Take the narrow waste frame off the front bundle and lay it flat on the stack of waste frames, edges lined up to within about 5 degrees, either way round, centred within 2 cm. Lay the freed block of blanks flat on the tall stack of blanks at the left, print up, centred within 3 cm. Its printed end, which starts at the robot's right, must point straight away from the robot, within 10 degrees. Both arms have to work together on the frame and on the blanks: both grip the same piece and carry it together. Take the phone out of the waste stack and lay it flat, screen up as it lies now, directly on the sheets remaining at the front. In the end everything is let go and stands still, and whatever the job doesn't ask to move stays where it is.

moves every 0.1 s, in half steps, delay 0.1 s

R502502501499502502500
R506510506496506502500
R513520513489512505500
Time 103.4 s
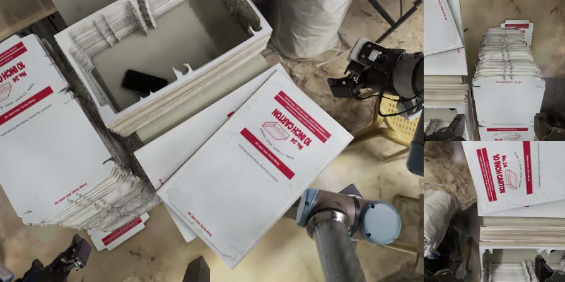C581 R576672315474588539417499445087 L421674219476589539415501447088

R522534522482522510500
R533550529472532513500
R545566537463542516500
R556580542455552521500
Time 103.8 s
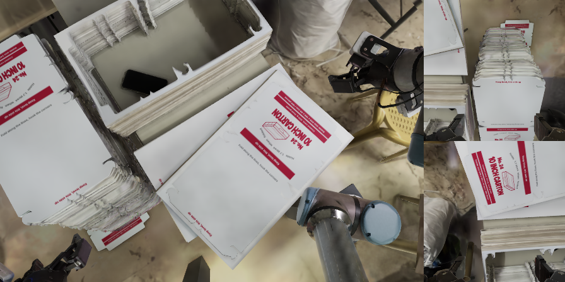C581 R578675317473590535413493452087 L421674219476589539415501447088

R566592546447562522500
R575604547440570525500
R583614545435578526500
R591626541427586526500
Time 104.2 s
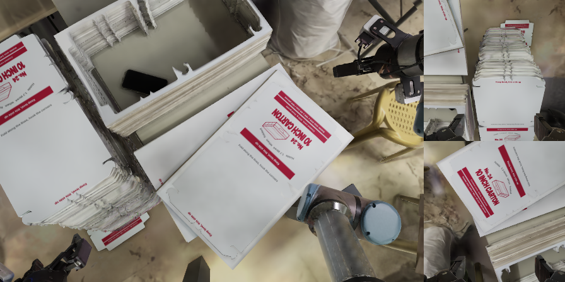C581 R585686322472593522405477477087 L421674219476589539415501447088

R595634534423592526500
R601640526416598526500
R603646518411602525500
R604648509405606524500
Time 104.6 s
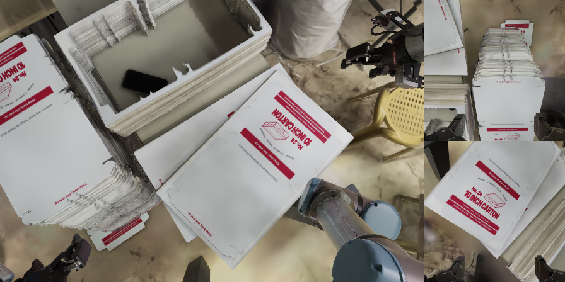C581 R596702327466594504408466522087 L421674219476589539415501447088

R604650499401608523500
R601650488396608520500
R596646477391606519500
R593644468388604517500
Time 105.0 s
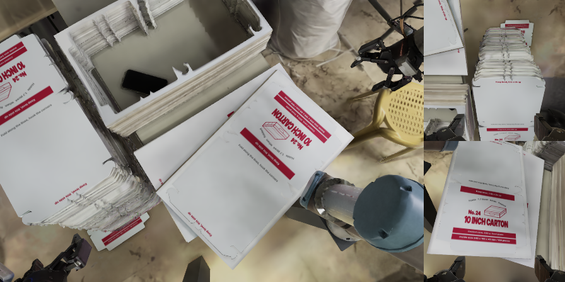C581 R609720327454587484433477570087 L421674219476589539415501447088

R587638459385600518500
R581632453384596517500
R573624448382592515500
R566616443382586515500
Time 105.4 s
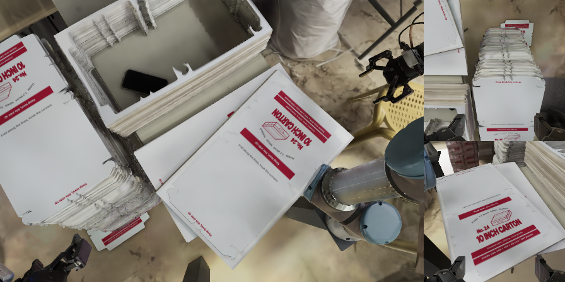C581 R619737323438572469469514594087 L421674219476589539415501447088

R559608440382580515500
R551598440382572515500
R544590440385564518500
R539582442390558518500
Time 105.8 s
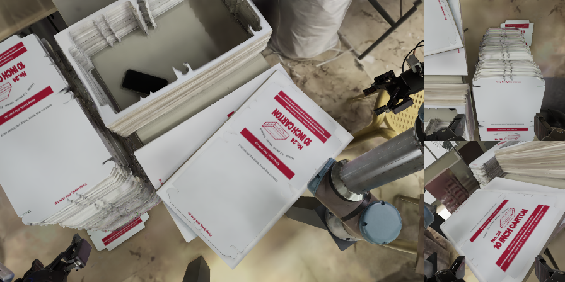C581 R627750316422550463498558582087 L421674219476589539415501447088

R533572443394550519500
R528564447400544520500
R523556451407536520500
R518548454416530519500
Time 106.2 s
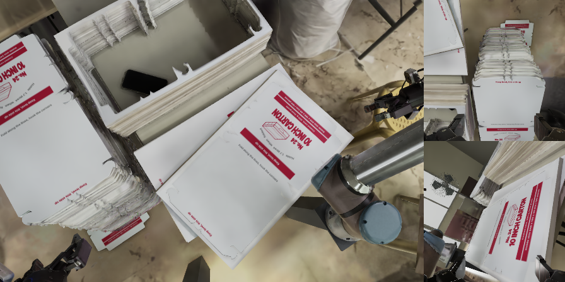C581 R631759309410527465508587548087 L421674219476589539415501447088

R515542459424524517500
R513534466434520516500
R510528471445516514500
R507522478456512512500
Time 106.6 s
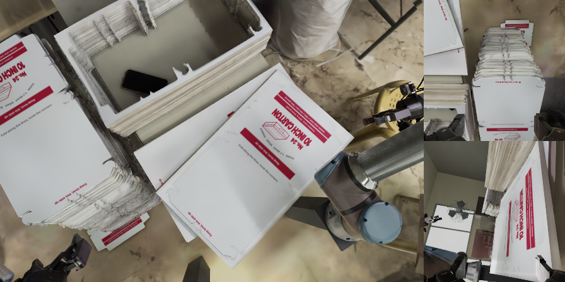C581 R633765304405509469504599517087 L421674219476589539415501447088

R505516484469508511500
R504510491481506507500
R503506495488502504500
R502502497494502501500
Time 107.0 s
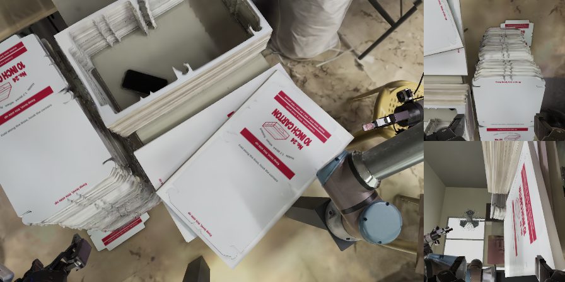C581 R633767302404501473501600502087 L421674219476589539415501447088

hold
hold
hold
hold
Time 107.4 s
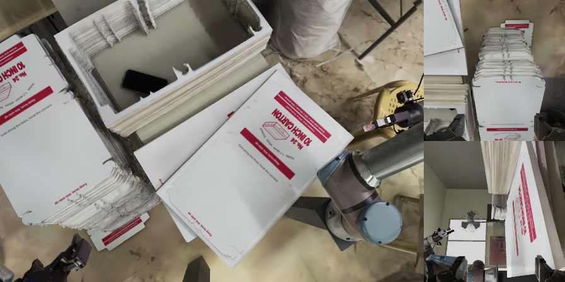C581 R633767302404500473500600500087 L421674219476589539415501447088

L504504505497504501500
L517518518493512500500
L535542538483526501500
L563568561470544502500
L593600581460562502500
L627628594447582504500
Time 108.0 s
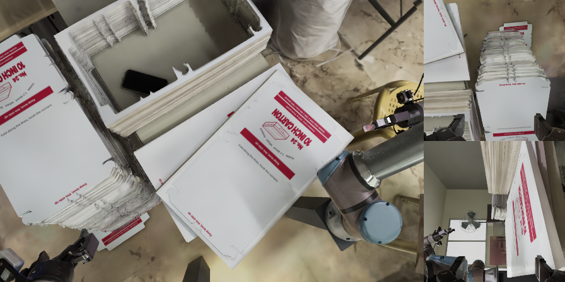C581 R633767302404500473500600500087 L424678223479591536410497456088

L662656600436600506500
L695678593426618506500
L659642567442596505500
L679654551435606505500
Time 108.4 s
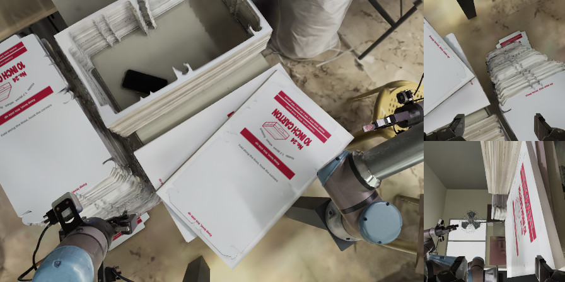C581 R633767302404500473500600500087 L442695235488598519401489494088

L701664530429618506500
L662632516442596505500
L687650496431612507500
L703662469422624509500
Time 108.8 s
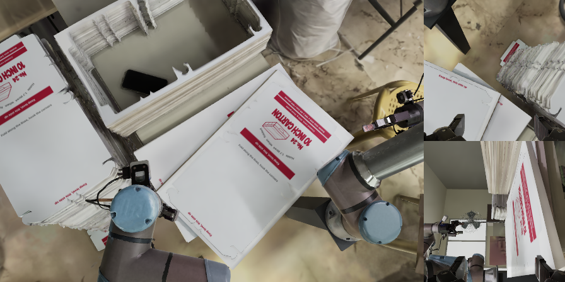C581 R633767302404500473500600500087 L464713240490599497409492540088

L664630469435602507500
L678644441424616510500
L683648412415626513500
L643618422430602511500
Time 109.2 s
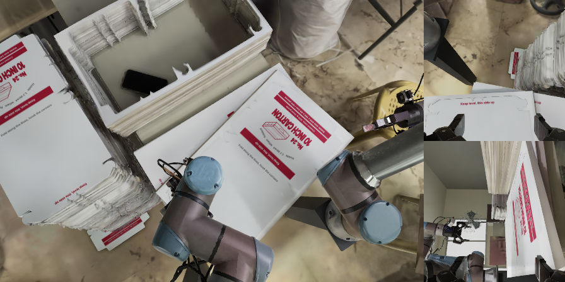C581 R633767302404500473500600500087 L485730236479595475437507578088

L646624395419614514500
L638624371410620517500
L635626347396630523500
L622622326388636529500
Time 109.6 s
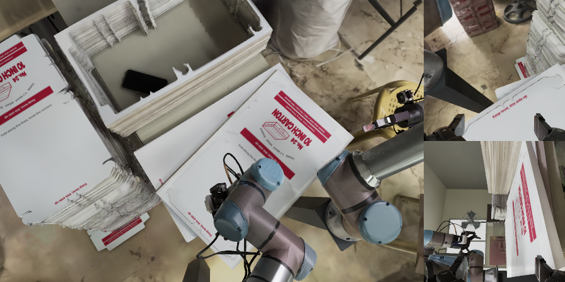C581 R633767302404500473500600500087 L504746225458581460479534591088

L599610318385632537500
L573592321386624542500
L549576328391614548500
L529558344398602553500
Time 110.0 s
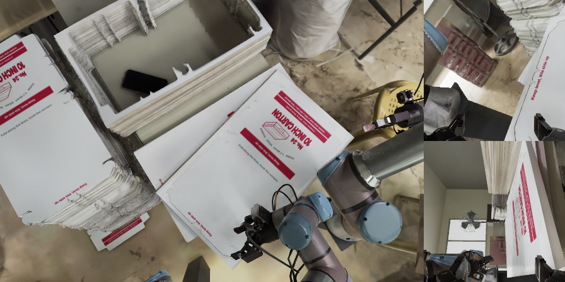C581 R633767302404500473500600500087 L518759204425554461517573566088

L513544360409588555500
L503530380419576554500
L497520400433562551500
L492514421443550546500
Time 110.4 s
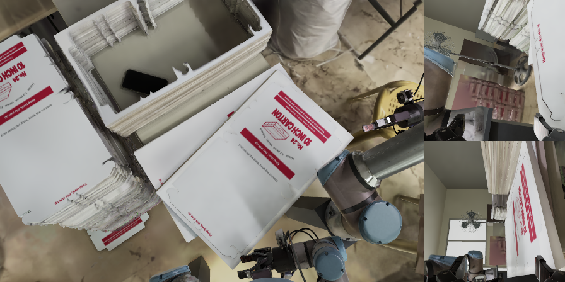C581 R633767302404500473500600500087 L520766186405523479517595525088

L492508440457538539500
L493504457470526528500
L494502472481516518500
L496500485490510512500
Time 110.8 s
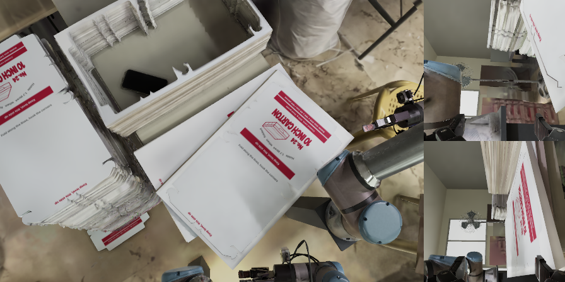C581 R633767302404500473500600500087 L520767178400504494504600504088

L498500492494504506500
L498500496
hold
hold
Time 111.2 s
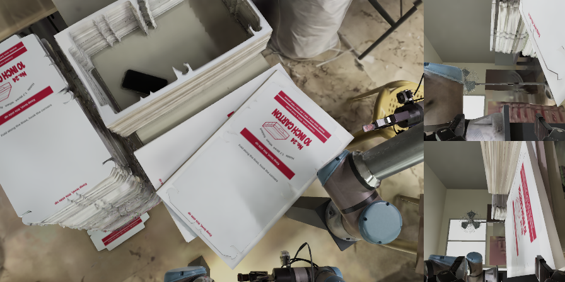C581 R633767302404500473500600500087 L519767177400500497500600500088

hold
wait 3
R500508500500500500493 L508508506500500500493
R500514500500500500493 L518514509500500500493
R501522498500500500486 L526522515500500500486
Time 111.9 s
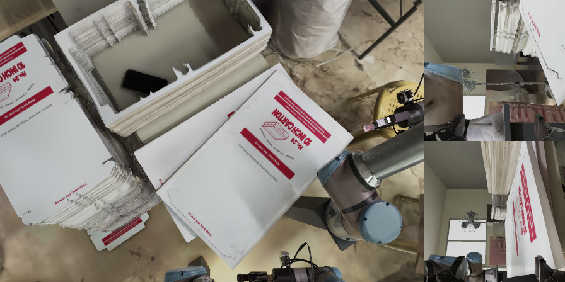C581 R633767302404500473500600500087 L519767177400500497500600500088

R501528498499500502486 L532526517500500500486
R501532498499500502482 L532530517500500500485
R501536498499500502486 L531534515500500500486
R499540497500500500484 L526538515500500500486
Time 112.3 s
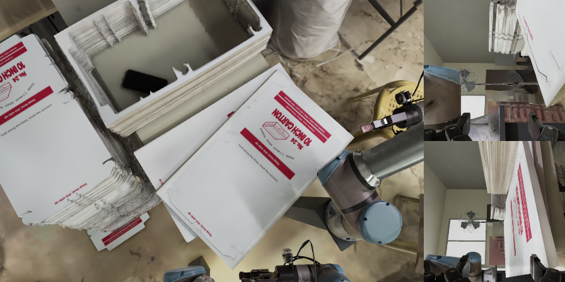C581 R634770302404500473500600500075 L522770178400500497500600500075

R499544497500500500487 L521542512500500500488
R499546497500500500486 L515546510501500498489
R499548497500500500490 L510548507501500498490
R501550498500500500488 L507550504501500498491
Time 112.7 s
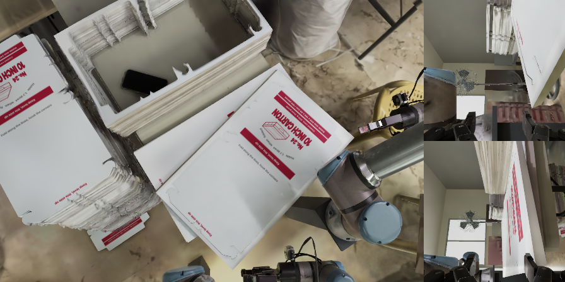C581 R634775301404500473500600500063 L525775180400500497500600500062

R501550498500500500491 L505550503500502500492
R501550498500500500490 L503550502500502500490
R498550499500500500492 L503550502500502500492
R498540499500500500494 L502538501500500500495
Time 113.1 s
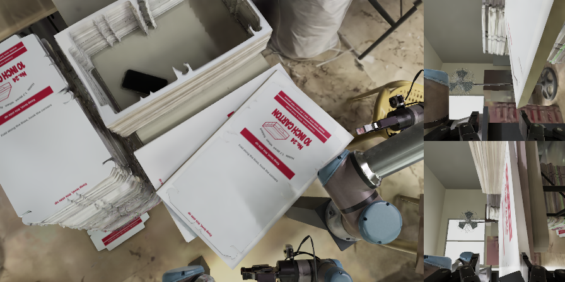C581 R634780301404500473500600500053 L525780180400500497500600500054

R495536497500500500493 L498536503500500500492
R491534496500500500494 L496534507
R491528496 L494530508
R486524496500500500495 L490524512501500498495
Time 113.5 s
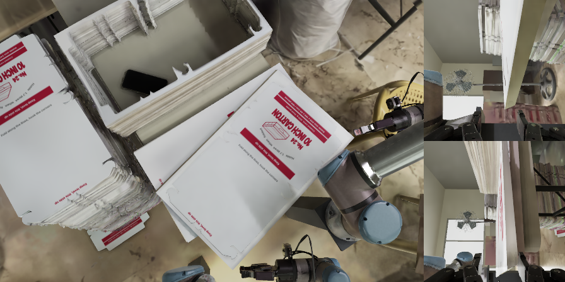C581 R633785301404500473500600500048 L525785180400499497499600500048

R481520492 L486520514
R478518493 L485516516
R481514492 L484512513
R480510494 L484510513
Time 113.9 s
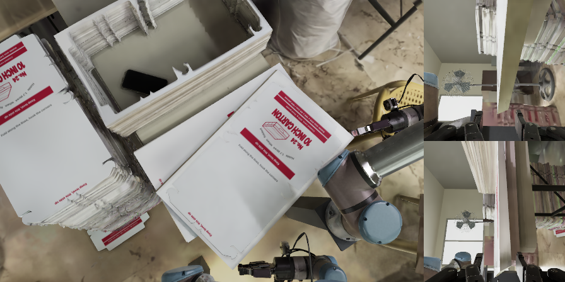C581 R632787300404501473501600500044 L524787182400500497500600500044

R481506492 L484506513
R480504494 L484504513
R483504493 L487504513
R483504493 L487502513
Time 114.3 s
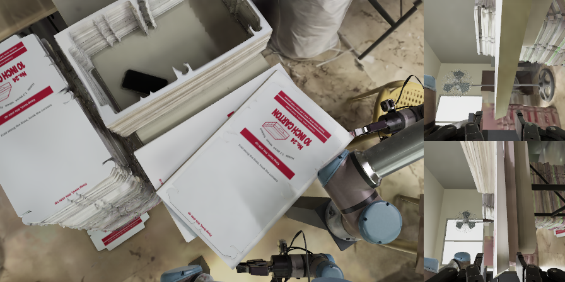C581 R630788300404501473500600500044 L522788183400500497500600500044

R486502496 L491502511
R488502497 L491502511
R488500497 L492502509
R489500498 L492502509
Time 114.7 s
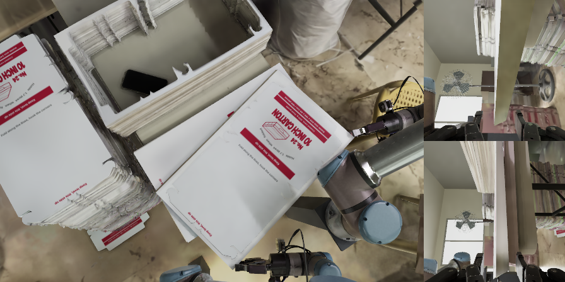C581 R628789299404500473500600500044 L520788184400500497500600500044

R491500496 L492502509
R491500496 L493502507
R491500496 L493502507
R491500496 L493502507
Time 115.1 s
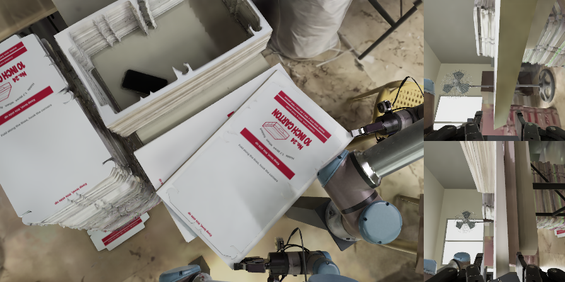C581 R627789299404500473500600500044 L519788185400500497500600500044

R492500497 L493502507
R492500497 L493500507
R492500497 L494500506
R494500498 L494500506
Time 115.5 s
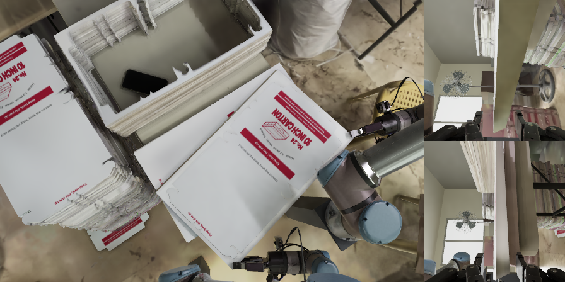C581 R626789298404500473500600500044 L518789186400500497500600500044

R494500498 L495500504
R493500500 L494502506
R491500499 L494502506
R491500499 L496502507
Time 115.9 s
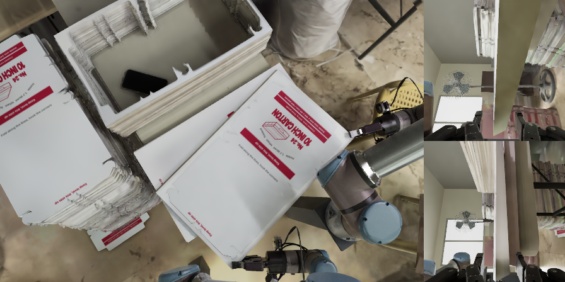C581 R625789298404500473500600500044 L518789186400500497500600500044

R492500497 L497500505
R494500498 L498500503
hold
hold
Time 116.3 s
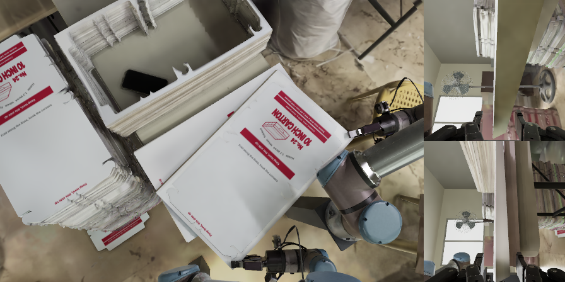C581 R625789298404500473500600500044 L517789187400500497500600500044

hold
hold
R500500500500500500460 L502500501500500500460
R500500500500500500460 L502500501500500500460
R500500500500500500460 L500500500500500500460
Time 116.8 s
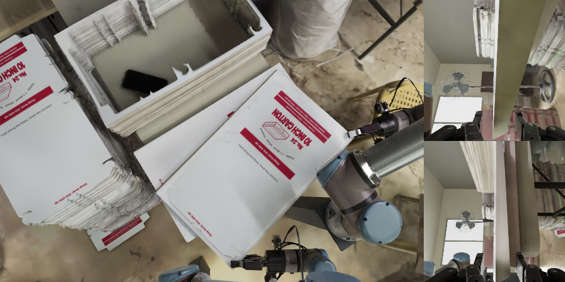C581 R624789298404500473500600500044 L517789187400500497500600500044

hold
R500500500500500500463 L500500500500500500468
R500500500499500502477 L500500500500500500482
R500500500499500502481 L500500500500500500482
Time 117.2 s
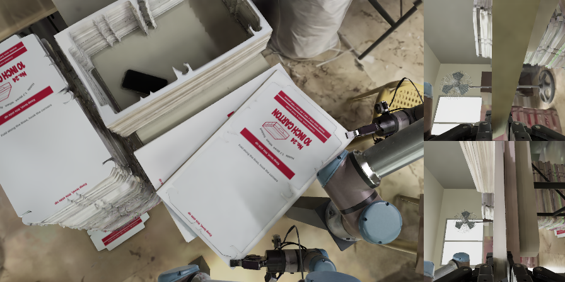C581 R624789298404501473501600500018 L517789187400500497500600500018

R500500500499500502481 L500500500500500500482
R500500500499500502481
hold
hold
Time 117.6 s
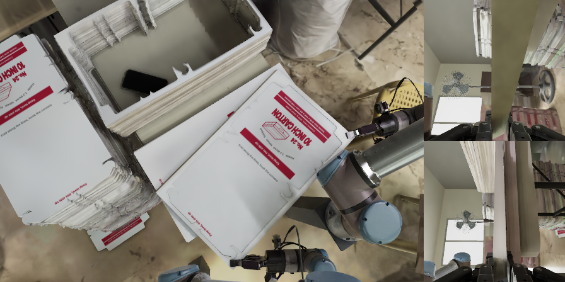C581 R624789298404500473500600500018 L517789187400500497500600500018

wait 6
R500488500 L500488500
R500476500 L500476500
R500464500502500501490 L500464500501500503490
R501454498 L500456500
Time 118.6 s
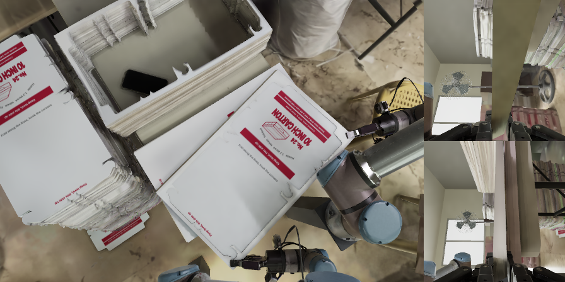C581 R624788298404500473500600500018 L517788187400500497500600500018

R501450498 L500452500
R501450498 L500450500
R500448500503500502490 L500450500
R500448500 L498450499503500502490
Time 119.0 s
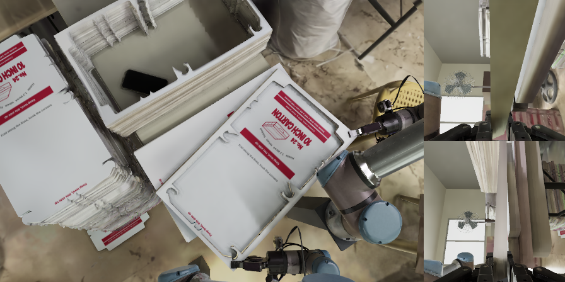C581 R624783298404499473499600500018 L517783187400499497499600500019

R500448500 L498450499
R500448500 L498450499
R498448499 L497450501
R498450499502500501490 L494450501502500504490
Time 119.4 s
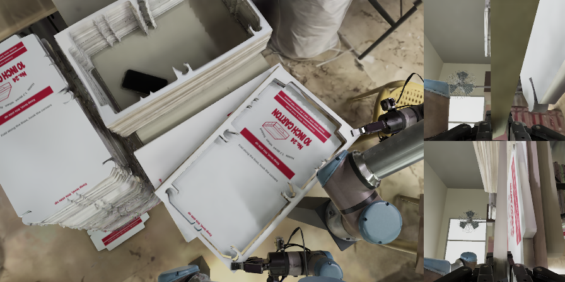C581 R624777298404499473499600501018 L517777187400499497499600501019

R494452501 L488452507
R492454502503502502490 L482454510502502504490
R487458501 L474460514
R484464502 L469464518501504503490
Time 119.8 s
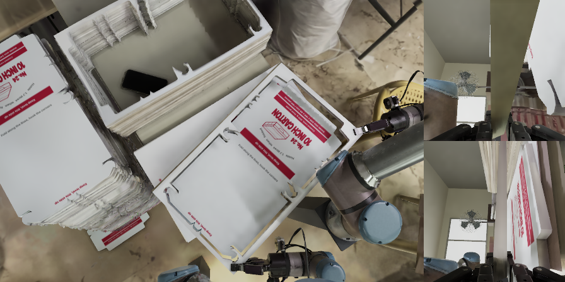C581 R624771298404499474498600502018 L516771188400498497498600502019

R482468502502504501490 L465470520502506501490
R481472504 L462472521
R479476503501504503490 L461476522502506501490
R478478505501506503490 L460478524
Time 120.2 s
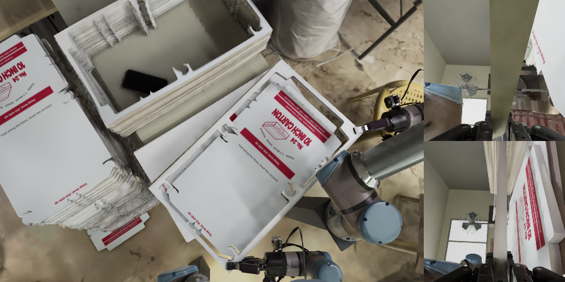C581 R622768298403498475498600503018 L513767190400497499497600503019

R478480505 L460482524502506501490
R478480505 L460482524
R478480505502506501490 L460482524
R478480505 L460482524502506501490
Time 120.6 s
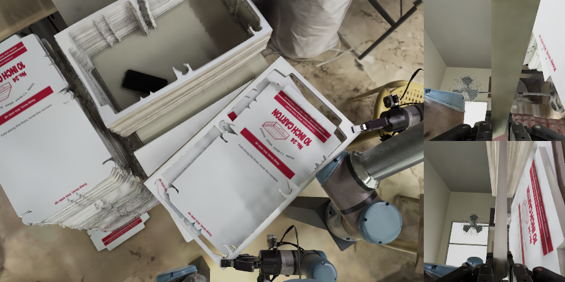C581 R620765299403498477497600503018 L508765193400497501497600503019

R478480505 L460482524
R478480505502506501490 L457482525
R478480505 L459484526501506503490
R478480505 L457484525
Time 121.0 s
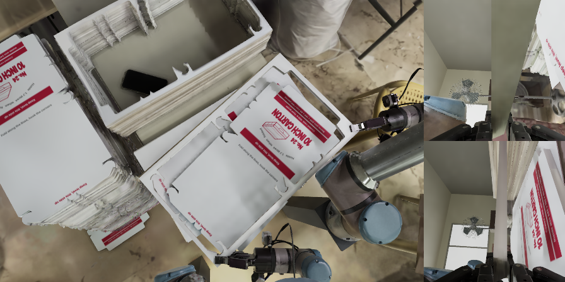C581 R617763300402498479497600504018 L503763195400497503497600504019

R478480505502506501490 L460484524501506503490
R476480503 L460482524
R476480503 L460482524500506500490
R476480503500506500490 L459482526
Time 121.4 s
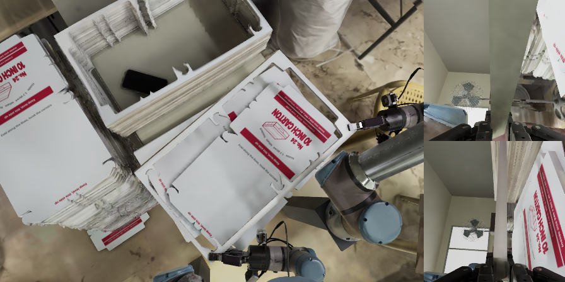C581 R614761300402497481496600504018 L498761198400496505496600504019

R476482503 L459482526500506500490
R479482503502506501490 L460484524
R482486502 L469488518
R484486502 L472488517502504501490
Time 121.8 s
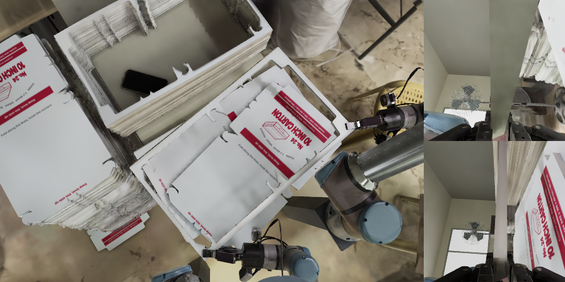C581 R612759300401497483497600504018 L494759201400496507496600504019

R484486502 L473488516
R484486502 L475488517
R486486503500502500490 L475488517502504501490
R486488503 L476490515
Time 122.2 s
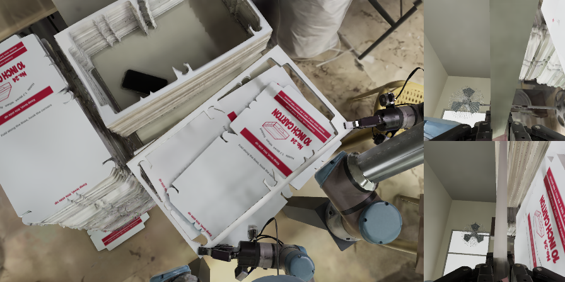C581 R610758301401497484496600505018 L490758203400496508496600505019

R487488501500504500490 L477490513
R487490501 L480490513
R490492501 L485492509
R492492502 L485494509
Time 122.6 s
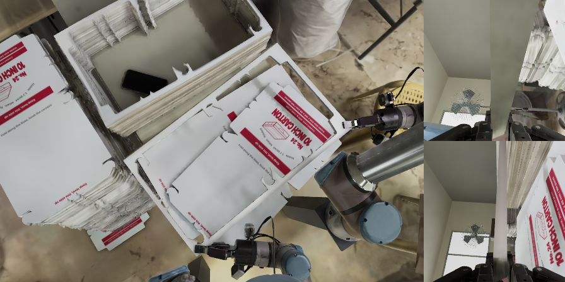C581 R608757301401497485496600505018 L488757205401496509496600505019

R493492500 L487494508500502500490
R493492500 L487494508
R493492500 L487494508
R493494500 L487494508
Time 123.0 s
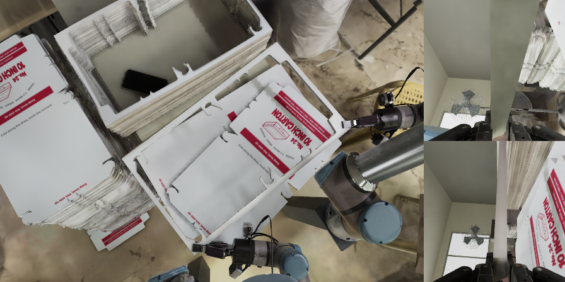C581 R607756301401497486496600505018 L486756206401496510496600505019

R493494500502502501490 L488494507500502500490
R493494500 L488494507
R494494501 L492496504
R494494501 L492496504
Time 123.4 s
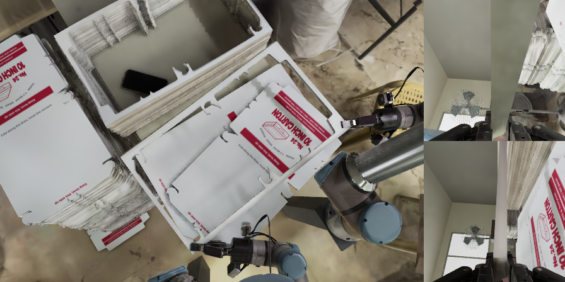C581 R607755301401497486496600505018 L485755207401496510496600505019

R496494502 L492496504
R496496499 L492496504
R496496499 L492496504501502503490
R496496499 L492496504
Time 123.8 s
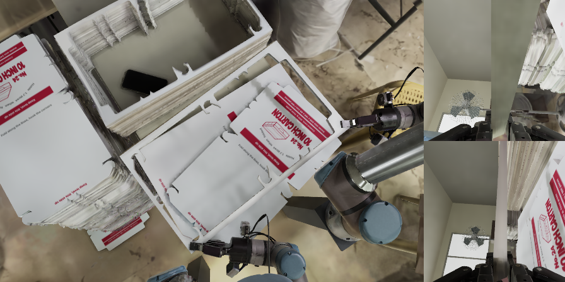C581 R606755301401497487496600506018 L484755207401496511496600505018

R496496499 L492496504
R494494501 L492496504
R494494501 L492496504
R494494501 L492496504
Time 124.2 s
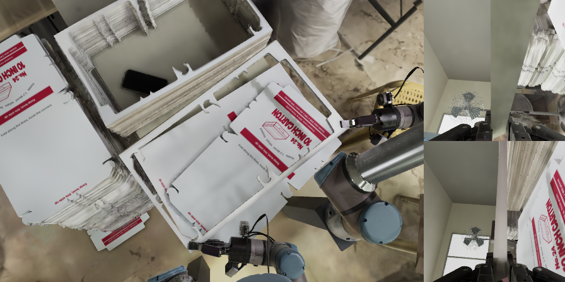C581 R606755302401497487496600506018 L484755208401495511496600506019

R496494499499502502490 L492496504
R496496499 L493496503
R498496499 L495498504
L496498502
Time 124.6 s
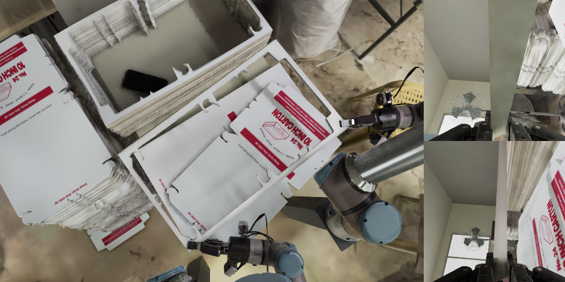C581 R605754302401497487496600506018 L483754208401495511495600506019

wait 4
R498492499 L494490506500504500490
R497484498500502500490 L486482510
R495476497501504498490 L480474516500506500490
R493470496 L478470519500506500490
R493468496501506498490 L474468521500506500490
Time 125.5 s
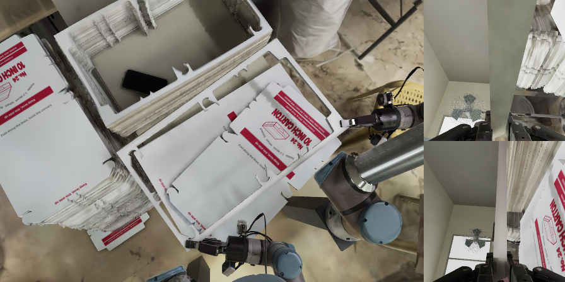C581 R605752301401496488495600505018 L481752209401495513495600505019

R493466496500506500490 L474466521500506500490
R492468497500506500490 L473466523500506500490
R491468499500506500490 L473466523500506500490
R491468499500506500490 L472468525500506500490
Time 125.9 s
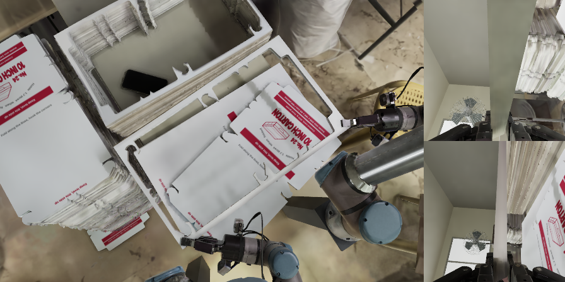C581 R604748301400496491496600506018 L478748212401495515495600506019

R488470504500506500490 L472470527
R486472507 L471472529498506499490
R485472512498506499490 L473474530
R483476515 L472476532
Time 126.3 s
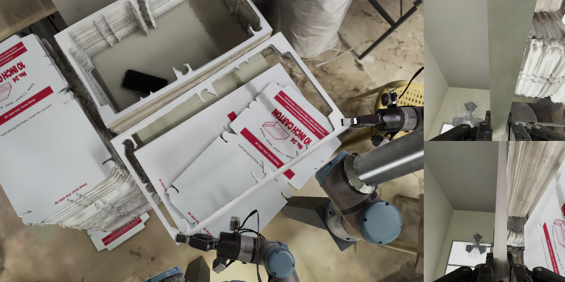C581 R603745301400496493496600506018 L475745215402495518496600506019

R482478519 L472478535497504498490
R480480523497504498490 L472480535
R478482526 L471484536
R477484531 L473486537497502498490
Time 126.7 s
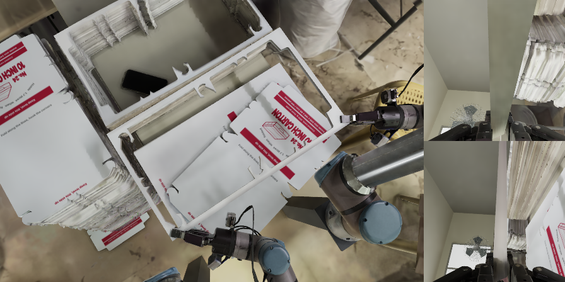C581 R600742303400497495496600505018 L471742219402496519496600505018

R476486532498502496490 L472488539
R476490537 L474490540
R475492538498500496490 L474492540498500496490
R474492540 L474494540
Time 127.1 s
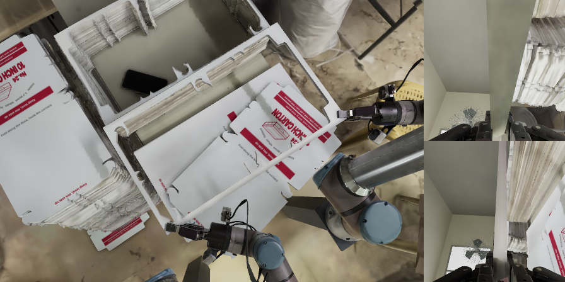C581 R598740307400497496497600504018 L468740223402496520497600504018

R475494541497500498490 L475494541498500496490
R474494543 L475496541
R474494543 L475496541497500498490
R474494543497500498490 L475496541
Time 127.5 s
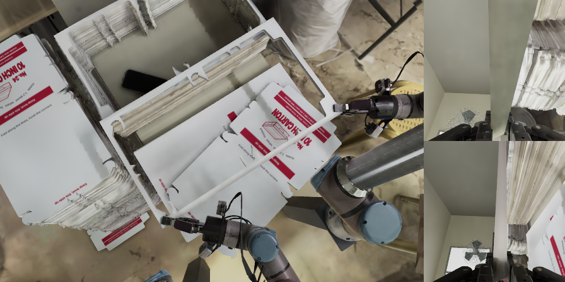C581 R594739311400498496498600503018 L464740228402498520498600503018

R474494543 L474496543
R474494543 L474496543
R474496543 L474496543497500498490
R474496543 L475496541
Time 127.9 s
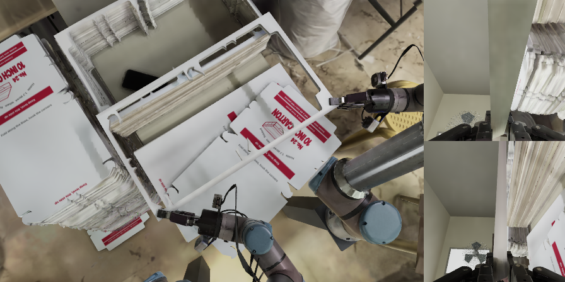C581 R591738316400499496499600502018 L461739233402499520499600502018

R472496542498500499490 L475496541
R473496544 L475496541
R473498544 L474498543
R473498544 L474498543
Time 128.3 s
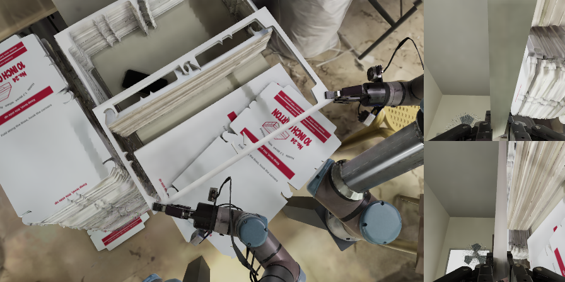C581 R588738321400499496499600501018 L458739238402500520500600501018

R473498544 L474498543
R473498544 L474498543
R474500543 L474500543
R474500543498500499490 L474500543
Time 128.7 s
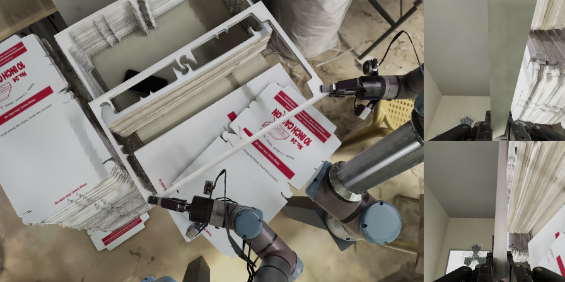C581 R585737326400499496499600501018 L455738243402500520500600501018

R474500543 L474500543
R473500544 L475500541
R473500544 L475500541
R473502544 L475502541
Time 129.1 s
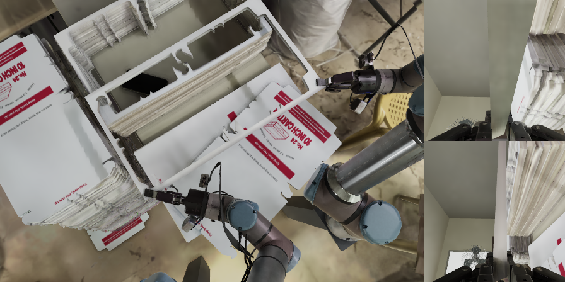C581 R582737331400500496500600500018 L452738248402500520500600501018

R473502544 L474502543
R473502544 L474502543
R473502544 L474502543
R473502544 L474502543
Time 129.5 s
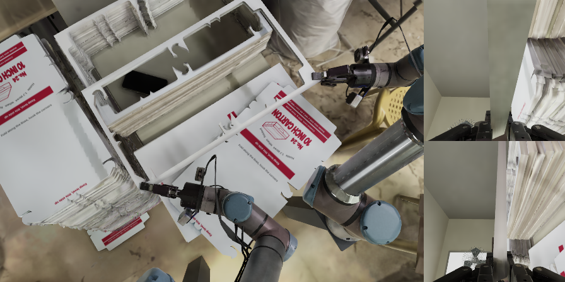C581 R578737336400500496500600500018 L448738253402500520500600501018

R473502544 L474502543
R473504544 L474502543
R474504543 L474502543
R475504546 L474504543
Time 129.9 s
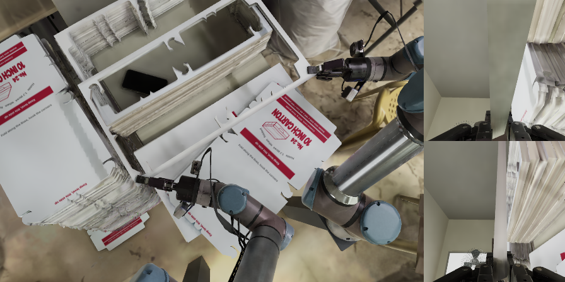C581 R575737341400500496500600500018 L445738258402500520500600501018

R475504546 L474504543
R475504546 L474504543
R473504544 L474504543
R473504544 L474502543
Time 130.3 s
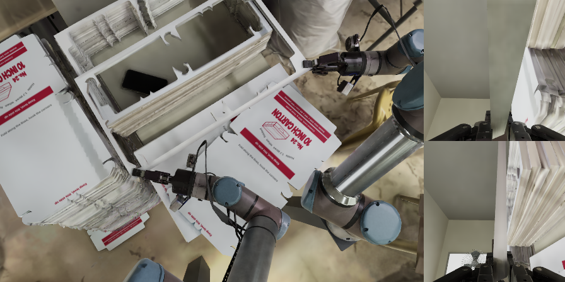C581 R572737346400500496500600500018 L442739263402500520500600501018

R473504544 L475502541
R473504544 L475502541
R473504544 L474502543
R475504546 L474504543
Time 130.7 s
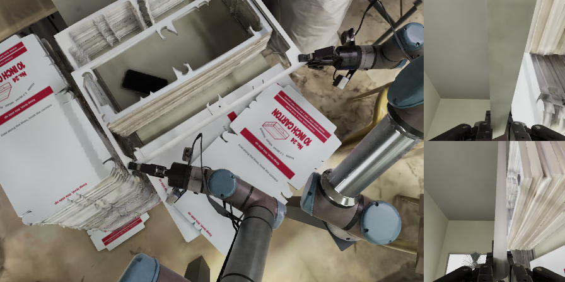C581 R569737351400500496500600500018 L439739268402500520500600501018

R475504546 L476504544
R475504546 L476504544
R475504546 L474502543
R473504544 L474502543
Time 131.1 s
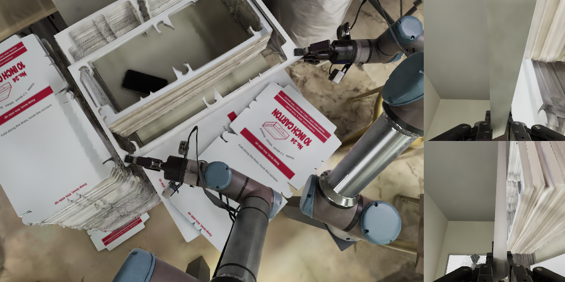C581 R566738356400500496500600500018 L436739273402500520500600501018

R473502544 L474502543
R473502544 L474502543
R473502544 L474502543
R473504544 L474504543
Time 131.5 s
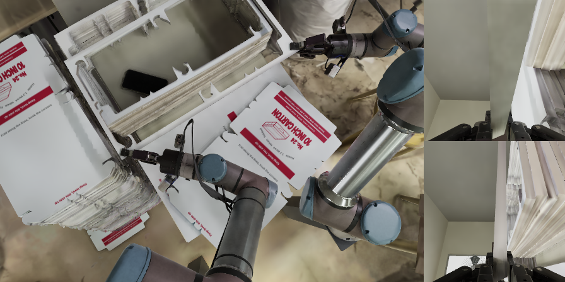C581 R563738361400500496500600500018 L433739278402500520500600501018

R473504544 L474504543
R473504544 L474504543
R473504544 L474502543
R473504544 L474502543
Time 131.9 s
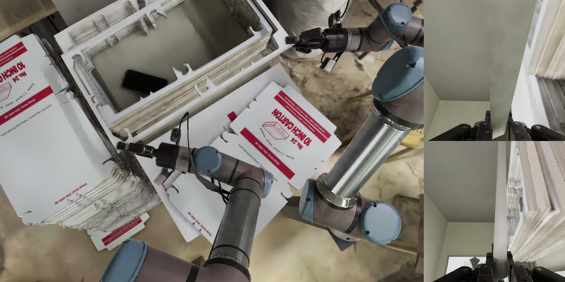C581 R560738366400500496500600500018 L430739283402500520500600501018

R473502544 L474502543
R473502544 L474502543
R473502544 L474502543
R473504544 L474502543
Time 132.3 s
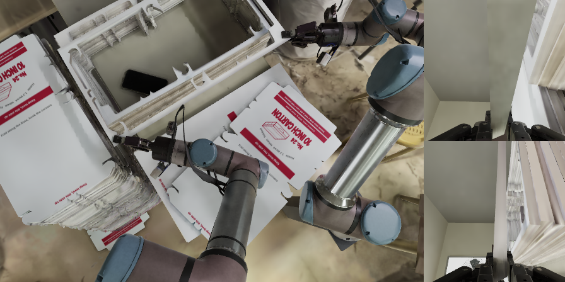C581 R557738371400500496500600500018 L426739288402500520500600501018

R473504544 L474502543
R473504544 L474504543
R480504534 L481502533
R481502533 L482502531
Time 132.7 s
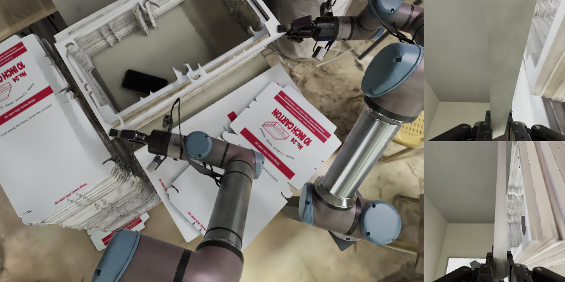C581 R553738376400500496500600500018 L423740293402500520500600501018

R481502533 L483502529
R481502533 L483502529
R481504533 L483502529
R485504526 L487502523
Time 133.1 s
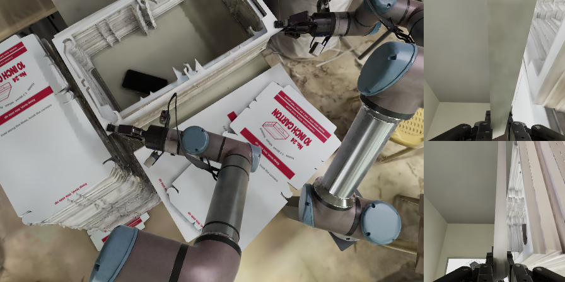C581 R551738380400500496500600500018 L421740297402500520500600501018

R486504524 L486504522
R487504523 L487504520
R487504523 L487504520
R488504521 L488504521
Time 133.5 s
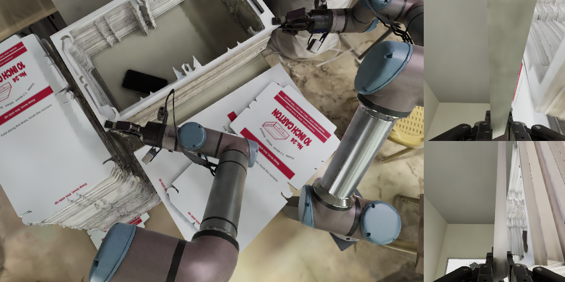C581 R550738382400500496500600500018 L420740299402500520500600501018

R488504521 L490502519
R490504519 L491502518
R491504518 L490502515
R491502513 L492502512
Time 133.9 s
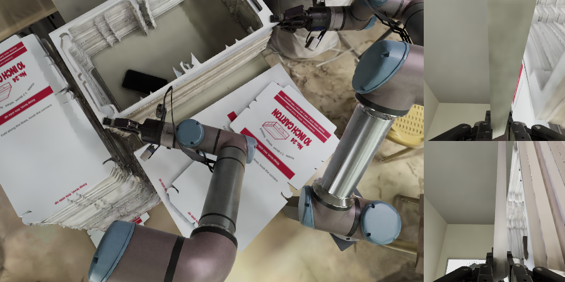C581 R548739385400500496500600500018 L418740302402500520500600501018

R492506512 L494506508
R494508508 L496508507
R497510508 L497510505
R497512508 L497512505
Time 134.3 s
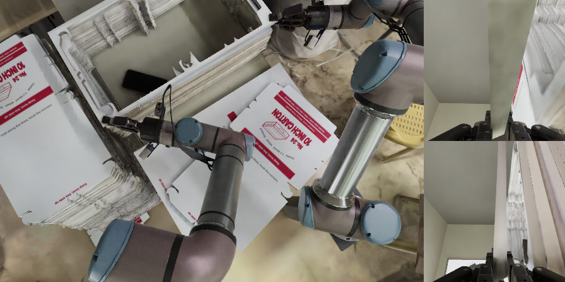C581 R547739386400500496500600500018 L417740303402500520500600501018

R498512506 L498512503
R498512506 L498512503
R498512506 L498510503
R497510505 L498510503
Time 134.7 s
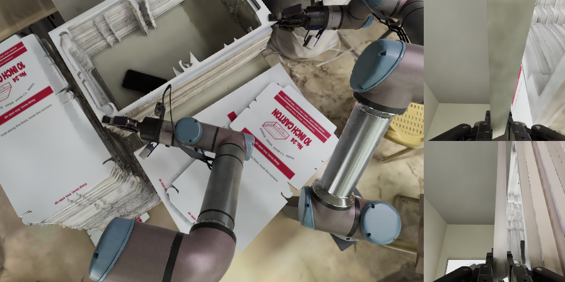C581 R547740386400500496500600500018 L417741303402500520500600501018

R497510505 L498510503
R497510505 L499510502
R498510506 L499510502
R498510506 L499510502
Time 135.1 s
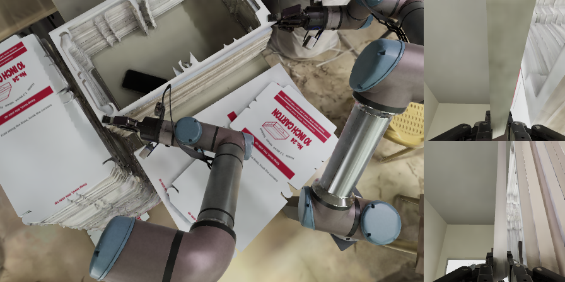C581 R547741386400500496500600500018 L417742304402500520500600500018

R498510506 L499510504
R498510506 L499510504
R498510506 L498510503
R498508503 L499508502
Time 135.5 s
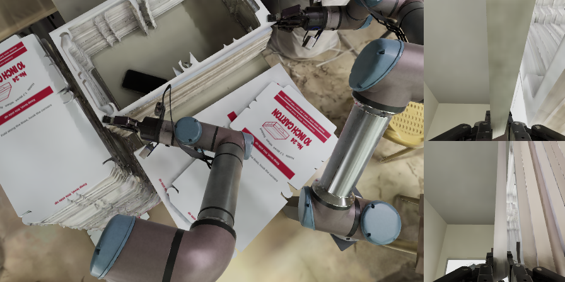C581 R547742387400500496500600500018 L417743304402500520500600500018

R498506503 L499506502
R498504503 L500504500
R499504504
R499504504
R501504503
R501502503
hold
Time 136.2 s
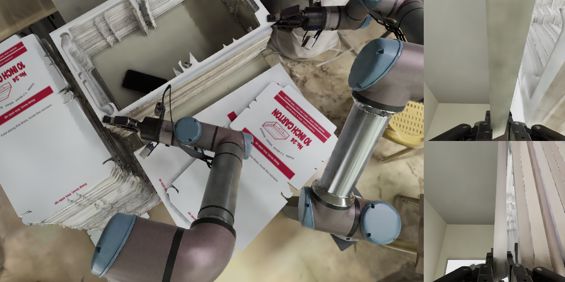C581 R547743387400500496500600500018 L417744304402500520500600501018

R499498502500516500514 L500498500498508499514
R500496500500532500500 L500496500498516499500
R500492500500546500507 L500494500497524501508
R501488498500556500507 L500490500498528499508
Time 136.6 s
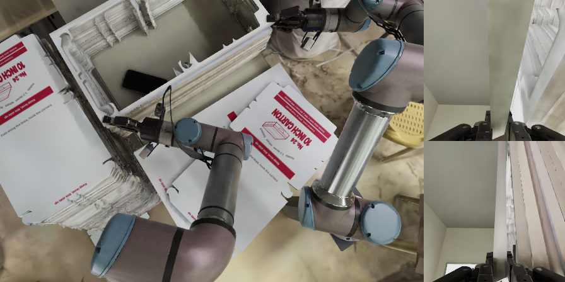C581 R546743388400500501500600500019 L417744304403500522500600500020

R501488498500560500511 L500490500498530499508
R502488497500564500500 L500490500500532500500
R501488496499564497500 L497490501499532497506
R499488497499564494508 L497490501498532496508
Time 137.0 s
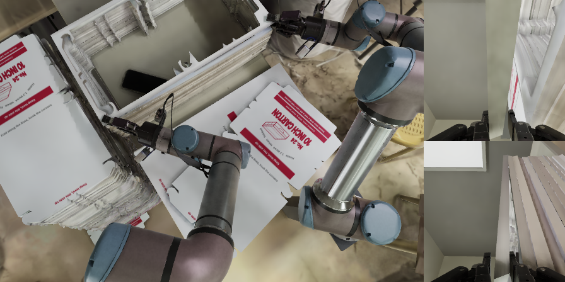C581 R546742388403500525500600500026 L417743304406500534500600500028

R497490498492554483510 L494490501492530483509
R494490498487544470507 L494492501485528471508
R493494500477536458512 L492494502479526460509
R491494499472528452510 L491494503473524451508
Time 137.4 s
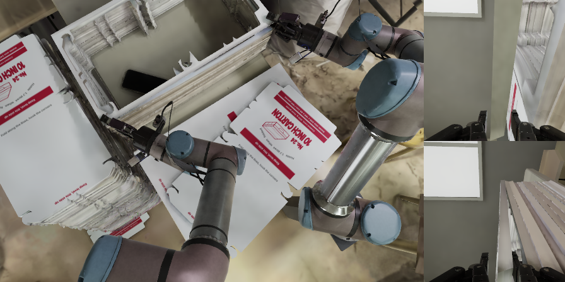C581 R546741389412506548505600497033 L416742305411506546505600497035

R490494501469524449510 L489494505469522449508
R488496499465520448508 L489496505466520446508
R487496501465520448510 L489498505466520446508
R489498502462518449507 L489500505463520447507
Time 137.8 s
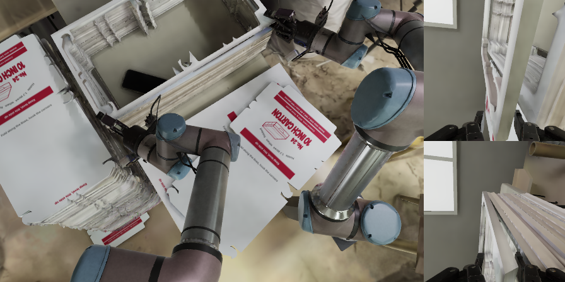C581 R545741390422529555523596483042 L415742306420529552524596484043

R494498498465516455508 L496500499467518452507
R500498493469514460506 L502500497470516459506
R508496488477510473500 L509498489478512471500
R514496483488506482500 L517498485486508481500
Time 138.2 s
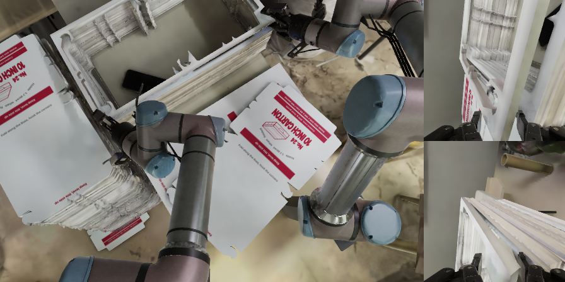C581 R544741390434551555539586467049 L414742306432551552540586468050

R518494481492504490500 L521498483492504490500
R520494477 L522498481496502495500
R521494476 L523498479
R523496477 L526498479
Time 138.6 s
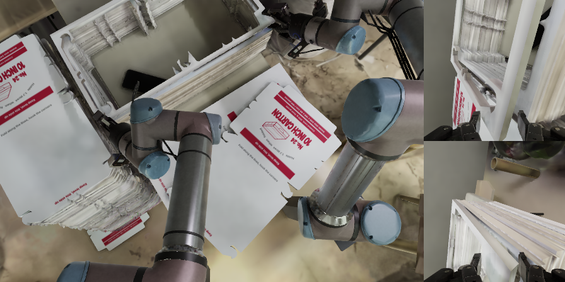C581 R546741388438557554543582462051 L416742305436557551544582464051

R524492475502500504500 L527494477502500501500
R524488475504500505500 L527490477504500505500
R519488479506500506500 L522492481504500505500
R520482477508500510495 L522486481508500510495
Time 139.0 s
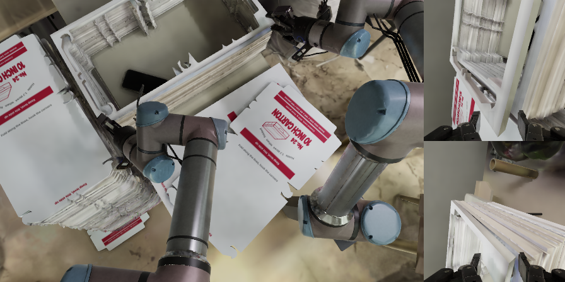C581 R549741386438557554543582462051 L419742302436557552544582464051

R520478477511498512495 L523480479511500512495
R524474475513498516491 L527476477513500516491
R526470472517498518491 L528472475515500517491
R529468471517500521489 L531470475516502520491
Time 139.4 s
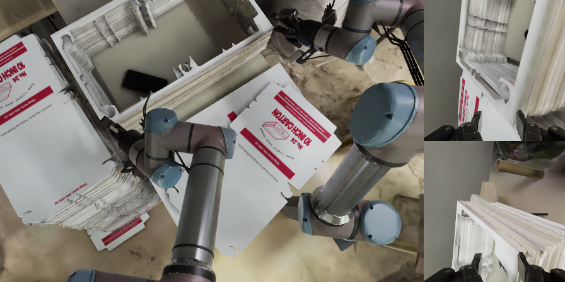C581 R552739384435552556539586466047 L422740300433551554540586468047

R529466471517500521492 L532470473517502521492
R525470473517500518492 L527474477514502519494
R520476477513500516495 L523478479512500515495
R512482482509500511500 L516484487508500510500
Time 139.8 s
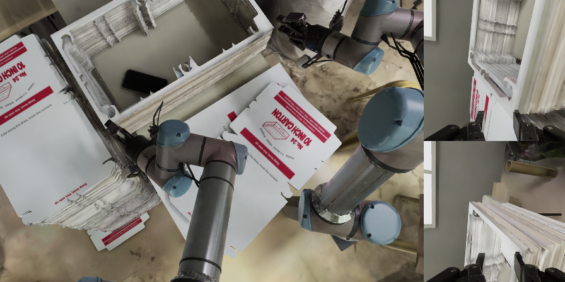C581 R555735381432542560532591472039 L425736298429542557533591474039

R506488487506500506500 L509490489504500508500
R503492492 L506494494
R502494494 L503496495
R501496496 L502498497
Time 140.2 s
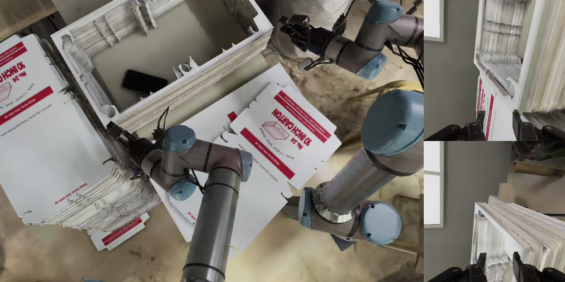C581 R556734380431538561529593475036 L426735296428538558529593476038

R499496494
R498498496
hold
hold
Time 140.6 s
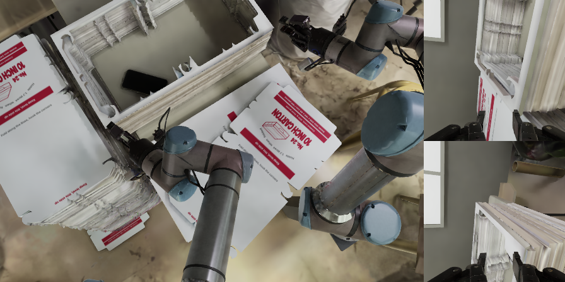C581 R556734379430538561528593475036 L427735296428537558529593476038

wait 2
L500504500499502497500
L498514499499504494500
L496528495498508492500
L491544492498512489500
L492560487497518483500
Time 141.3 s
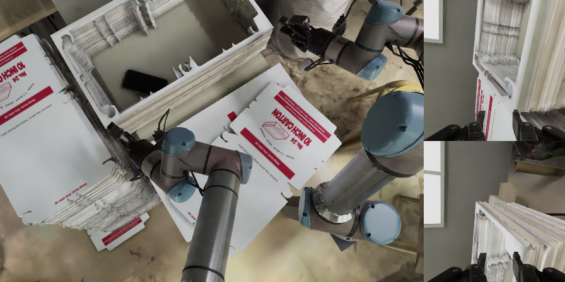C581 R556733379430538561528593475036 L427736296429539559530592475038

L490574482496524481500
L495584475497530479500
L499590468499536476500
L508592459500542474500
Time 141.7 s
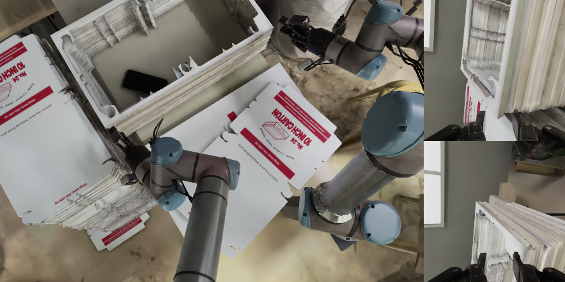C581 R556733379430538561528593475036 L426745294438545565534589471038

L518588452503548473500
L527580441507554476500
L538568432510558478500
L550554420515562481500
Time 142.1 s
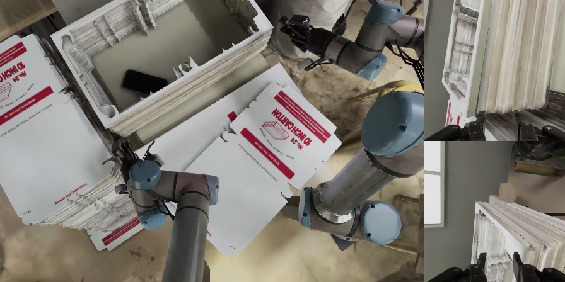C581 R556734379430538561528593475036 L427756289457550575538586465038

L562540407518566483500
L572524394522568488500
L584508380526568493500
L593494367531568497500
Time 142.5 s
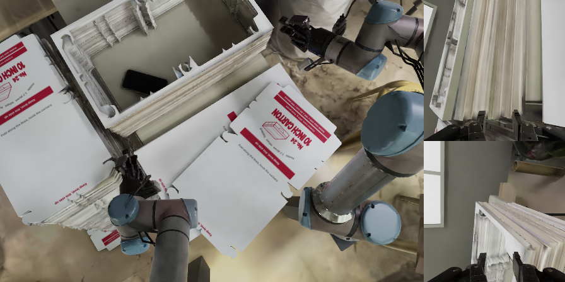C581 R556734379430538561528593475036 L434761278483547587534585461038

L600482355533568500500
L606474347536566504500
L610466340536564507500
L610462338537560510500
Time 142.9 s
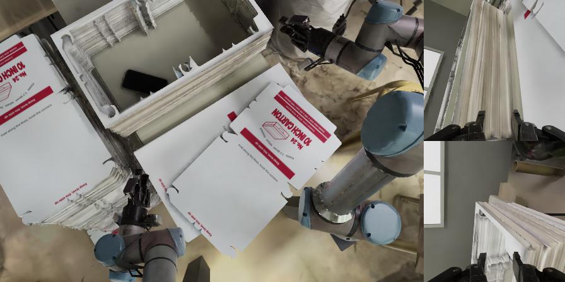C581 R556734379430538561528593475036 L446760262509535593524590464038

L610462338537556513500
L606462343534552513500
L600466353533546515500
L591470366529540514500
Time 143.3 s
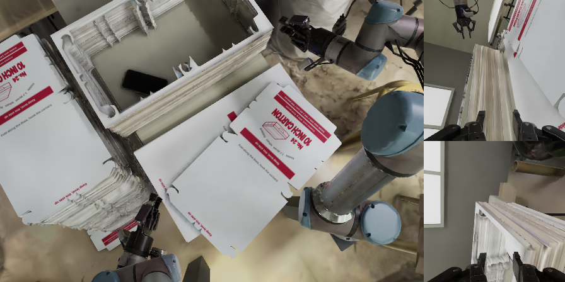C581 R556734379430538561528593475036 L459756243530522593512596473038

L577474383526534512500
L563480405519526510500
L546486430514518507500
L530492455509512504500
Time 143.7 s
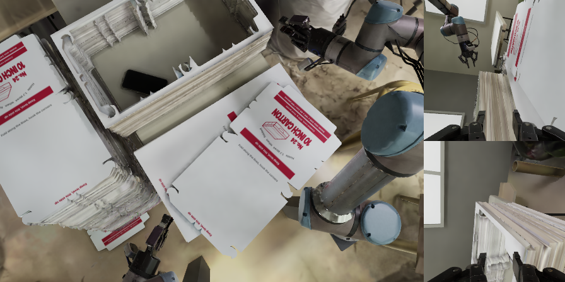C581 R556734379430538561528593475036 L469752228543514589504598483038

L517494475505506503500
L509498487
L503498495
hold
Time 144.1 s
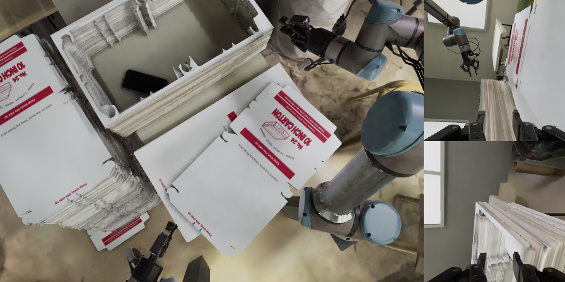C581 R556734379430538561528593475036 L471751224546512588502599486038

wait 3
R492500497
R468504486501498498500
R432506472504498493500
R387508449507498490500
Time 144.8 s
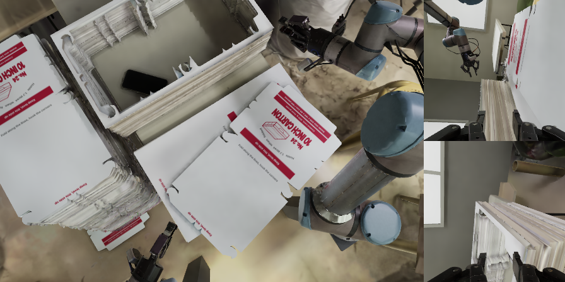C581 R555734379430538561529593476036 L472751224546512588501599486038

R345506426510498488500
R310500399514498486500
R286490370519498489500
R330488390517500492500
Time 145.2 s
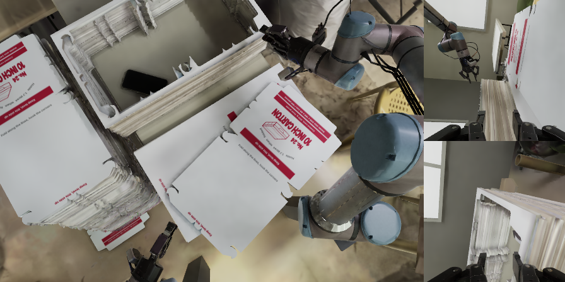C581 R538735371432539562534592479036 L472751224546512588501599486038

R323476366521500497500
R321460339524502504500
R312442302527502513500
R353450334523502513500
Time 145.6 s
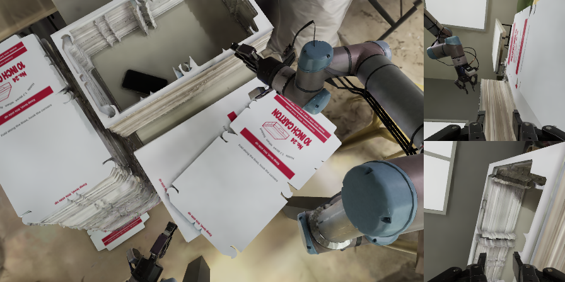C581 R516732355432535565536593487036 L472751224546512588501599486038

R362436310524502521500
R378424290523502530500
R409438330517500525500
R419426307517500533500
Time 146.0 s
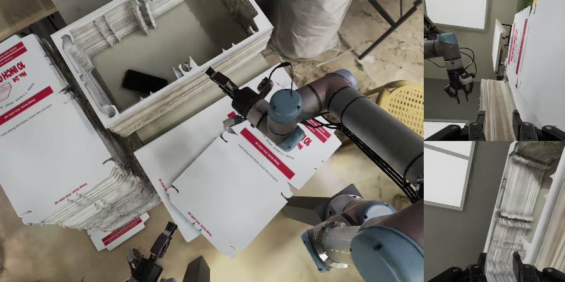C581 R498725332431523568529596497036 L472751224546512588501599486038

R438422296515500539500
R453416282512498544500
R470414281509498549500
R488422298505496547500
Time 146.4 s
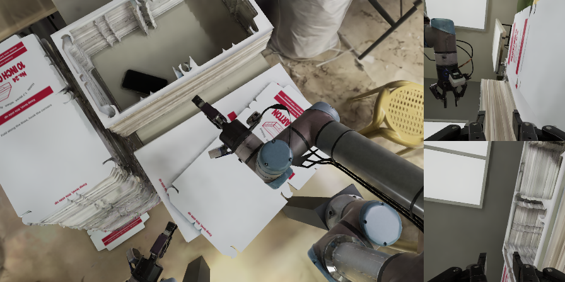C581 R489716309428508569514599503036 L472751224546512588501599486038

R500436330501496542500
R506452375501498532500
R508470419500498522500
R506482454499500512500
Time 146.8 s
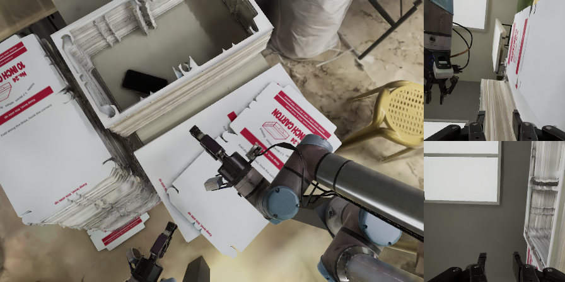C581 R488708287427494568497600505036 L472751224546512588501599486038

R504490476500500507500
R502496489
R502498494
hold
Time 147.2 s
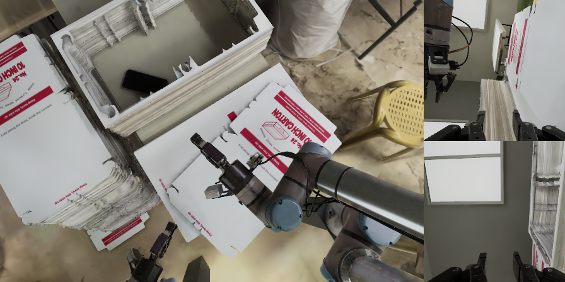C581 R488707283427492568493600505036 L472751224546512588501599486038

hold
R497506493
R492522476498498499500
R486550445498494499500
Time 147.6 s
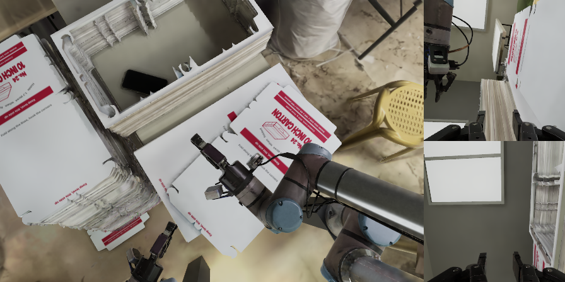C581 R489706283427491568492600505036 L472751224546512588501599486038

R480582407497492498500
R482614368495488497500
R491642329495486497500
R510664296495484497500
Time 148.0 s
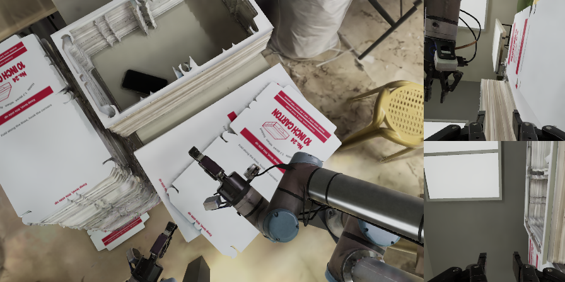C581 R486715273425492566493600503036 L472751224546512588501599486038

R514632334496486495500
R539642317496486495500
R569648308496484495500
R563618347498488496500
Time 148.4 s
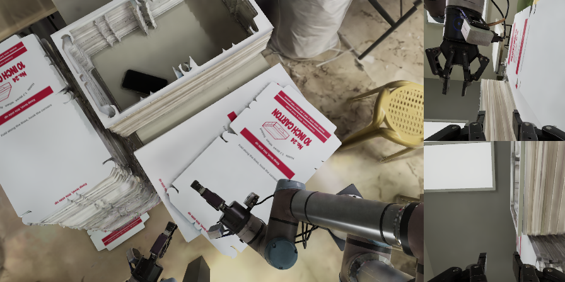C581 R488732251421494561494600501036 L472751224546512588501599486038

R593628334498486496500
R622632334499484494500
R656638330499482494500
R630608368499484494500
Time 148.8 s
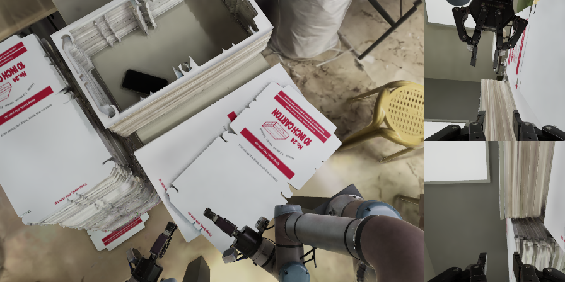C581 R498748230418496557495600500036 L472751224546512588501599486038

R648600385500484493500
R659590404502484494500
R669584418502484494500
R672574436502484494500
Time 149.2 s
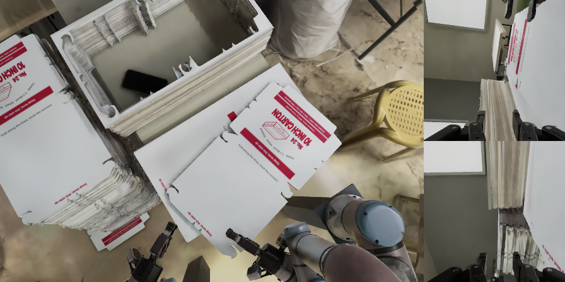C581 R516761214414498551497600499036 L472751224546512588501599486038

R658560456502486494500
R632546475502488497500
R597532487502492497500
R561520495
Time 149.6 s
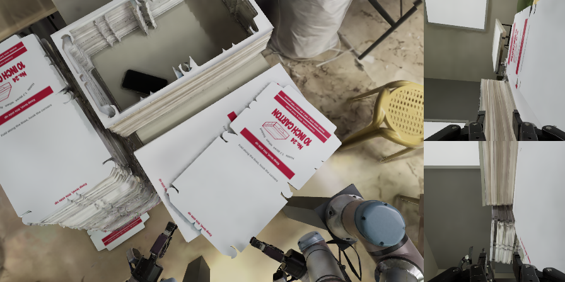C581 R535768208411500546499600499036 L472751224546512588501599486038

R534512499
R517506499
R507504500
R503502499
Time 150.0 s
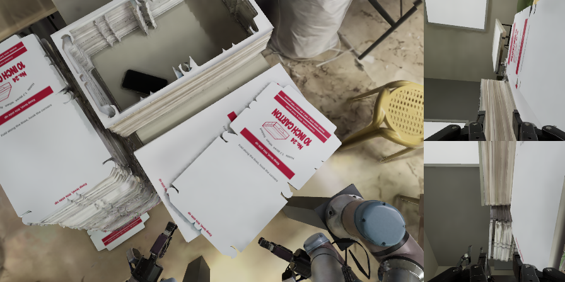C581 R541770207410500544500600500036 L472751224546512588501599486038

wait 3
R508508506500504500500 L506508492500504500500
R517516511500508500500 L511514483500508500500
R523522515499512502500 L515522477500512500500
R528526519499516502500 L519526472500514500500
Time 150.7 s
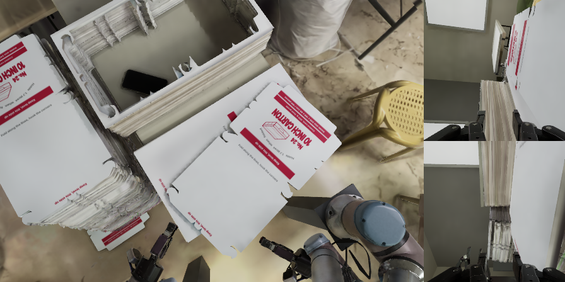C581 R542771208411500545501600500036 L472752223547512587501599486038

R527530518499516502500 L517532475500512500500
R525534517499514502500 L515538477502510501500
R518540512500510500500 L511542483502508501500
R513542509500508500500 L509546487500506500500
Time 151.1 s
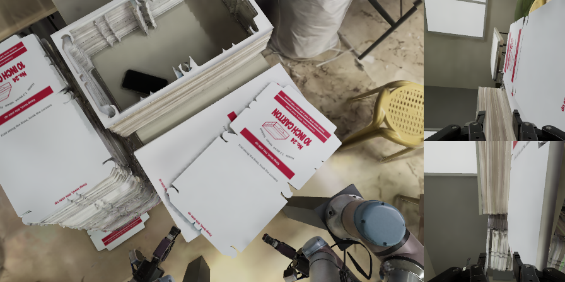C581 R545774210414500551500600500036 L474756220552512585500599486038

R507546504 L505548489
R503548502 L503548492
R502548501 L502548497
R500548500 L501548498
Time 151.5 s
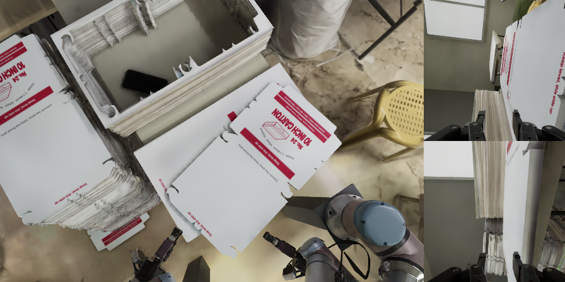C581 R546780211415500553501600501036 L475761219553512584500599486038

R501548503 L500546500
R500546507499502502500 L500544500
R502538518499508502500 L500534500
R503530528499512502500 L500522500
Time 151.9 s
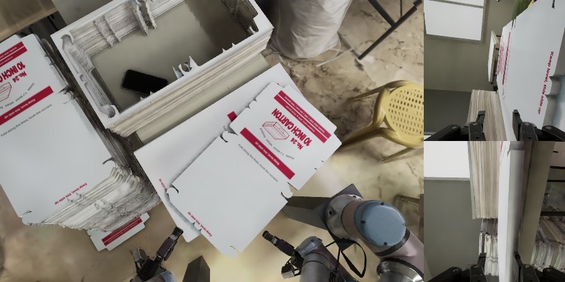C581 R547786211415500553500600501036 L475767219553512584500599485038

R505520537499516502500 L500514500
R507512543499518502500 L500508500
R508506546499518502500
R509504549500520500500
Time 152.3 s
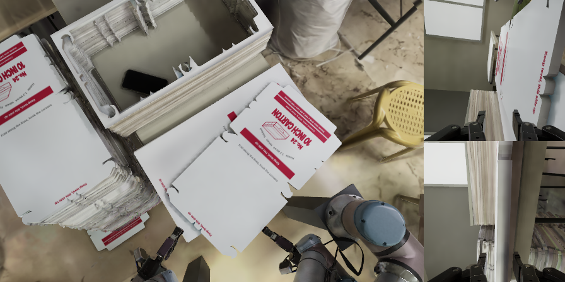C581 R547788215419500558500600500036 L475769218553512584500599485038

R509502549500520500500
R510500550500520500500
R510500550500520500500
R510500550500520500500
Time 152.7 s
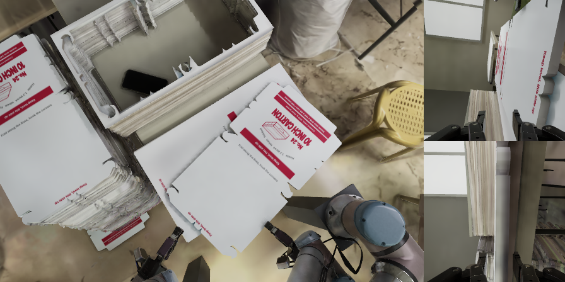C581 R548789221424500564500600500036 L475769219553512584500599485038

R510500550500520500500
R509500552500520500500
R508498539499516502500
R506498538499516502500
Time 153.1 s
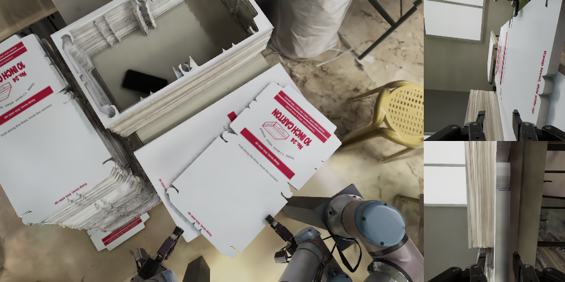C581 R549789227429500571500600501036 L475769219553512584500599486038

R507498536499514502500
R506500530500514500500
R506500530500514500500
R506500530500512500500
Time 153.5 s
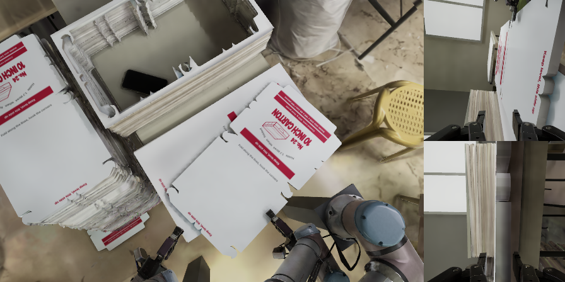C581 R550789231434500575500600500036 L475769219553512584500599485038

R506500530500512500500
R505500525500510500500
R503498524499510502500
R503498521499508502500
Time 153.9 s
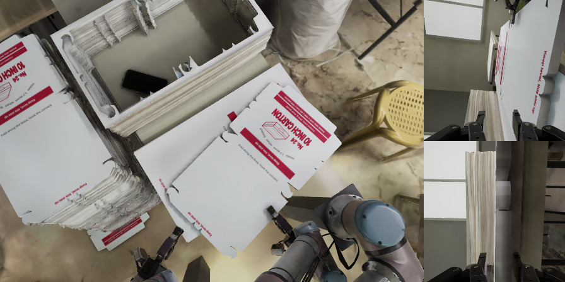C581 R551789235437500578500600500036 L475769219553512584500599486038

R503498521499508502500
R503500521499508502500
R502500518500508500500
R503500517500508500500
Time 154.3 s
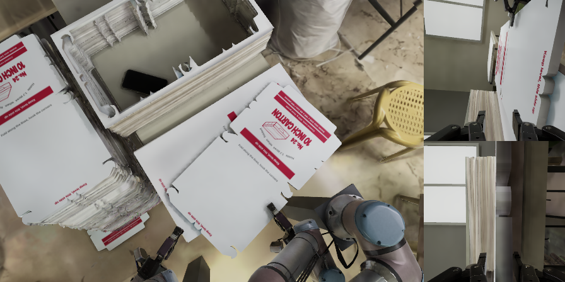C581 R551789237440500580500600500036 L475769219553512584500599486038

R502500516500506500500
R503500514
R501498513500506500500
R501498513
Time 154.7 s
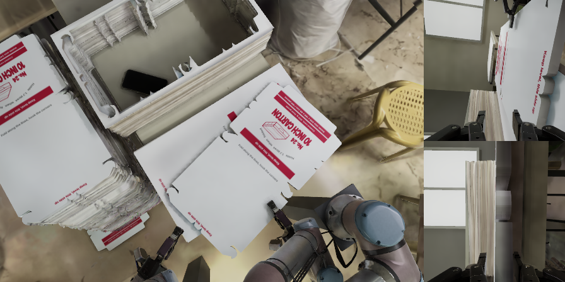C581 R552789239442500582500600500036 L475769219553512584500599486038

R502498511
R501498510499504502500
R501498510
R502500508499504502500
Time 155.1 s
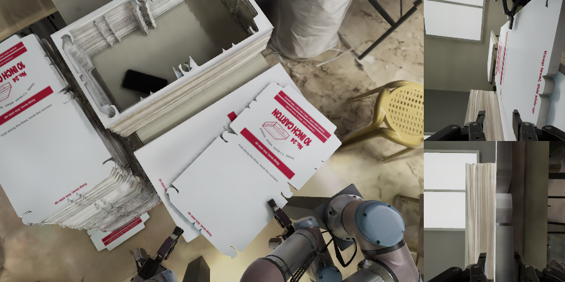C581 R552789240444500583500600500036 L475769219553512584500599486038

R502500508
R502500508
R502500508500504500500
R502498508
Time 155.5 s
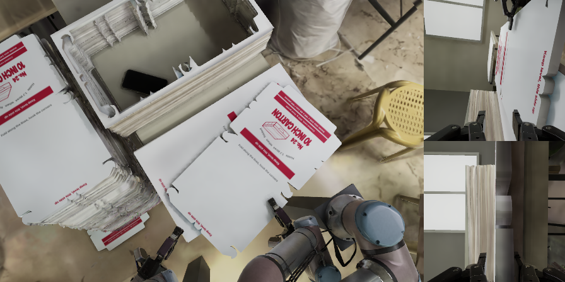C581 R552789241445500584500600500036 L475769219553512584500599486038

R502498508
R502498508500504500500
R500498507
R499500504
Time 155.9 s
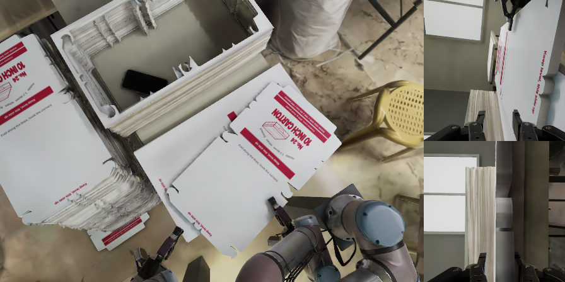C581 R553789242446500584500600500036 L475769219553512584500599486038

hold
hold
hold
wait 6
R500500500500500500463
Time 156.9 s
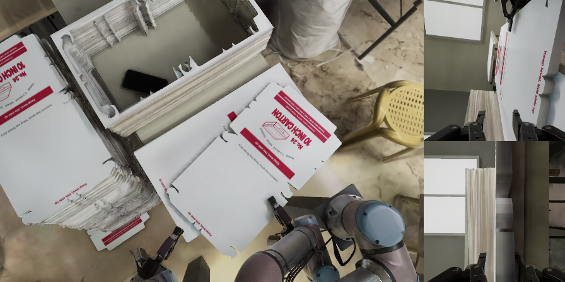C581 R552789243447500585500600500036 L475769219553512584500599486038

R500500500500500500463
R500500500500500500463
hold
R500500500500500500471
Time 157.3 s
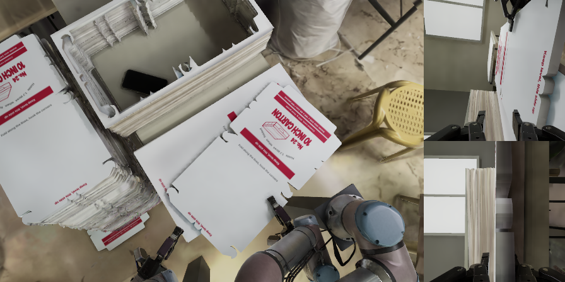C581 R552789243447500585500600500024 L475769219553512584500599486038

R500500500500500500482
R500500500500500500482
R500500500500500500482
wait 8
R502488501496500502490
R501476503493500503490
R498464503491500506490
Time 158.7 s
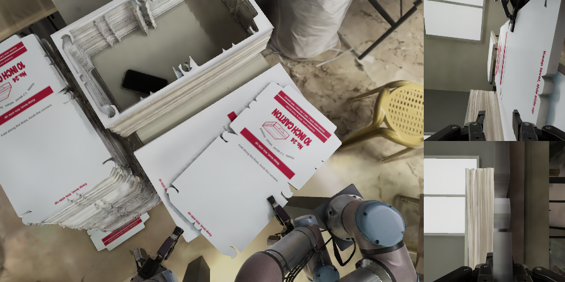C581 R552789243447500585500600500018 L475769219553512584500599486038

R498458503489500505490
R491456503489502505490
R485456504488504504490
R478460505489506502490
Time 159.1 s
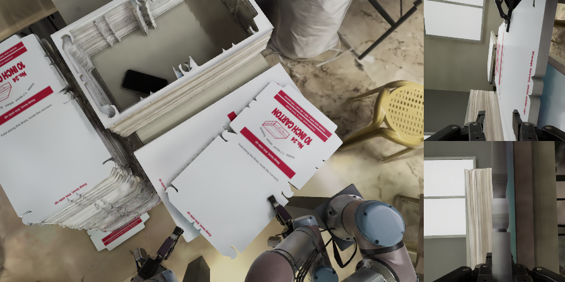C581 R552784243447502585498600496019 L475769219553512584500599486038

R472462506489508502490
R468464508490508501490
R466466508492510502490
R466466508492510502490
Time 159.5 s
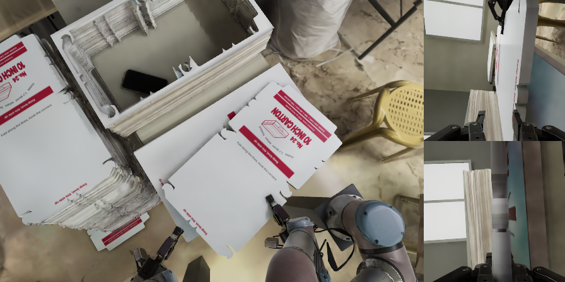C581 R549780244450506586497600491019 L475769219553512584500599486038

R465466510492510502490
R470470509493508500490
R476474508493508500490
R482482505496504499490
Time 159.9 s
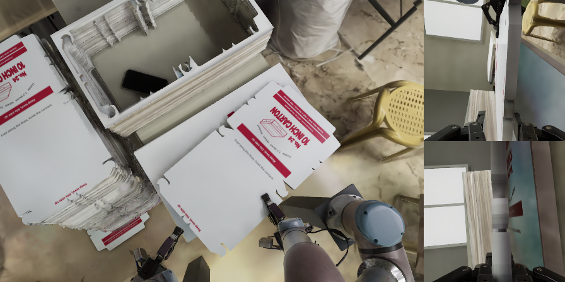C581 R545776245453509588497599488019 L475769219553512584500599486038

R489488502
R494494501
R497496501
hold
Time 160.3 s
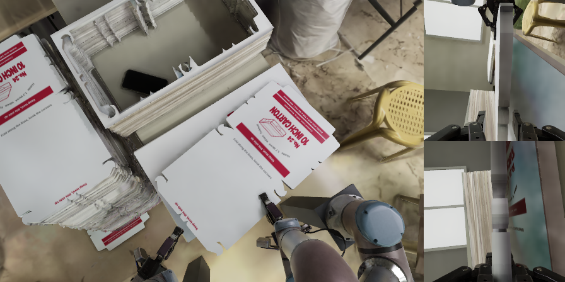C581 R544775245454510588497599487019 L475769219553512584500599486038

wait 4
L507506507
L514514512501500498500
L520516520
L522516524
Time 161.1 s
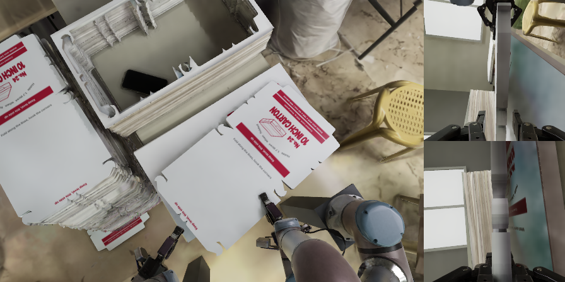C581 R543774245454510588497599487019 L476770219553512584500599486038

L521512523
L520508525
L518506524
L518504524
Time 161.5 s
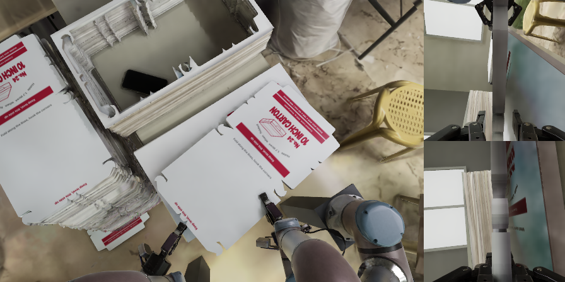C581 R543774245454510588497599487019 L478771222553511584501599486038

L514504519
L512504518
L512504518
L511504517
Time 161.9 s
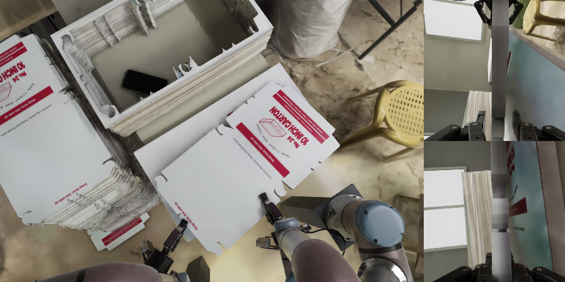C581 R543774245454510588496599487019 L480772225553511584501599486038

L511502517
L512502515
L510502514
L508502513
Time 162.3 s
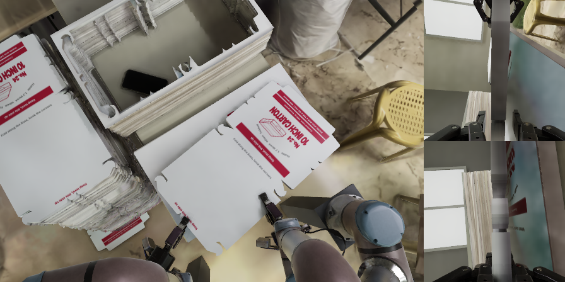C581 R543774245454510588496599487019 L481772227553511584501599486038

L508502510
L508502510
L508502510
L506502509
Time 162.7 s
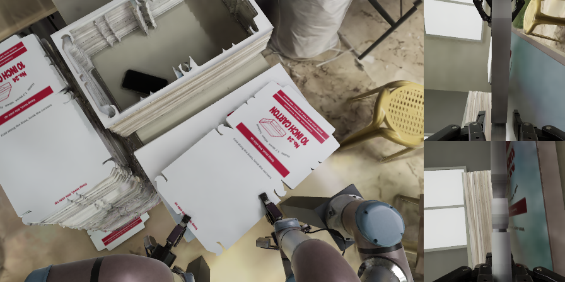C581 R543774245454510588496599487019 L482772228553511584501599486038

L506502509
L504502508
L504502508
L504502508
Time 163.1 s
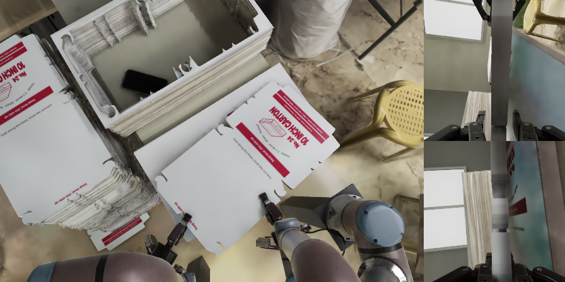C581 R543774245454510588497599487019 L483772229553511584501599486038

L504502508
L504502508
L504500508
L504500508
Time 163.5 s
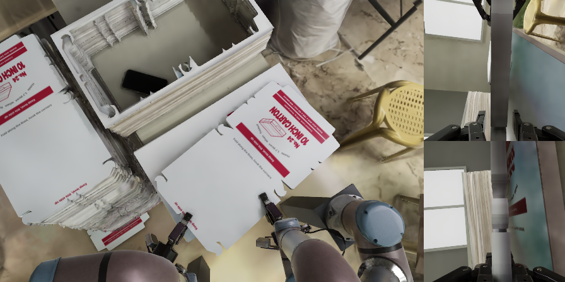C581 R543774245454510588497599487019 L483773230553511584501599486038

L504500508
L504500508
L503500507
L502500504
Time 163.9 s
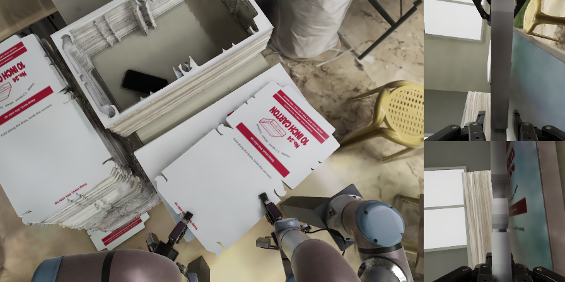C581 R543774245454510588497599487019 L484773230553512584501599486038

L502500504
hold
L501500503500500500463
L502500501500500500463
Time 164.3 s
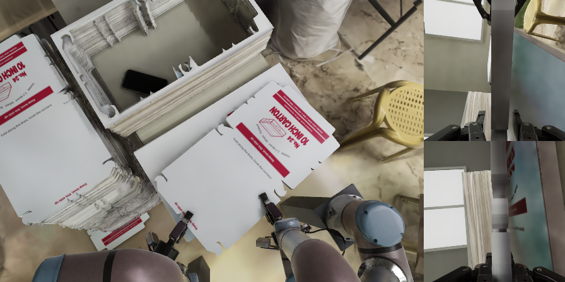C581 R543774245454510588497599487019 L484773231553511584501599486038

L500500500500500500463
hold
L500500500500500500475
L500500500500500500483
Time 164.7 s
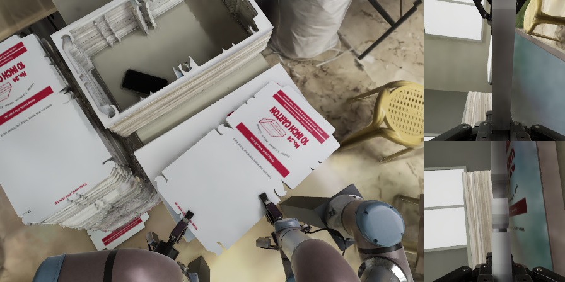C581 R543774245454510588497599487018 L484773231553511584501599486017

L500500500500500500483
L500500500500500500483
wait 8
R496490502 L496492499
R492478502501500498490 L493484500501500498490
R489468502501500496490 L489474502502500497490
R486460503502500494490 L487468501
R486456503503500492490 L486464503503500495490
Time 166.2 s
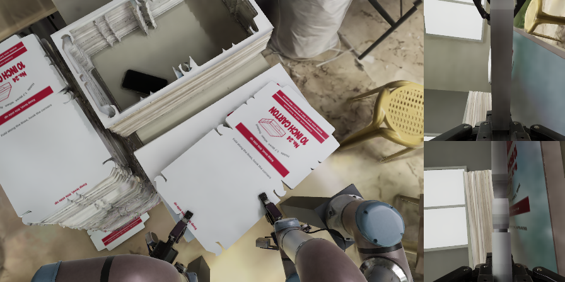C581 R543772245454510588497599487018 L483771231553511584501599486016

R486454503503500492490 L484464502
R486452503503500492490 L486462503505498496490
R486452503503500492490 L486462503
R485452504503500492490 L484462502505498496490
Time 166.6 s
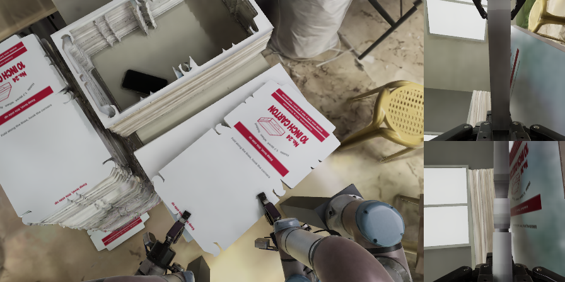C581 R541767246454511588500599488018 L482767231554509584503599487016

R485452504503500492490 L483462503
R483452503503500492490 L483462503503500495490
R486452503503500492490 L483460503
R486452503503500492490 L483460503503500495490
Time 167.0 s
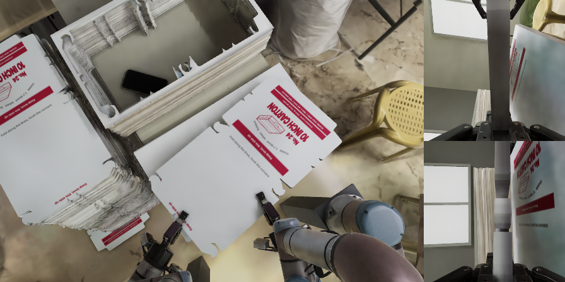C581 R539761246455511588503599489017 L480763231553507584505599488016

R486452503503498492490 L483460503
R486452503503498492490 L485460504
R486452503503498492490 L485460504505500496490
R491464503 L488470504
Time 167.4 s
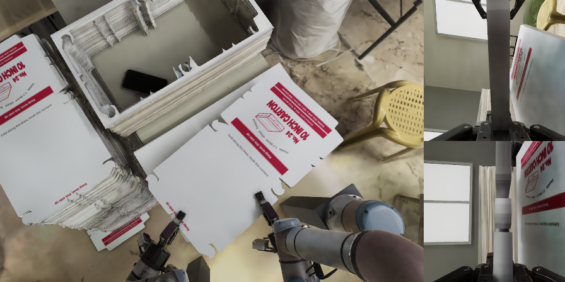C581 R537756246454512588506599490017 L478758232554505584507599489016

R493474503 L491478503
R496486502 L493488503
R499492502 L496492502
R499496502 L497496501
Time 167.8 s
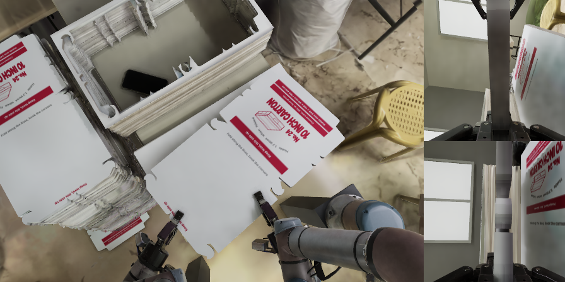C581 R536752247454512588508599491017 L477756232554504584508599490016

L497496501
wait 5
R495490504 L492488502
R487482506502500501490 L485478504502498501490
R479472510 L478470505
R475468512503498499490 L475464505502496501490
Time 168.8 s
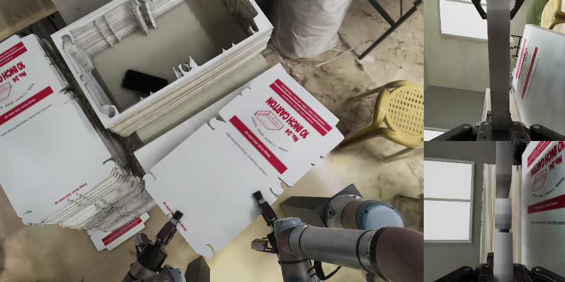C581 R535751247454512588508599491016 L476755232554504584508599491016

R472464513503496499490 L472462506503494502490
R470462513 L471460505503494502490
R470462513504496501490 L471460505503494502490
R470462513 L469460503503496502490
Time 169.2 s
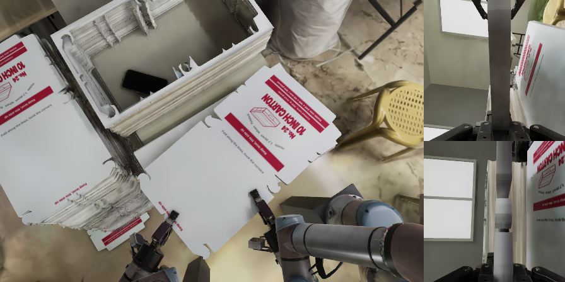C581 R532747248453511587508599492016 L473750232552503585508599491016

R470462513503496502490 L468460505503496502490
R470462513 L468460505503496502490
R470462513502496501490 L471460505503496502490
R470462513 L471460505503494502490
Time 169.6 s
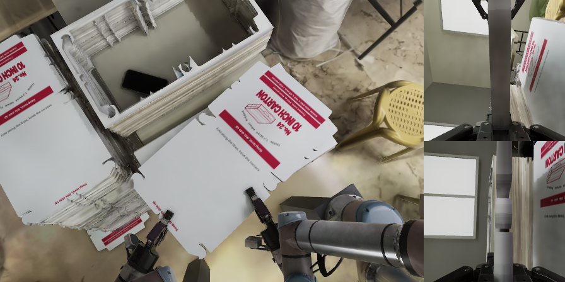C581 R528743250451510587507600493016 L470746233551503586507599493016

R470462513503496499490 L469460503503494502490
R468462512504496501490 L468460505503494502490
R467462514504496501490 L468460505503494502490
R467462514503496502490 L466460504503494502490
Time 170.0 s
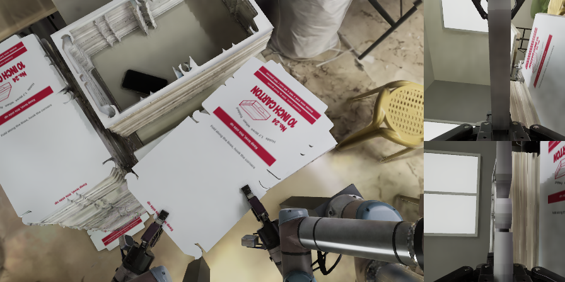C581 R525739251450509586507600494016 L467741233549502587507600494015

R465464513503494502490 L466462504503494502490
R464464515502494501490 L465464503503494502490
R462466513502494501490 L465464503503494502490
R462468513502494501490 L464466500503494502490
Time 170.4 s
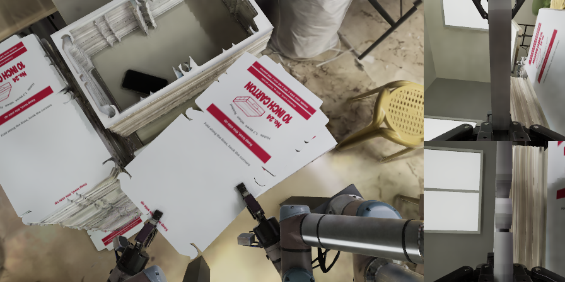C581 R521734253448507585506600495016 L463737234547502588507600495015

R461470515502494501490 L464468500503492502490
R460472514502492501490 L462470499503492502490
R458472516502492501490 L462470499503492502490
R458472516504492501490 L462472499503490502490
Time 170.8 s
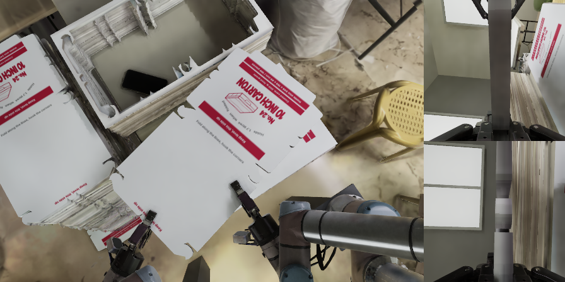C581 R516731254445507583506600496016 L459734233545501590506600496015

R458474516504492501490 L461474498503490502490
R456476516504490501490 L461476498503490502490
R456478516502490501490 L461478498503490502490
R456480516502490501490 L462480496503490502490
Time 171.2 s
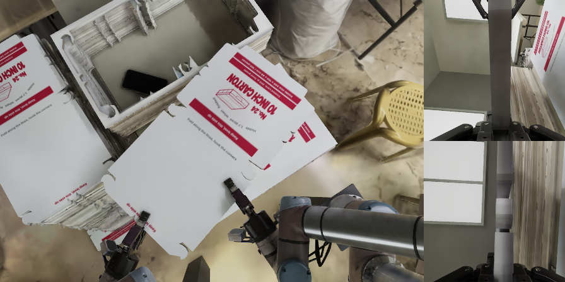C581 R511728256442505581506600498016 L455731233541500591506600497015

R454482515502490501490 L460482495503488502490
R453484517502490501490 L460482495502488501490
R453484517502490501490 L460484495502488501490
R453484517502490501490 L460486495502488501490
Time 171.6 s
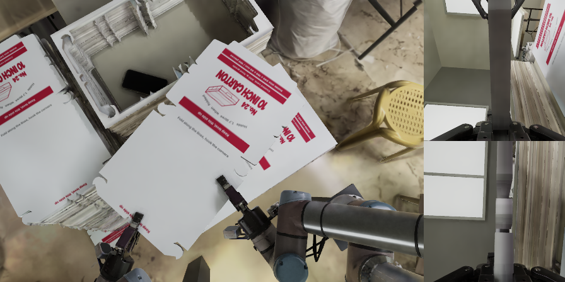C581 R506727257439505579506600498015 L450729233537500593505600498015

R451488516502490501490 L460488495502488501490
R450490517502490501490 L461490493502488501490
R450490517502488501490 L459490492502488501490
R450492517502488501490 L461492493503488502490
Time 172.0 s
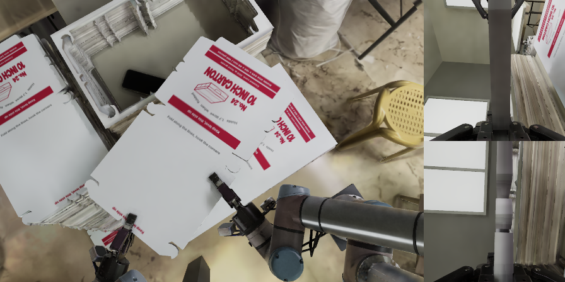C581 R500725259435504576505600499015 L446728232533500594505600499015

R450492517503488502490 L461492493503486502490
R450494517503488502490 L461494493503486502490
R450494517503488502490 L461496493503486502490
R450494517502488501490 L461496493502486501490
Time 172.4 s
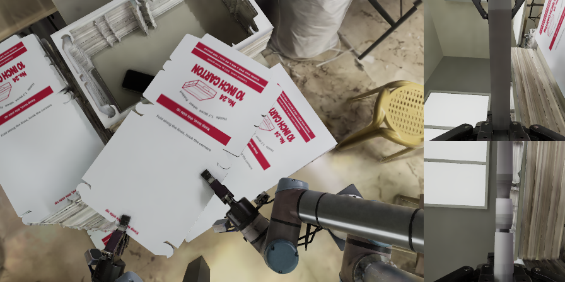C581 R495725261432503573505600500015 L442727231529499596505600500015

R450494517502488501490 L461498493502486501490
R450496517502488501490 L463498495502486501490
R450496517502488501490 L463498495502486501490
R450496517502488501490 L463498495502486501490
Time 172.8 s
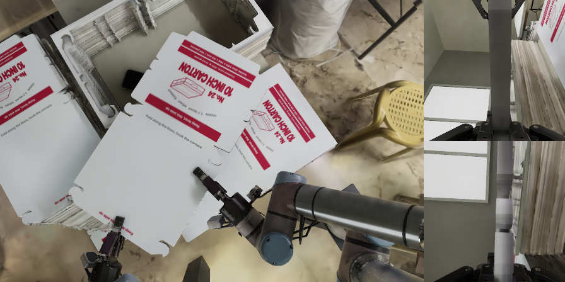C581 R489725263428503569505600501015 L438727230523498597504600501015

R450496517502488501490 L464498493502486501490
R450496517502488501490 L464500493502486501490
R450496517502488501490 L464500493502486501490
R450494517502488501490 L463500495502488501490
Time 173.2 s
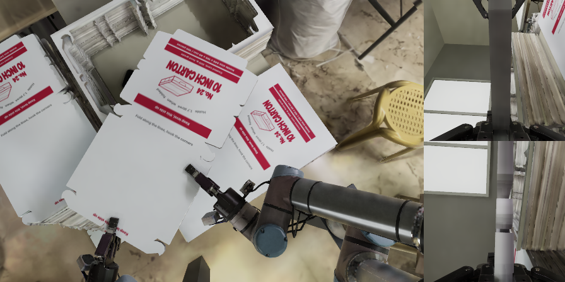C581 R483725265425503566505600501015 L434727230518498598504600501015

R450494517502488501490 L464500496502488501490
R449494519503488502490 L464498496502488501490
R449494519503488502490 L464498496502486501490
R449494519503488502490 L466496497502486501490
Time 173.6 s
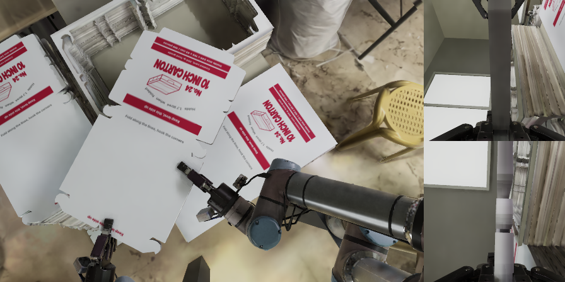C581 R478725266421502562504600502015 L430727229514498599504600502015

R449494519503488502490 L466498497502486501490
R449494519502488501490 L466498497502486501490
R449494519501488503490 L467498495502486501490
R449494519501488503490 L467498495502488501490
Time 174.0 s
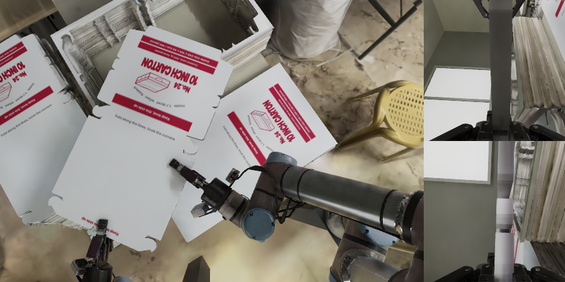C581 R472725269418502558504600503015 L426727229508497600504600503015

R450494517501488503490 L469498496502488501490
R452494518501486503490 L469498496502488501490
R452494518502486501490 L469498496501486503490
R451494520502486501490 L471498497501486503490
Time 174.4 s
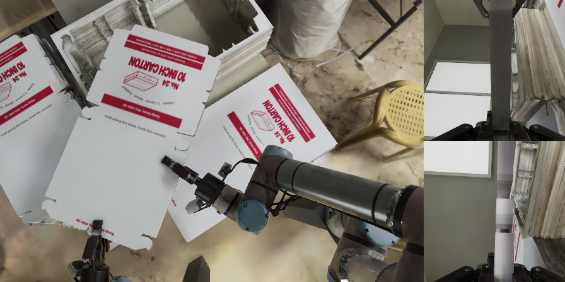C581 R466725270415501553503600503015 L422727228503497600503600503015

R449496519502486501490 L470498495501486503490
R449496519502488501490 L470498495501486503490
R450496517502488501490 L471498497500486500490
R450496517501488503490 L472498496500486500490
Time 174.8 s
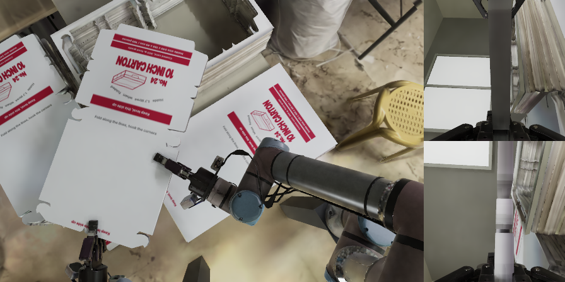C581 R461725272413501549503600503015 L419727228498497600502600503015

R452496518501488503490 L473498497500486500490
R452494518501486503490 L473498497499486502490
R451494520501486503490 L473498497501486503490
R451494520501486503490 L473498497501486503490
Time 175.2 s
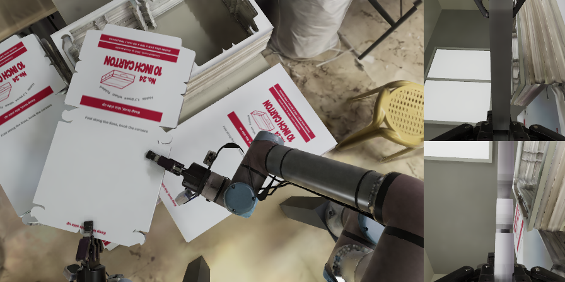C581 R455725274410501544502600503015 L416727228492497600502600503015

R449494519501486503490 L473498497501486503490
R449494519499486502490 L474496500499486502490
R449494519500488500490 L474496500499486502490
R452494518500488500490 L475496498499486502490
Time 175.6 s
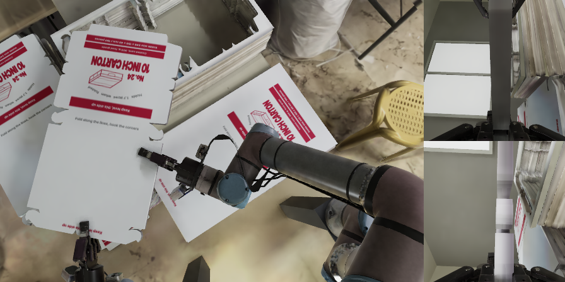C581 R449725276408500539501600503015 L413727227487497599502600503015

R452496518500488500490 L475496498499486502490
R452496518501486503490 L477496499499486502490
R450496517501486503490 L477496499499486502490
R450496517501486503490 L477496499499486502490
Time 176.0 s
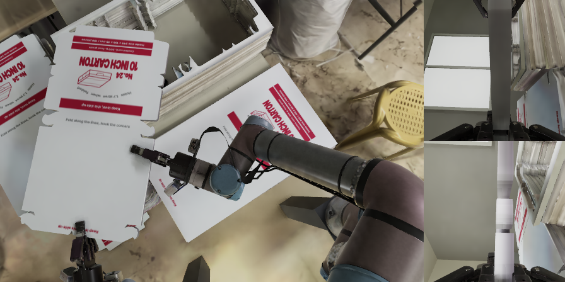C581 R444725278406501534502600502015 L410726227481498598501600503015

R450496517499486502490 L477496499499486502490
R450494517499486502490 L477498499499486502490
R450494517499486502490 L478498500499486502490
R452494518499486502490 L478496500499486502490
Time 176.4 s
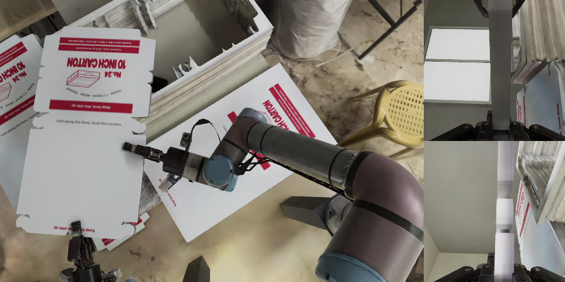C581 R438726280404500528501600502015 L407726227476498597501600502015

R452496518499486502490 L478496500499486502490
R450496517499486502490 L478496500499486502490
R450496517499486502490 L480496501499484502490
R450496517499486502490 L480496501499484502490
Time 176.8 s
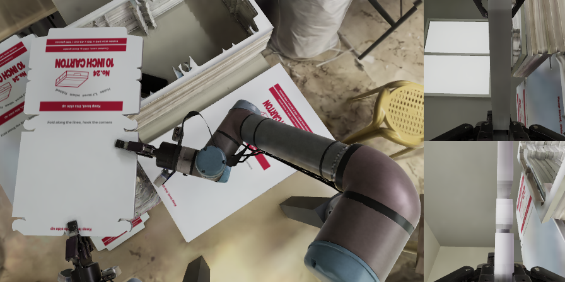C581 R432726282403500523501600501015 L405726228470499595500600502015

R450496517500486500490 L480496501497484501490
R450496517500484500490 L480496501497486501490
R450496517500484500490 L480496501497486501490
R450496517499484502490 L480496501497486501490
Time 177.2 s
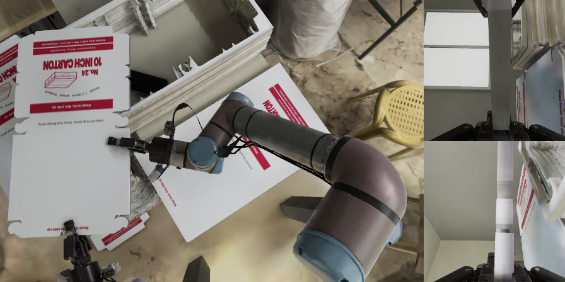C581 R427726283401501517501600500015 L402726228464499593500600501015

R452496518499486502490 L481496504498486499490
R452496518499486502490 L481494504500486500490
R452496518499486502490 L481494504500486500490
R452494518499486502490 L481494504499486502490
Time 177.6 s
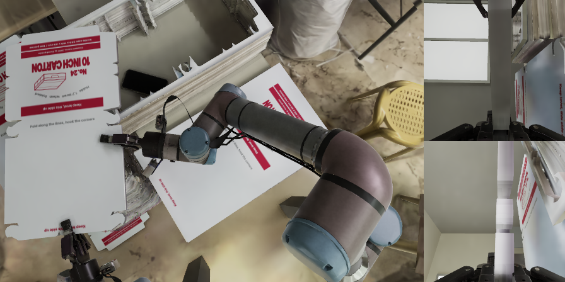C581 R421726285401501511501600499015 L400725228459501591500600500015

R452496518499486502490 L482494505497486501490
R452496518498486499490 L482496505497486501490
R452496518498486499490 L481496507497486501490
R452494518500486500490 L481494507497486501490
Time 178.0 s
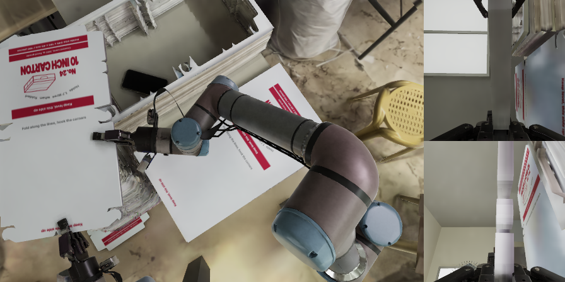C581 R415727287400501505501600498015 L398725229454501589501600499015

R452494518499486502490 L480494508497486501490
R452496518499486502490 L480494508497486501490
R452496518499486502490 L480494508498486499490
R452496518499486502490 L480494508500486500490
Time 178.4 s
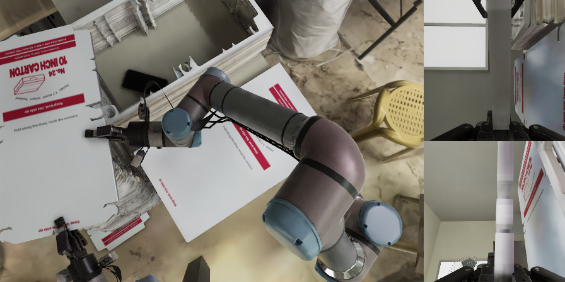C581 R410727289400501499501600498015 L396725230449503586501600497014

R452496518500486500490 L480494508500486500490
R452496518500486500490 L482494510500486500490
R452496518498486499490 L482494510498486499490
R452496518498486499490 L481494511498486499490
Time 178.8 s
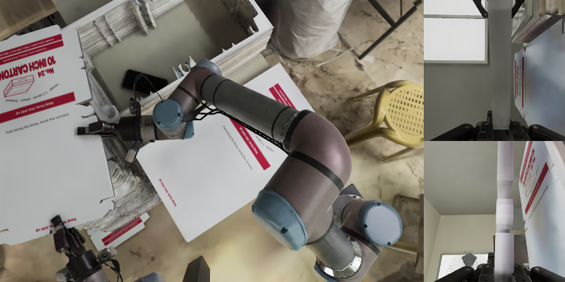C581 R404727290400501493501600497015 L393725231444503583501600497014

R452496518497488501490 L481494511498486499490
R452496518497488501490 L481494511497486501490
R452496518499488502490 L481494511497486501490
R453496517500488500490 L480496513497486501490
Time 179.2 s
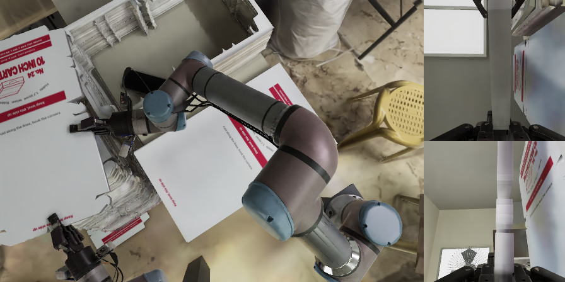C581 R398727292401502488502600496015 L391724232439504579502600496014

R453496517500486500490 L480496513498486499490
R453496517500486500490 L480496513498486499490
R453496517500486500490 L480496513498486499490
R453496517500486500490 L480496513498486499490
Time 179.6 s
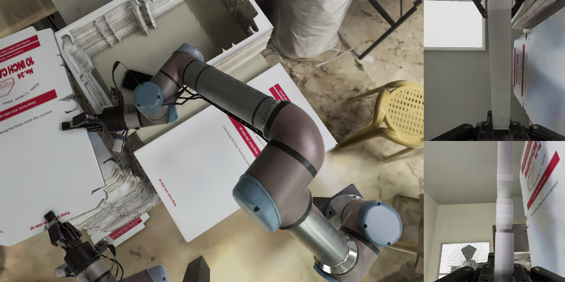C581 R392727294402502483503600495015 L389724233435505576502600495014

R453496517497486501490 L480494513498486499490
R453498517496488499490 L478492515497488498490
R453498517496488499490 L478490515497488498490
R455498518495488497490 L478490515495488497490
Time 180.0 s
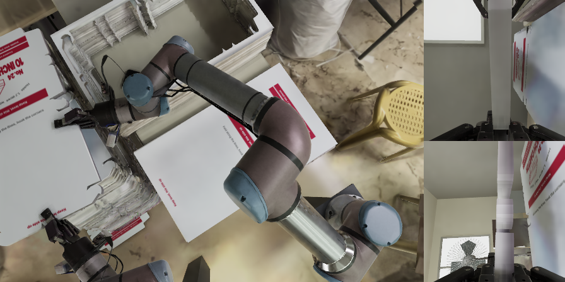C581 R387728295403502477503600494015 L386723235431506572503600494014

R466498516497490498490 L485492512497490498490
R472498513493492496490 L485486512492492497490
R478500512491494496490 L488480511489494495490
R481500511487496494490 L488474511486494493490
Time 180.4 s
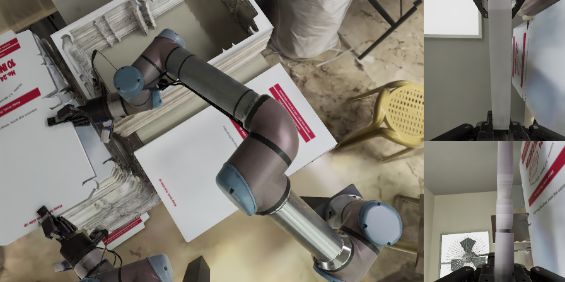C581 R382728297404503473505600492014 L384722236428509569505600492014

R483500511486496493490 L488472511486496493490
R483500511486496493490 L488470511486496493490
R486500510487496494490 L491474511488496492490
R490500508490496493490 L492474509488498492490
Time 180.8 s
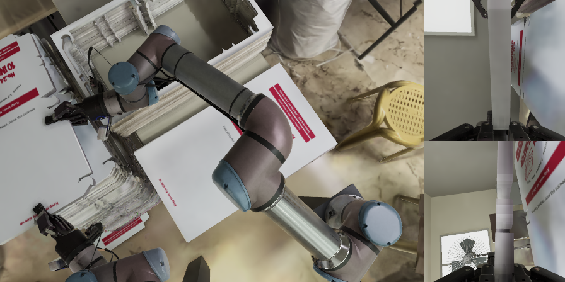C581 R380729298404504471508599486014 L383720238427515567508599486014

R493500507490498493490 L493476507490498493490
R496498507492498494490 L493478507490498493490
R497498505492500494490 L494478506492498494490
R498498506492500494490 L494480506492500494490
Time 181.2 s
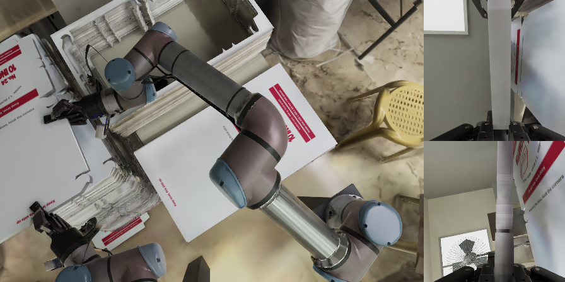C581 R379729299405505470511598482014 L382717239427521565511598482014

R498498506492500497490 L494482506493500496490
R499498504492500497490 L495484504493500496490
R499500504494500498490 L497486505493500496490
R499500504495500497490 L497488505495500497490
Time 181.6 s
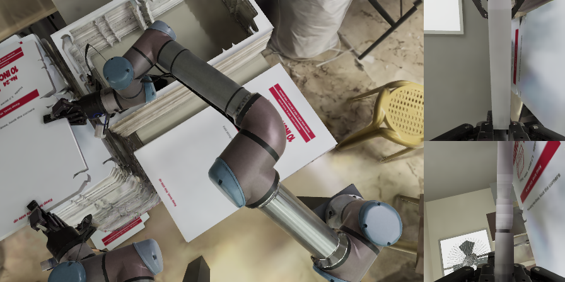C581 R379729299405506470513597478014 L382715240428524565513597478014

R499498504 L497488505495500497490
R499498504497500498490 L497490505
R499498504 L498490503497500498490
R499498504497500498490 L498490503497500498490
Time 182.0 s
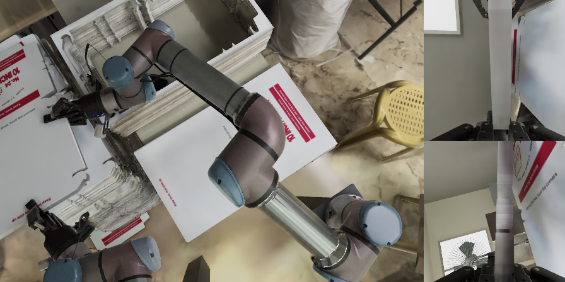C581 R378730299405507469515596476014 L381714240428527564514596476014

R499498504 L498490503497500498490
R499500504497500498490 L498492503495500497490
R499500504495500497490 L496492502
L496492502
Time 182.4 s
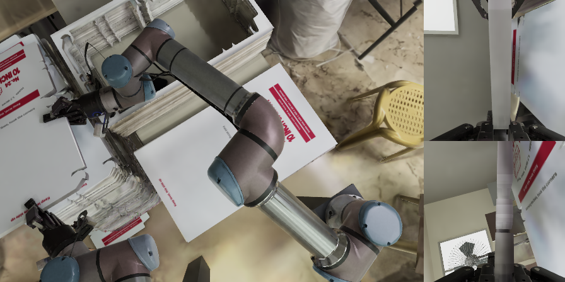C581 R378729299405507469515596475014 L381713241428528564515596475014

R501504503 L496492502496498499490
R501504503495500497490 L496492502496498499490
R502506501 L496492502
R502506501 L497494501
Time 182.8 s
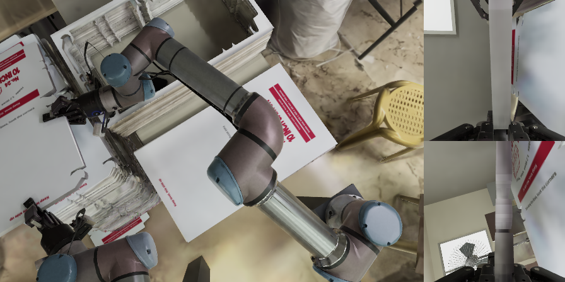C581 R378729300405508469516595473014 L381712241429530563516595473014

R502506501 L497494501
R502506501 L497496501
R502506501
R502506501
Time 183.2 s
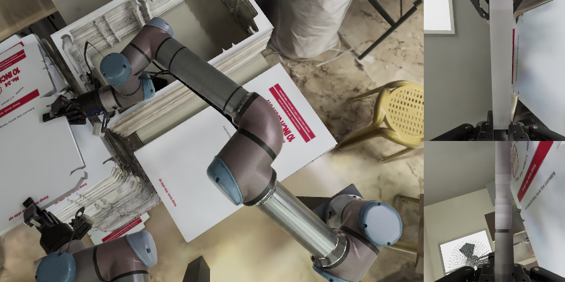C581 R378729300405508469517595472014 L381712241428531563516595472014

R502506501
R502506501
R502506501
R502506501
R502506501
R502506501
R502506501
R502506501
R509508501500500500528
R517508504500500500528
R517508504500500500528
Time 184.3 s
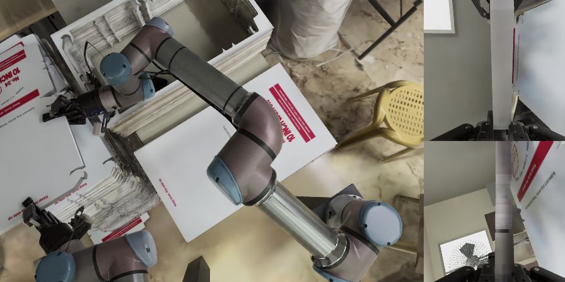C581 R378729300405508469517595472014 L381712241428531562516595472014

R516504505500500500528
R522500507500500500526
R528502502500500500512
R537500505
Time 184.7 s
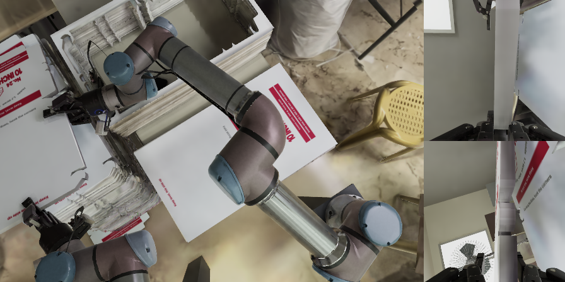C581 R380730301405508469517595472042 L380712241428531562516595472014

R542500509
R547500509
R547500509
R549500509
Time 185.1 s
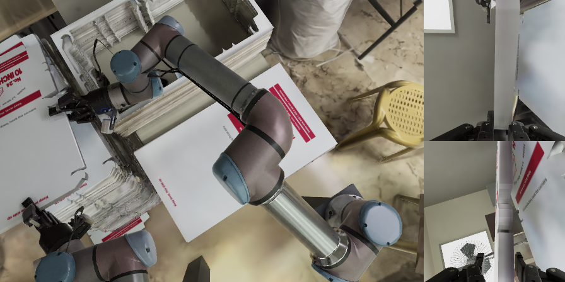C581 R385730302405507470516595472042 L380712241428531562516595472014

R549500509
R549498509
R548498510
R547492509 L502510501
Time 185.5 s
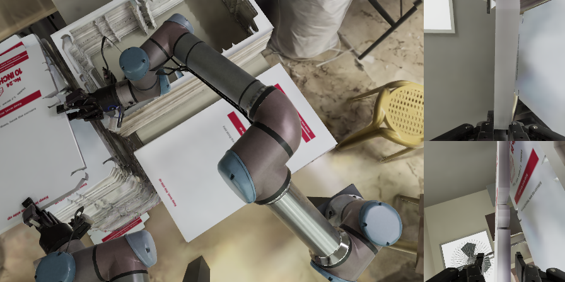C581 R390729304405507470516595472042 L380712241428531562516595472014

R542486509 L502522504504500501490
R539478507498498499508 L503534507506500502490
R534472506498498499508 L503542509507500504490
R533466505505498503511 L505546511507498504490
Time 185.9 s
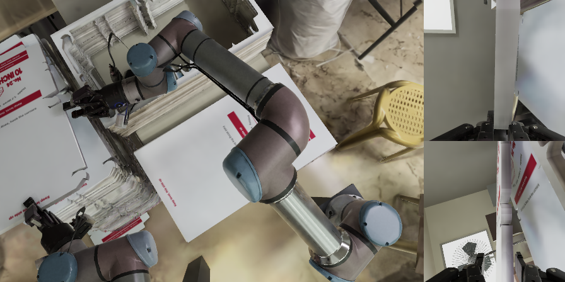C581 R395727306405507470516595472042 L381714242428530563516595474014

R530464505513498506511 L505548511507498504490
R527466503524498514510 L505548511507498504490
R523468501536496521506 L505548511508498506490
R519472500544496527507 L505548511508498506490
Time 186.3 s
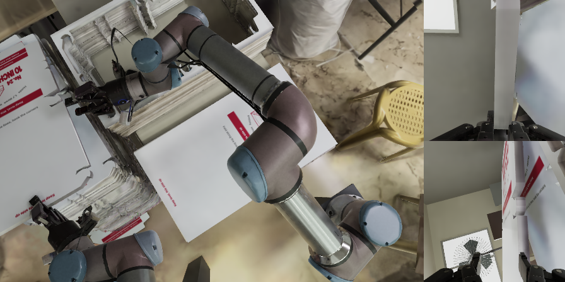C581 R398723307405506469514596477052 L381719243427526563514596477014

R517474499551494529505 L505548511508498506490
R517476499554494531506 L504548512508498506490
R517476499556494532505 L502548511508498506490
R516478498556494532506 L502548511507498504490
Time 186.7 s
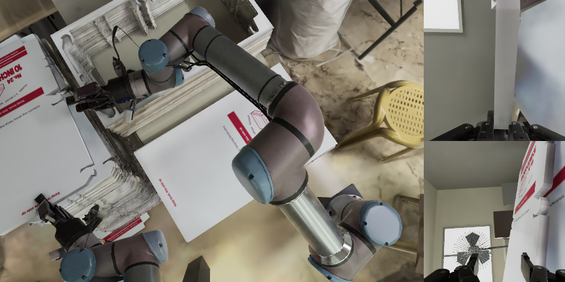C581 R400719308405501468502600497058 L382725244426522564512597480014

R516478498557494533505 L502548511507498504490
R517478497557494533507 L504548512507498504490
R517478497556494535505 L504550512507498504490
R517476497554494534506 L504550512508498506490
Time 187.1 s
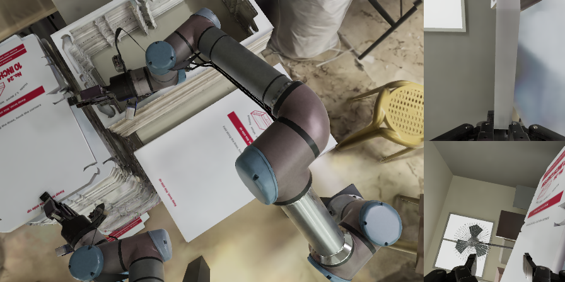C581 R402716308406496466488597520062 L382730246425519564511598484014

R516476498554496534505 L504550512508498506490
R516478498556496532506 L502548511507498507490
R516478498556496532505 L502548511507498507490
R516478498556494532507 L503548509507498507490
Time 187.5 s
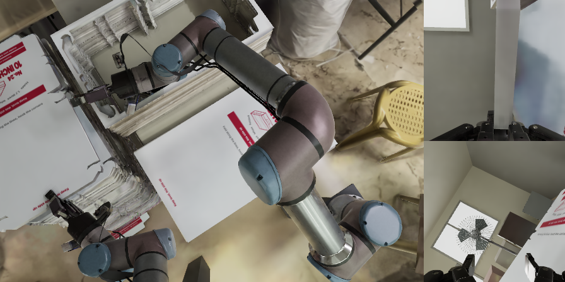C581 R404713309408491463475587541067 L382736247424515564508599487014

R517478497556494532506 L503548509507500504490
R514484497543496526500 L503538507505500503490
R512486496541496525505 L502536504505500503490
R512486496538496523500 L503534502
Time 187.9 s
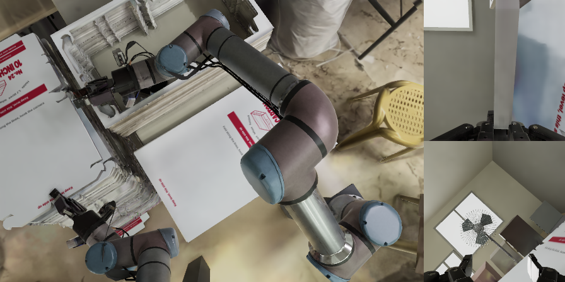C581 R405710309410488458463572559073 L383741248424511564506599490014

R511488498534496520500 L502532501505500503490
R511488498534496520505 L503532499
R511488498533496519500 L501530498505500503490
R509490497531496518500 L501530498
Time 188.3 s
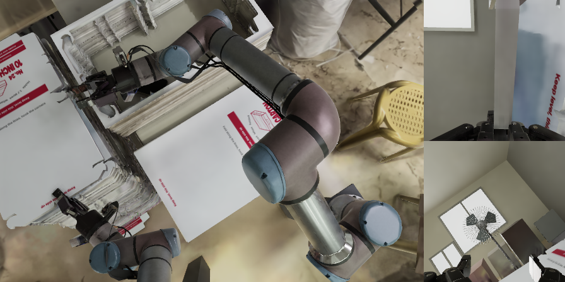C581 R406708309412486455456559568076 L383745248424509564505600492014

R509492497528498516500 L501526498
R511490495529498517500 L501522498503500502490
R511490495531498518500 L501518498
R511488495533496519500 L501516498
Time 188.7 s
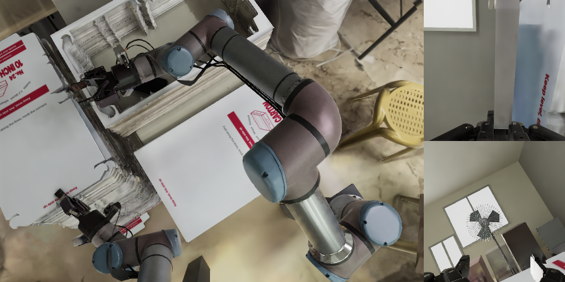C581 R407707310413485453452547574078 L383748248424507564504600494014

R508492496526498515500 L501510498
R508492496524498514505 L500508500
R508494496524498514505 L500506500
R508494496524498514505 L500504500
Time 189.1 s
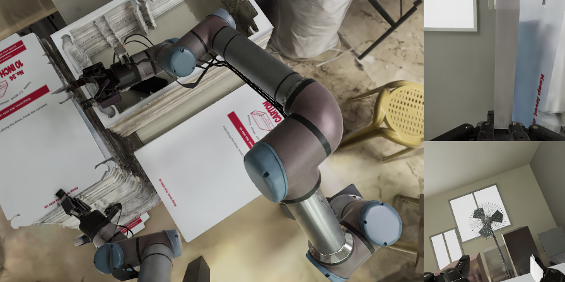C581 R408705310415485450448534578078 L383749248424506564504600495014

R508494496524498514505
R507494497521498512500
R507494497519498510500
R507496497518498509500
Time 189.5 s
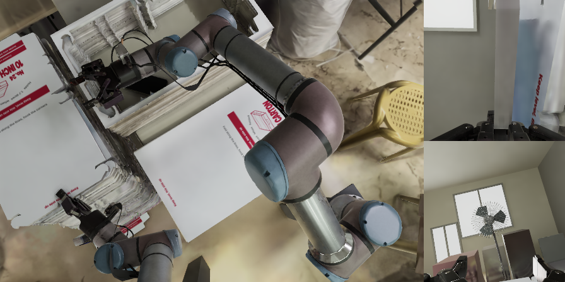C581 R409704310416485448446523581083 L383749248424506564504600494014

R507496497518498509500
R506496494518498509500
R506496494516498508500
R506496494516498508500
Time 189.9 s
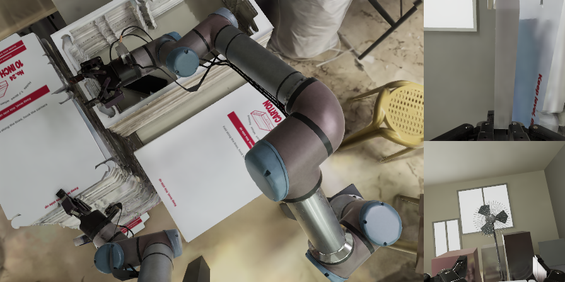C581 R409703310417486446445514582083 L383750248424506564504600494014

R505498496514498507500
R505498496513498509500
R505498496515498510500
R505498496515498510500
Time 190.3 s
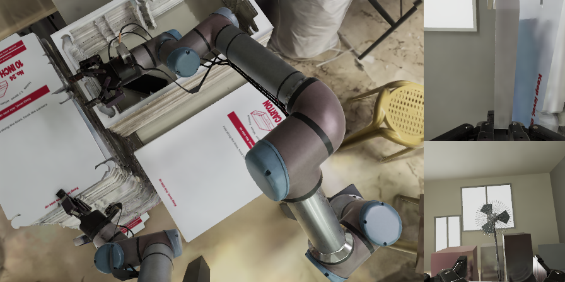C581 R410702310418486445444507582083 L383750248424507564504600494014

R507498497516498508500
R507498497514498507500
R505500496511498505500
R503500495508498503500
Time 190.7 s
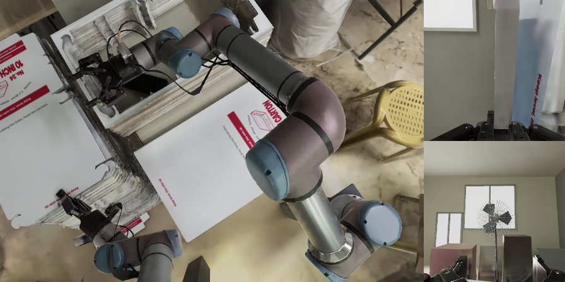C581 R410701310419486444443500582083 L383750248424507564504600494014

R503502495
R503502495
R503504495
R502504494
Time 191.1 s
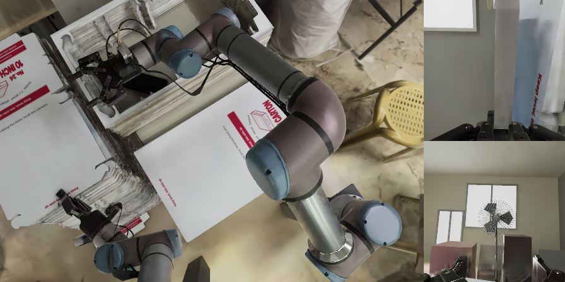C581 R410701310419487443443497582083 L383750248424507564504600494014

R501504496
hold
hold
hold
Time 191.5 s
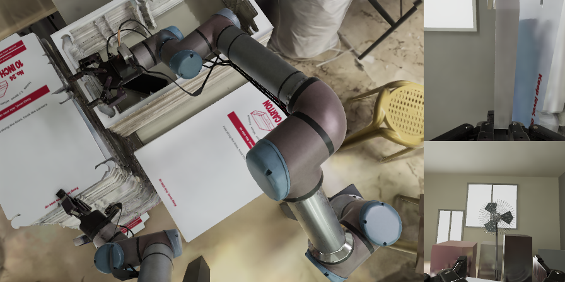C581 R411702310419487443442497582083 L383750248424507564504600494014

hold
hold
hold
hold
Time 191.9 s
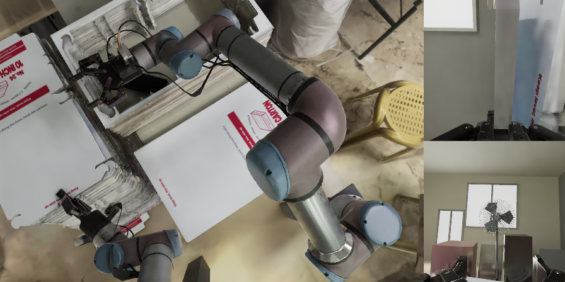C581 R411702309419487442442497582083 L383749248424507564504600494014

L500494500492500494516
L501488498483500489516
L502490497477500485521
L502492497470500480521
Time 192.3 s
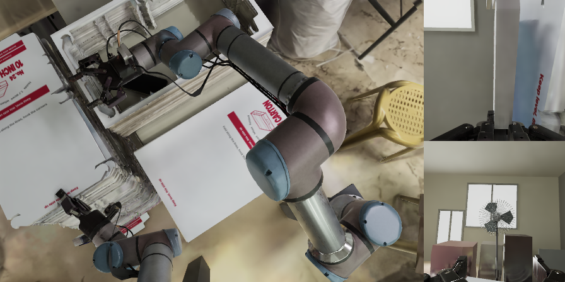C581 R411702309419487442442497582083 L383749248424509564505600492017

L503496495468498479519
L502500494467498478509
L503502492465498477509
L502504494465500477508
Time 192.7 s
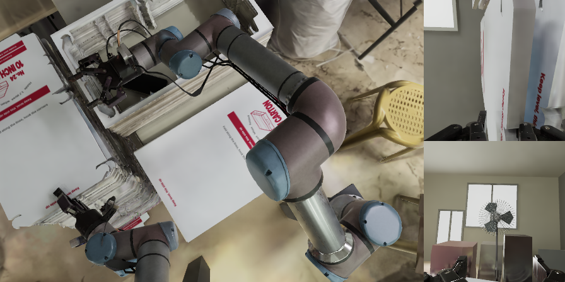C581 R410701310419487442442497582083 L384748248425524562514597480036

L502504494465500477509
L502504494465500477508
L504506491468500479508
L506508487471500478507
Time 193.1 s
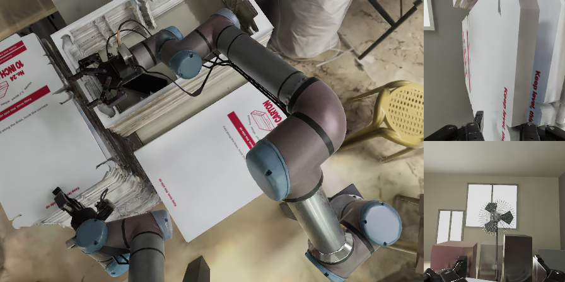C581 R410701310419487442442497582083 L384749248428539558523591466044

L509508482478500486500
L512508479485500490500
L513508477492500494500
L514508476
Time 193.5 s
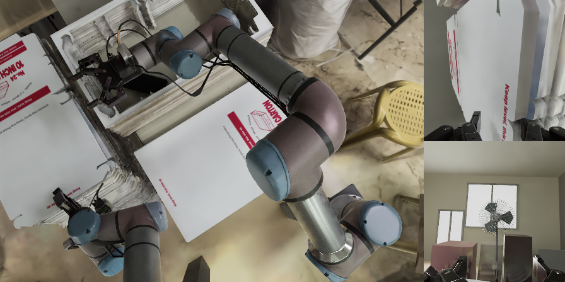C581 R410701310419487442442497582083 L385749246431549553528586458050

L515508477
L517510475
L517508475
L517508475
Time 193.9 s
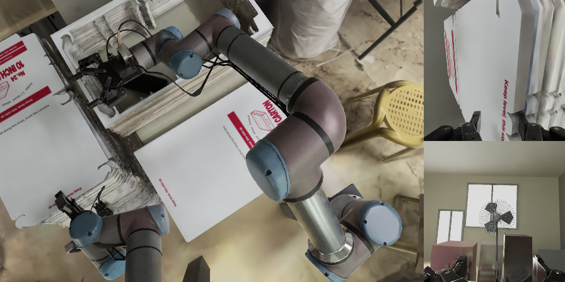C581 R410702310419487442442497582083 L386750244432550553529585457050

L517508475
L518506473
L517502471
L518494469
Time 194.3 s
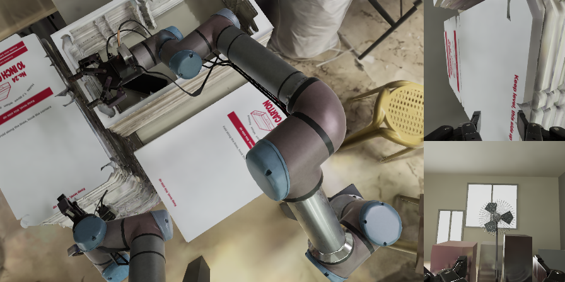C581 R410702310419487443442497582083 L388750241432550553529586457050

L519484467
L520478466
L521474468
L521474468
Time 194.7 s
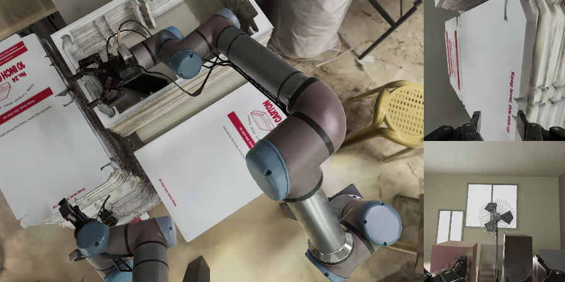C581 R410702310419487442442497582083 L390748238432550553529586457050

L517482475
L510490481
L506496487
L504500491
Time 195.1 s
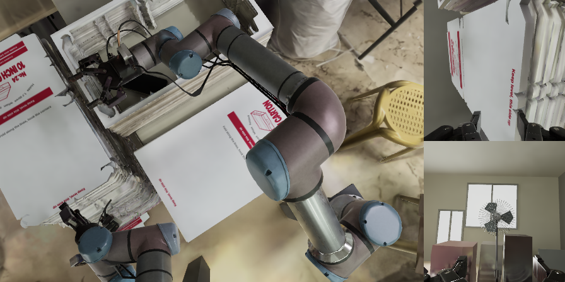C581 R410702310419487442442497582083 L392745235432550553529586457050

L503502492
L502504494
L502504494
L501504496
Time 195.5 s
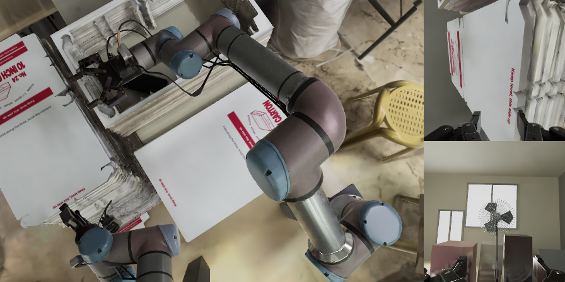C581 R410702310419487442442497582083 L392745235432550553529585457050

hold
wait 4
R501500498502500501500
R500504493509498501500
R503512485521494502500
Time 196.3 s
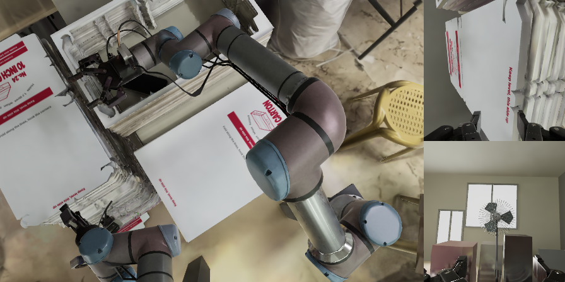C581 R411702309419487442442497582083 L392746234432550553529585456050

R502522475536490504500
R505530467550484504500
R507542461565478507500
R509556461578472509500
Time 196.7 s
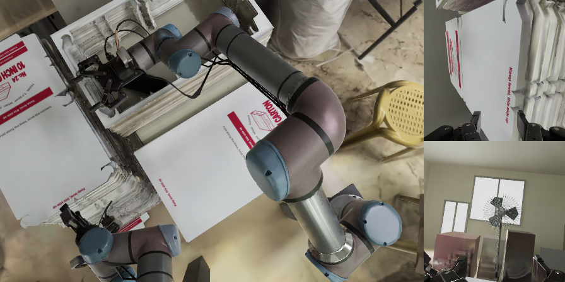C581 R411704307421494438440486578083 L392746234432550553529585456050

R514568464590468512500
R520578473601462514500
R527586484610456515500
R532590502617450515500
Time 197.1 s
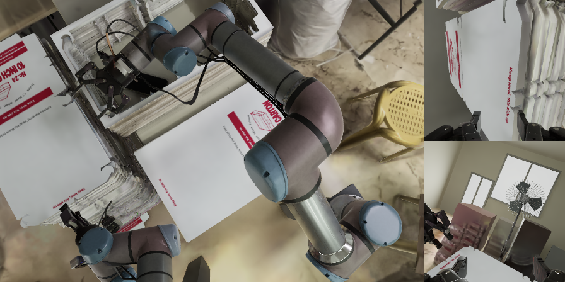C581 R413711302430514430432458560083 L392746234432550553529585456050

R537594520622444516500
R542592542624438515500
R546588564625434513500
R551578586625430511500
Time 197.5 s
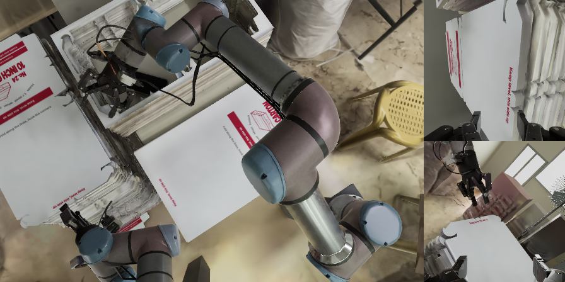C581 R417723304444546431427434516083 L392746234432550553529585457050

R552566606623428507500
R553552623618426503500
R553536638614426498500
R552518647607426494500
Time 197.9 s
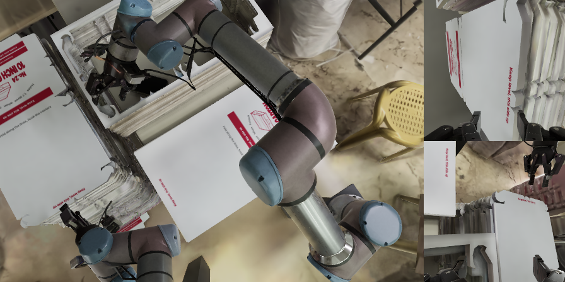C581 R423731315459576449433437460083 L392746234432550553529585457050

R549502650600430490500
R548486649594434485500
R545474642585438484500
R543464631577446481500
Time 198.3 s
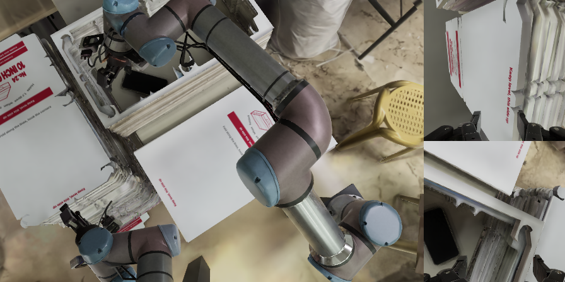C581 R430733332474593476450465421083 L392746234432550553529585456050

R538460616565452481500
R532458600555460481500
R526462580543470485500
R517470557531478489500
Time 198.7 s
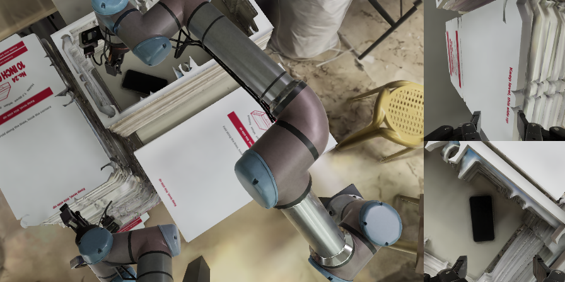C581 R434729347484599499466494406083 L392746234432550553529585456050

R512480537519486493500
R506488521511492495500
R502494511507496497500
R499498504
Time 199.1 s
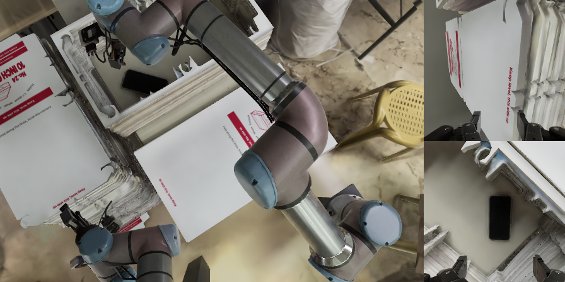C581 R436726352487599508473504404083 L392746234432550553529585456050

hold
hold
hold
hold
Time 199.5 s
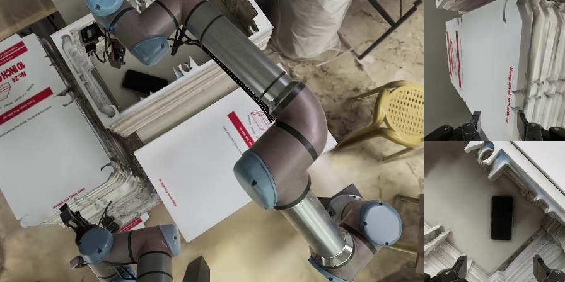C581 R436726353488599509474506404083 L392746234432550553529585456050

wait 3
R493582507495502497500
R485768512488502485500
R486762510488502485500
R491726506489502488500
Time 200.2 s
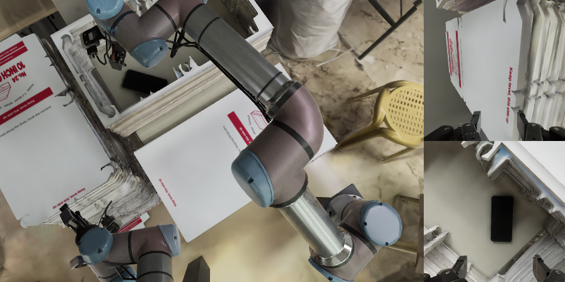C581 R435736354489599508474505404083 L392746234432550553529585456050

R506830492488504482500
R508762488490502486500
R509710489491502489500
R517716482492502487500
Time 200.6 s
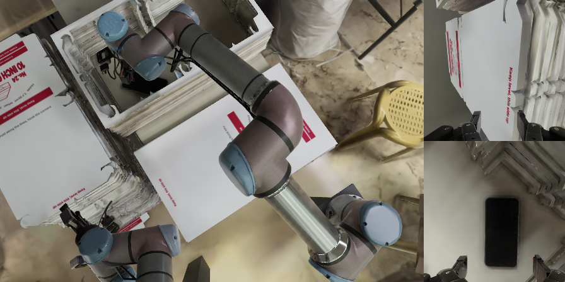C581 R434770354496600503473502404083 L392746234432550553529585456050

R514654486494502491500
R510612488494502494500
R508568491
R506536494
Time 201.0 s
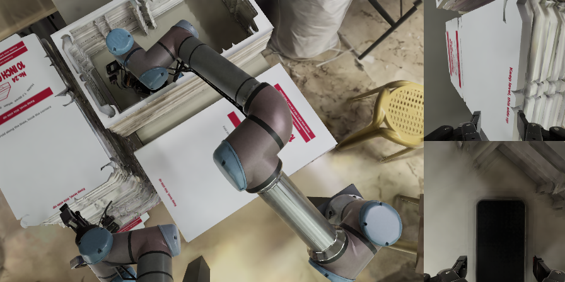C581 R436789352499600500472500404083 L392746234432550553529585456050

R502518497
R502510497
R501504498
hold
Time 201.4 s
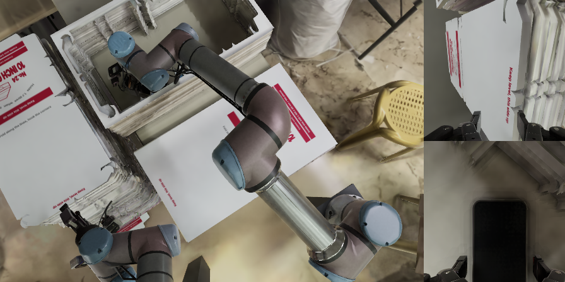C581 R436793352500600499472500404083 L392746234432550553529585456050

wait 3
R502504501
R500508500
R500512500
R500516500
R500518500
R500514500
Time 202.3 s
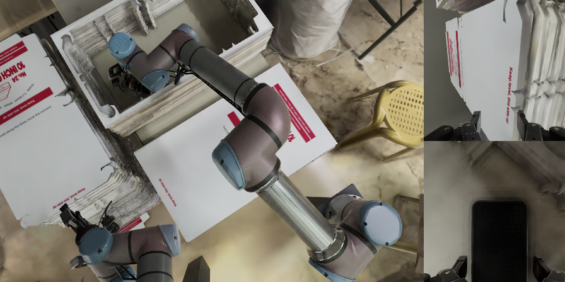C581 R436794352500600499472499404083 L392746234432550553529585456050

R500514500
R500514500
R500514500
R500512500
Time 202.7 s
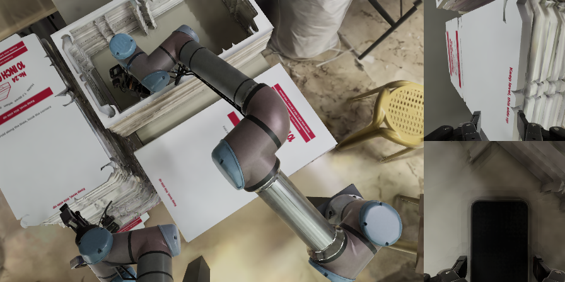C581 R436796352500600499472499404083 L392746234432550553529585456050

R500512500
R500510500
R498510499
R498510499
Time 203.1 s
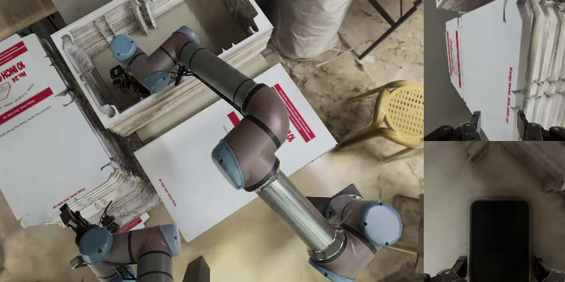C581 R436797352500600499472499404083 L392746234432550553529585456050

R498510499
R498510499
R499508502
R499508502
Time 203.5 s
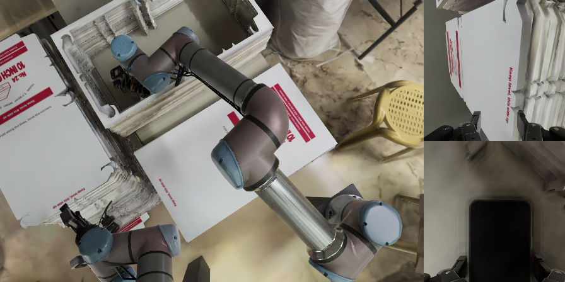C581 R436798351500600499472499404083 L392746234432550553529585456050

R499508502
R497506501
R497506501
R497506501
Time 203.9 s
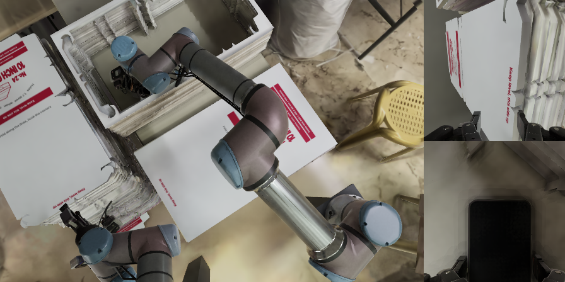C581 R437799351500600499472499404083 L392746234432550553529585456050

R497504501
hold
hold
hold
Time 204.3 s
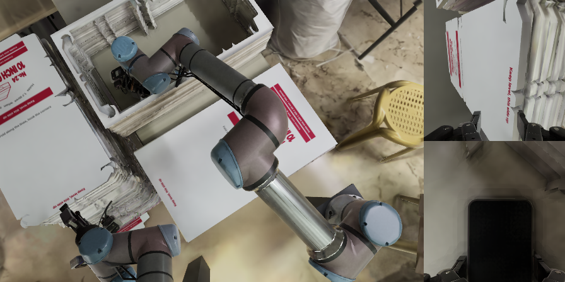C581 R436800351500600499472499404083 L392746234432550553529585456050

hold
R500500500502500501460
R500500500503500499460
R500500500501500498460
hold
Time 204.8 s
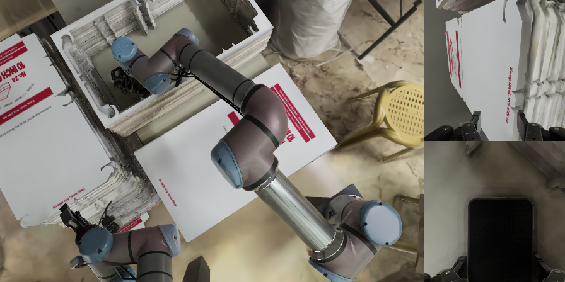C581 R436800352500600500472500404082 L392746234432550553529585456050

R500498500500500500460
R500498500500500500460
R500500500500500500460
hold
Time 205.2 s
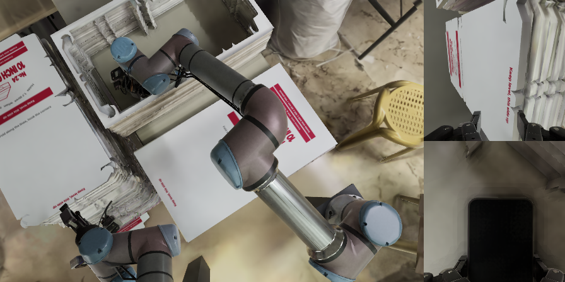C581 R436800351500600500472500404080 L392746234432550553529585456050

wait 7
R499424509502500504490
R500260522508500510490
R501262520508500510490
R501292517506500509490
R518206509508498513490
R517268504506498509490
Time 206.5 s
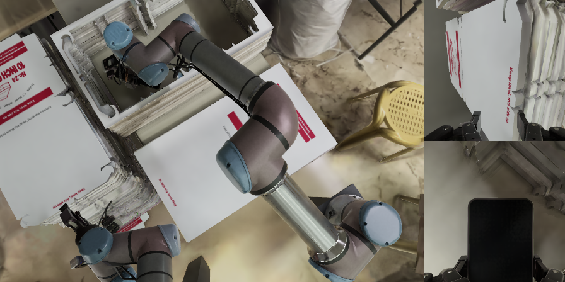C581 R436776354497600503472502404080 L392746234432550553529585456050

R524238499507498512490
R521304497506500509490
R517366497503500507490
R511420498
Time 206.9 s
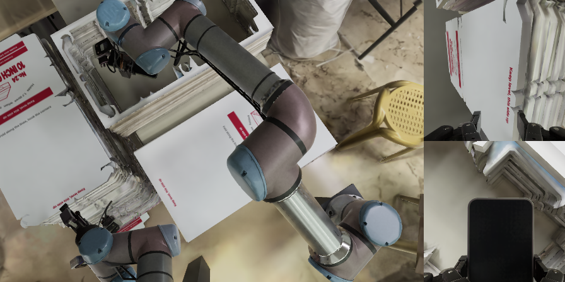C581 R438748354493600505472503404080 L392746234432550553529585456050

R506458499
R503478499
R500486500
R499490502
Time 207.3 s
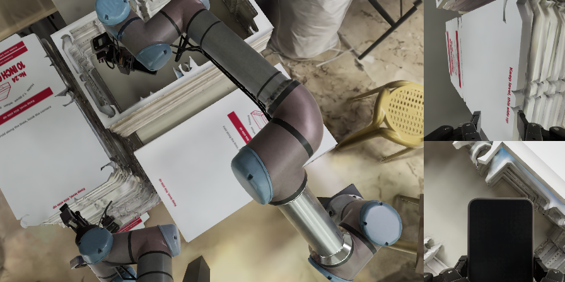C581 R439742353492600505472503404080 L392746234432550553529585456050

R499494502
hold
hold
hold
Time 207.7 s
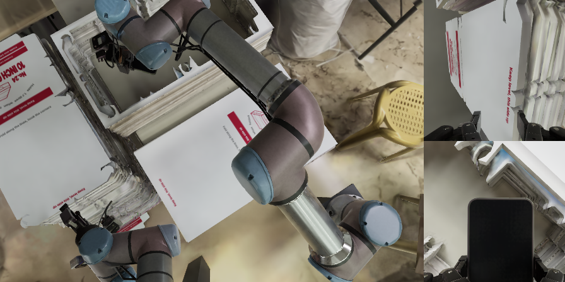C581 R439740354491599506472503404080 L392746234432550553529585456050

R500504500
R500504500
R500504500
R500504500
R500504500
R500504500
R505504496
R516502487
R533498472499500497490
R554488452
R576482433498500496490
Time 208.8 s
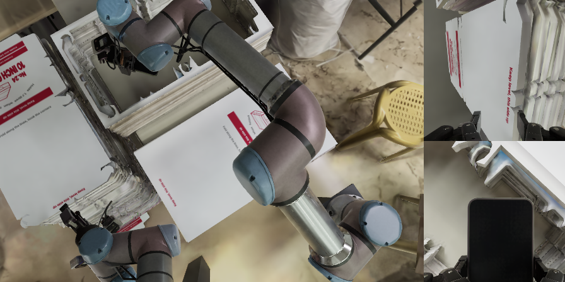C581 R441741352492600505472503404080 L392746234432550553529585456050

R600484410497500493490
R620488390496500492490
R640492372496500492490
R654500357496500492490
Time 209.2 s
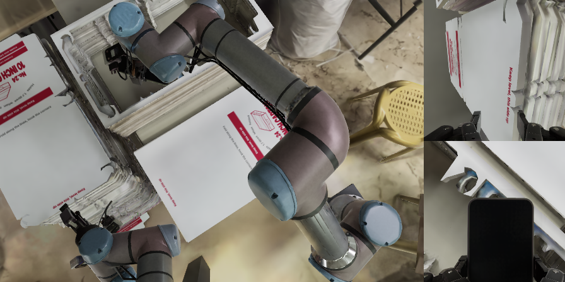C581 R451740343494600504472502404080 L392746234432550553529585456050

R664508347496500492490
R666516343494500494490
R662522348494500494490
R648524360496500495490
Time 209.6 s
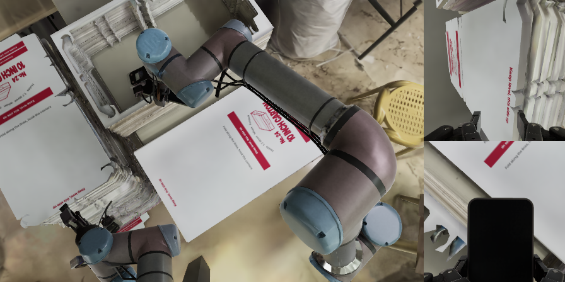C581 R470741325498600502472501404080 L392746234432550553529585456050

R627524380
R596518410
R563512441
R538506465
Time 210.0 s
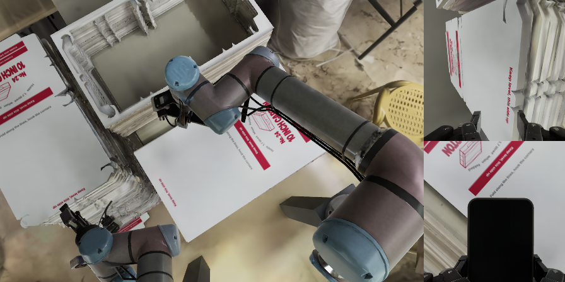C581 R485744310499600500472500404080 L392746234432550553529585456050

R519502482
R510498492
R505496496
R504496498
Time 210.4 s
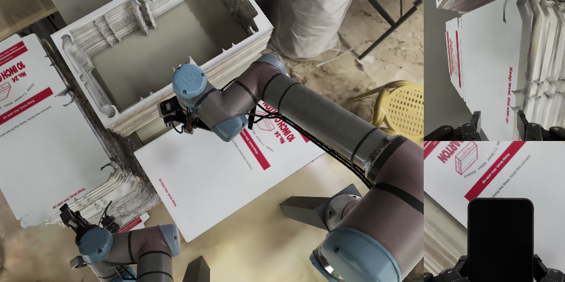C581 R489745307500600500472500404080 L392746234432550553529585456050

R501496498
hold
hold
hold
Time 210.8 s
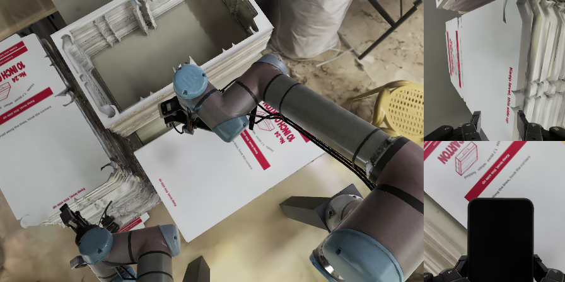C581 R489744307499600500472500404080 L392746234432550553529585456050

hold
R504516498
R518552490
R540604476
R568658456498500499490
R597696432
R619712411
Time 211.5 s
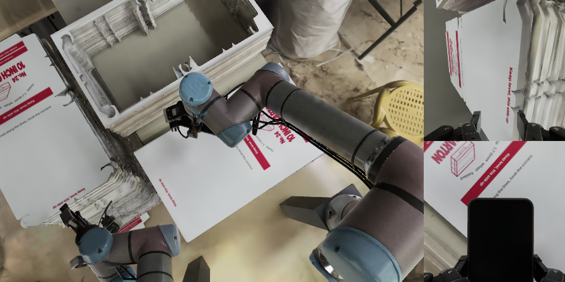C581 R493754305499600501472500404080 L392746234432550553529585456050

R600666425
R603650417
R597626418
R583600428
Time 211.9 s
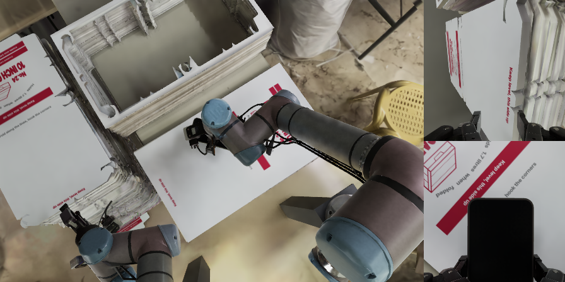C581 R505776295500600500472500404080 L392746234432550553529585456050

R561570447
R539542466
R521524483
R511512491
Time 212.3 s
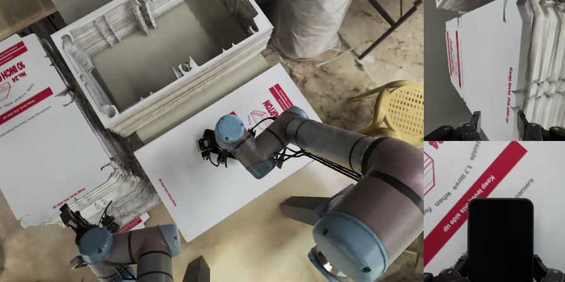C581 R514785288500600500472500404080 L392746234432550553529585456050

R505508496
R502506497
R501504498
hold
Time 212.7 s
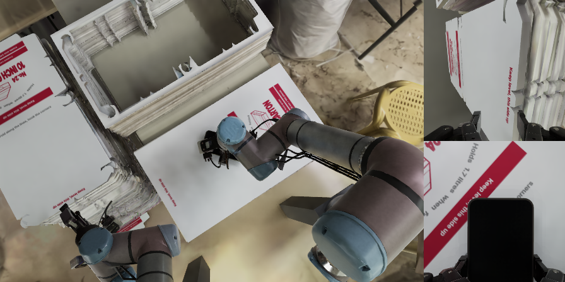C581 R514786288500600500472500404080 L392746234432550553529585456050

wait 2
R499504502
R499508502
R499512502
R499514502
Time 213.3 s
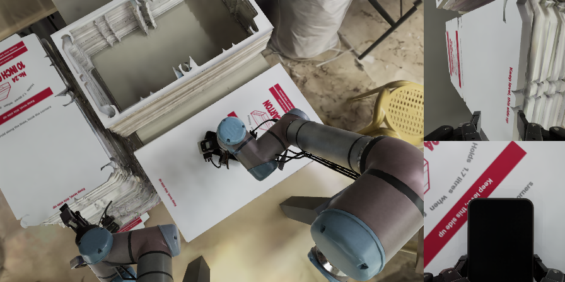C581 R515787287500600500472500404080 L392746234432550553529585456050

R499514502
R500514500
R500510500
R500510500
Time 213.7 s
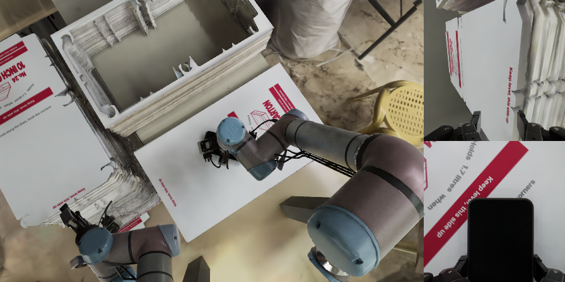C581 R514789288500600500472500404080 L392746234432550553529585456050

R500508500
R500508500
R500508500
R500508500
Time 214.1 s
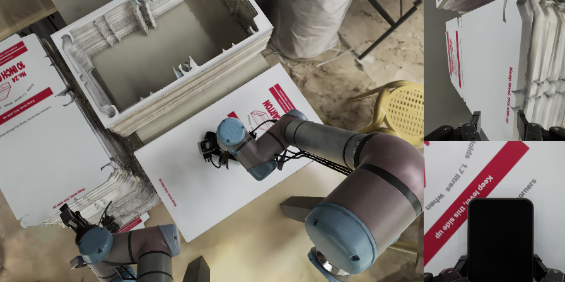C581 R514790288500600500472500404080 L392746234432550553529585456050

R500508500
R500508500
R500508500
R500508500
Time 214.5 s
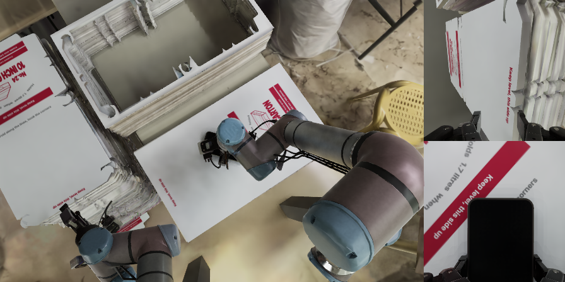C581 R514791288500600500472500404080 L392746234432550553529585456050

R500508500
R500508500
R500506500
R500506500
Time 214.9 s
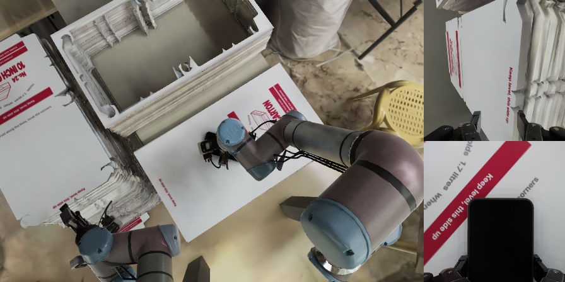C581 R514792288500600500472500404080 L392746234432550553529585456050

R500504500
hold
hold
hold
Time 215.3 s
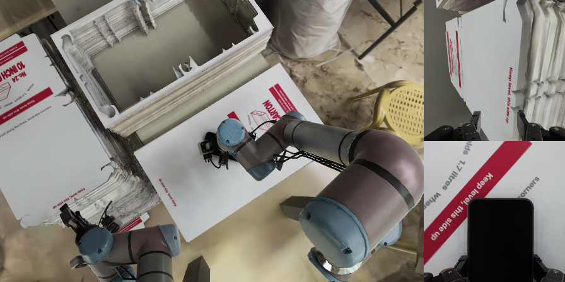C581 R514792288500600500472500404080 L392746234432550553529585456050

hold
R500500500500502500514
R500500500500502500507
R500500500500502500507
R500500500500502500507
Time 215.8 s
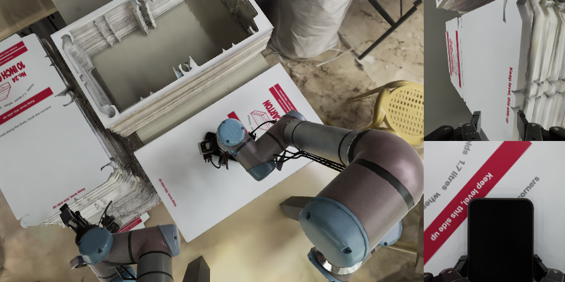C581 R514793288500600500472500404080 L392746234432550553529585456050

R500500500500500500507
hold
hold
hold
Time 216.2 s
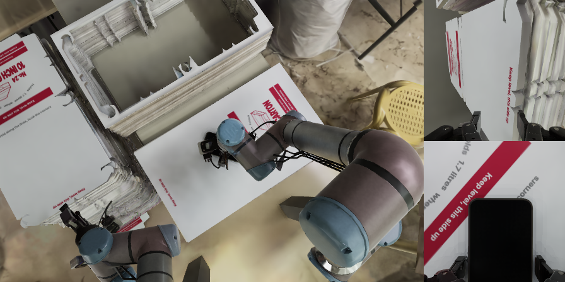C581 R514793288500600500472500404087 L392746234432550553529585456050

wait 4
R500488500
R500476500
R500464500
R499456502
R499452502
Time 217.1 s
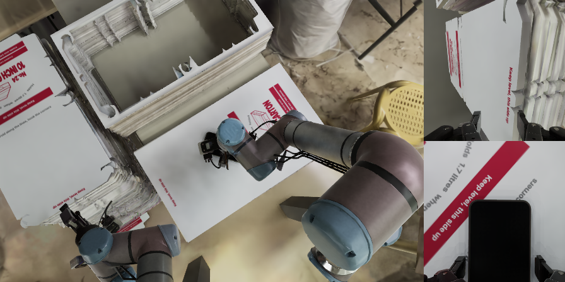C581 R515791287500600500472500404087 L392746234432550553529585456050

R499450502
R499448502
R498448503
R498448503
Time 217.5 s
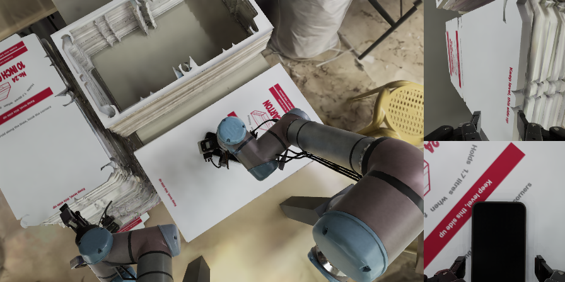C581 R515785287500600500472500404087 L392746234432550553529585456050

R498448503
R498448503
R499448502
R499460502
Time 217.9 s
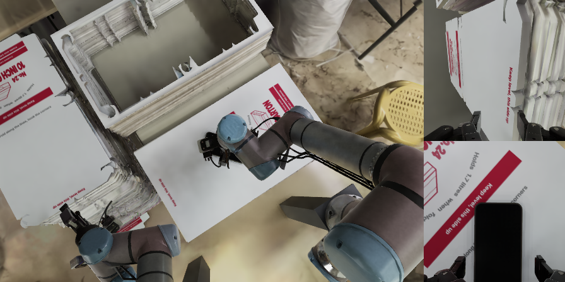C581 R515779287500600500472500404087 L392746234432550553529585456050

R499472502
R499482502
R499490502
R499494502
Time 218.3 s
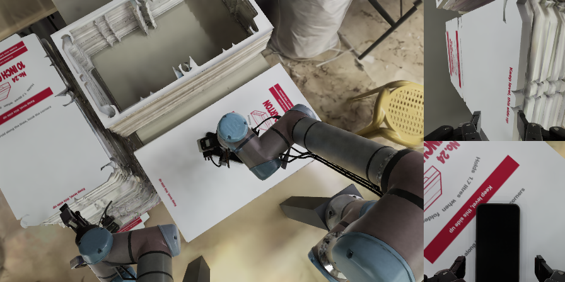C581 R515776287500600500472500404087 L392746234432550553529585456050

hold
hold
hold
hold
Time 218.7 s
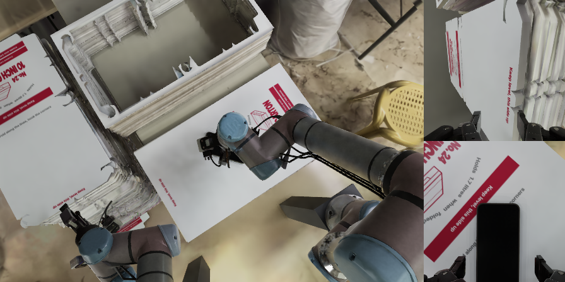C581 R515775287500600500472500404087 L392746234432550553529585456050

hold
hold
hold
hold
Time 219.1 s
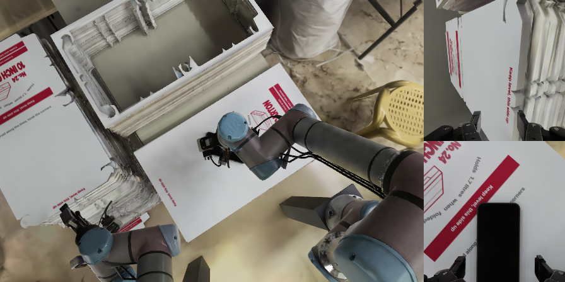C581 R514775288500600500472500404087 L392746234432550553529585456050

hold
hold
hold
hold
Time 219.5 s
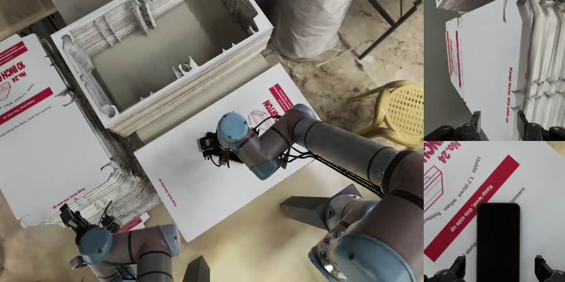C581 R514775288500600500472500404087 L392746234432550553529585456050

hold
hold
hold
hold
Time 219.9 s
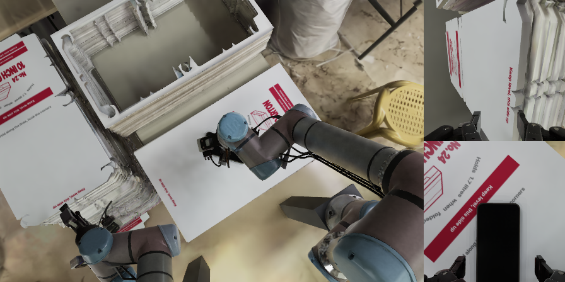C581 R515775288500600500472500404087 L392746234432550553529585456050

done
